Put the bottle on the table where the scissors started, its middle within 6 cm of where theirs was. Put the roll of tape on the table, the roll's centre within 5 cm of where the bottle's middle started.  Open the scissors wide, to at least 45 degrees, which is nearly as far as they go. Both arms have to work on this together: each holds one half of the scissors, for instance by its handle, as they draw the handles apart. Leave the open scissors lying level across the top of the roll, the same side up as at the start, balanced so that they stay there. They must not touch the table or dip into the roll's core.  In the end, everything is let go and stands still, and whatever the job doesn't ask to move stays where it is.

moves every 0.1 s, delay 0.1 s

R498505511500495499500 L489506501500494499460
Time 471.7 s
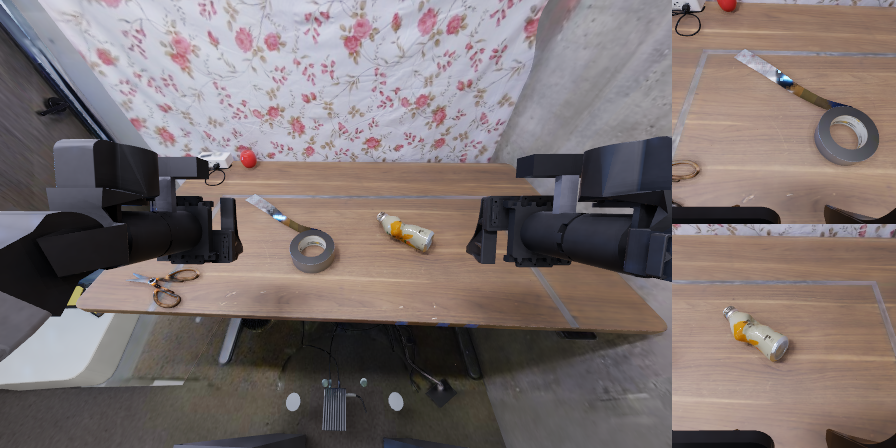C547 R566583308502567574600500498075 L443582314503570571600500497074

R496510521500489498500 L479511503499488498460
R494516534500483497500 L468518504499482496470
R492522542499479496500 L460526504497477495491
R490524544499476496500 L457534503495475495508
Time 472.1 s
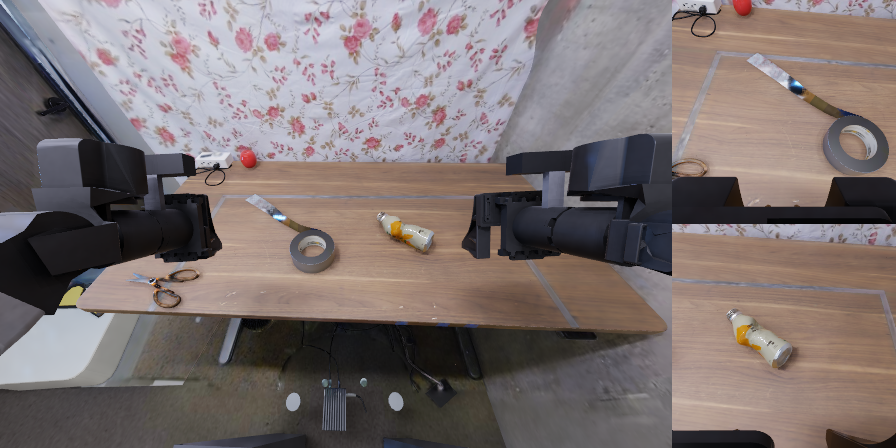C547 R566584314498567574600498505075 L437582315497568573600497506027

R489522544500474496500 L458536504495475495500
R489519544501474496500 L458539505494474495500
R489518543502474497500 L457540505494474494500
R489520541501475497500 L456539504495473494500
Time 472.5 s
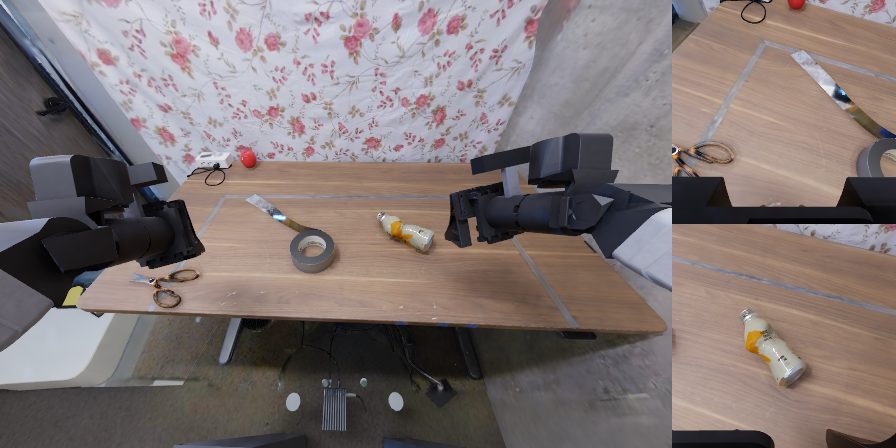C547 R564591327484569571596494527075 L424588317484570570595493529029

R489522539501475497500 L456538503495473494500
R490523537500476497500 L457538502495473494500
R490524535500477497500 L458538502495474494500
R491524532499478497500 L458537502495474494500
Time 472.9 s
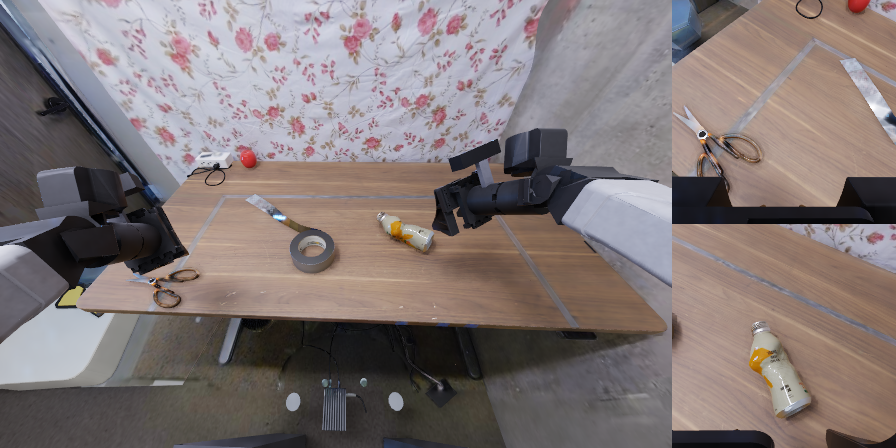C547 R562595340472568568588490546075 L411596319471573562584489552029

R491526528497478497500 L457535503496473495500
R490529524496479498500 L456532504497473495500
R490533520494480498500 L455527506498473495500
R488539517492481498500 L455525506499473496500
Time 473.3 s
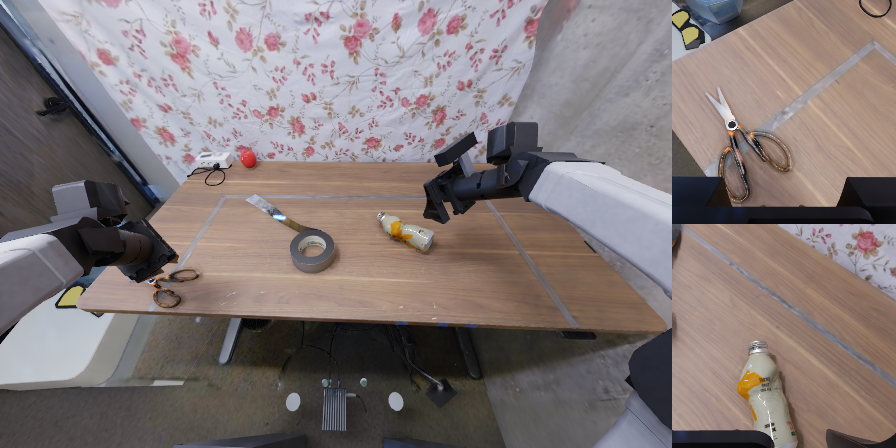C547 R560597353462566565577484561075 L398605320461578550569488572029

R486541516492483498500 L456525505499473496500
R488537506491487499500 L470522502499480497500
R486536501491491500500 L476525500497483497500
R484534498492493501500 L480526498496486497500
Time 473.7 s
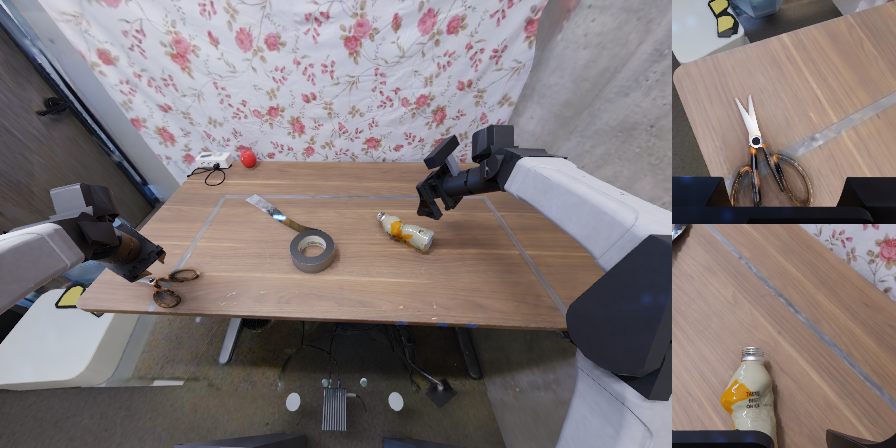C547 R560604361457568559569482570075 L386611322454579540550486586029

R482533500493494502500 L480528499495487496500
R483532500493495502500 L483527496495488497500
R487527500494496502500 L489526494494491497500
R492522499495497501500 L494524493494494497500
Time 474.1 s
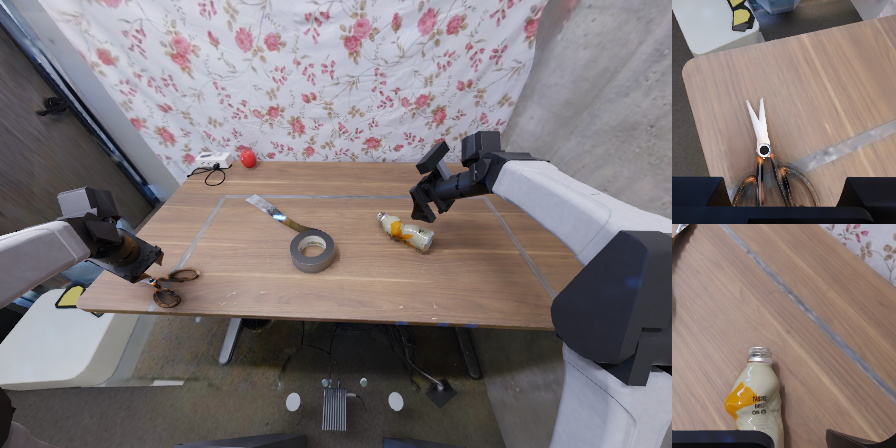C547 R556607362455569556567484573075 L382615323452581535542486590029

R494518498496497501500 L496523494494495497500
R494517498496497501500 L496523493494496497500
R494517498496497501500 L496523493493496497500
R494517498496497501500 L496523492493496497500
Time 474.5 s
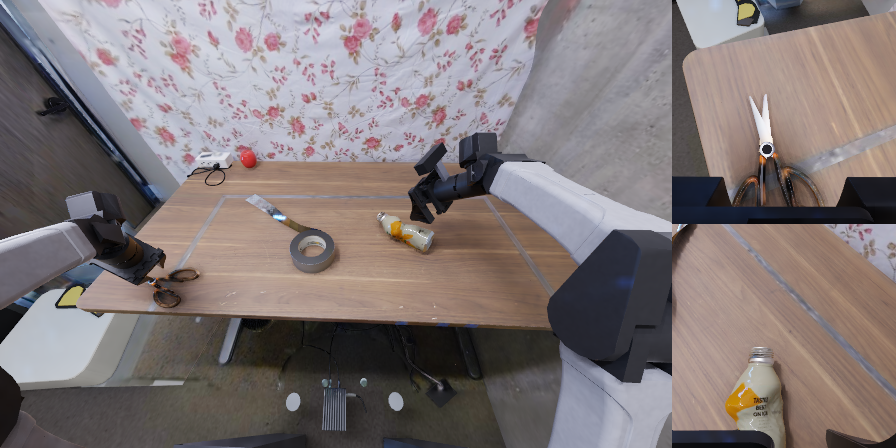C547 R556608362455570556567484573075 L382618323453582532540487591029

R495516497496497501500 L496523492493496497500
R495513497496498501500 L497521491493496498500
R497507497497499501500 L497518491494496498500
R498502497 L497516491495497498500
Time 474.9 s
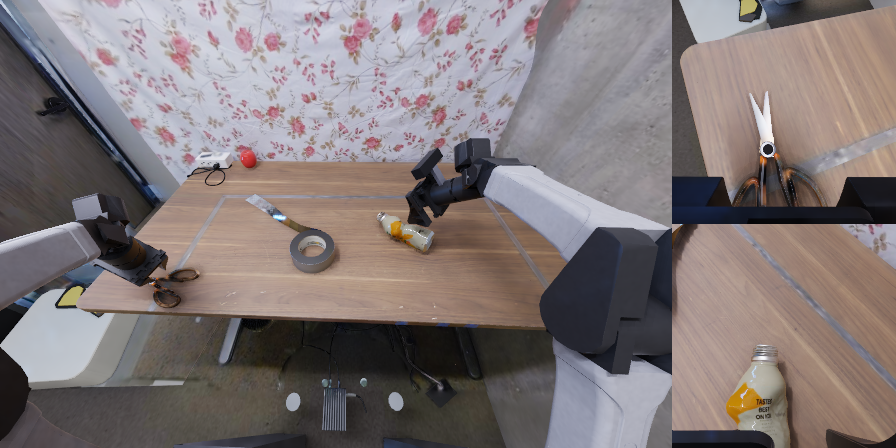C547 R555612362454571553565487575075 L381621324453583531539489591029

R500499497 L498515491495497498500
R500499498 L498515492495497498500
R501499498 L498515492495497498500
R501498499 L498513492495497498500
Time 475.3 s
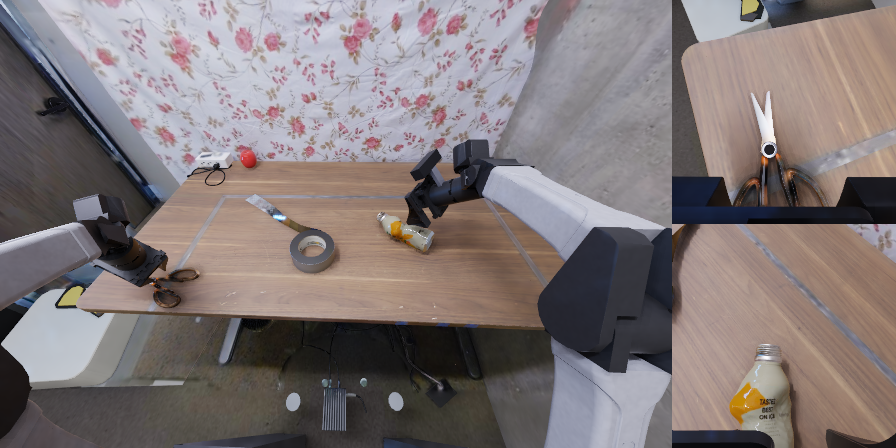C547 R554613362453571552565488575075 L381622323453584529538489592029

L499509493496498499500
R501498500 L500504495
L501501497
L502501497
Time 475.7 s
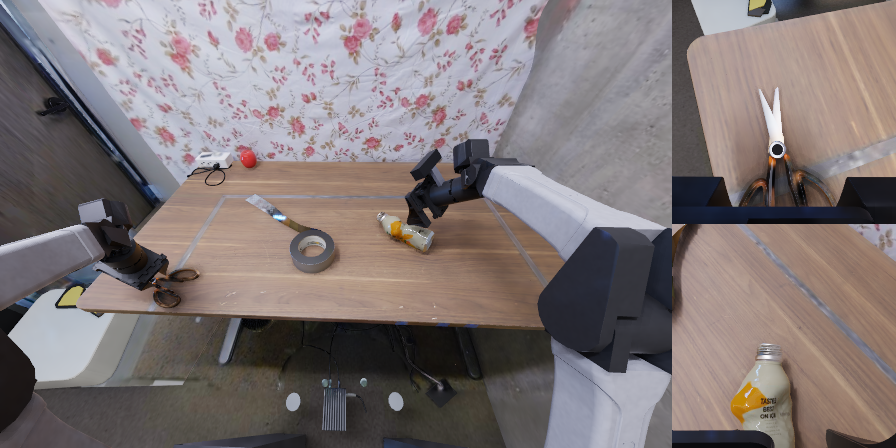C547 R554612362453571552565488575075 L380624322453584526537492593029

L502500498
hold
hold
hold
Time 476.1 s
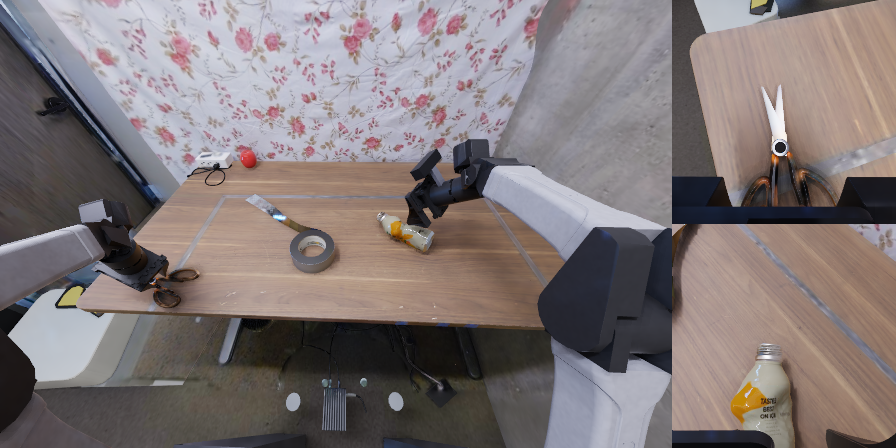C547 R554612362453571552565488575075 L380625321453585525536493593029

hold
R500510499498500500500 L501510499498500499500
R499521499496500500500 L501521496495500497500
R498534498493500500500 L501527495494500496500
R497546497490500500500 L502529495494500496500
R498549496490500500500 L501521495495500497500
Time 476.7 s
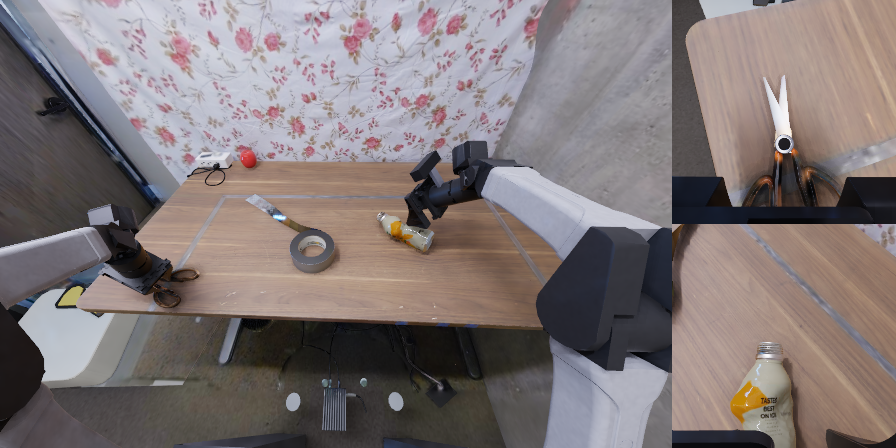C547 R554615362453572551565490575075 L381630320456587521536496593029

R498544495491500500500 L501515496497500498500
R498531496494500500500 L501512497
R498524496495500500500 L500511497498500499500
R498524496495500500500 L500509498
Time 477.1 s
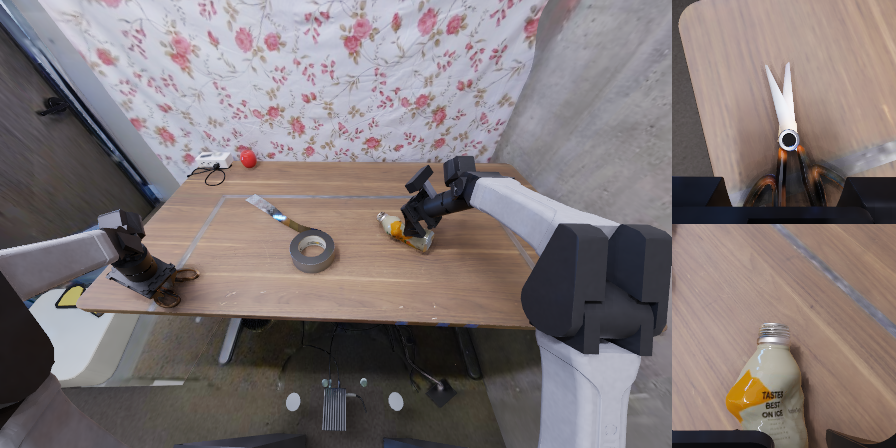C547 R554625361453575545565495576075 L381634320457588518536499593029

R498527496495500500500 L500508498
R498524496495500500500 L500505498
R498520496496500500500 L500504499
R498516497497500500500 L500504499
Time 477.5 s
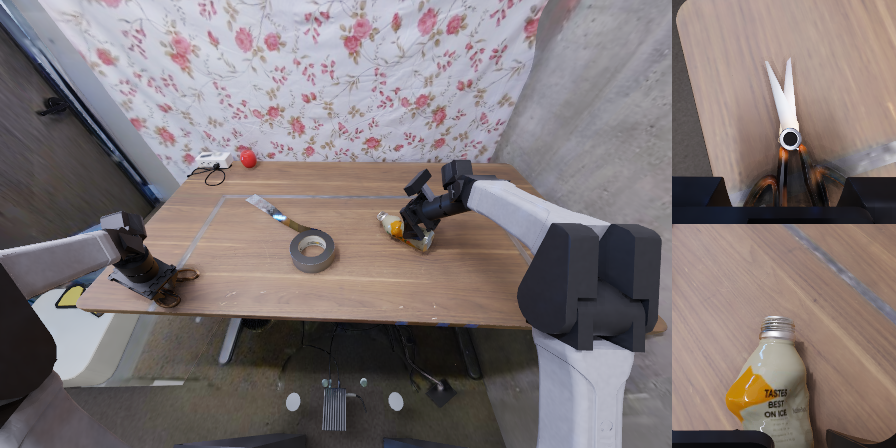C547 R554628360452576544565497576075 L381635319457589517536499593029

R498514497 L500504499
R498514497 L500504499500500499471
R498514497 L499503499500500500471
R498514497 L500503500500500499484
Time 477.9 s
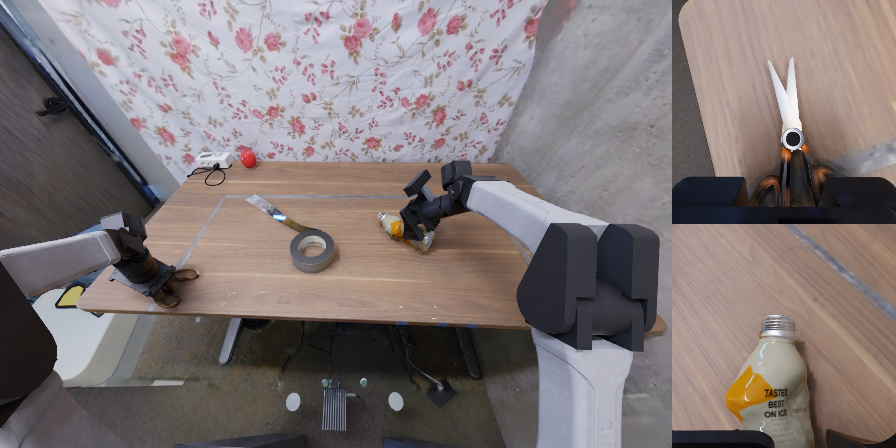C547 R554628360452577543565498576075 L381635318457589515536501593010

R498512497 L501502503501501499490
R499508499 L501502503502501499490
R500502501 L501502503501501499490
R501498503502500500460 L501502503
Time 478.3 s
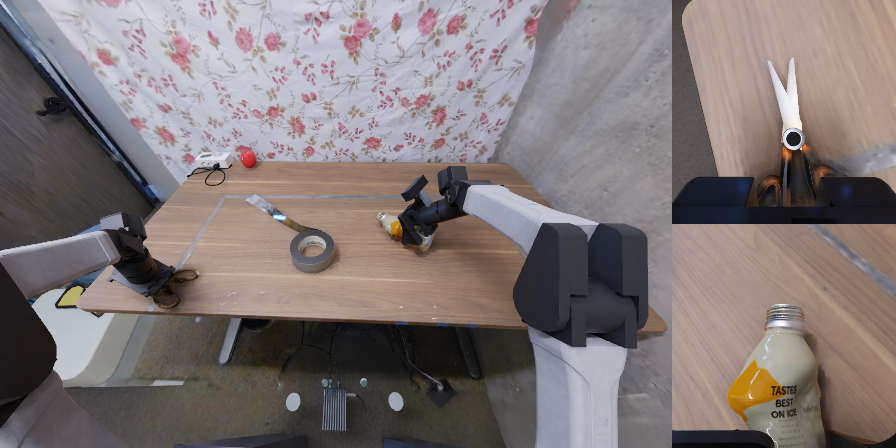C547 R554632359452578540565500576075 L381635318457589515536501593010

R501496503502500500460 L501502503
R501497502501500500460 L501502503
R501497501501500500460 L501502502
R501497501501500500460 L500502502
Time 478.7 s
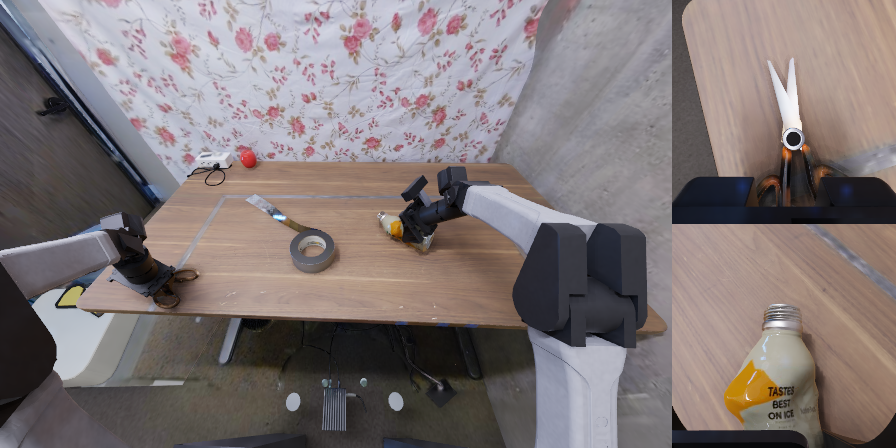C547 R554632359452578541565500576059 L381635318457589515536501593010

R501497501501500500460 L500502502
R501497501 L499491504504500501490
R501497501 L499479506507500503490
R501490501502500500490 L497465508510500504490
R501483502503500500490 L496451510513500506490
R500477502504500500490 L495440512515500508490
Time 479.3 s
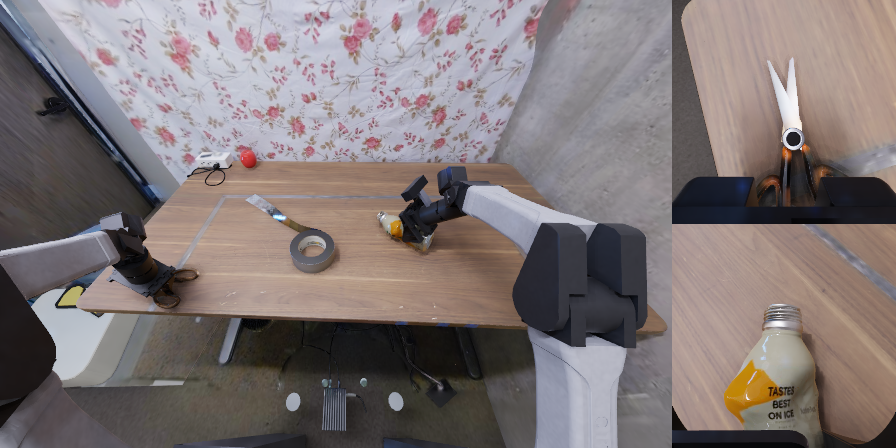C547 R554632359452578541565499576058 L381634319457589517536499593010

R500477502504500500490 L495444510514500508490
R500469503506500500490 L495452508512500507490
R501461504508500500490 L497463505509500505490
R501455505509500500490 L498469502506500504490
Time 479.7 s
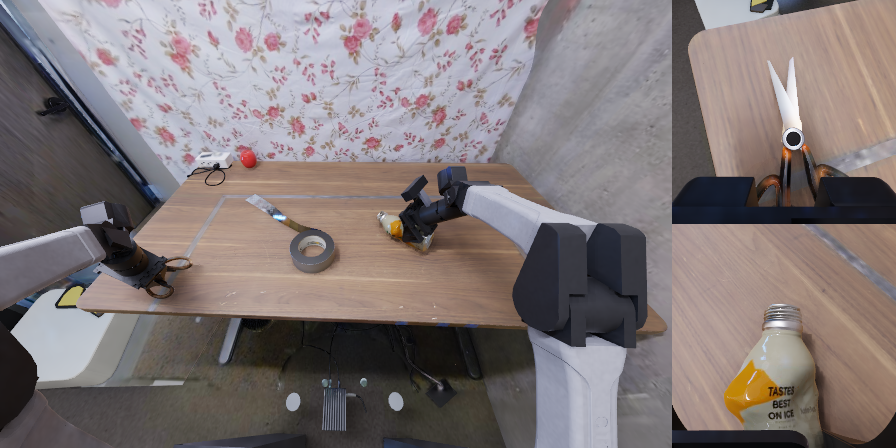C547 R554632359452577541565499576058 L380626321454585525536493593010

R501454505509500500490 L498469501506500504490
R500455504509500500490 L498469501506499504490
R500459504508500500490 L498469501506499504490
R500461503508500500490 L498469501506500504490
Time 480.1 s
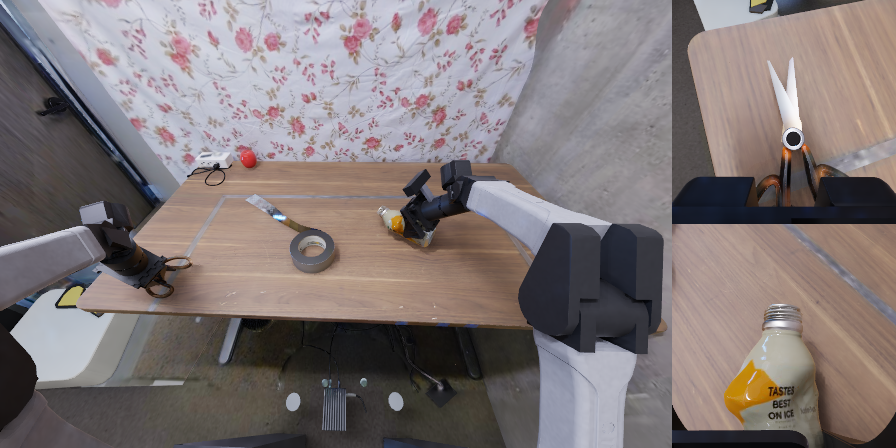C547 R554627360452576544565496576058 L380626321454585525536492593010

R500462503508500500490 L498469501506500504490
R500461503508500500490 L498469501506499504490
R500461503508500500490 L498472501505499504490
R501464503507500500490 L499481500503500503490
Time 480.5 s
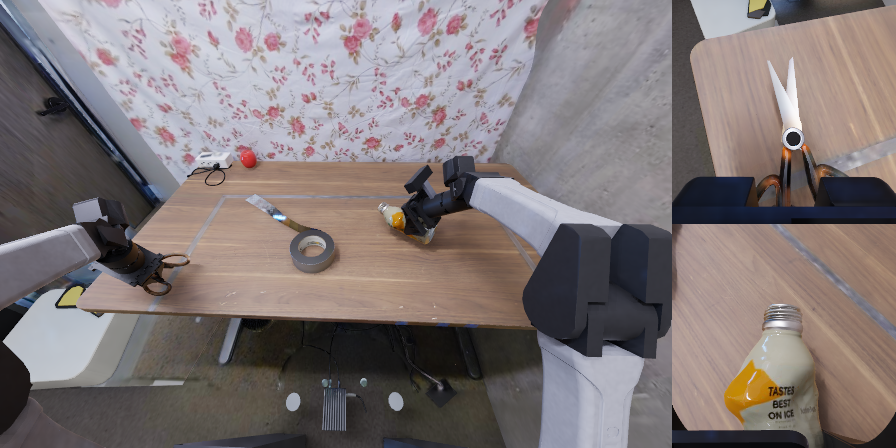C547 R554624361452575546565494576058 L380621322452583528536490593010

R501468503506500500490 L500491499
R501470503506500500490
R500470502506500500490
R500470502506500500490
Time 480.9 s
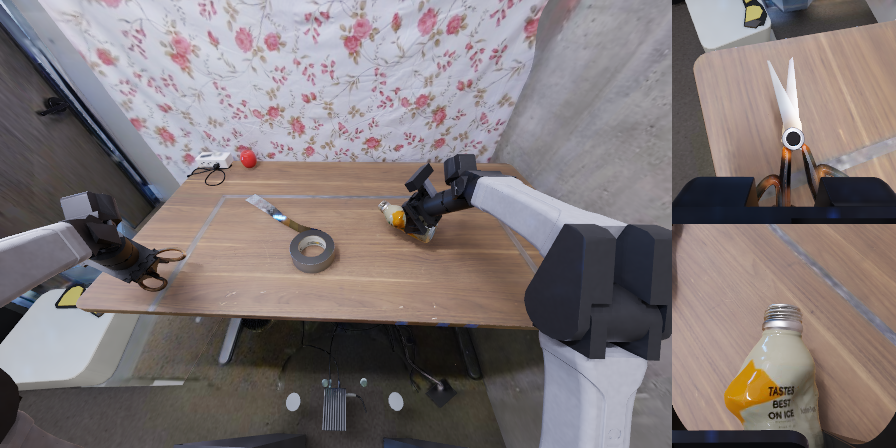C547 R554623361452575547565494576058 L380618322451582531537487592010

R500470502506500500490
R500473502505500500490
R500480502504500500490
R500491501
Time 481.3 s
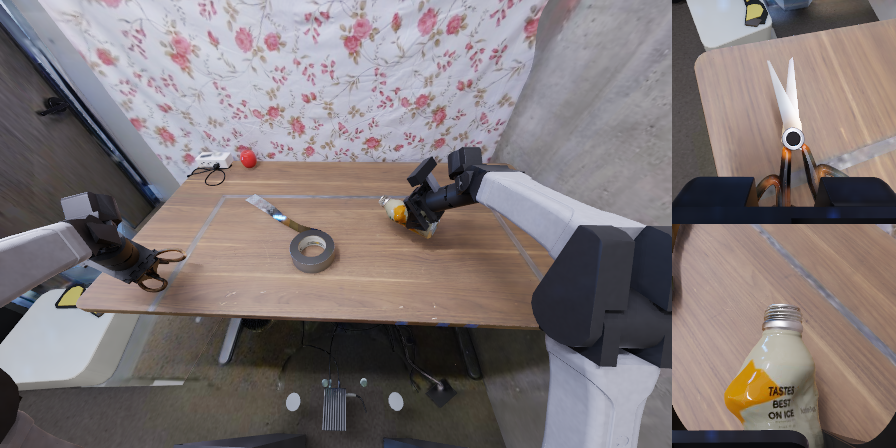C547 R554616361452572550565490576058 L380618322451582530537488592010

hold
R500504499
R500504499
R500504499
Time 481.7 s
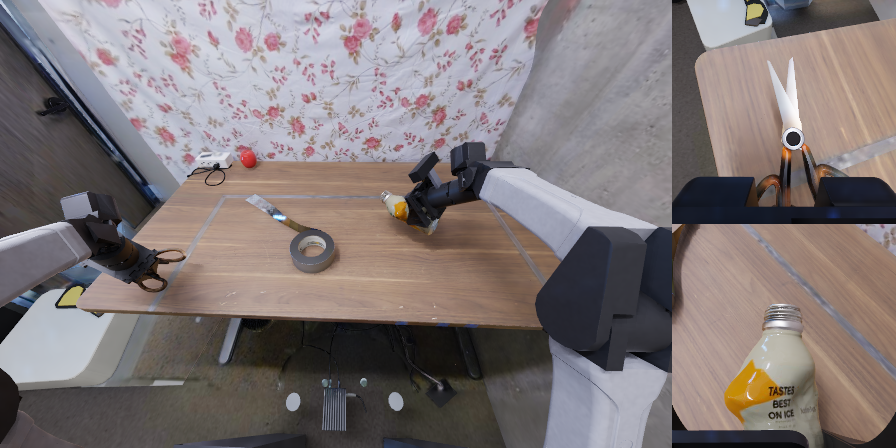C547 R554614362452571551565489576058 L380618322451582530537488592010

R500504499
R499504499
R500504499
R500503499
R500503499
R499503500
R500503500
R500503500
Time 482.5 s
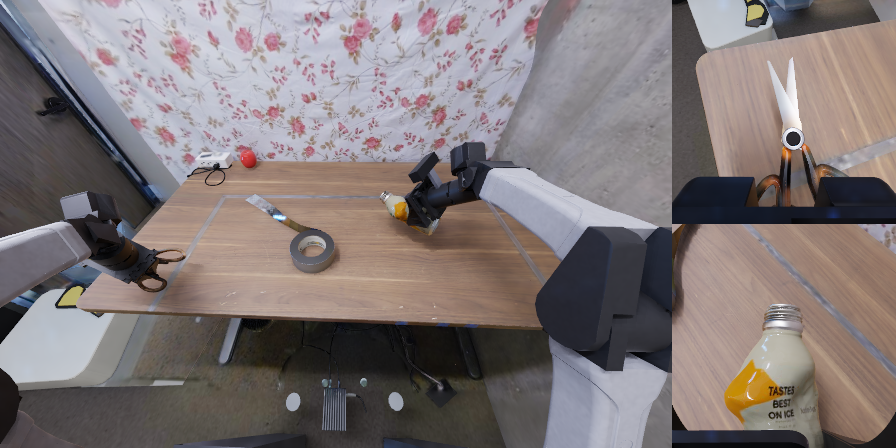C547 R554614361452572551565489576058 L380618322451582530536488592010

R500504500
R500504500
R500504500 L512500501500505500490
R500504500 L524498502500510501490
R500504500 L536497502500515501490
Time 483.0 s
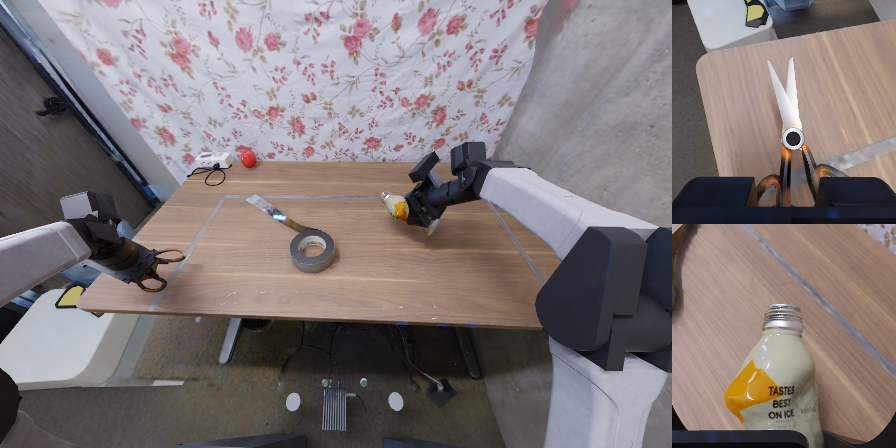C547 R554614362452572551565489576058 L380618322451582530538489592010

R500503500 L547496502500520501490
R500503500 L549493503502522501490
R500503500 L549493504503522501490
R500503500 L548494505503522501490
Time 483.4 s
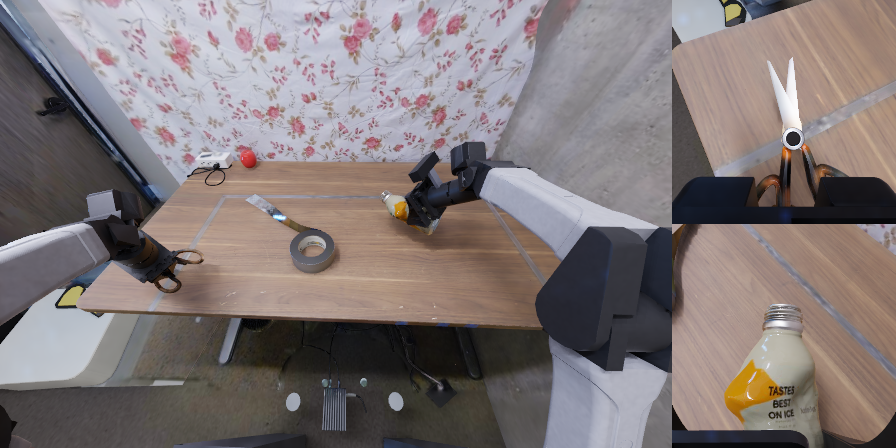C547 R554614362452572551565489576058 L393616321455582535554493584010

R500503500 L549495507503523500490
R499503500 L549496507503523500490
R500503500 L549496506503523499490
R500503500 L550497505503523499490
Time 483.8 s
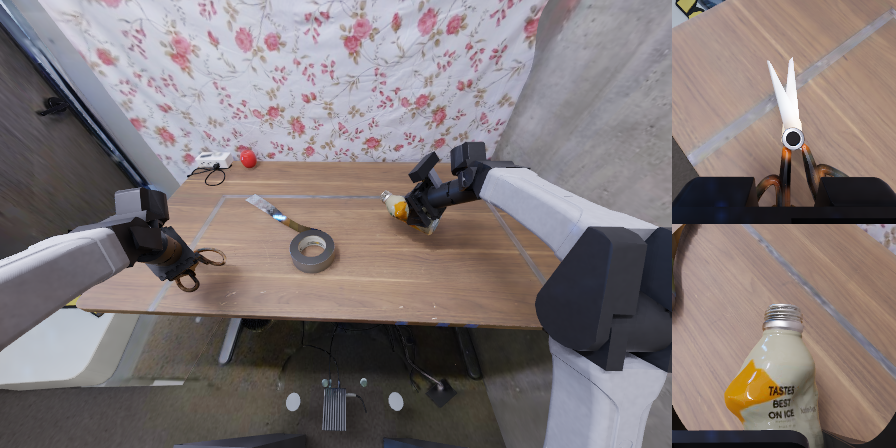C547 R554614362452572551565489576058 L408614322462581544571495570010

L551496505503523499490
L551497505503523499490
L551497504503523499490
L550497503503523499490
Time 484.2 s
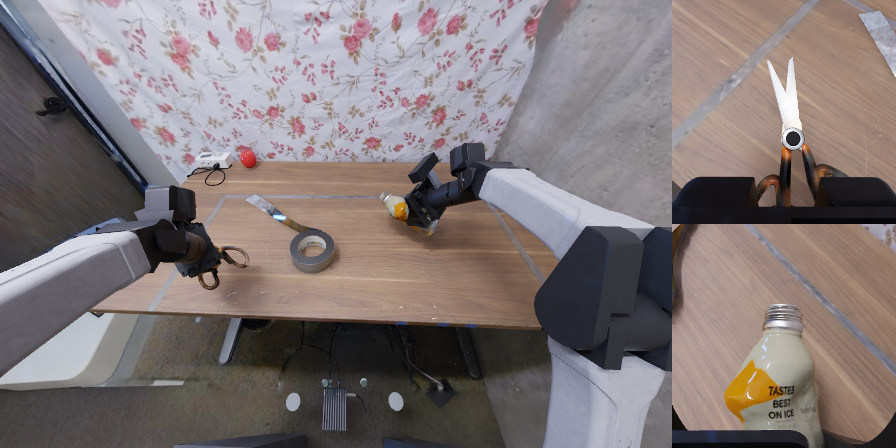C547 R554615362452572551565489576058 L423612323471581551585497553010

L550497502502523499490
L551497503502523498490
L551497502502523498490
L551497502502523498490
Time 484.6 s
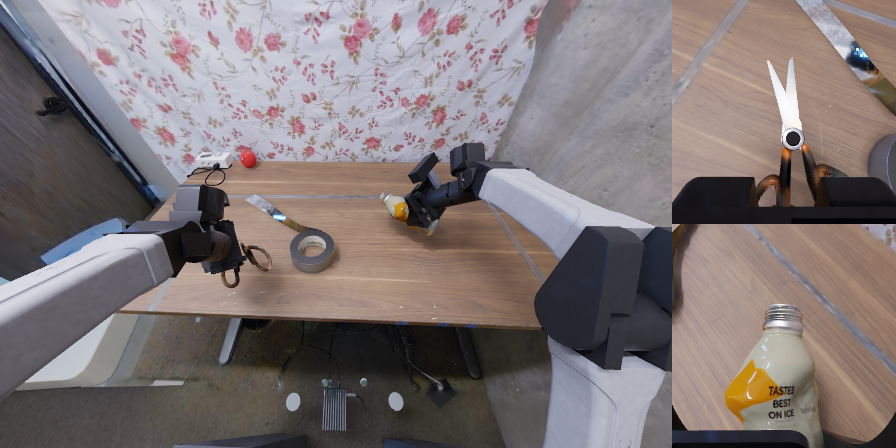C547 R554615362452572551565489576058 L438611324482581556594499533010

L551495502502523498490
L551495503502523498490
L552494505502523498490
L552495506502523498490
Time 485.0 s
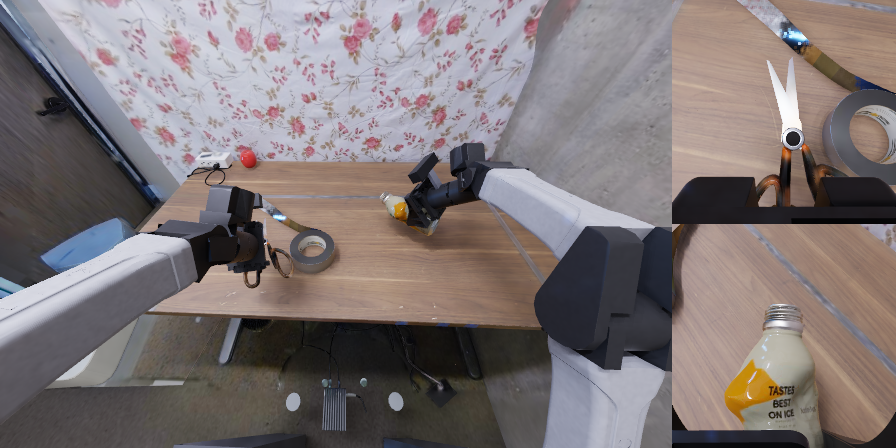C547 R554615362452572551565489576058 L452611323493581558599500511010

L552499506501523499490
L552505504499523499490
L552508503498523499490
L552507503498523499490
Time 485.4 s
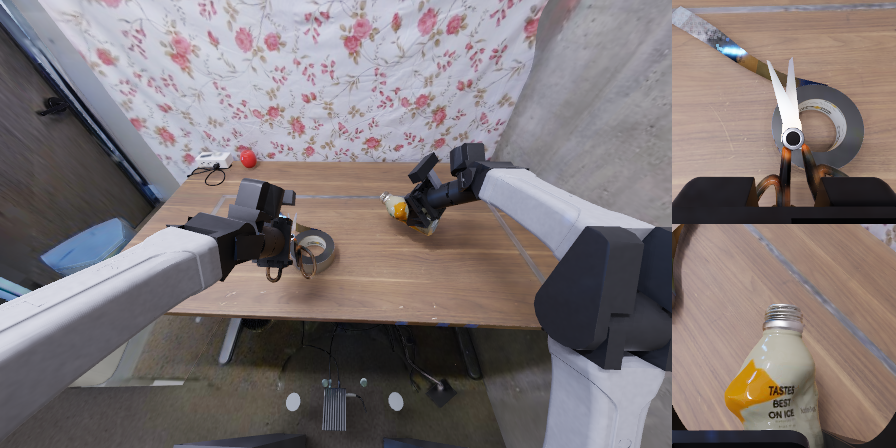C547 R554615362452572551565489576058 L467609324505580560599502489010

L552505502498523499490
L552505502498523499490
L552507500497523500490
L550513498496524500490
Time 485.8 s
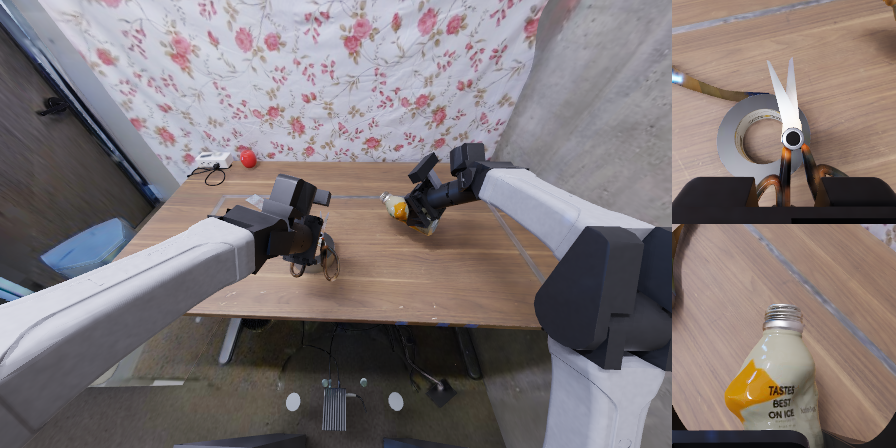C547 R554615362452572551565489576058 L485608326519579558594503466010

L549519496496525501490
L542531494495525501490
L537538494495525501490
L528546495494520501490
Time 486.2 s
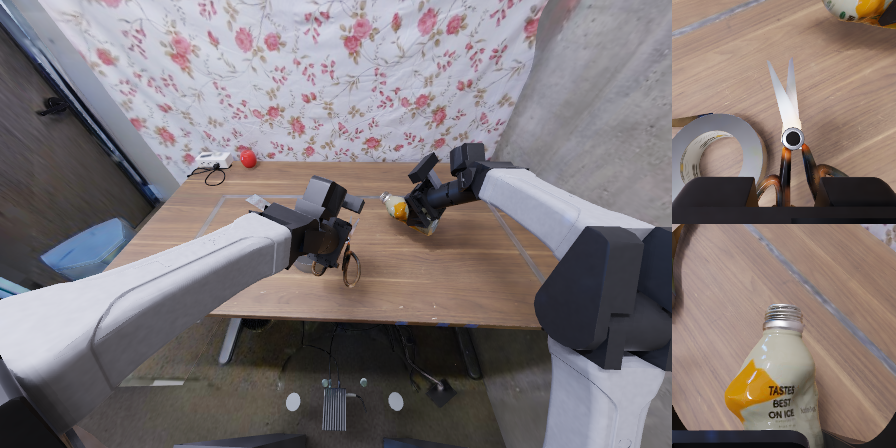C547 R554615362452572551565489576058 L496612325527581551585505448010

L523548497494516501490
L519547498494513500490
L514542496493509500490
L511536496494507499490
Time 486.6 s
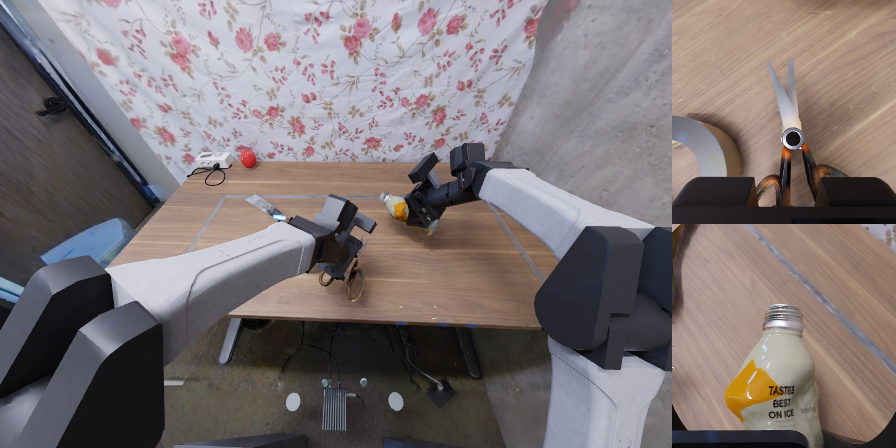C547 R554615362452572551565489576058 L500625324529586542577505437010

L510528496495505499490
L510522497496504498490
L510519497497503497490
L510516498497503497490
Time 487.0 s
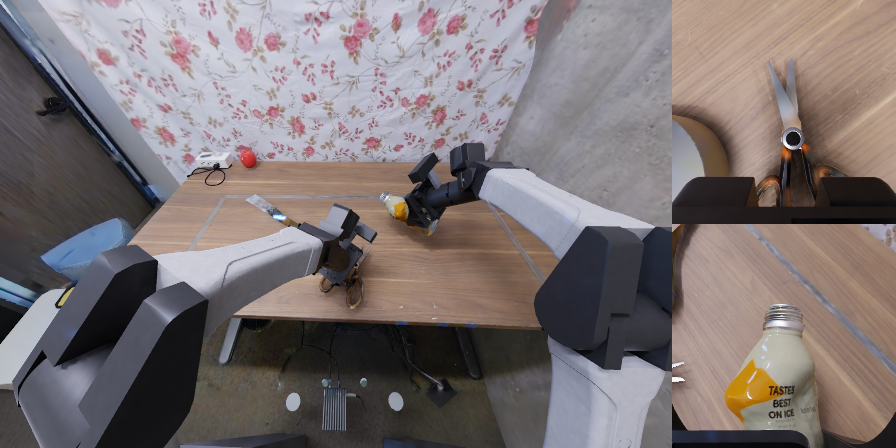C547 R554615362452572551565489576058 L499633323526589536576504435010

L510513498498503496490
L510512498498503496490
L510510498498503496490
L510510498498503496490
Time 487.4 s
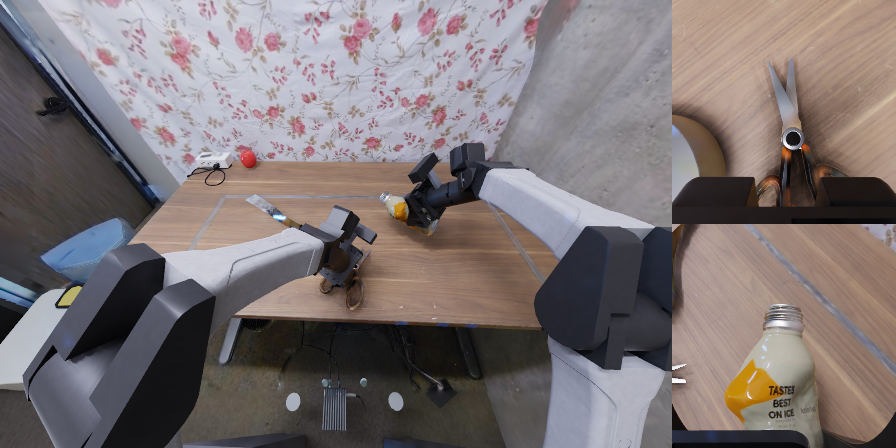C547 R554615362452572551565489576058 L499633322527589536576504435010

R489499494501495499490 L510506499500503496520
R479497488502490499490 L510501500501503495520
R468495481503484498490 L510487501504502494518
R459487478505479497490 L509473501506502493500
R456477477508477497490 L507461501508503492500
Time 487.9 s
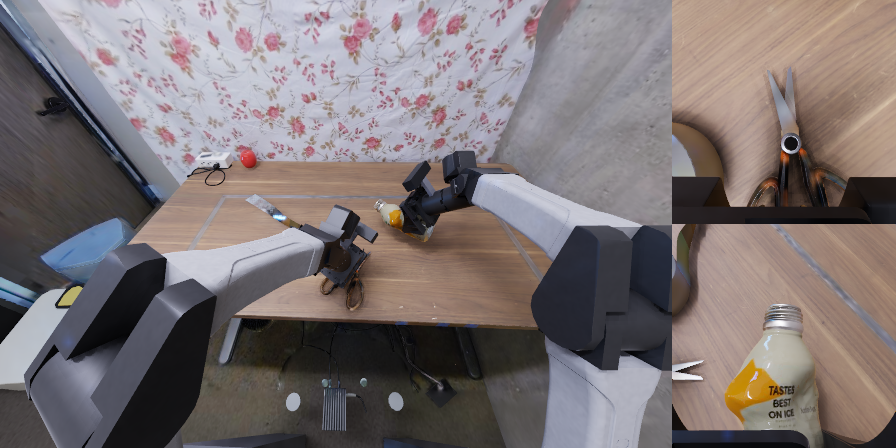C547 R547621357448574543556492582058 L501632323529588537575503434030

R457469476509476497490 L506449502511503491500
R460466473509477498490 L497447500513507491500
R462467473509477498490 L487453497513511493500
R462471470508477498490 L476466491511515495500
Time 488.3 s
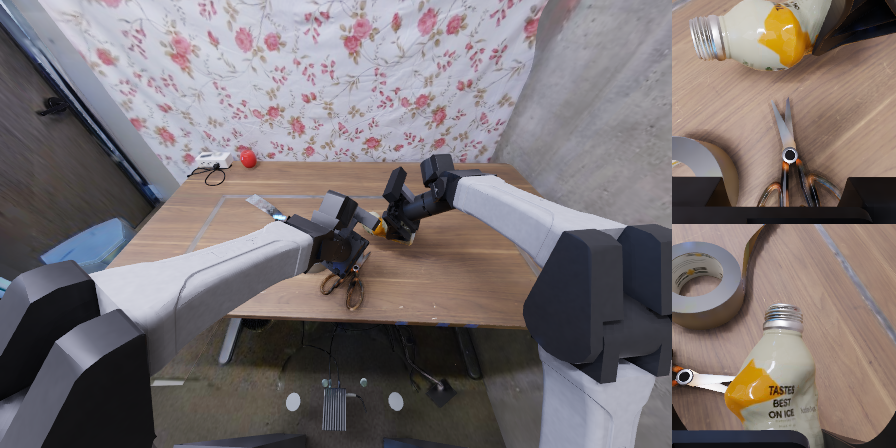C547 R535618353441573535538487592058 L502618325536581546573506432030

R461474469507477497490 L466475490510518497500
R461476468506477497490 L463481489510520498540
R462476468506477497490 L465481487511522498540
R463475468507477497490 L468479486511523498532
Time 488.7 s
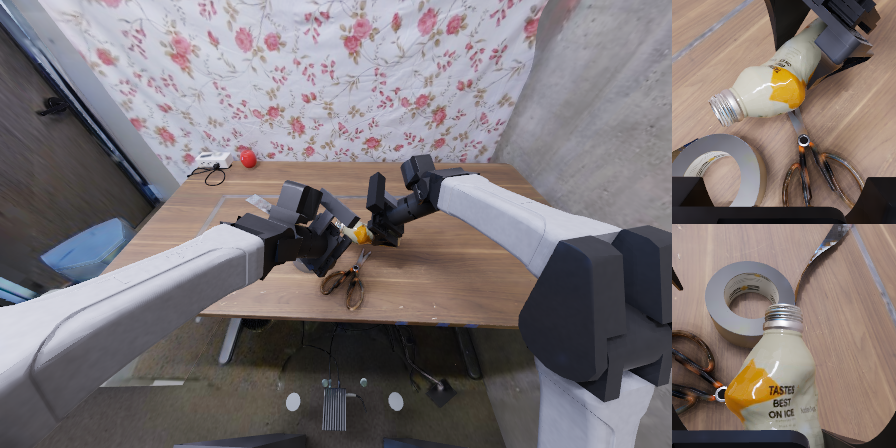C547 R520617345435573522513483598058 L489608323546574548562512422064

R464472470508478498490 L470478486512524498510
R476470479507484499490 L481486486508519499500
R479469482507485500490 L484493482505518499500
R481468486508487500490 L485499479502517500500
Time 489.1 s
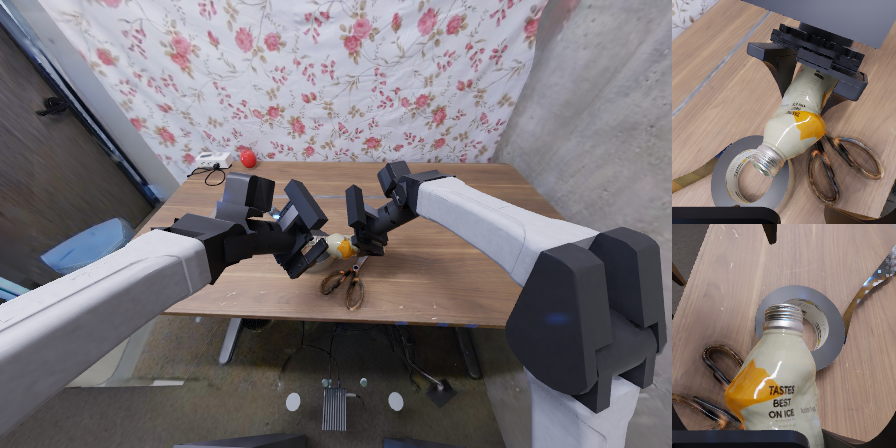C547 R510617338434574511496482598058 L480600324554567551550523417074

R480467488508487500490 L484501477500516500500
R484470490508489500490 L484501478499512500500
R484472489507490500490 L488501479499511500500
R487476489506491500490 L492501479499510499500
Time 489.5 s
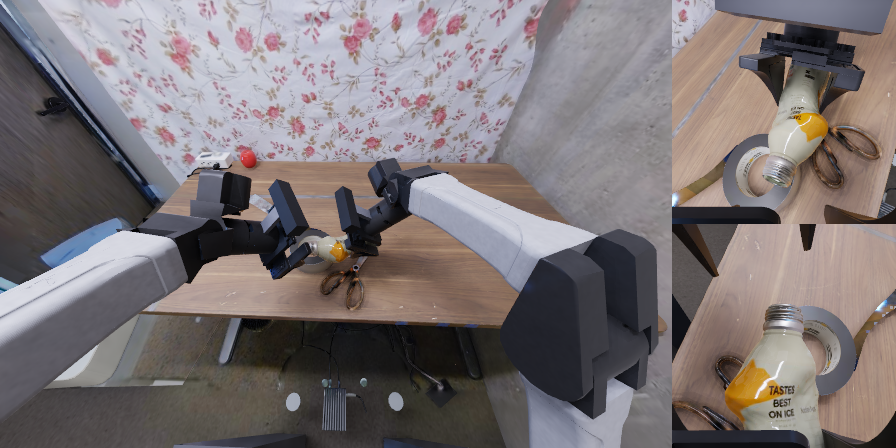C547 R505614335434574506485479597058 L475598323560564548540528413074

R490477491505493500490 L492502481498509499500
R491476493505493500490 L493502482498507499500
R491476494505494501490 L493502482498507499500
R491478494505494501490 L494500483498507498500
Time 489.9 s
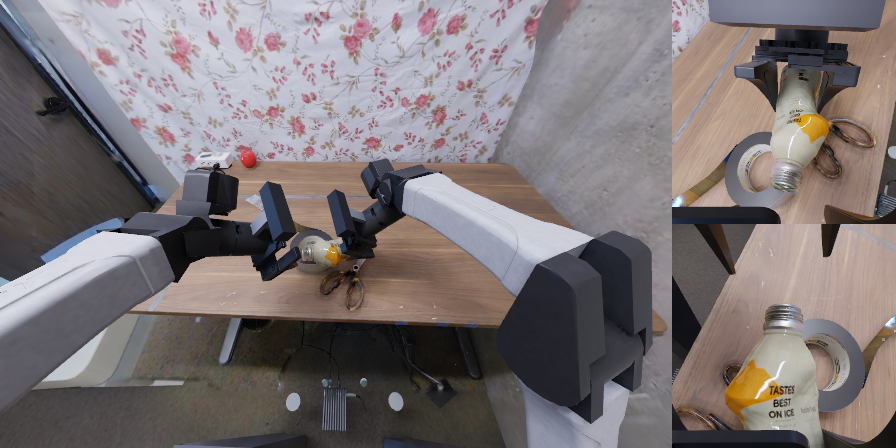C547 R502613333434575503479478595058 L472597321562564545534530411074

R491482493504494500490 L493498484498506498500
R493482494504495500490 L495499485498505498500
R495482496504496501490 L499498486498504498500
R497484497503497501490 L501498487498503498500
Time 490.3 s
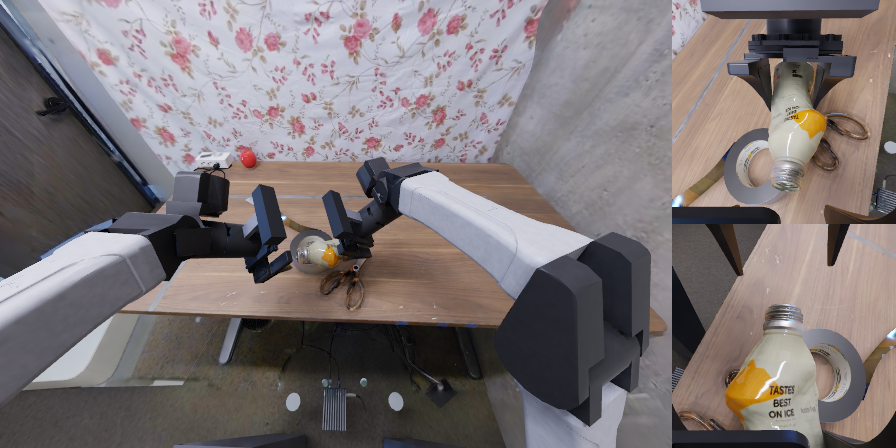C547 R499612332434575501475476594058 L470597320564564543530530410074

R498484498503498501490 L501498488498502498500
R499484498503498500490 L501498489
R499484498503498500490 L500498489
R499485499503498501490 L500499491
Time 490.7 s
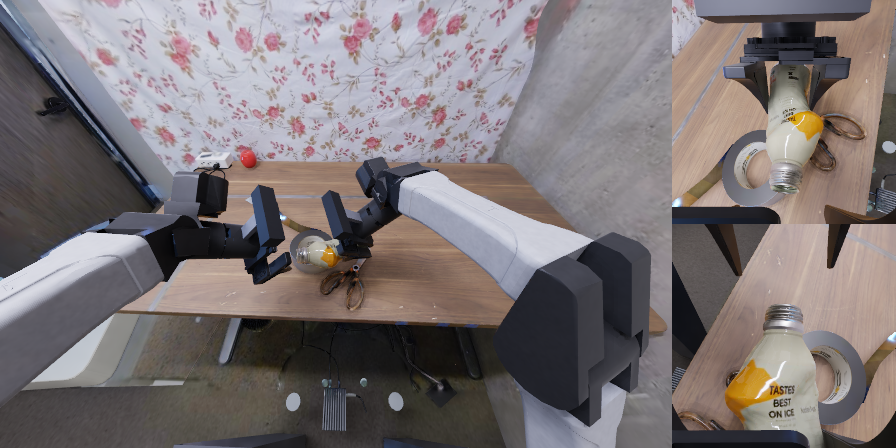C547 R499611331434575501474476594058 L470596319566563542529530409074

R499488499 L500502493
R499491498 L500504496
R499492499 L500505497
R499491500 L499505498
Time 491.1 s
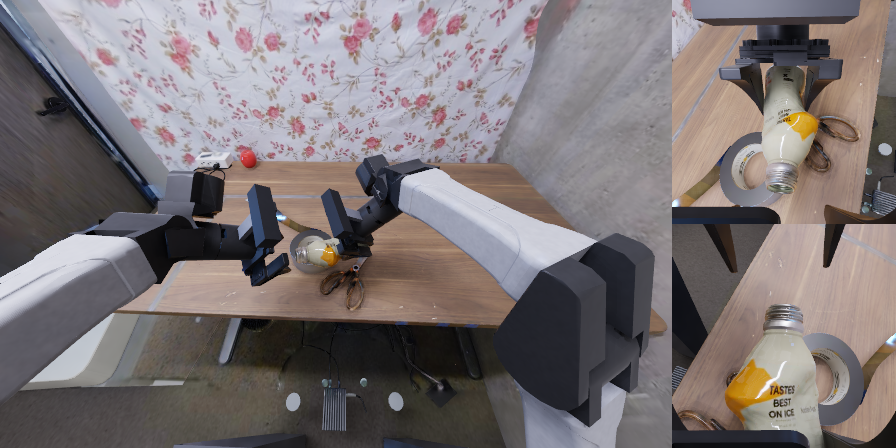C547 R499610331434575501473475593058 L470595317566562541529529409074

R499492500 L499504499
R500494501 L499503499
R500497501
hold
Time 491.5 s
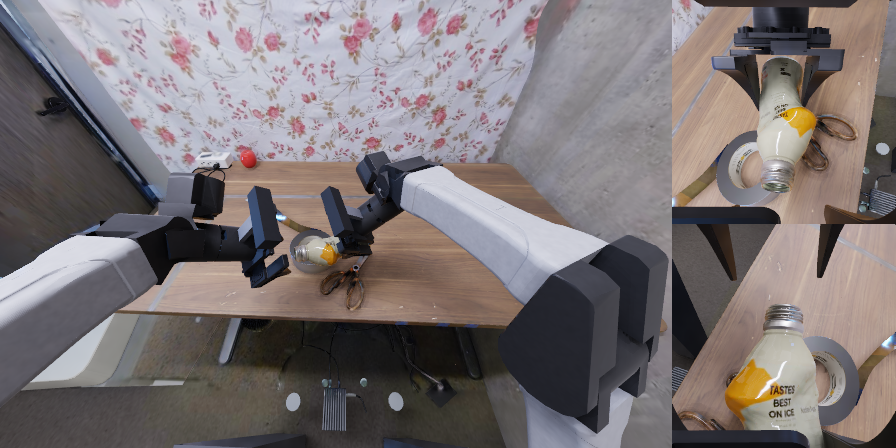C547 R499608331433574502473474593058 L470596317566563540529528409074

hold
R500502501
R500502501
R500502501
R500502501
R500502501
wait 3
L507507507500501500500
L513514512500503500500
L519521518500504500500
L523526523501505500500
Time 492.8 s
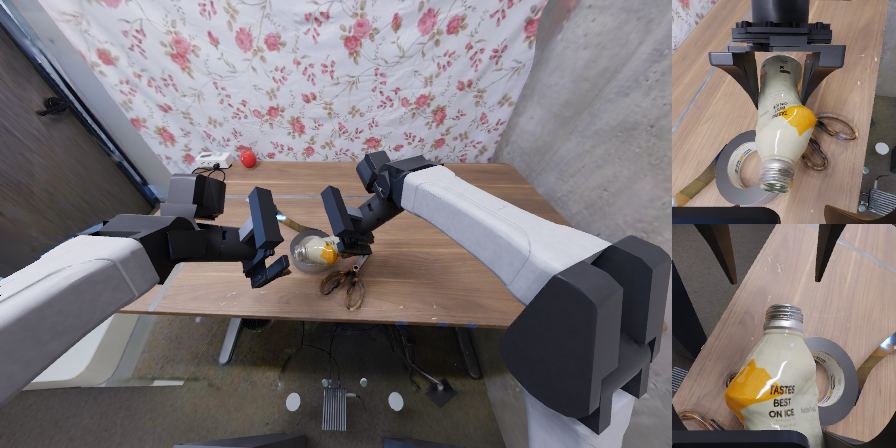C547 R499608331433574502473474593058 L471598317567563539528527408074

L522522522502505500500
L518515521503503500500
L512507517504502500500
L508503514504501500500
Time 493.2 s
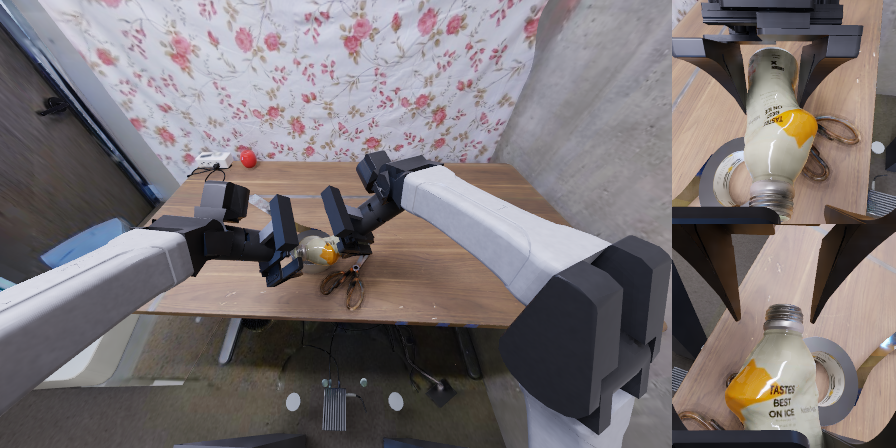C547 R499608331433574502473474593058 L476604320568564535524525406074

L506501512503500500500
L505501511503500500500
L505501511
L505501510
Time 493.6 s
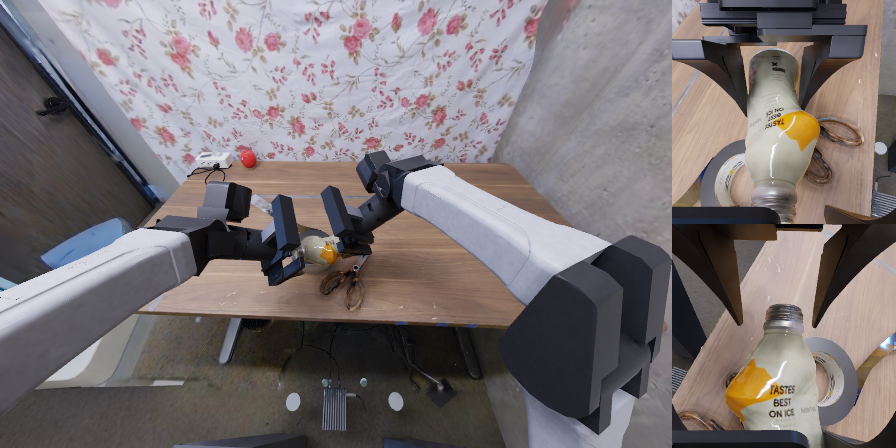C547 R499608331433574502473473593058 L476605321568564535524526407074

L505501509
L503499507
L501497506502499500460
L499497504501499500460
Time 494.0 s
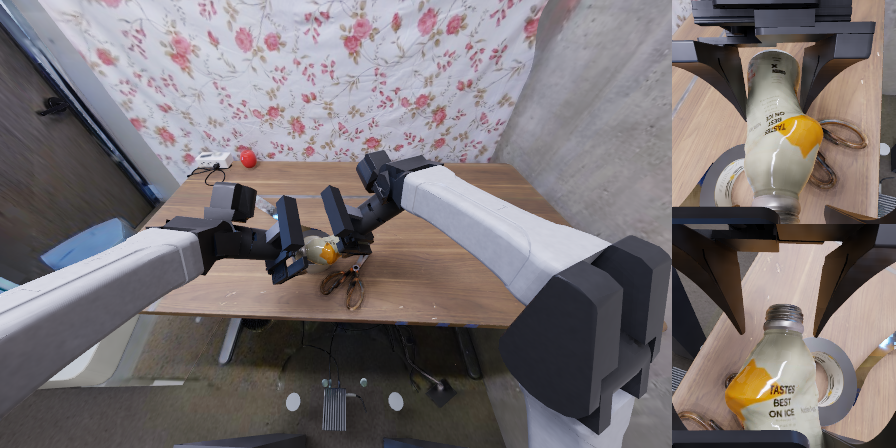C547 R499608331433574502473473592058 L478606323569563535522528407067

L498497503501499500460
L499498500499499500461
L499499499499500500466
L499499499499500500466
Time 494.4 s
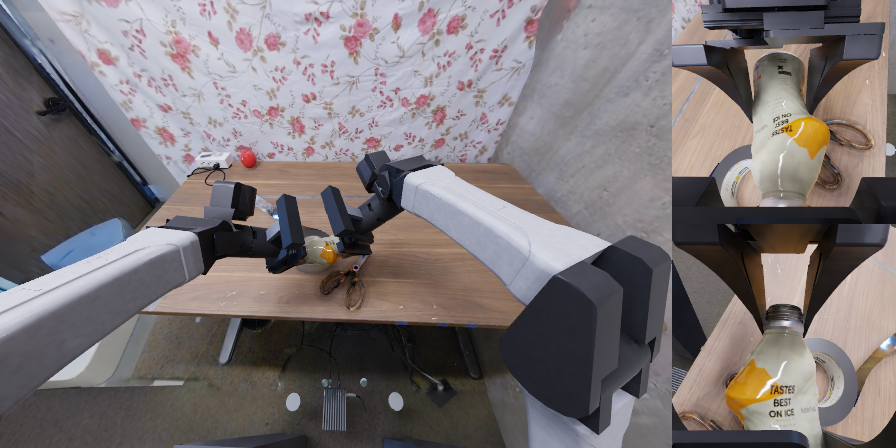C547 R499608331433574502473473592058 L478605324569563537523529407034

L499499499499500500466
hold
L500500498
L501500498
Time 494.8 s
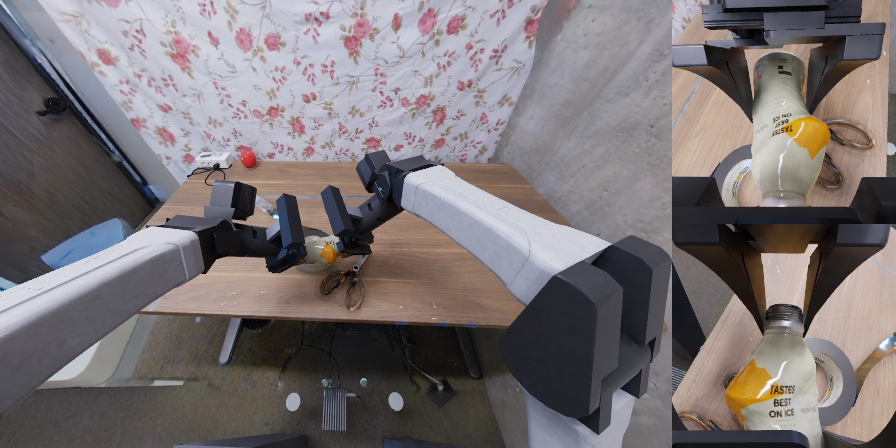C547 R499608331433574502473473592058 L478605324568563537523530407034

L501500498
R501502500499500499518 L501500498
R501502500499500499518
R501501500500500499517
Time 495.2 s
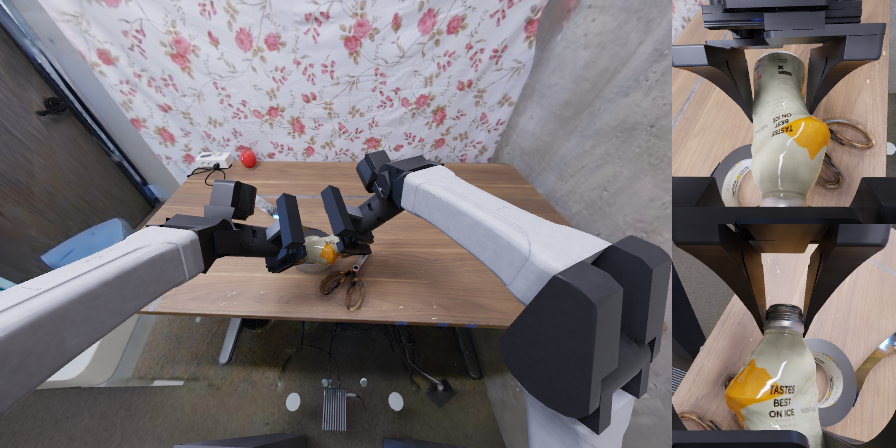C547 R499608331432574502473473592066 L478605324568563537523529407034

hold
L500502498
L500502498
R507491499 L489502495
R514481498 L477502492
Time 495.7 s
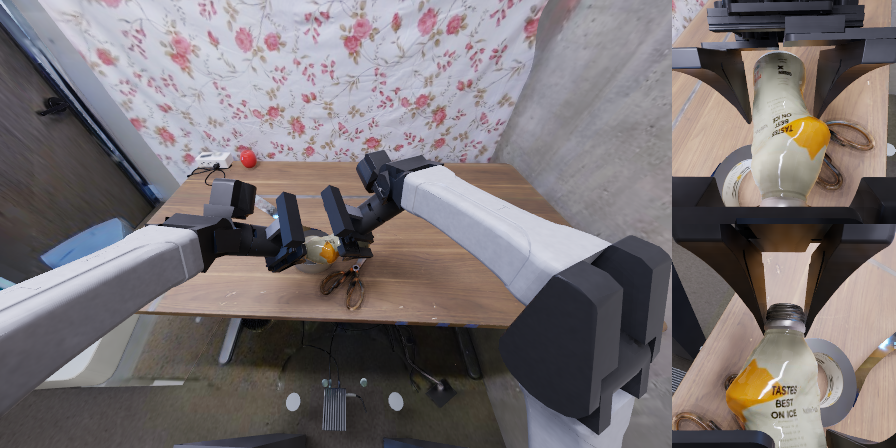C547 R499607331432574502473473592074 L478605324568563537523529407034

R512475496498506500500 L466502489500498500490
R511474495496512500500 L458501487501496500490
R501484494494518501500 L459500485501491498490
R493487494494524502500 L461497488502485497490
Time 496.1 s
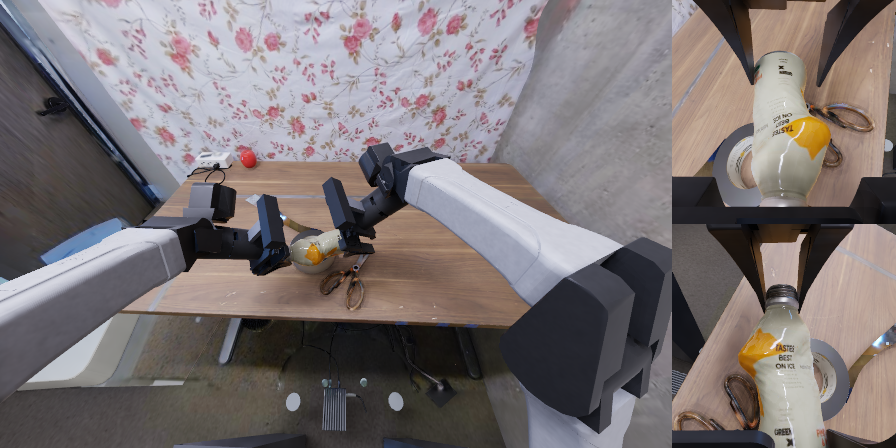C547 R499604332432573504477474594074 L468606323567563538528526408034

R487491496495528502500 L459494493504479497490
R481493498496529503500 L460492498505476496490
R477493504498530504500 L460492503506474497490
R478492507498531505500 L457492505506473497490
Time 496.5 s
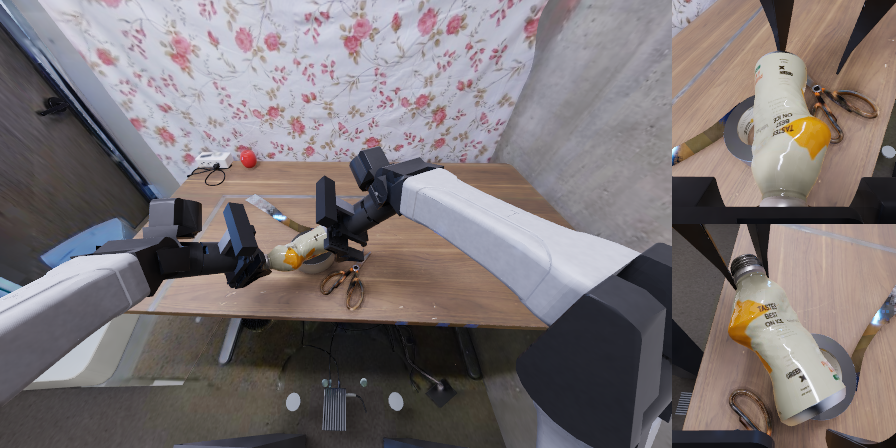C547 R496606329435575512500483599074 L456607319562562549547521414034

R480490509499532505500 L456493506506472498490
R481489509499532505500 L455493505506471498490
R480489508499532505500 L455494505506471498490
R480491507499532505500 L454495504506471498490
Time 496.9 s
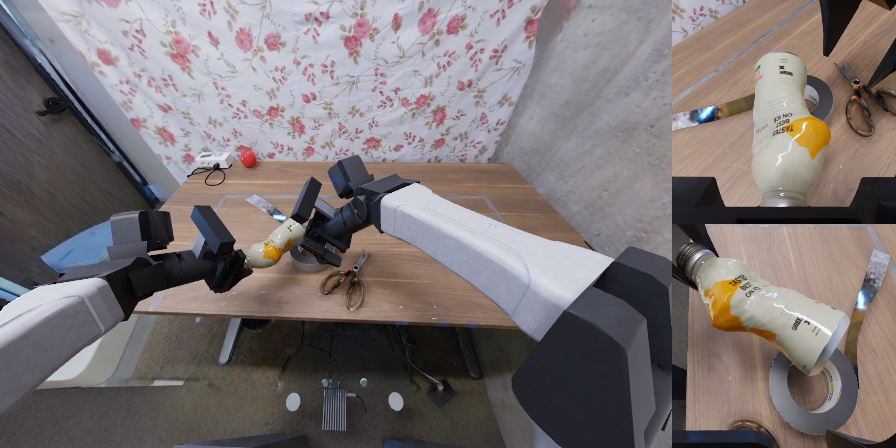C547 R488609330439575526527488596074 L444607319549560563568519429034

R481496506498532505500 L453497504506470498490
R482500506497532505500 L454498503506470499490
R482505506496533505500 L454499502506470499490
R482509507495533504500 L453498502506470499490
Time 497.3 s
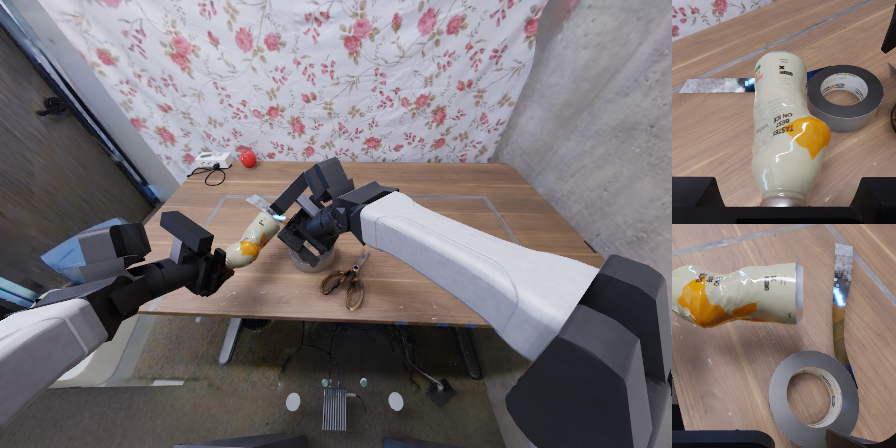C547 R481607330445574540551492585074 L432608319533558574586515451034

R480512508494532504500 L452498502506470499490
R479511509495532504500 L452498502506470499490
R486507507496527503478 L458498502506474500490
R492505505496522502478 L464498501506478500490
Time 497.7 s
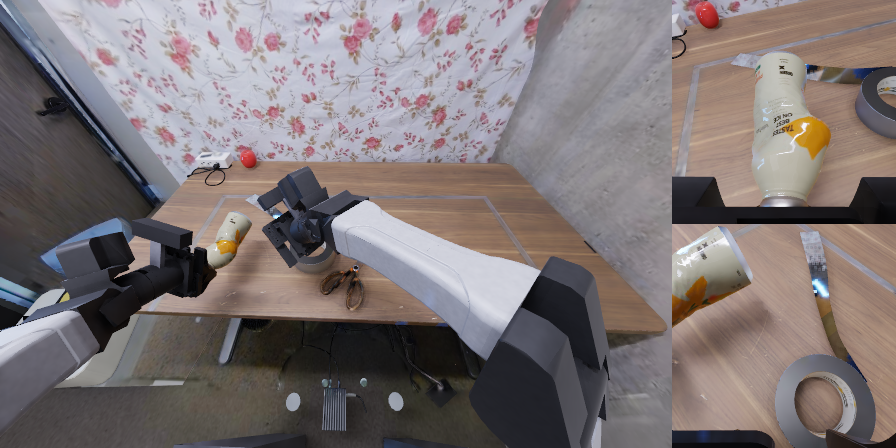C547 R473610331455574550573498568068 L420610319514558581596512476034

R500504502497515501490 L463500500505477500490
R505505501497510499510 L459504498504474499490
R506507499497506498500 L454507497503471499490
R505507498498504498500 L452510496503470498490
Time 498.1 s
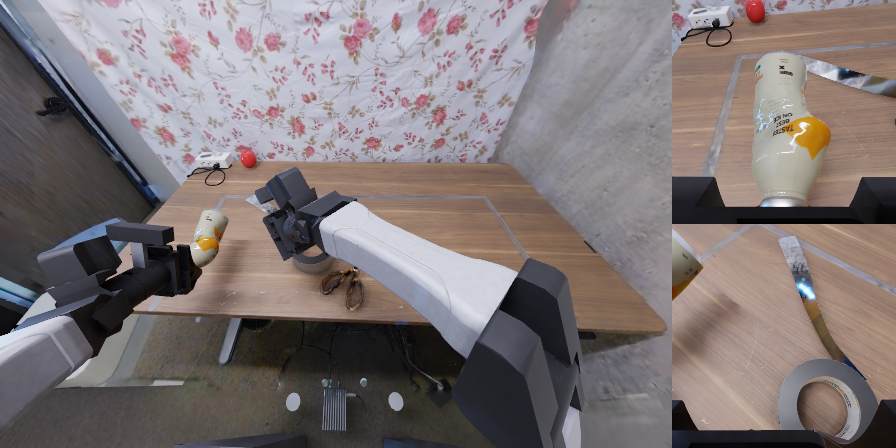C547 R471610332460573555581500558051 L411610319498555583600509496034

R504506498498503498500 L451511496503469498490
R504506498498502498500 L452510495503469498490
R503506498498502498500 L464506496503477499490
R502505498 L467503497503479500490
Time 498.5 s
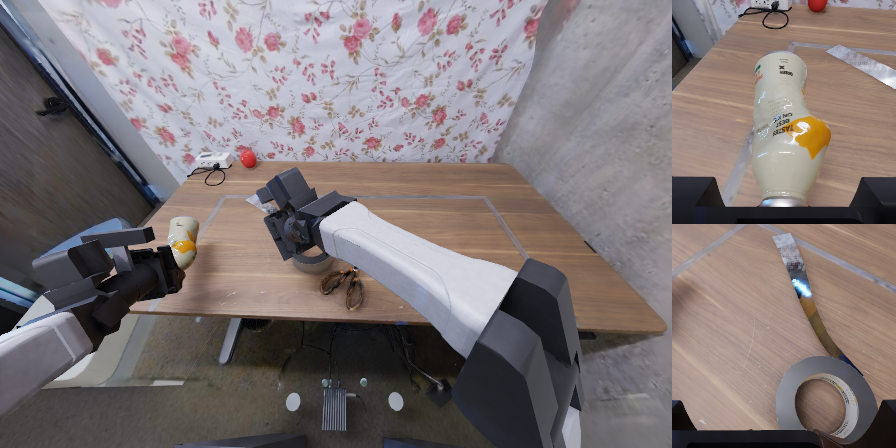C547 R471610332462574555582500557052 L399614318479557579597505522034

R501504499 L468499498504480501490
L468499499504481501490
R499498500 L470496500504484502490
R499497500 L472492502505486503490
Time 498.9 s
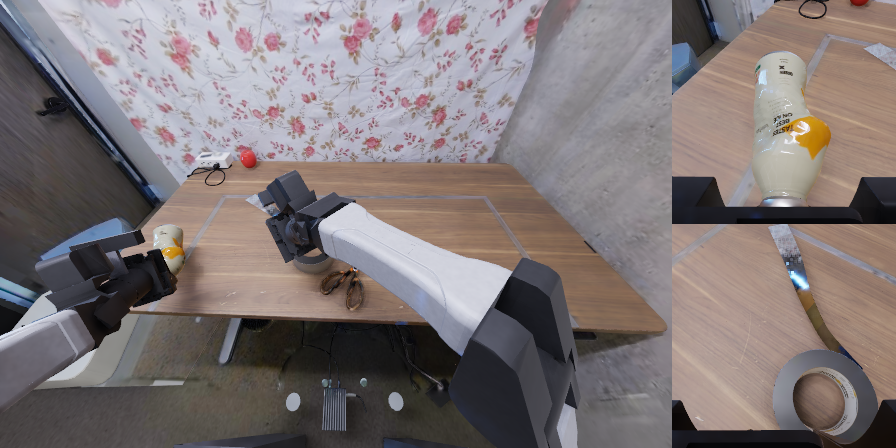C547 R472612332464576554583500555052 L393618316469560574593502537034

R498497500 L474489504505487504490
R499498500 L476489504505488504490
R499498500 L476490504505489503490
L477491503505489503490
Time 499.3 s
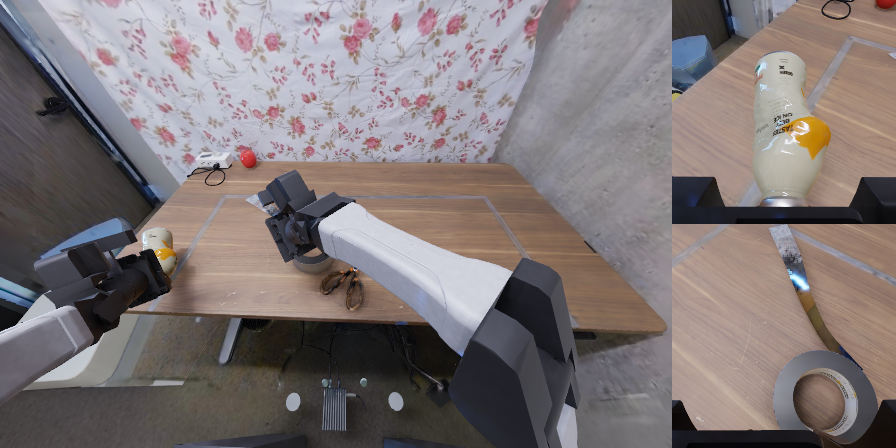C547 R472612332464575555583500556052 L389618316463560571589501546034

L477492502504489503490
L480491503504490504490
L483491503504493504490
L485490503504494505490
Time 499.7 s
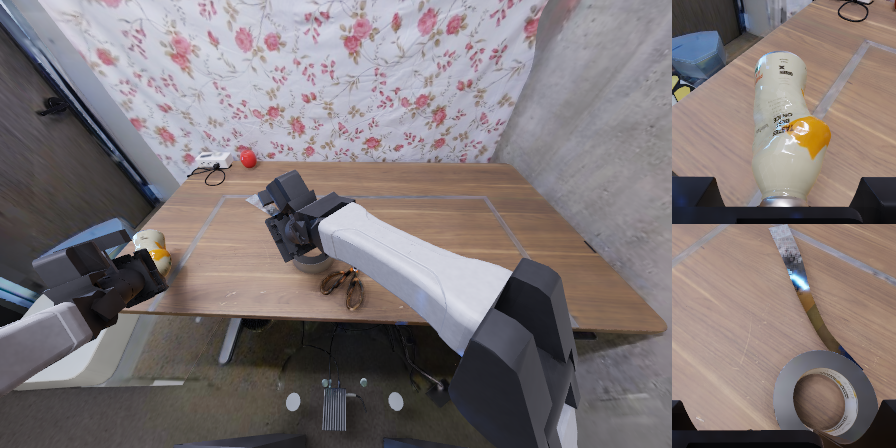C547 R472612332464575555583500556052 L386619316459561568586500551034

L486491503504495505490
L486491503504496505490
L487491503504496505490
L489492503504497504490
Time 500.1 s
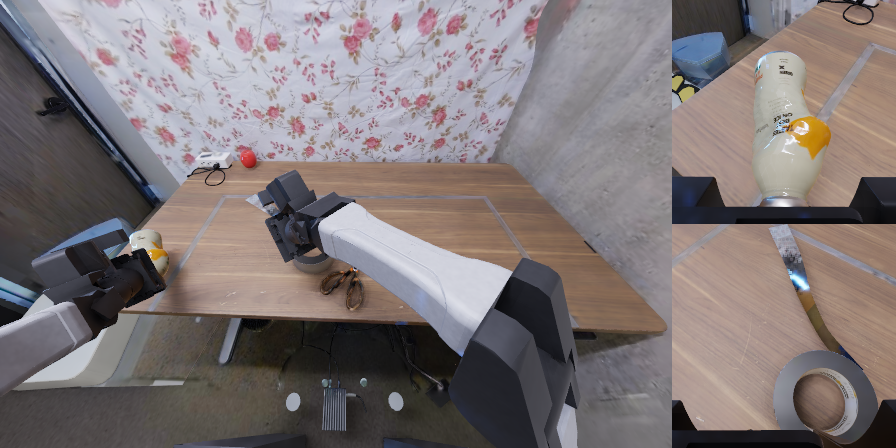C547 R472612332464575555583500556052 L385618316457559568585500553034

L493494502503498503490
L496497501
hold
L501501499
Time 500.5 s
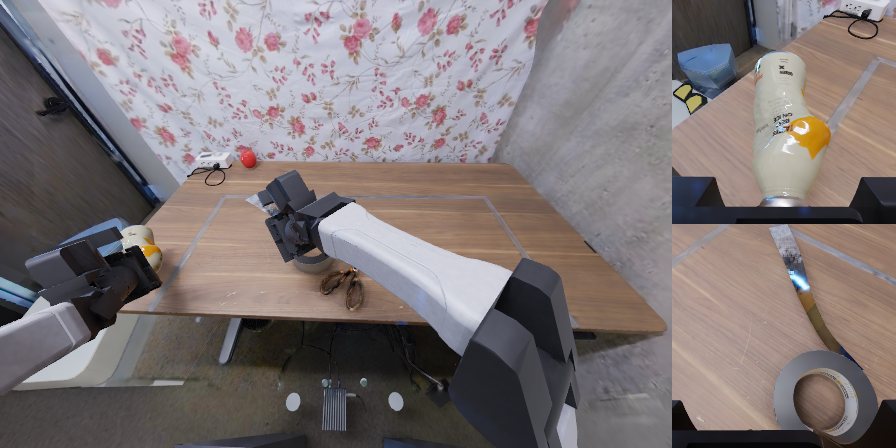C547 R472612332464575555583500556052 L382616317454555569583501555034

L502502498
L502503499
L502503499
L502503499
L502502499
L502502499
L502502499
L502502499
R495507506 L502513498496500497490
R491516513 L503524496494500496490
R486527520 L503528496493500495490
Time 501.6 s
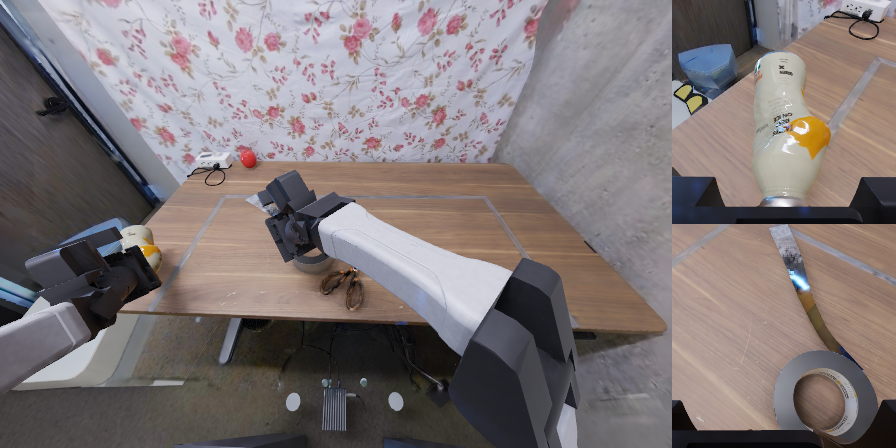C547 R471612333463575555583500556052 L382618317454557568583501555034

R484539525 L504526495493500496490
R486544524 L503521496494500496490
R490542518 L503517496495500497490
R493536512 L503516496495500497490
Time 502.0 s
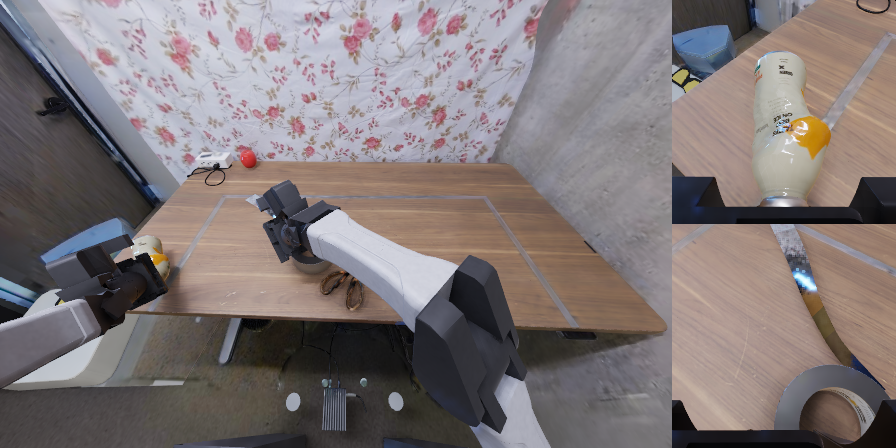C547 R467623337464576554583500556052 L382625316456562565583501555034

R495525509 L503510497497500498490
R497521508 L502506497
R499521505 L502504498
R501520502 L502503498
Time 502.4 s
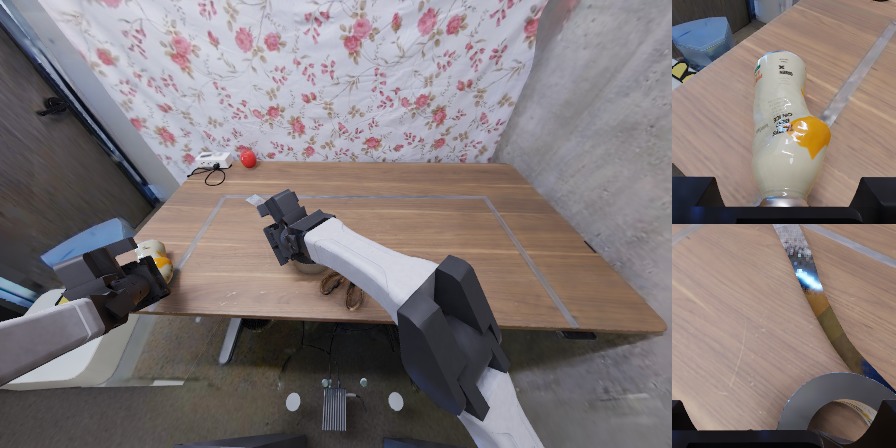C547 R465627340463574555583500556052 L383627316457564563583502555034

R502518502 L502503498499500499540
R503518501 L502503498499500499540
R504519501 L502503498498500499538
R504519500498499498500 L502503498498500499517
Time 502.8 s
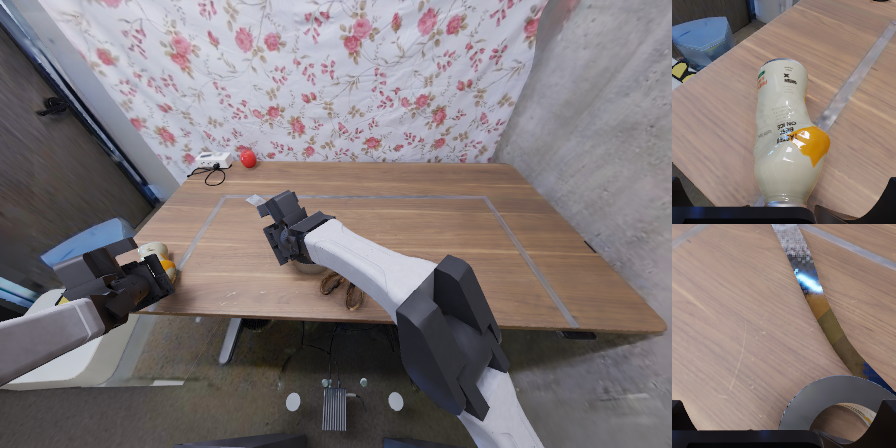C547 R465627340462573556583500556052 L383627316457564563583501555066

R503518499498499498500 L502503498
R504514499 L502503498
R503507500 L501503498
R501500502 L501502498
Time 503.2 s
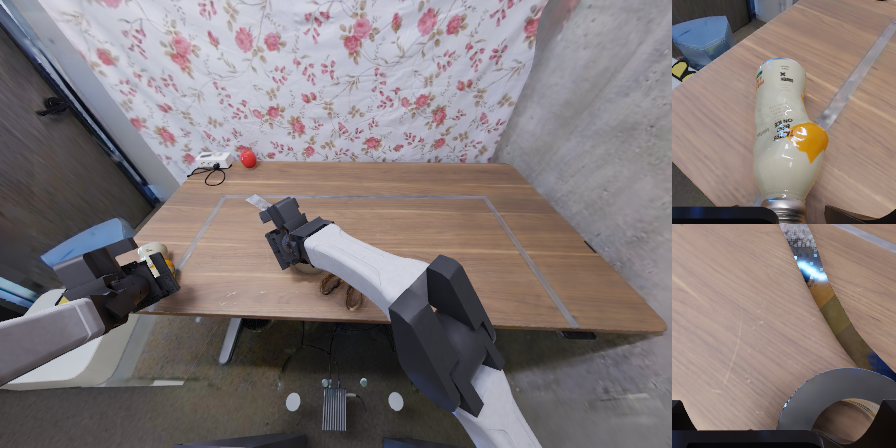C547 R465632340463575555583500556052 L383627316457565563583501555074

R500498502
R500498501
R500498501 L498487502503500502500
R500498501 L497476504506500504500
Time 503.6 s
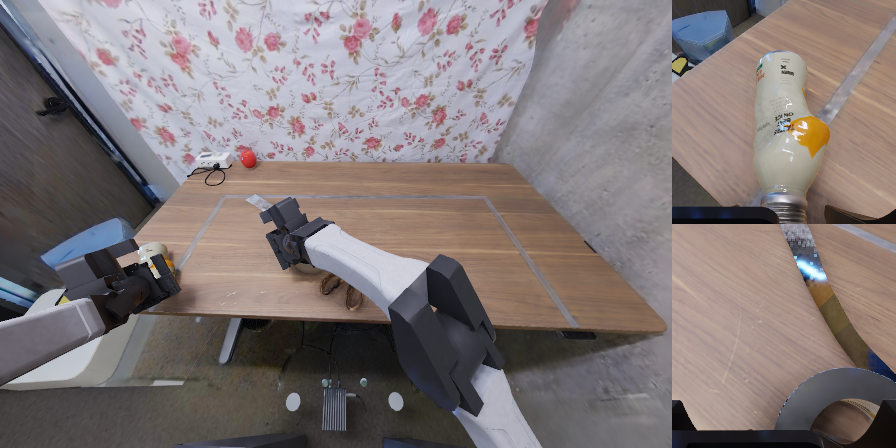C547 R466632340464575555583499556052 L383628315458566562583502555074

R499498501500500500460 L500463501507500504500
R499498500500500500460 L503451497507500504500
R498495499500500500462 L507446491504500503500
R498492498500500500474 L510451486501500501500
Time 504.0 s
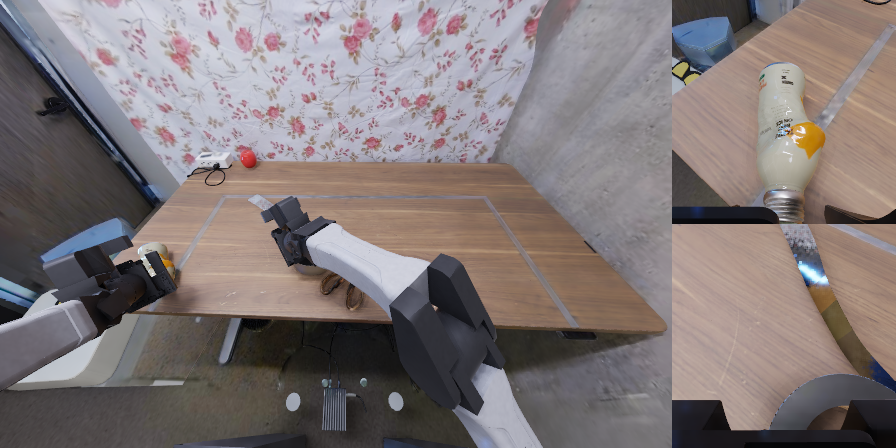C547 R466632341463575555583500556028 L384622314456564563583501556074

R499491499500500500474 L509467487499500499500
R500483499500500500474 L509481487497500498500
R499476498 L508491489496500498500
R499471498 L507491491
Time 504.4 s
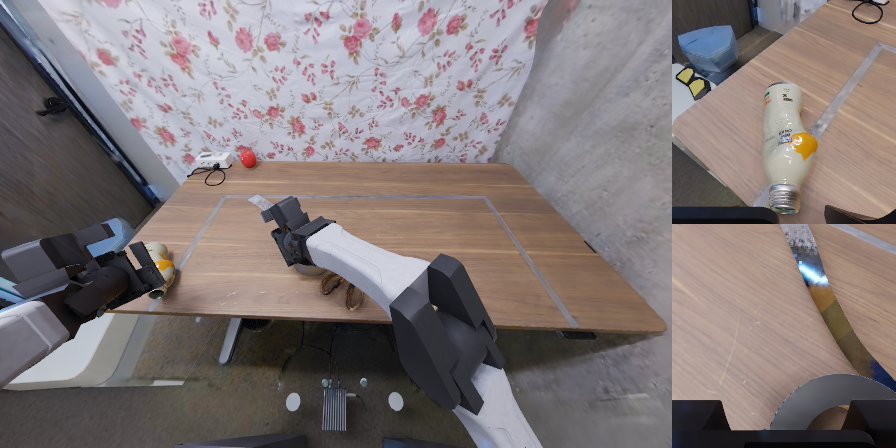C547 R466632340463575554583500556028 L385613311456565563583502556074

R498469500 L504486495
R497467502 L502483499503501501500
R496465503504501502490 L501482502504501502500
R495464505504501503490 L500482503504501502500
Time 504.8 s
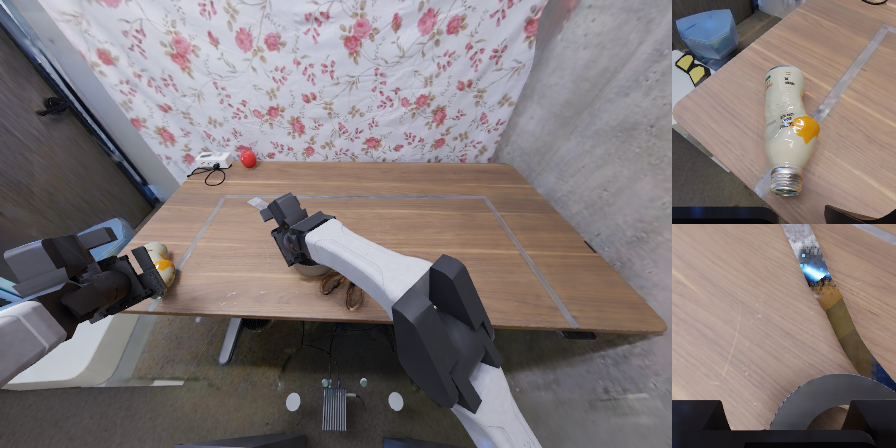C547 R467631338465579551582500557028 L387614308458569559583502556074

R494462506505501503490 L500483504504501502500
R493460507506501504490 L500482504505501502500
R493459507506501504490 L499485504505501502500
R494462507506501504490 L500490503503501502500
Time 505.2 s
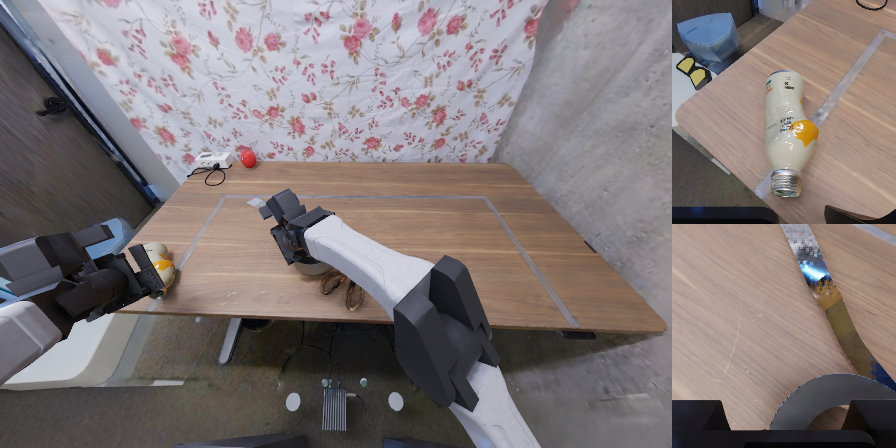C547 R468629338466580550582500557028 L387611309457567561583502556074

R494464507506501504490 L500497503
R493467507506500505490 L500500502
R493468506506500505490
R493468507507501505490
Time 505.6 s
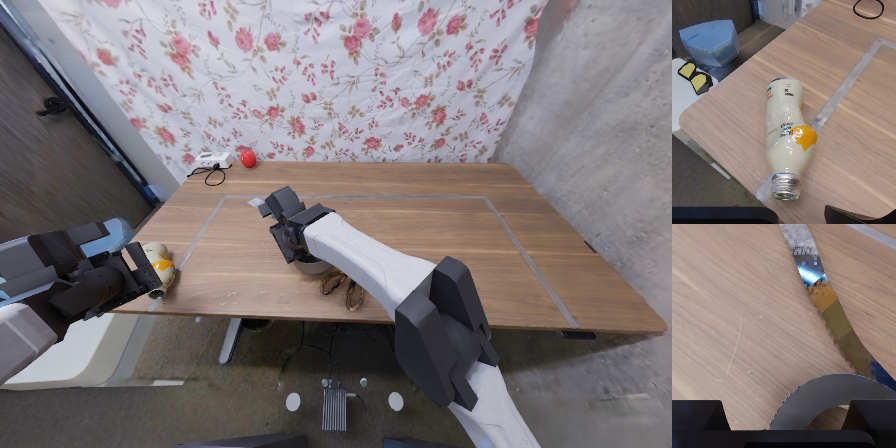C547 R468628338466580550582500557028 L387610309456566562583502556074

R493468507507501504490
R494469507507501505490
R495470507506501504490
R497476506505501504490
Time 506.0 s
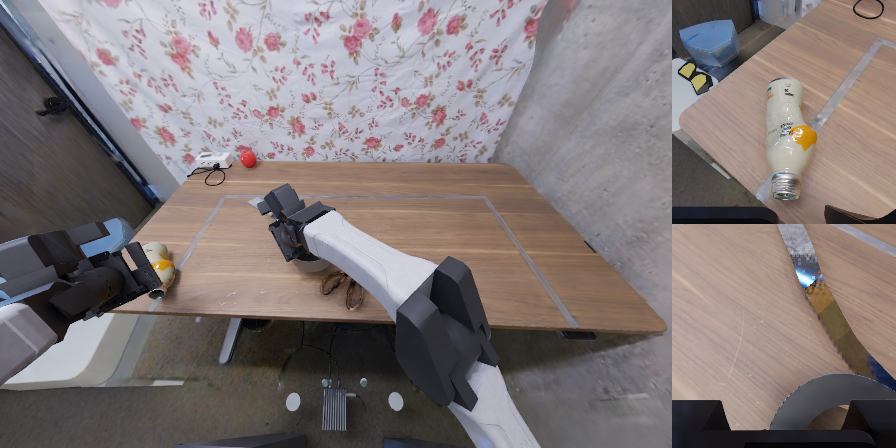C547 R467626339465579551582500557028 L387610309456566562583502556074

R497477505505501503490
R499481504504501503490
R499483503503501502490
R499484503503501502490
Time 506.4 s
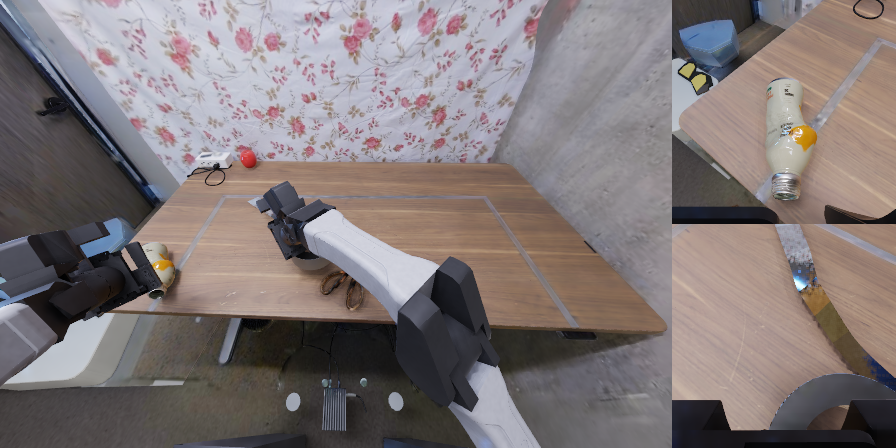C547 R466624339464578552582500557028 L387609309456566562583502556074

R499486503503501502490
R500491502
R501497502
R501502502
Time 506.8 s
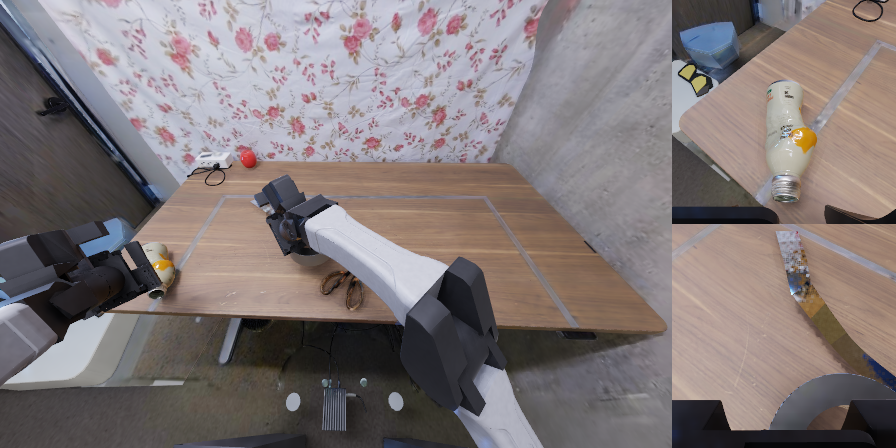C547 R466619340463576554583501556028 L386609309456565562583502556074

R501507501
R501508500
R500508500 L501502500
R501508500 L501502500
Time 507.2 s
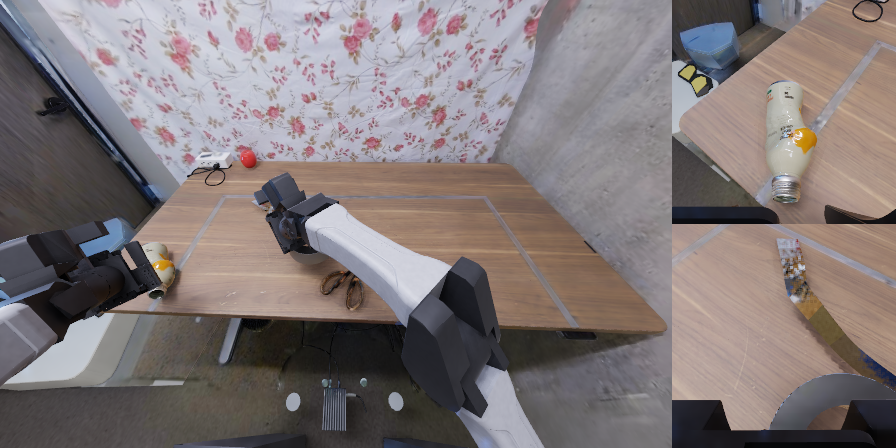C547 R466618340463575555583500556028 L386609309456565562583502556074

R500508499
R500508499
R501508499 L500502499
R501508499
R501508499
R510507506499498498490 L512501502500505498500
R519507514500496498490 L524501505500509497500
R527506521500493497490 L537501507500515496500
R535506527500491497490 L546501507499519496500
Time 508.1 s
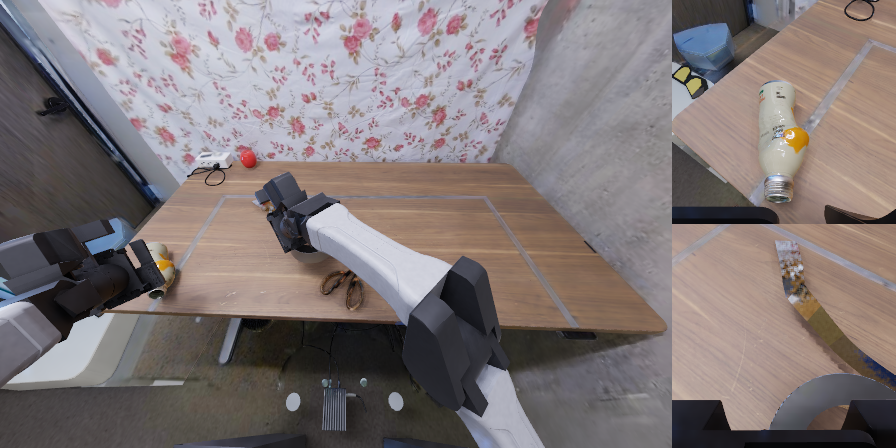C547 R467619342463574555583500556028 L389609311459565564585502552074

R538503530501490498490 L549500505499520495500
R535503527501488498490 L551500503499520495500
R532503522500486499490 L551502500498520494500
R528503517500484499490 L552504498497521494500
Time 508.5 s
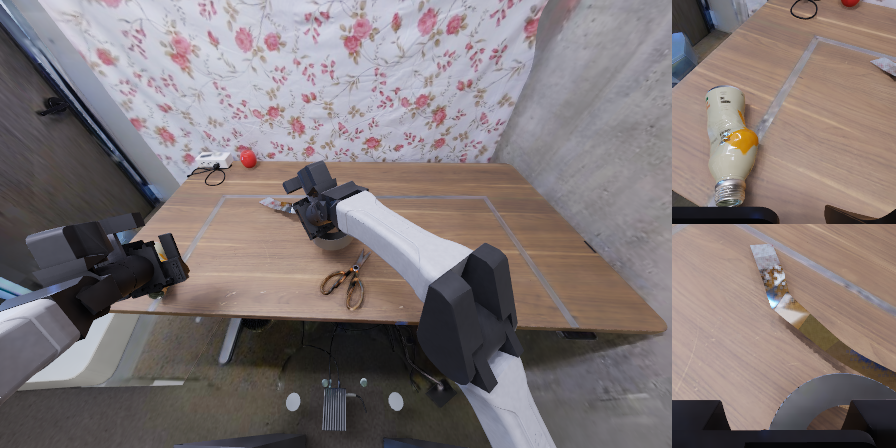C547 R483619353464575556582496557028 L403608316474564572594499534074

R527503513499483500490 L552506497496521494500
R528503512499482500490 L552506497496521494500
R532504509498482500490 L552507497496521493460
R534504506498482500490 L551507497496520494460
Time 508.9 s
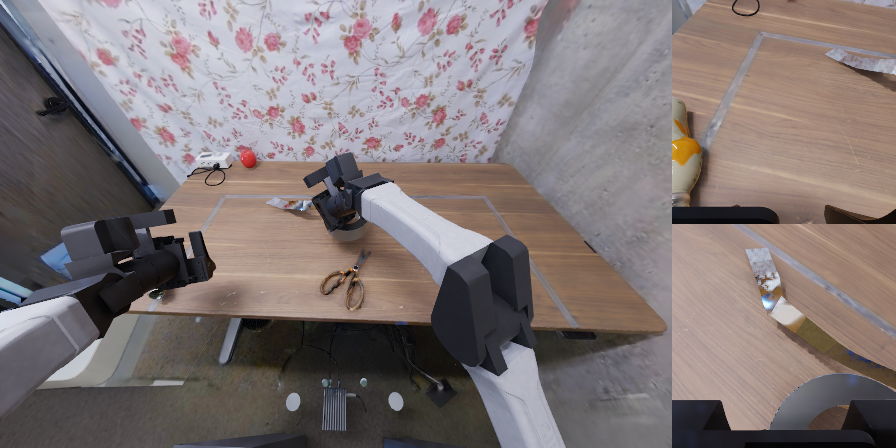C547 R494619359460574554576495564028 L418608319492564576599496514067

R536504502498482500490 L550507497496520494465
R535503498497482500490 L550508498496520494486
R535504492497482500490 L548510499495521494506
R535503487496482501490 L547510500495521494500
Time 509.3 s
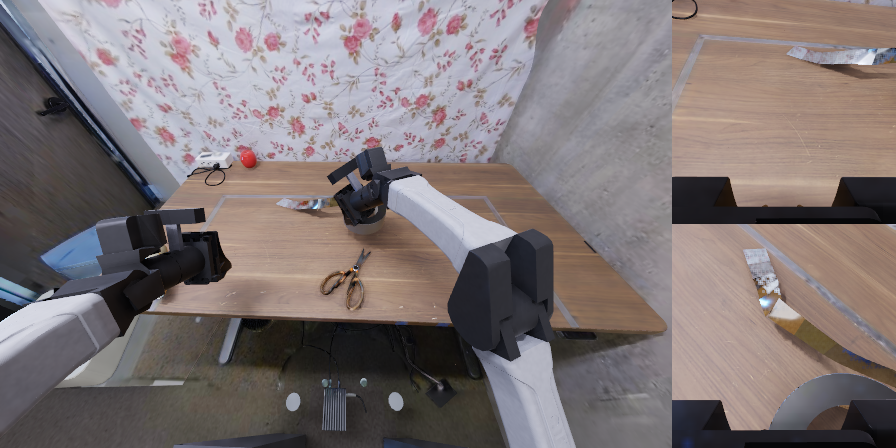C547 R511620364455574550569494572028 L435608321513564575599491490026

R535502482496481501490 L547508503496521495500
R535493479498481502490 L547502505498520495500
R534487478500482503490 L547498508499520495500
R532482476501482504490 L546498508499520495500
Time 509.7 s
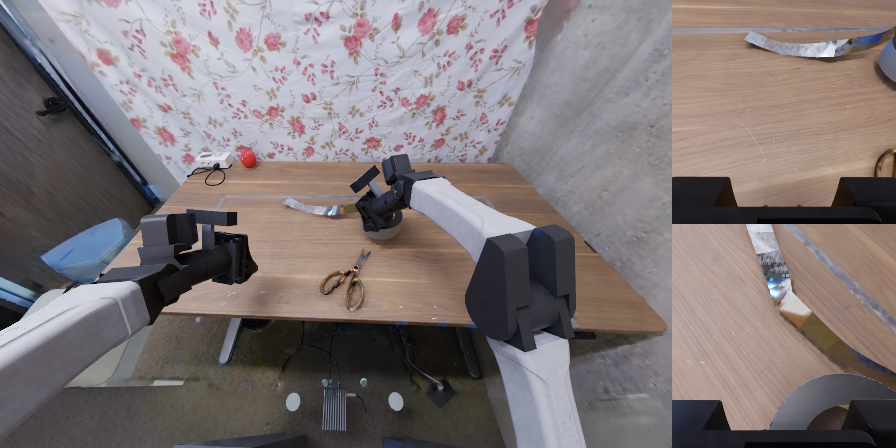C547 R523626362453578541563496578028 L448612322529566569595487473025

R529483476502482504490 L546498509500520495500
R527488474502482504490 L546498508500521495500
R524496472501483505490 L546497509500521495500
R521503472500484505490 L545496510501521494500
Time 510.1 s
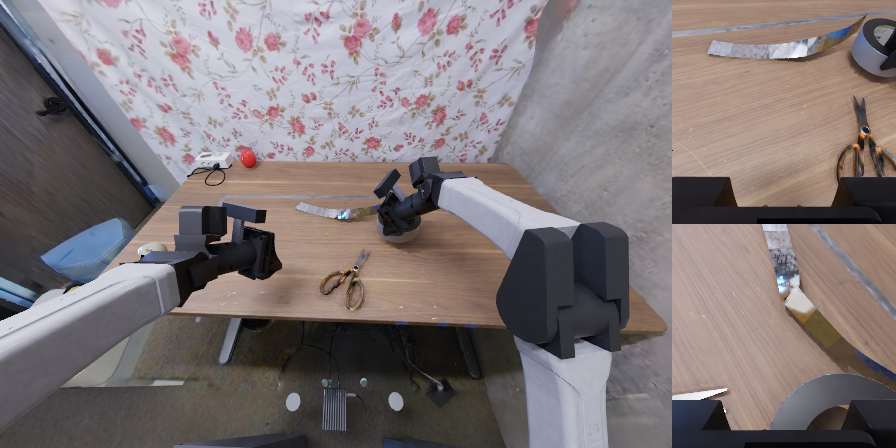C547 R537626357450578537555495584028 L462613324545566561587483454025

R510507478500486505490 L545496510501520494500
R500508485501489505490 L546497508501521495500
R492503490502491506490 L546498509501521495500
R489500495503492506490 L546498508500521495500
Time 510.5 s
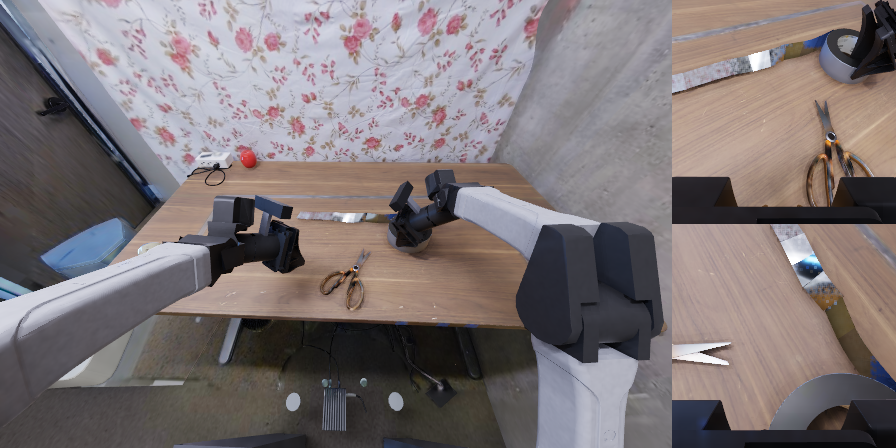C547 R545632352448579533550497587028 L476614328559563550575480437025

R488499494502493506490 L543504506498520495500
R489501493501494506490 L540511503496519496500
R489500493500494505490 L527523496492514498500
R489500493499494505490 L515531491488509499500
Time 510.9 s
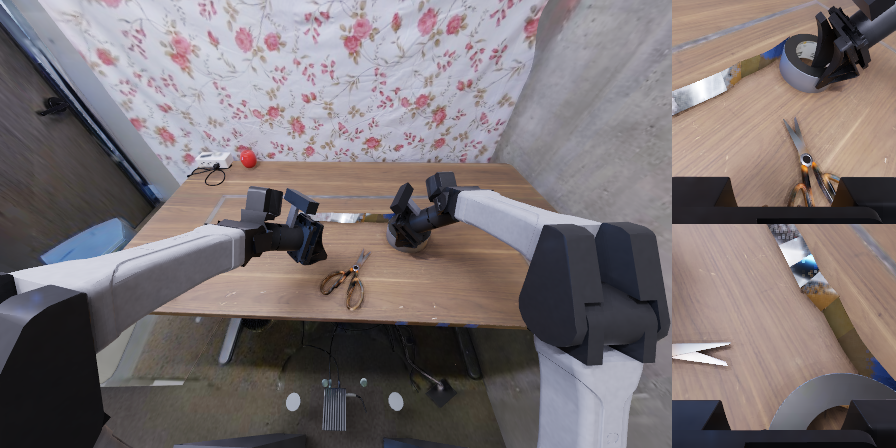C547 R544632352446577534548495587028 L490616332570560539560479423025

R490500492499495505490 L505524489489505500500
R490500492499495505490 L501513491492502500500
R490500492498495505526 L500501494495501499500
R490501492498495505526 L500497496497501499500
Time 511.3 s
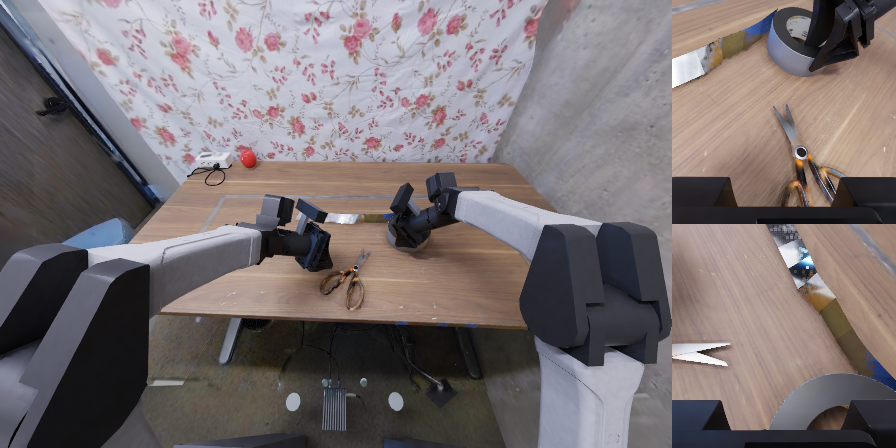C547 R544632352446577535548494588028 L493623330571563531557474422025

R490500492498495505525 L500497496497501499500
R493502491497497504505 L500497496497501499500
R495504491496498502500 L500498497
R498505491495500501500 L500499497
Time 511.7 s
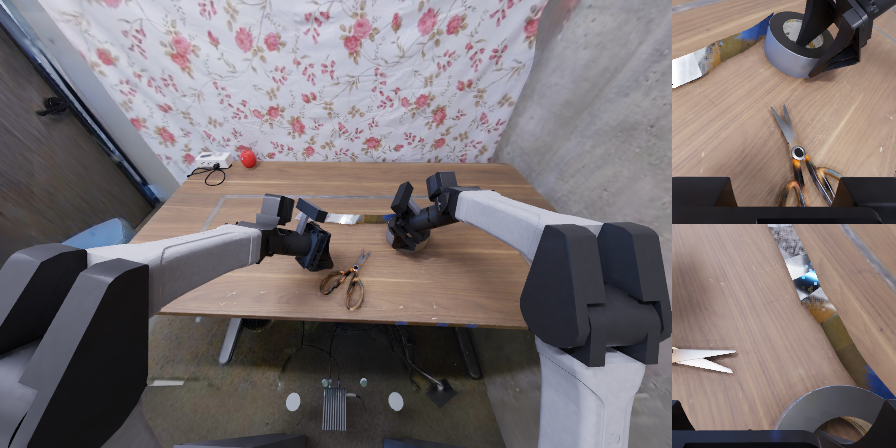C547 R542631353442574534544493589053 L493623330572563530556472422025

R499506492495500500500 L500500497
R499506492495500500500 L500501498
R499501492497500500500
R499496493
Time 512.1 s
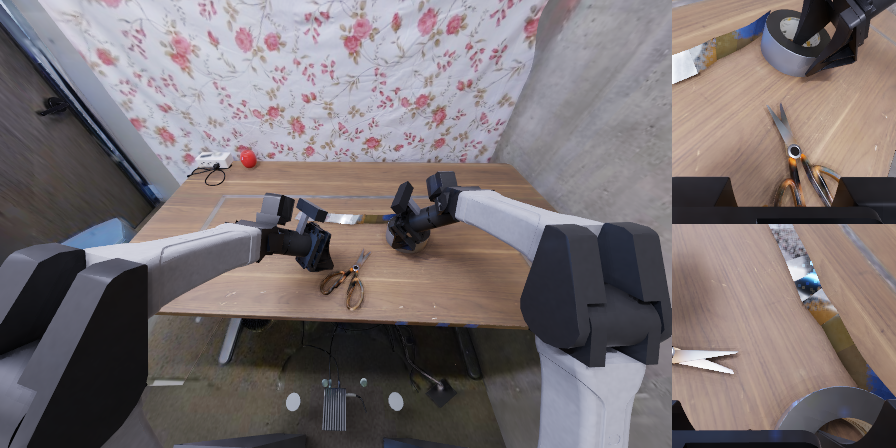C547 R542631353441574534544494590053 L493623329572563528555471422025

R499481496502500500500
R500466498505500500500
R500454501509500500500
R494449499510508502500
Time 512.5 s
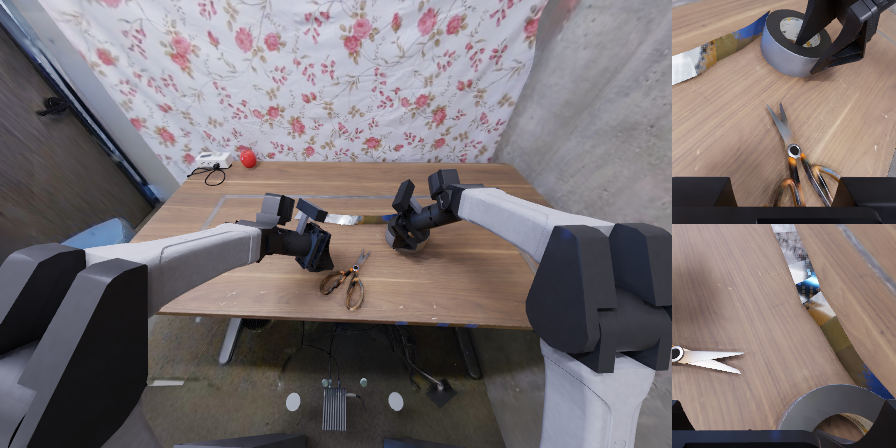C547 R542626351441573535544493590053 L493623329572563528555471422025

R489452495509515504500
R490470496505515504500
R490485501502520504500
R493498504500525504500
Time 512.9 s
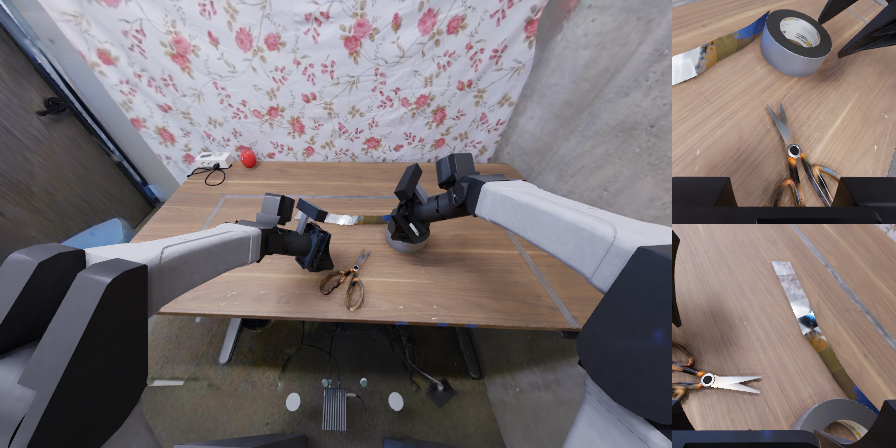C547 R536611347440567543549489586053 L493623329572563528555471422025

R494506498497531504500
R492502497498533505500
R491494500500534506500
R492489503502535506500
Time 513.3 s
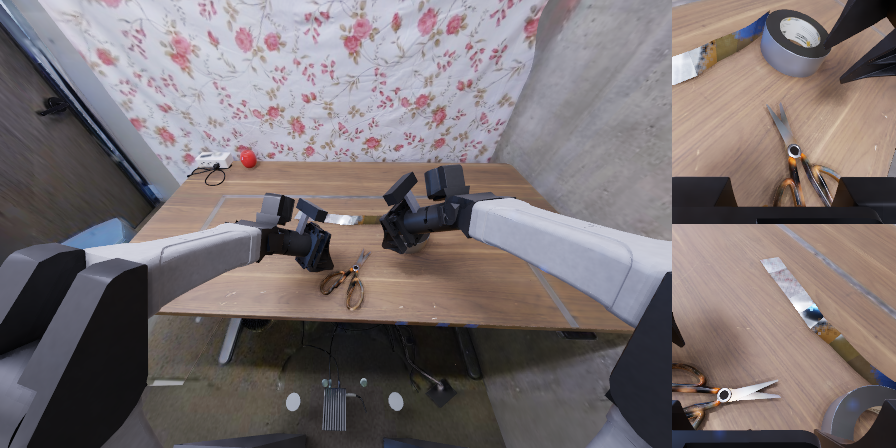C547 R531615340447569549566498575053 L493623329572563528555471422025

R493489504502536507500
R493492503501537507500
R493495501500537508500
R493496499500537508500
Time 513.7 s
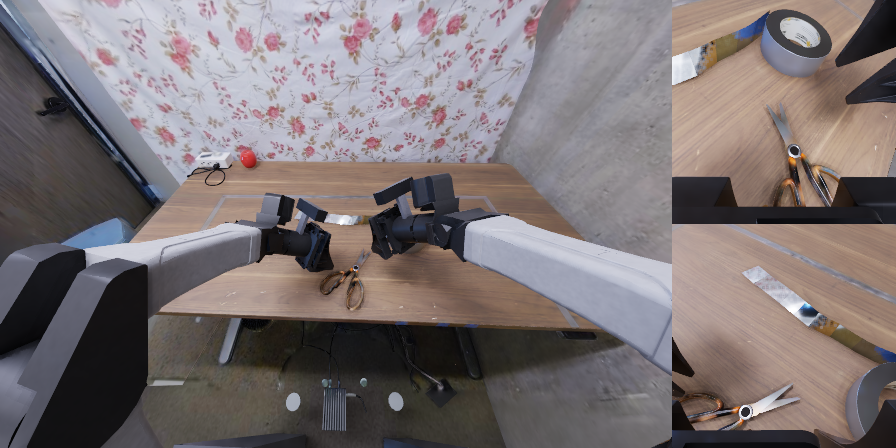C547 R524613335457568559583504556053 L493623329572563528555471422025

R494496498500537508500
R494495498500538508500
R494495498500538508500
R494495497500538508500
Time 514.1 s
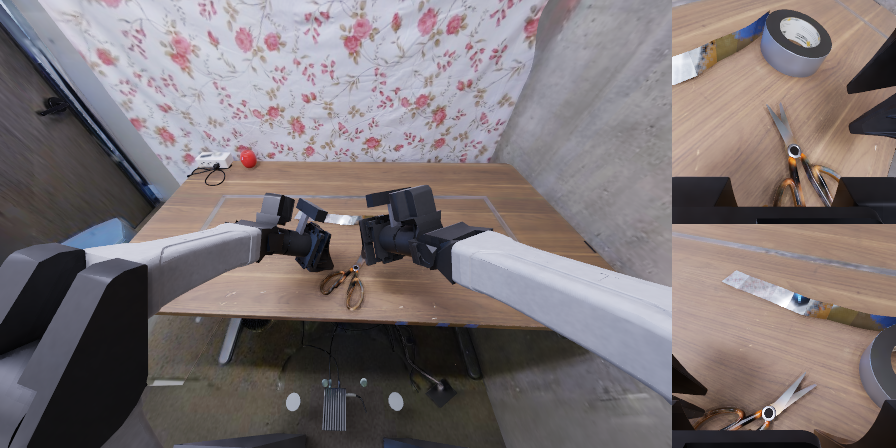C547 R518614329470569566594511531053 L493623329572563528555471422025

R495497495500538508500
R497499492498538508500
R498502489497537507500
R499504487496537507500
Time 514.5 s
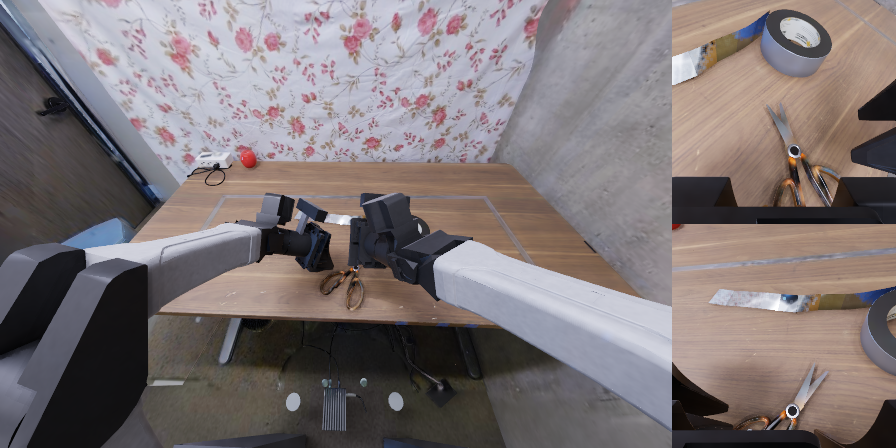C547 R511612325483568571598520504053 L493623329572563528555471422025

R497506488496537507500
R495507490497536506500
R499504499500529504500
R501511506501522502478
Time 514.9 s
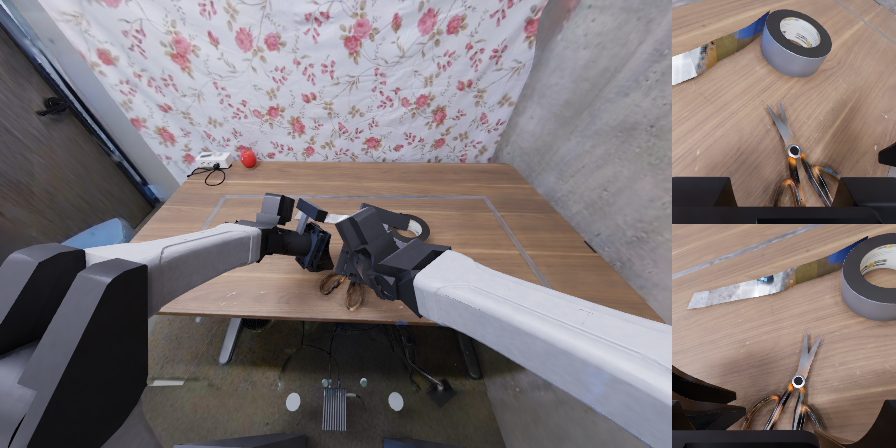C547 R505613318497572570594526478053 L493623329572563528555471422025

R504520509501516499478
R503525509500513498490
R503525509500511497509
R501523508501509497500
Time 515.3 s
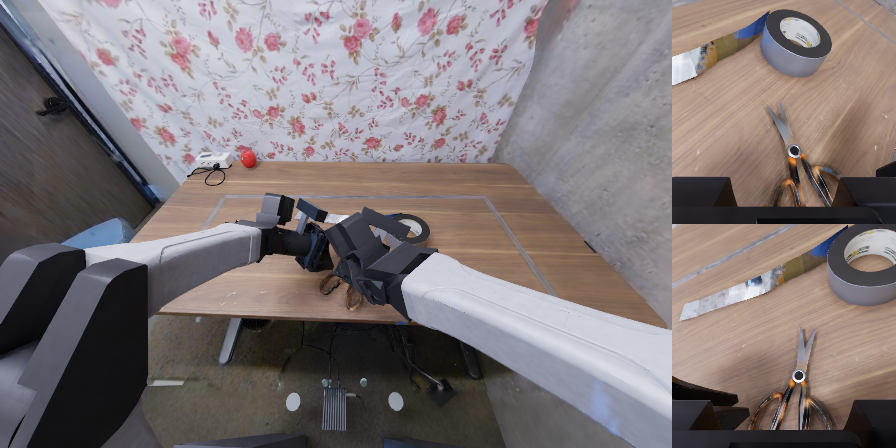C547 R504615317502572569590528468031 L493623329572563528555471422025

R500522508501507497500
R501521508502507497500
R501521509502507498500
R501522510502507498500
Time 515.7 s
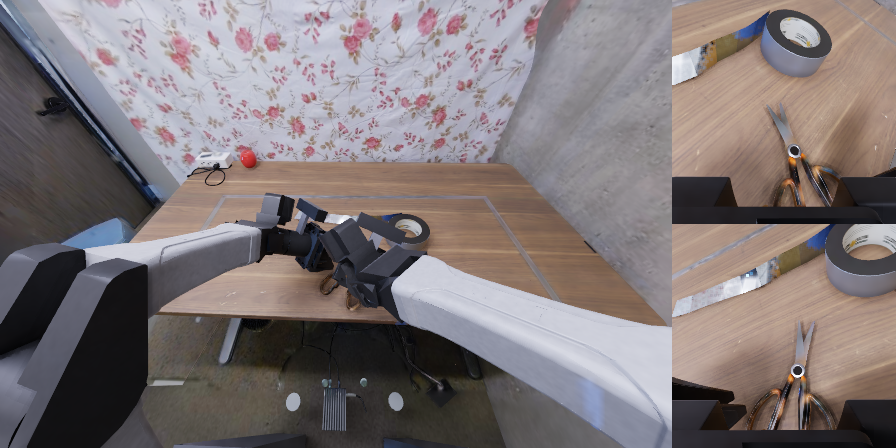C547 R503618317504573568590528466029 L493623329572563528555471422025

R502520510502507498500
R503518510503506498500
R503515509503506497500
R503514510503506497500
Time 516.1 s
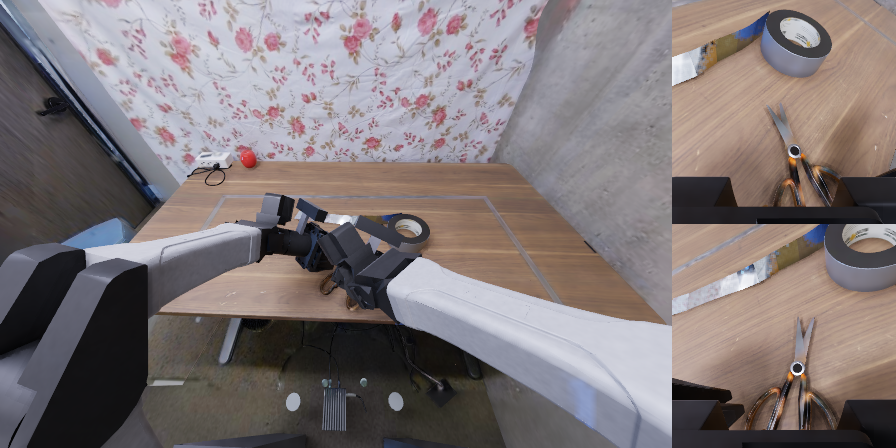C547 R503620317504573568589528465029 L493623329572563528555471422025

R503512510503506497500
R503513510503506498500
R503510509502505498500
R502505507502503499500
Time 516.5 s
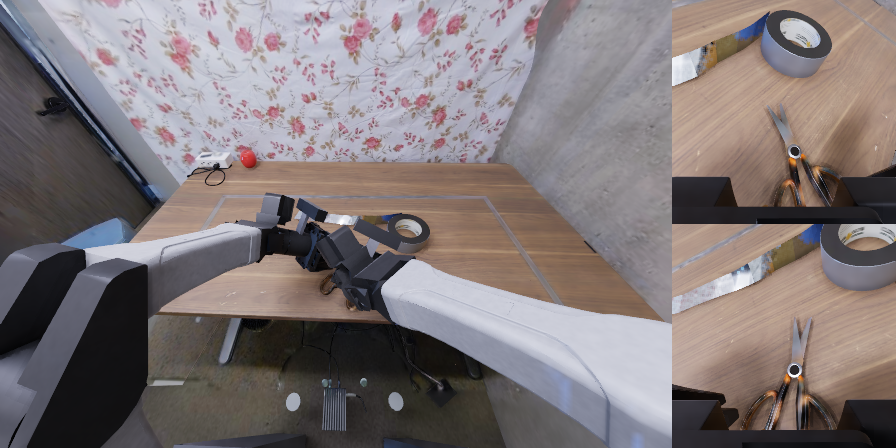C547 R503623318507573568589526463029 L493623329573563528555471422025

R501500504
R500498503
hold
hold
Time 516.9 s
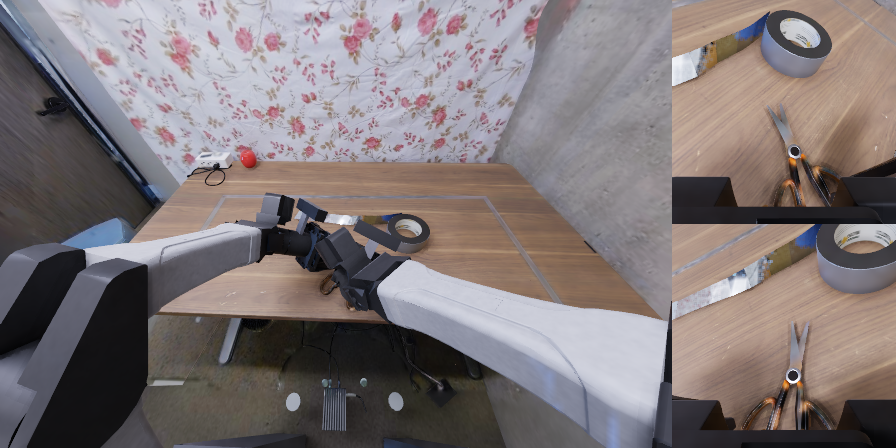C547 R503624319509571570588526461029 L493623329573563528555471422025

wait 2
R501512498497500498500 L500510498497500501500
R502523496495500496500 L500520496495500501500
R503530495493499495500 L499526495494500502500
R503531494493499495500 L498526494493500502500
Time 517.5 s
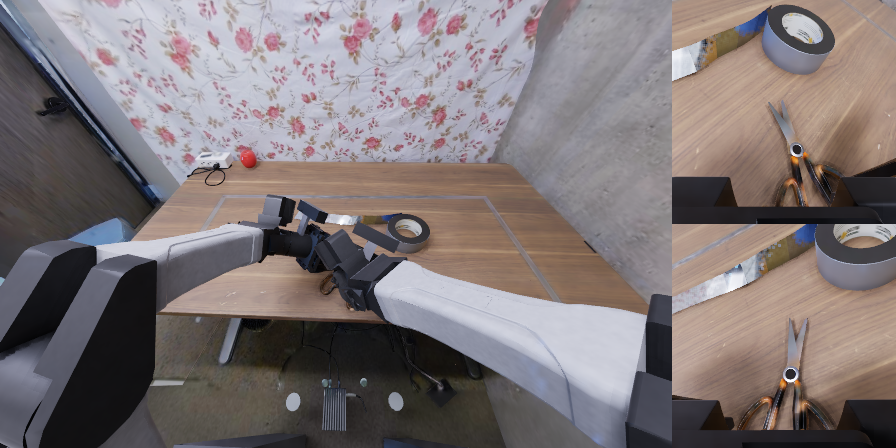C547 R504627319511573568589524460029 L493626329572564526556469423025

R503522495495499496500 L498520494495500502500
R502516496496499497500 L498515495496500501500
R501512496497500498500 L499510495497500501500
R501511497497499498500 L499509496
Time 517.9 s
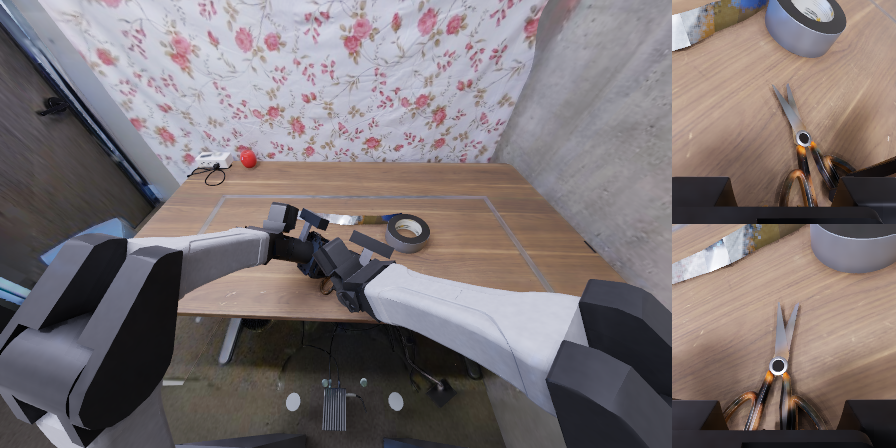C547 R505634318514576564590518459029 L493632328571566523556466425025

R501508497 L499507496
R500504498 L498505497
R500502498 L499504497
R500502498 L499504496
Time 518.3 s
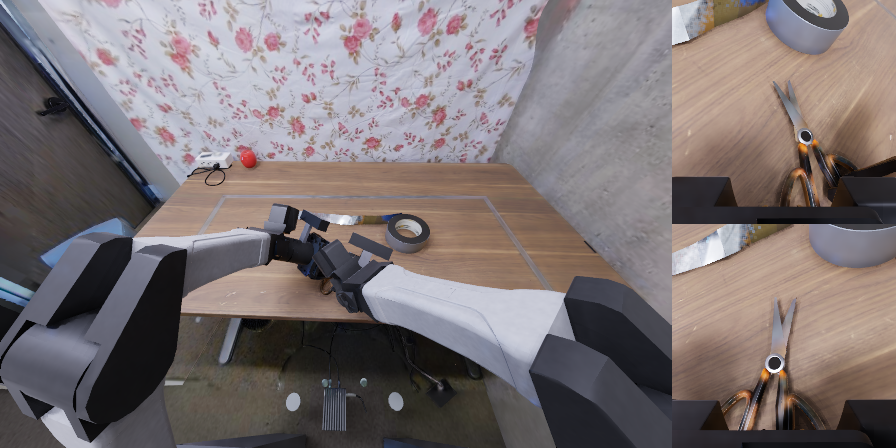C547 R505636317515576563590517459029 L493633328571567523556466425025

R500502498 L499504496
R500502498 L498504496
R500502498499499500471 L498504496498500501474
R500502498499500500471 L499504496498500501474
R500502498499500500484 L499504496498500501488
R500502498499500500488 L498504496498500501493
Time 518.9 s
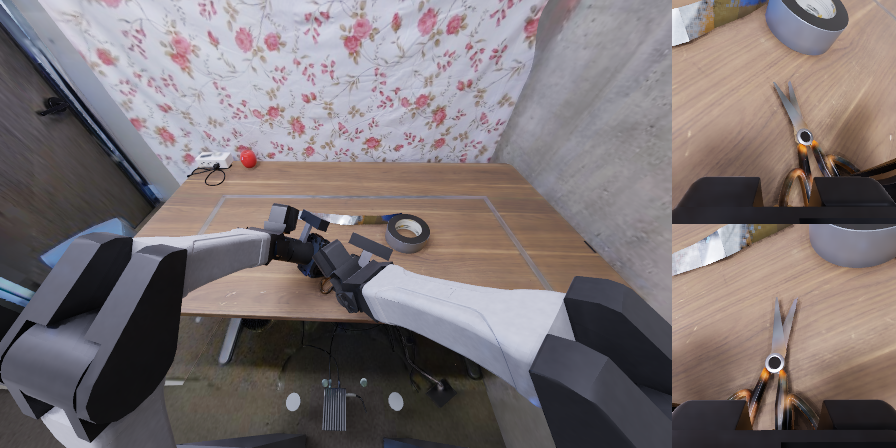C547 R505636317514576563590517459013 L493633328571566523556466425007

R501502498499500500488 L498504496498500501493
R501502498499500500488 L498504496498500501493
R501502498 L499504496
R500502498 L499504496
R502501498499496500490 L498503499498503501493
R504500498499492499490 L497502501498507501493
R506499497499489499490 L497501503498510501493
R506498496499486499490 L498501504499513500493
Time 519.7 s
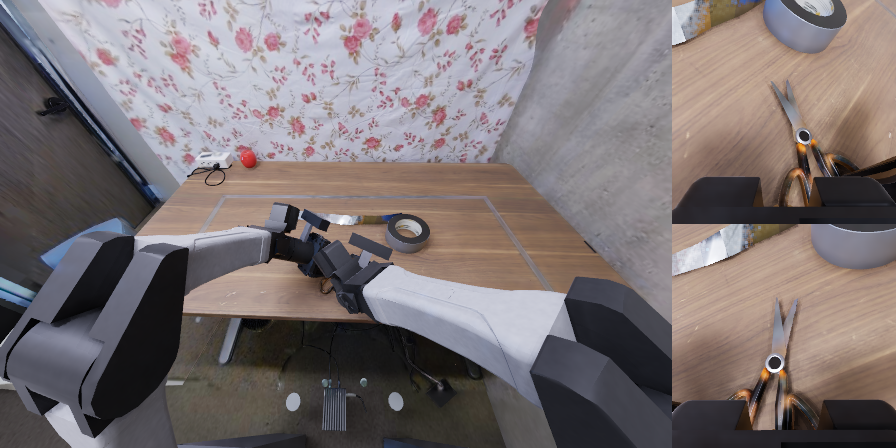C547 R505636317514575564591517461013 L493633328571567520554466423007

R506498495499485500490 L497500505499513500493
R506498495498484500490 L497500506500513500493
R506498495498484500490 L496500506500512501493
R505498495498483500490 L495500506500512501493
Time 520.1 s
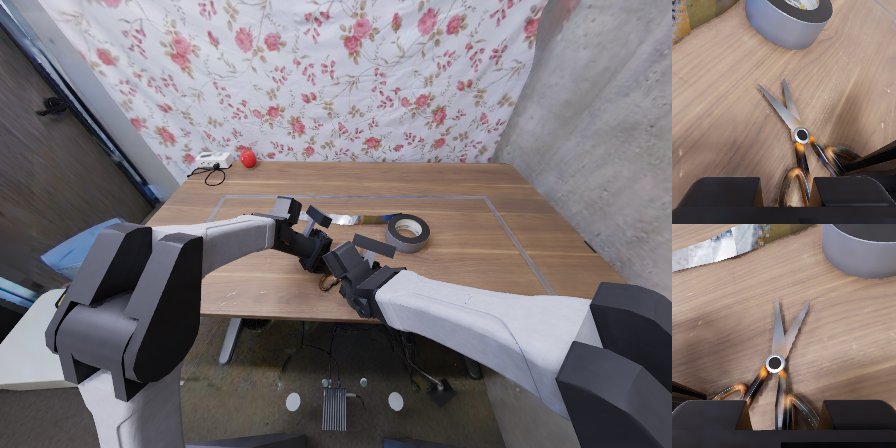C547 R507636317508575566594516471013 L494633330574567510544464418007

R505498495498483500490 L495500507501513501493
R505498495498483500490 L495501508501513501493
R503498495498486500490 L495501506501510500493
R501498494499490500490 L495501503501506500493
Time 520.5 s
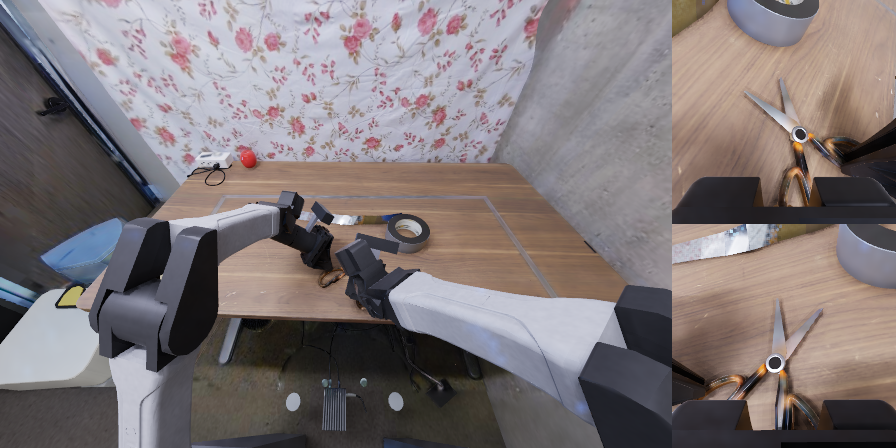C547 R510636317500575566597516481013 L494633332574567501534464413007

R500498494499492500490 L495501501501503500493
R499498494499494500490 L495501501
R499498494498494500490 L495501501
R499498493498495500490 L495501502
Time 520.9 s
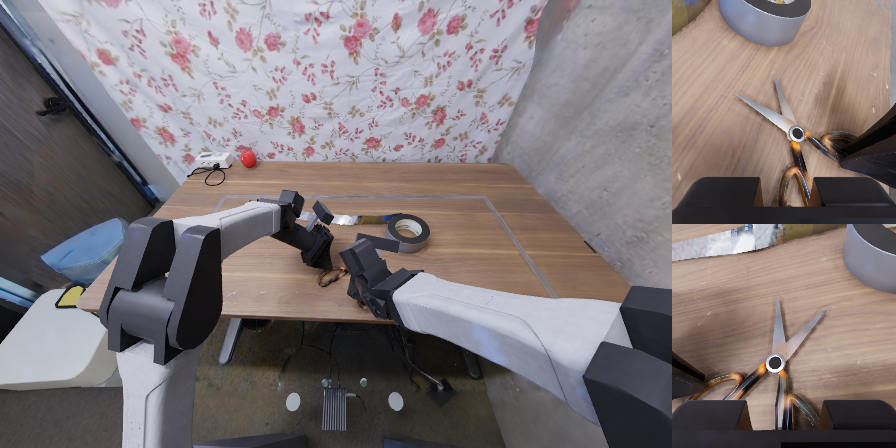C547 R510636318498575566598516485013 L493632332574567499530465411007

R499498493498496500490 L496501502
R499498494498497500490 L496501502
R500498496 L497501502
R501498497 L497501502
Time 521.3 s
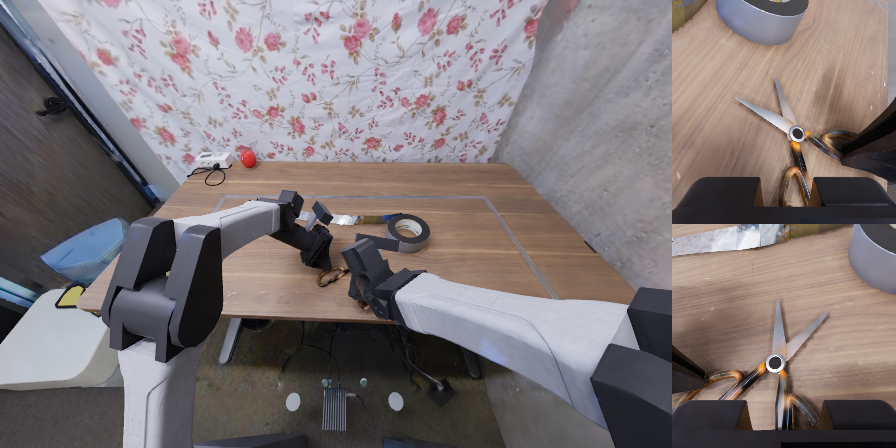C547 R510636317495576565598516489013 L493633332575567498529465411007

R501498497 L498501503
R501499498 L499500503
R501499498 L499500503
L500500502
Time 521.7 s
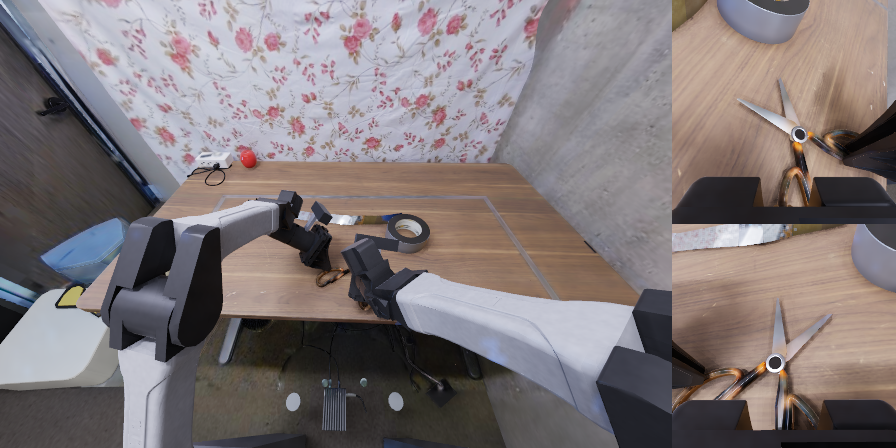C547 R510636316495576564598516490013 L493633332575567498529464411007

L500500502
L500500502
L500500502
L500500502
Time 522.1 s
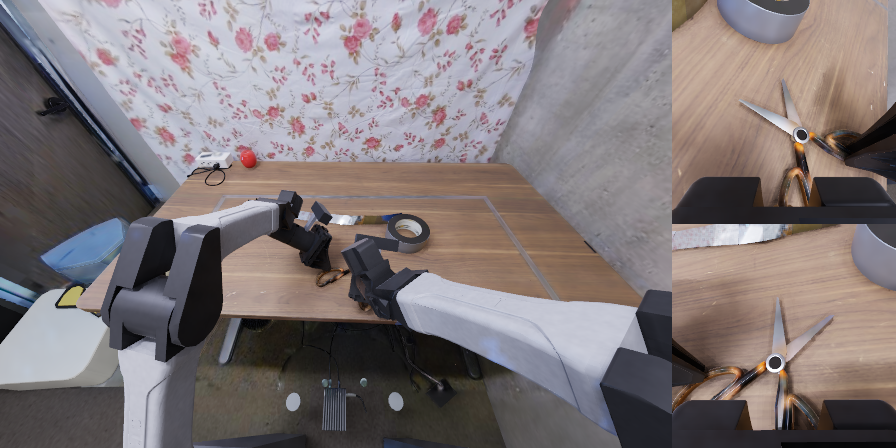C547 R510635316494577564598516490013 L493633332575567498529464411007

L500500502
L500500502
R501499502 L500500502
R501499502 L500500502501500501518
R501499502 L500500502501500501518
L500500502501500501517
R500499502 L503497502
R499499502 L503497502
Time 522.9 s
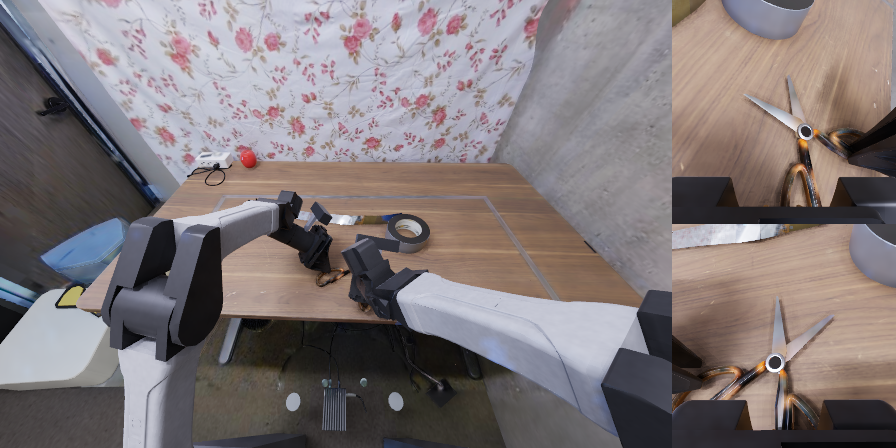C547 R510636315495577563598516488013 L492633332573568498531464412024

R499499502 L503497502
R499499502 L503486504504501498500
R500499502 L504473506508501497500
R500499502 L498461508510498498500
R500499502 L491450510512495499500
R499494503502500501490 L480443509511490500500
R498489503503500502490 L470442504508485500500
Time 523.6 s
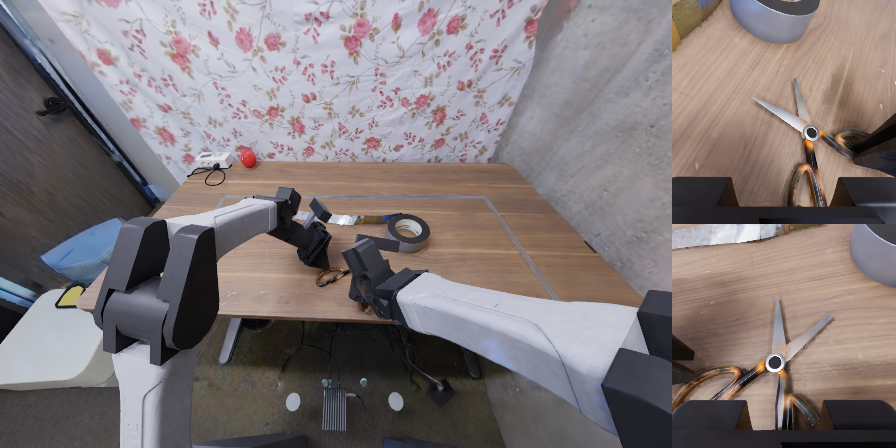C547 R510636315495577563598516488013 L490630334572570504534470411024

R497475505506500504490 L464449499504482501500
R495462508509500506490 L463458495501480502500
R494449510510500506490 L465463493500481502500
R493443511510500506490 L468464492499481502500
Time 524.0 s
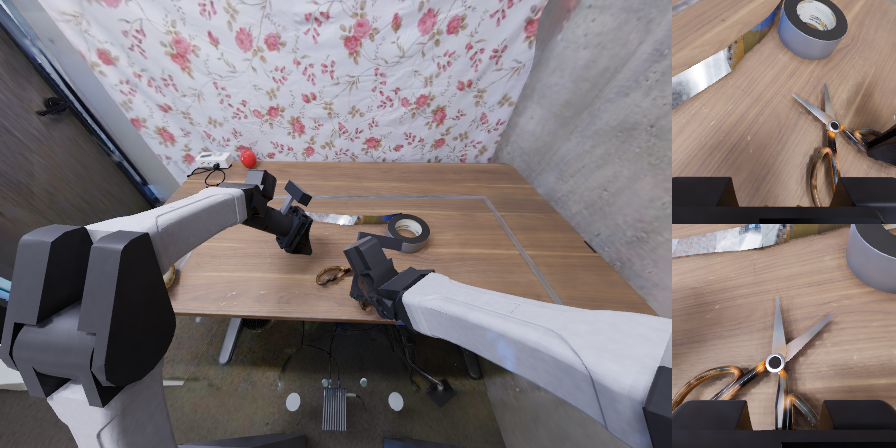C547 R510631315493576565598518489013 L478618338566572521551478417024

R494445510508500505490 L470463492500483501500
R499446516507500504490 L482469491500488499500
R505447520506500503490 L493477488499494498500
R516460526505499501490 L503484486498498497500
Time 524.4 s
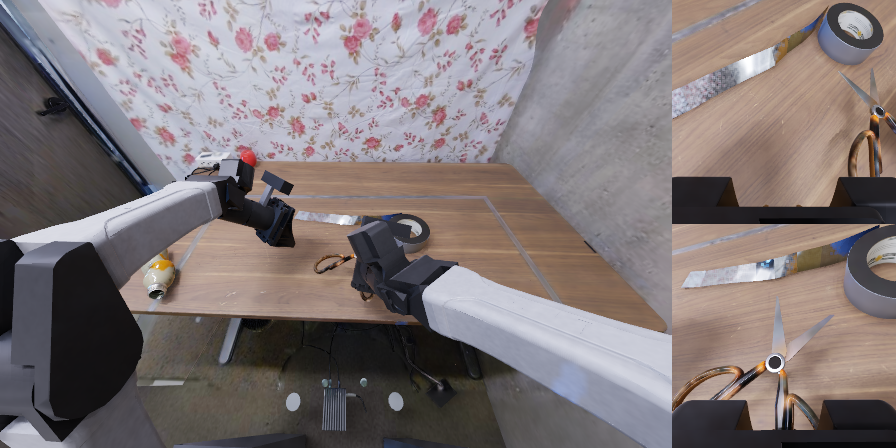C547 R510617317492572569597521490013 L467612340558575533566482427024

R527473532504499500490 L506487485498500496500
R531483532503498500490 L507486485498500496500
R530487533503497500490 L507486485498500496500
R526488535503495500490 L507486488499501496500
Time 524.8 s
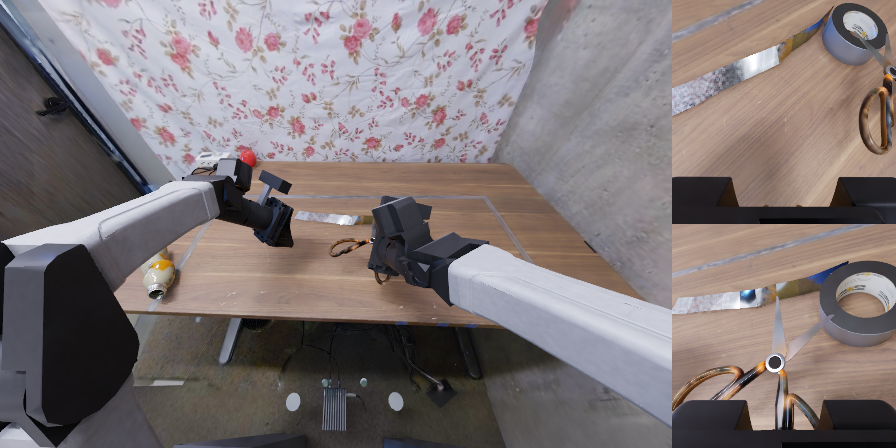C547 R521613323495572569597520486013 L467612339557575533567481428024

R522489537504495500490 L506488490499501497500
R522493538503495500490 L505494491498502497500
R524498538502495499490 L505500492497502498500
R524499537502495499490 L503503494497501498500
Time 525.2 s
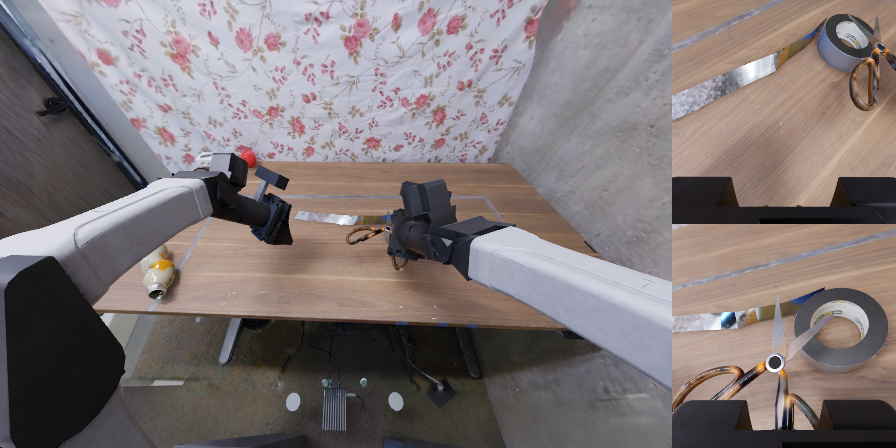C547 R532611331495571570597520486013 L467607338558573535567481428024

R526498538502495499490 L502503497
R527497538502495499490 L501503499
R526497538503495499490
R526498537503495499490
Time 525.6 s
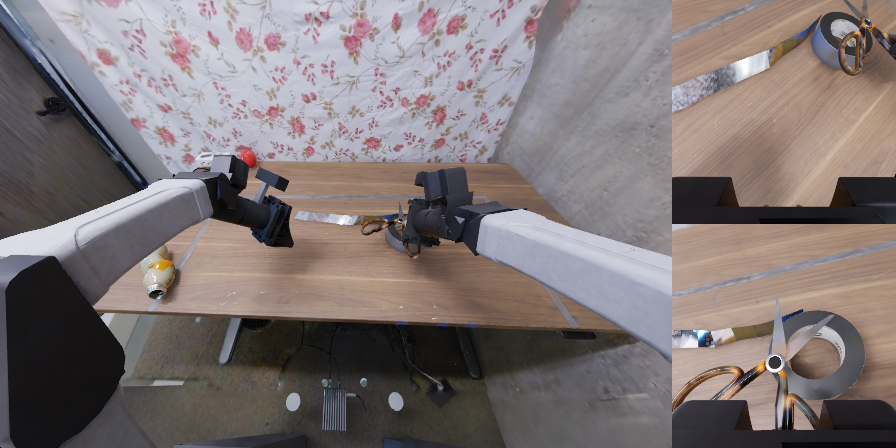C547 R542611340496572569597519486013 L468608336560573533566479428024

R523500533502495499490 L499501502
R520500530502495499490 L499501501
R516500527502495499490 L500501501
R511500523502495499490
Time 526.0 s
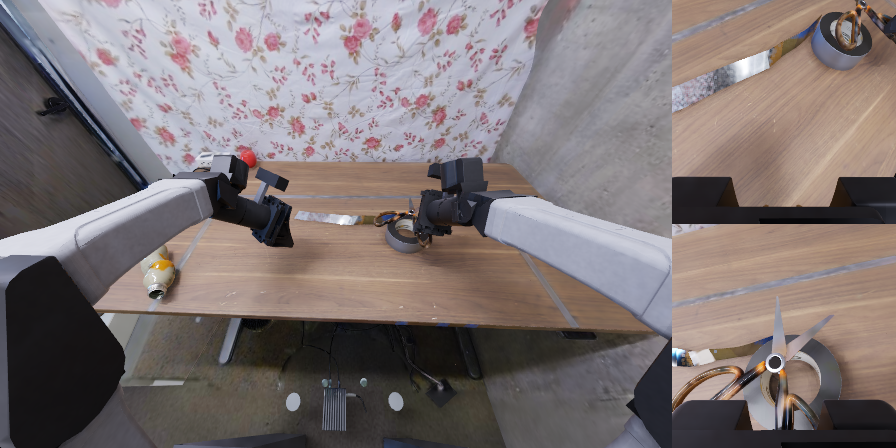C547 R552612347496572569598517487013 L468608336560573533566478428024

R508500521502496499490
R507500519502497500490 L499501502
R507500518502497500490 L499501502
R507500518502497500490
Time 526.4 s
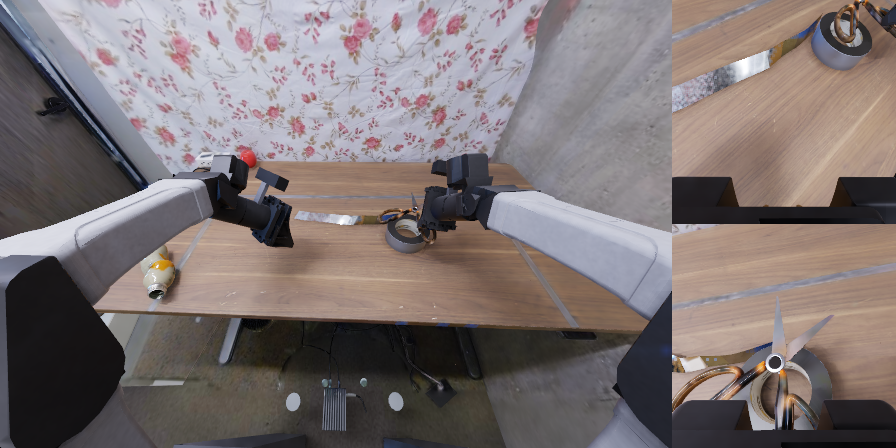C547 R555612350496572569598517489013 L468608336560573533566478428024

R508500519502498500490
R507500519
R506500518502498500490
R504501516502498500490
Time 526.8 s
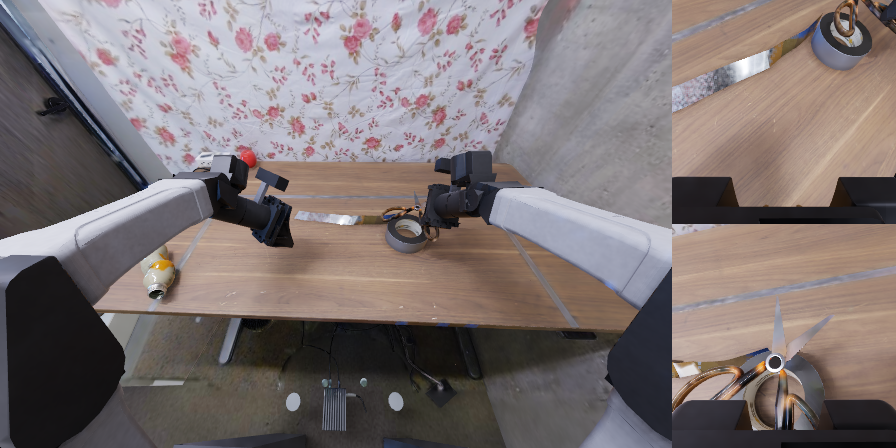C547 R557612352496572569598516489013 L468608336560573533566478428024

R502501514502498500490
R501501513502498500490
R501500513502498500490
R501500513502498500490
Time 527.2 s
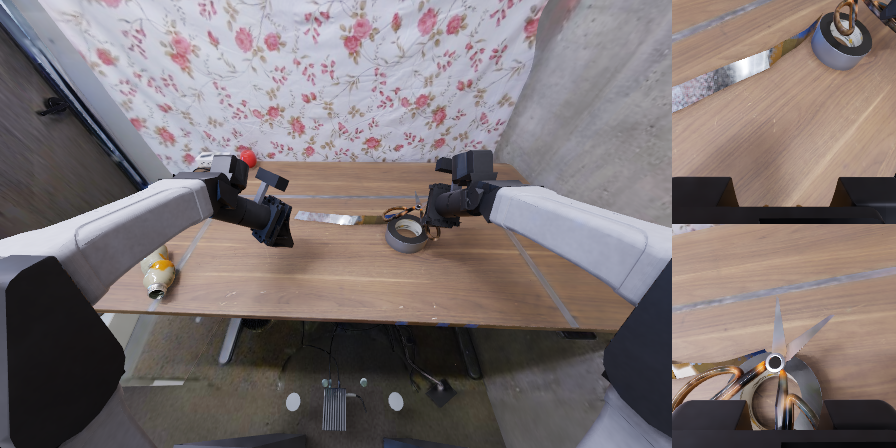C547 R558612353496573569598516489013 L468608336560573533566478428024

R501500511502498500490
R501500507
R500499505
R499497504
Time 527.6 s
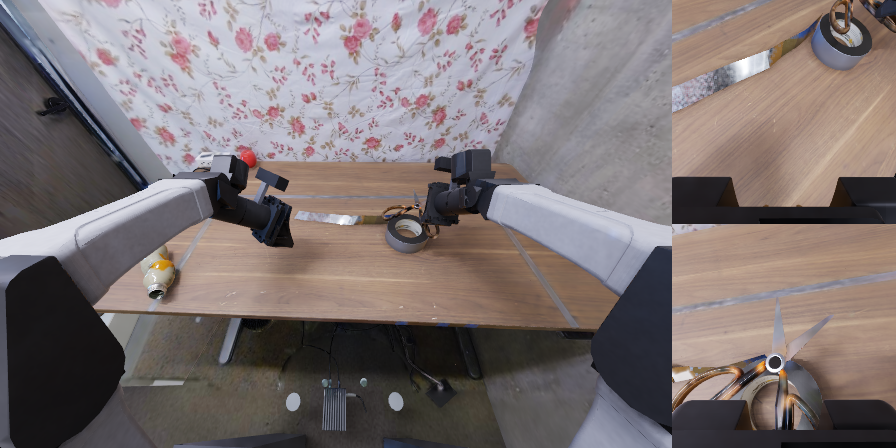C547 R558613355495572569598516491013 L468608336560573533566478428024

R499497503
R500497503
R500498502
R499498502
R500498502
R500498502
R500498502
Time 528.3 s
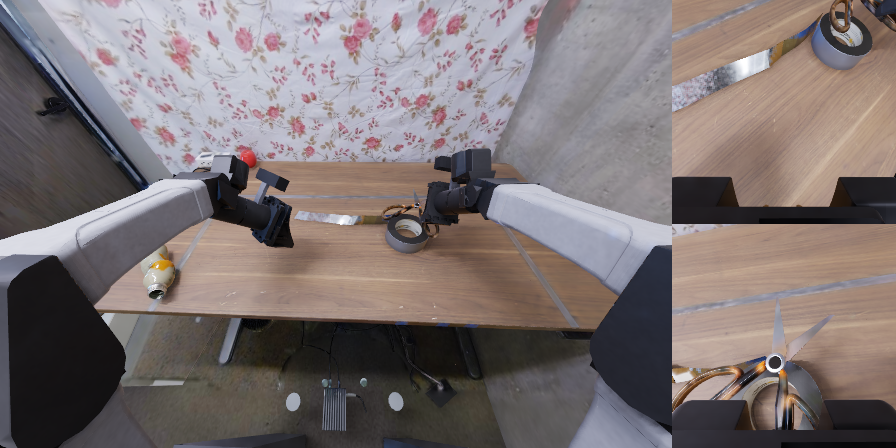C547 R558612355494572569598516491013 L468608336560573532566478428024

hold
hold
hold
hold
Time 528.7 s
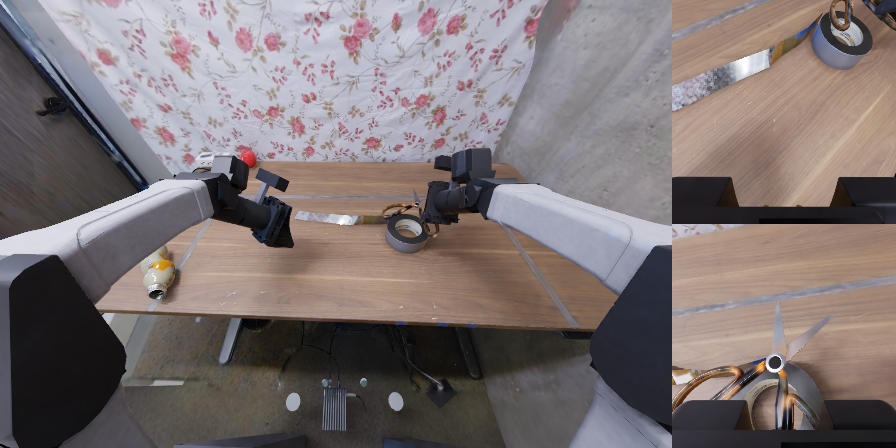C547 R558612356494572570598516491013 L468608336560573532566478428024

R500515499497500500490
R501531498494501500490
R501531498493501500490
R501529496493501500490
R501521494494501500490
R501515495496501500490
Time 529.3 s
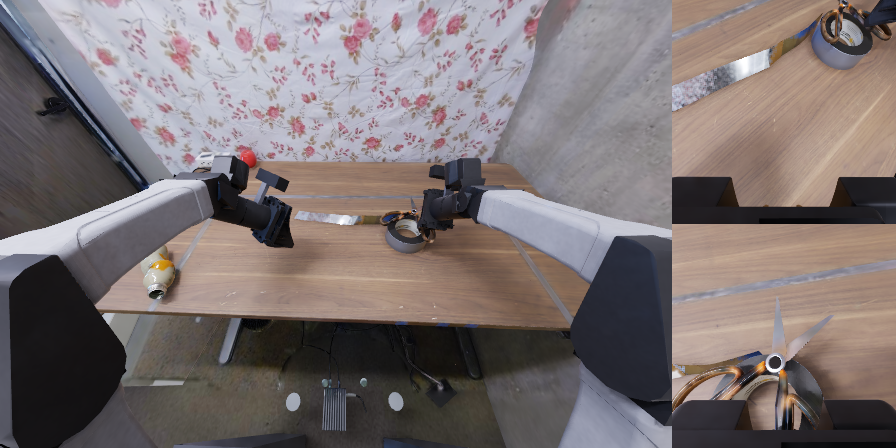C547 R558620356494575566598516491013 L468608336560573532566478428024

R501515495496501500490
R501514495496501500490
R501513495496501500490
R501509495497501500490
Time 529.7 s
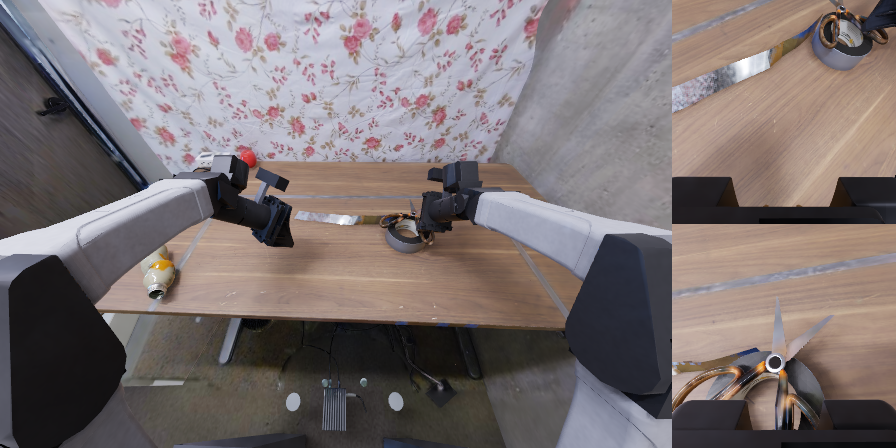C547 R558622356494576565598516490013 L468608336560573533566478428024

R501507495
R501506495
R501506495
R501506495498501500519
R501506495498500500519
R501506495498500500518
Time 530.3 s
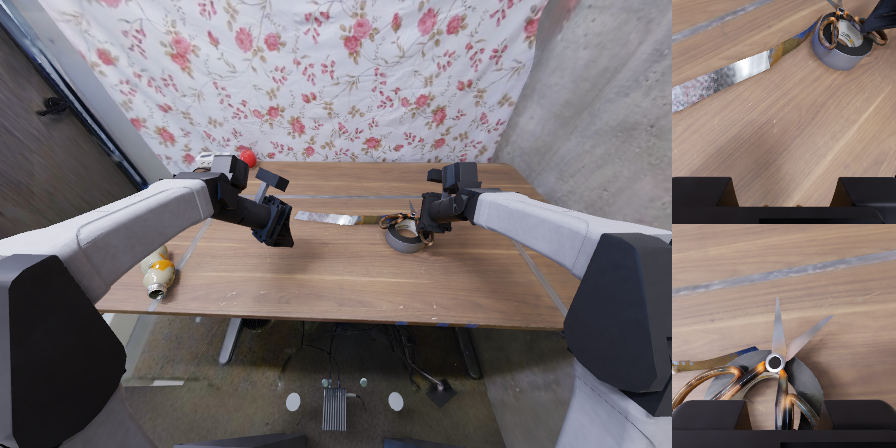C547 R558622356494576565598516490032 L468608336560573533566478428024

R501506495
R501506495
R501505495
R501504496
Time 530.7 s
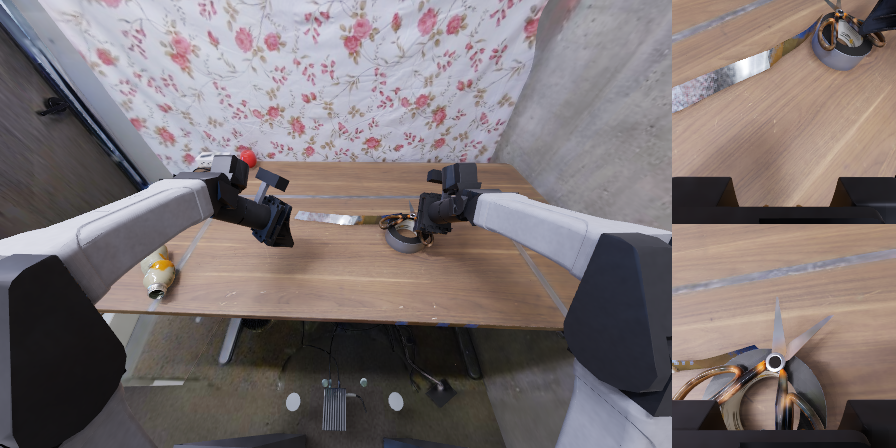C547 R558623356494576564598516490030 L468608336560573533566478428024

R500497498
R500491499501500500500
R500470499506500500500
R500448498510500501500
R501436482509500500500
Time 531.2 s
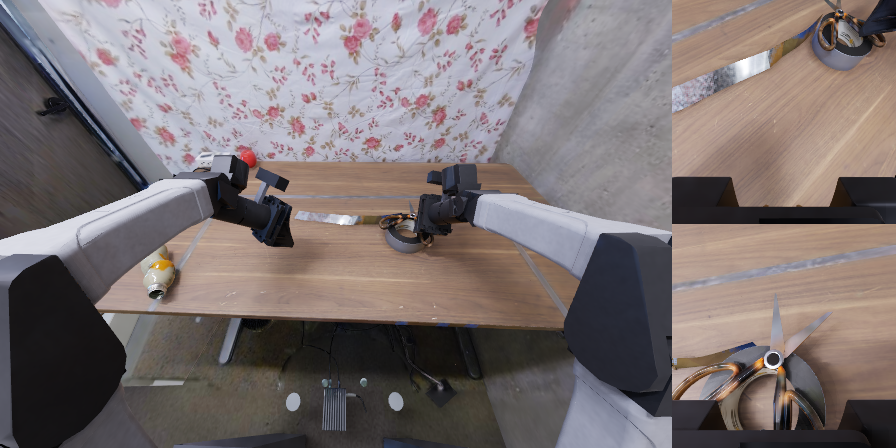C547 R558623355494577564598516490030 L468608336560573533566478428024

R502427467508500500500
R501435459504500500500
R501450459
R501474470
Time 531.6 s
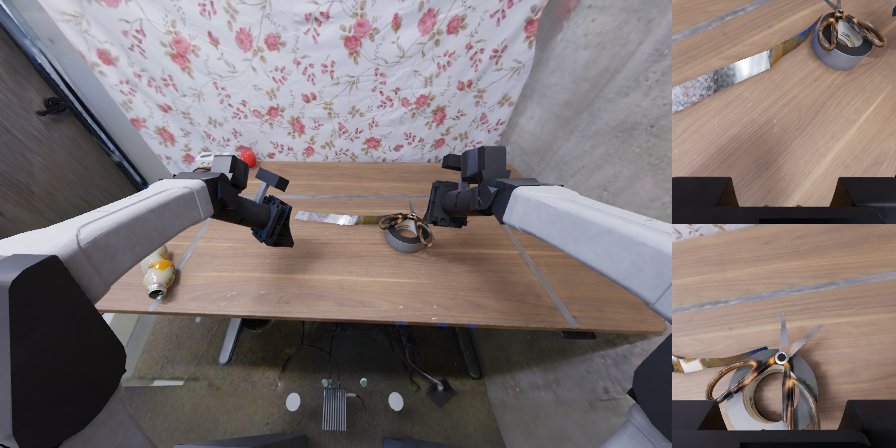C547 R559605348495571571598516491030 L468608336560573533566478428024

R501493478495500500500
R500500484495500500500
R500499487496500500500
R500497489
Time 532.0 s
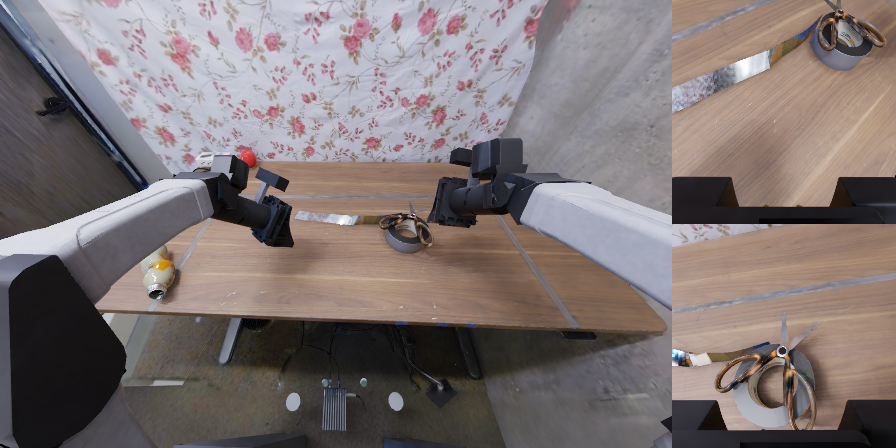C547 R559602344495571570598516491030 L468608336560573533566478428024

R499495491
R499494492
R500492495
R500491497
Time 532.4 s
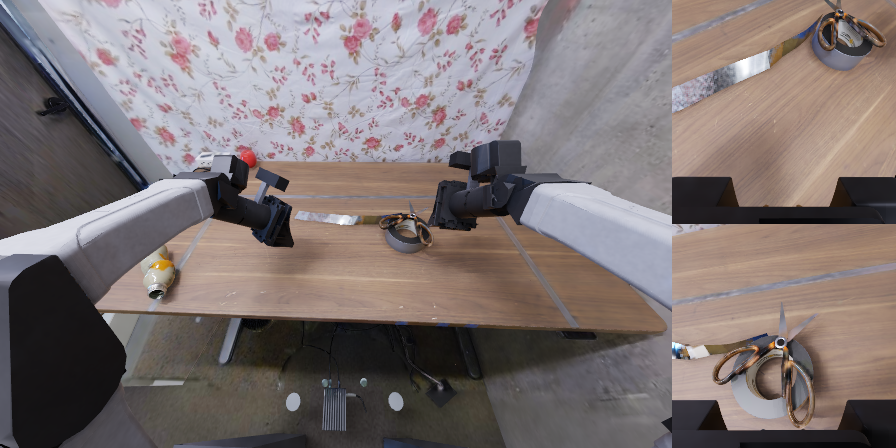C547 R559603342495574567598516490030 L468608336560573533566478428024

R499492500
R499496501
hold
hold
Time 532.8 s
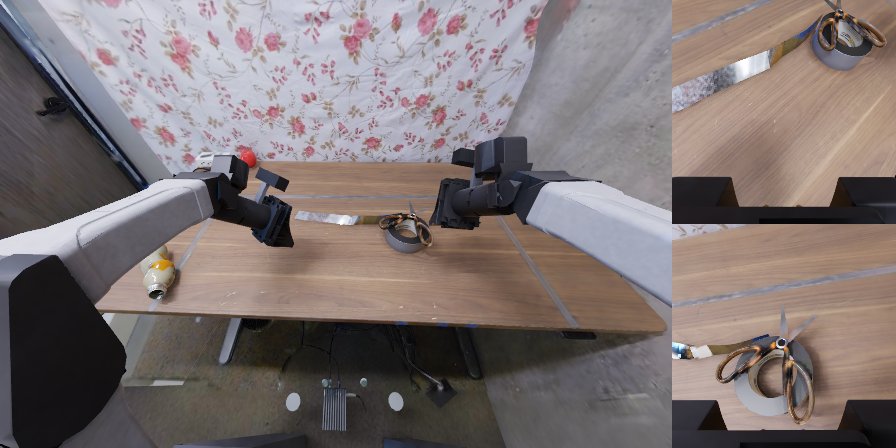C547 R559601342495573568598516490030 L468608336560573533566478428024

hold
hold
hold
hold
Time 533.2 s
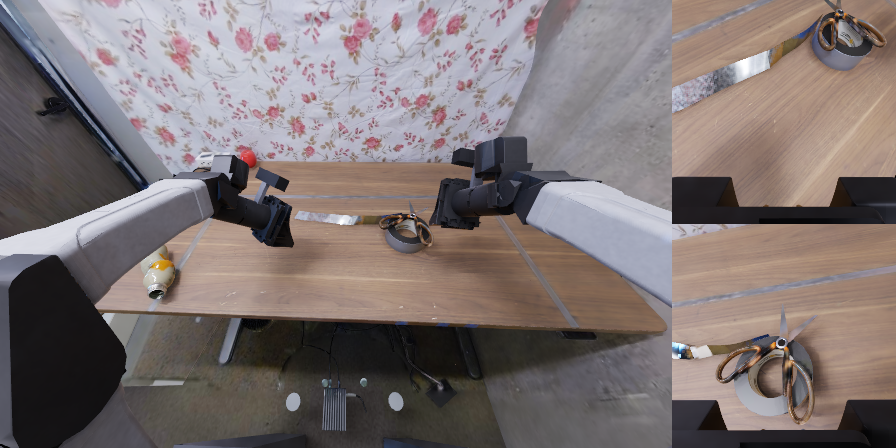C547 R559601342495573568598516490030 L468608336560573533566478428024

hold
hold
hold
hold
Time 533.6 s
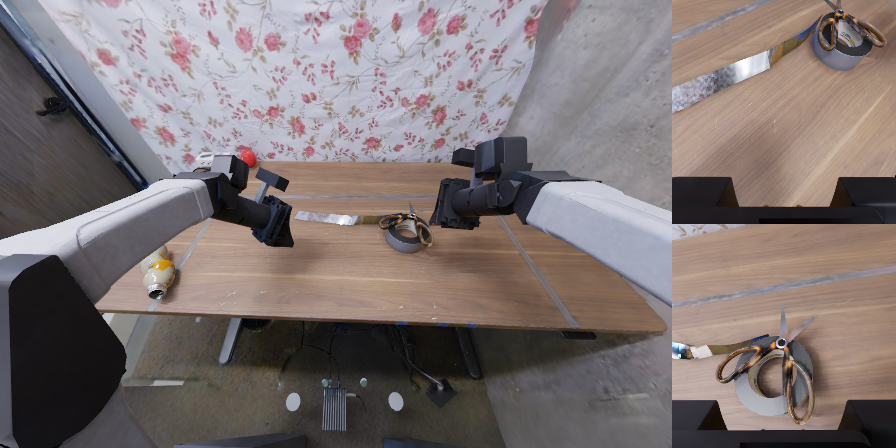C547 R559601342495573568598516490030 L468608336560573533566478428024

hold
hold
hold
hold
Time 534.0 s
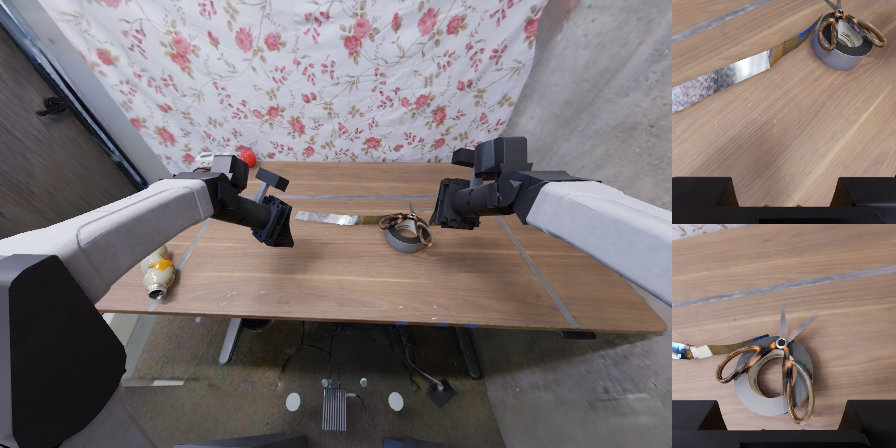C547 R559601342495573568598516490030 L468608336560573533566478428024

done
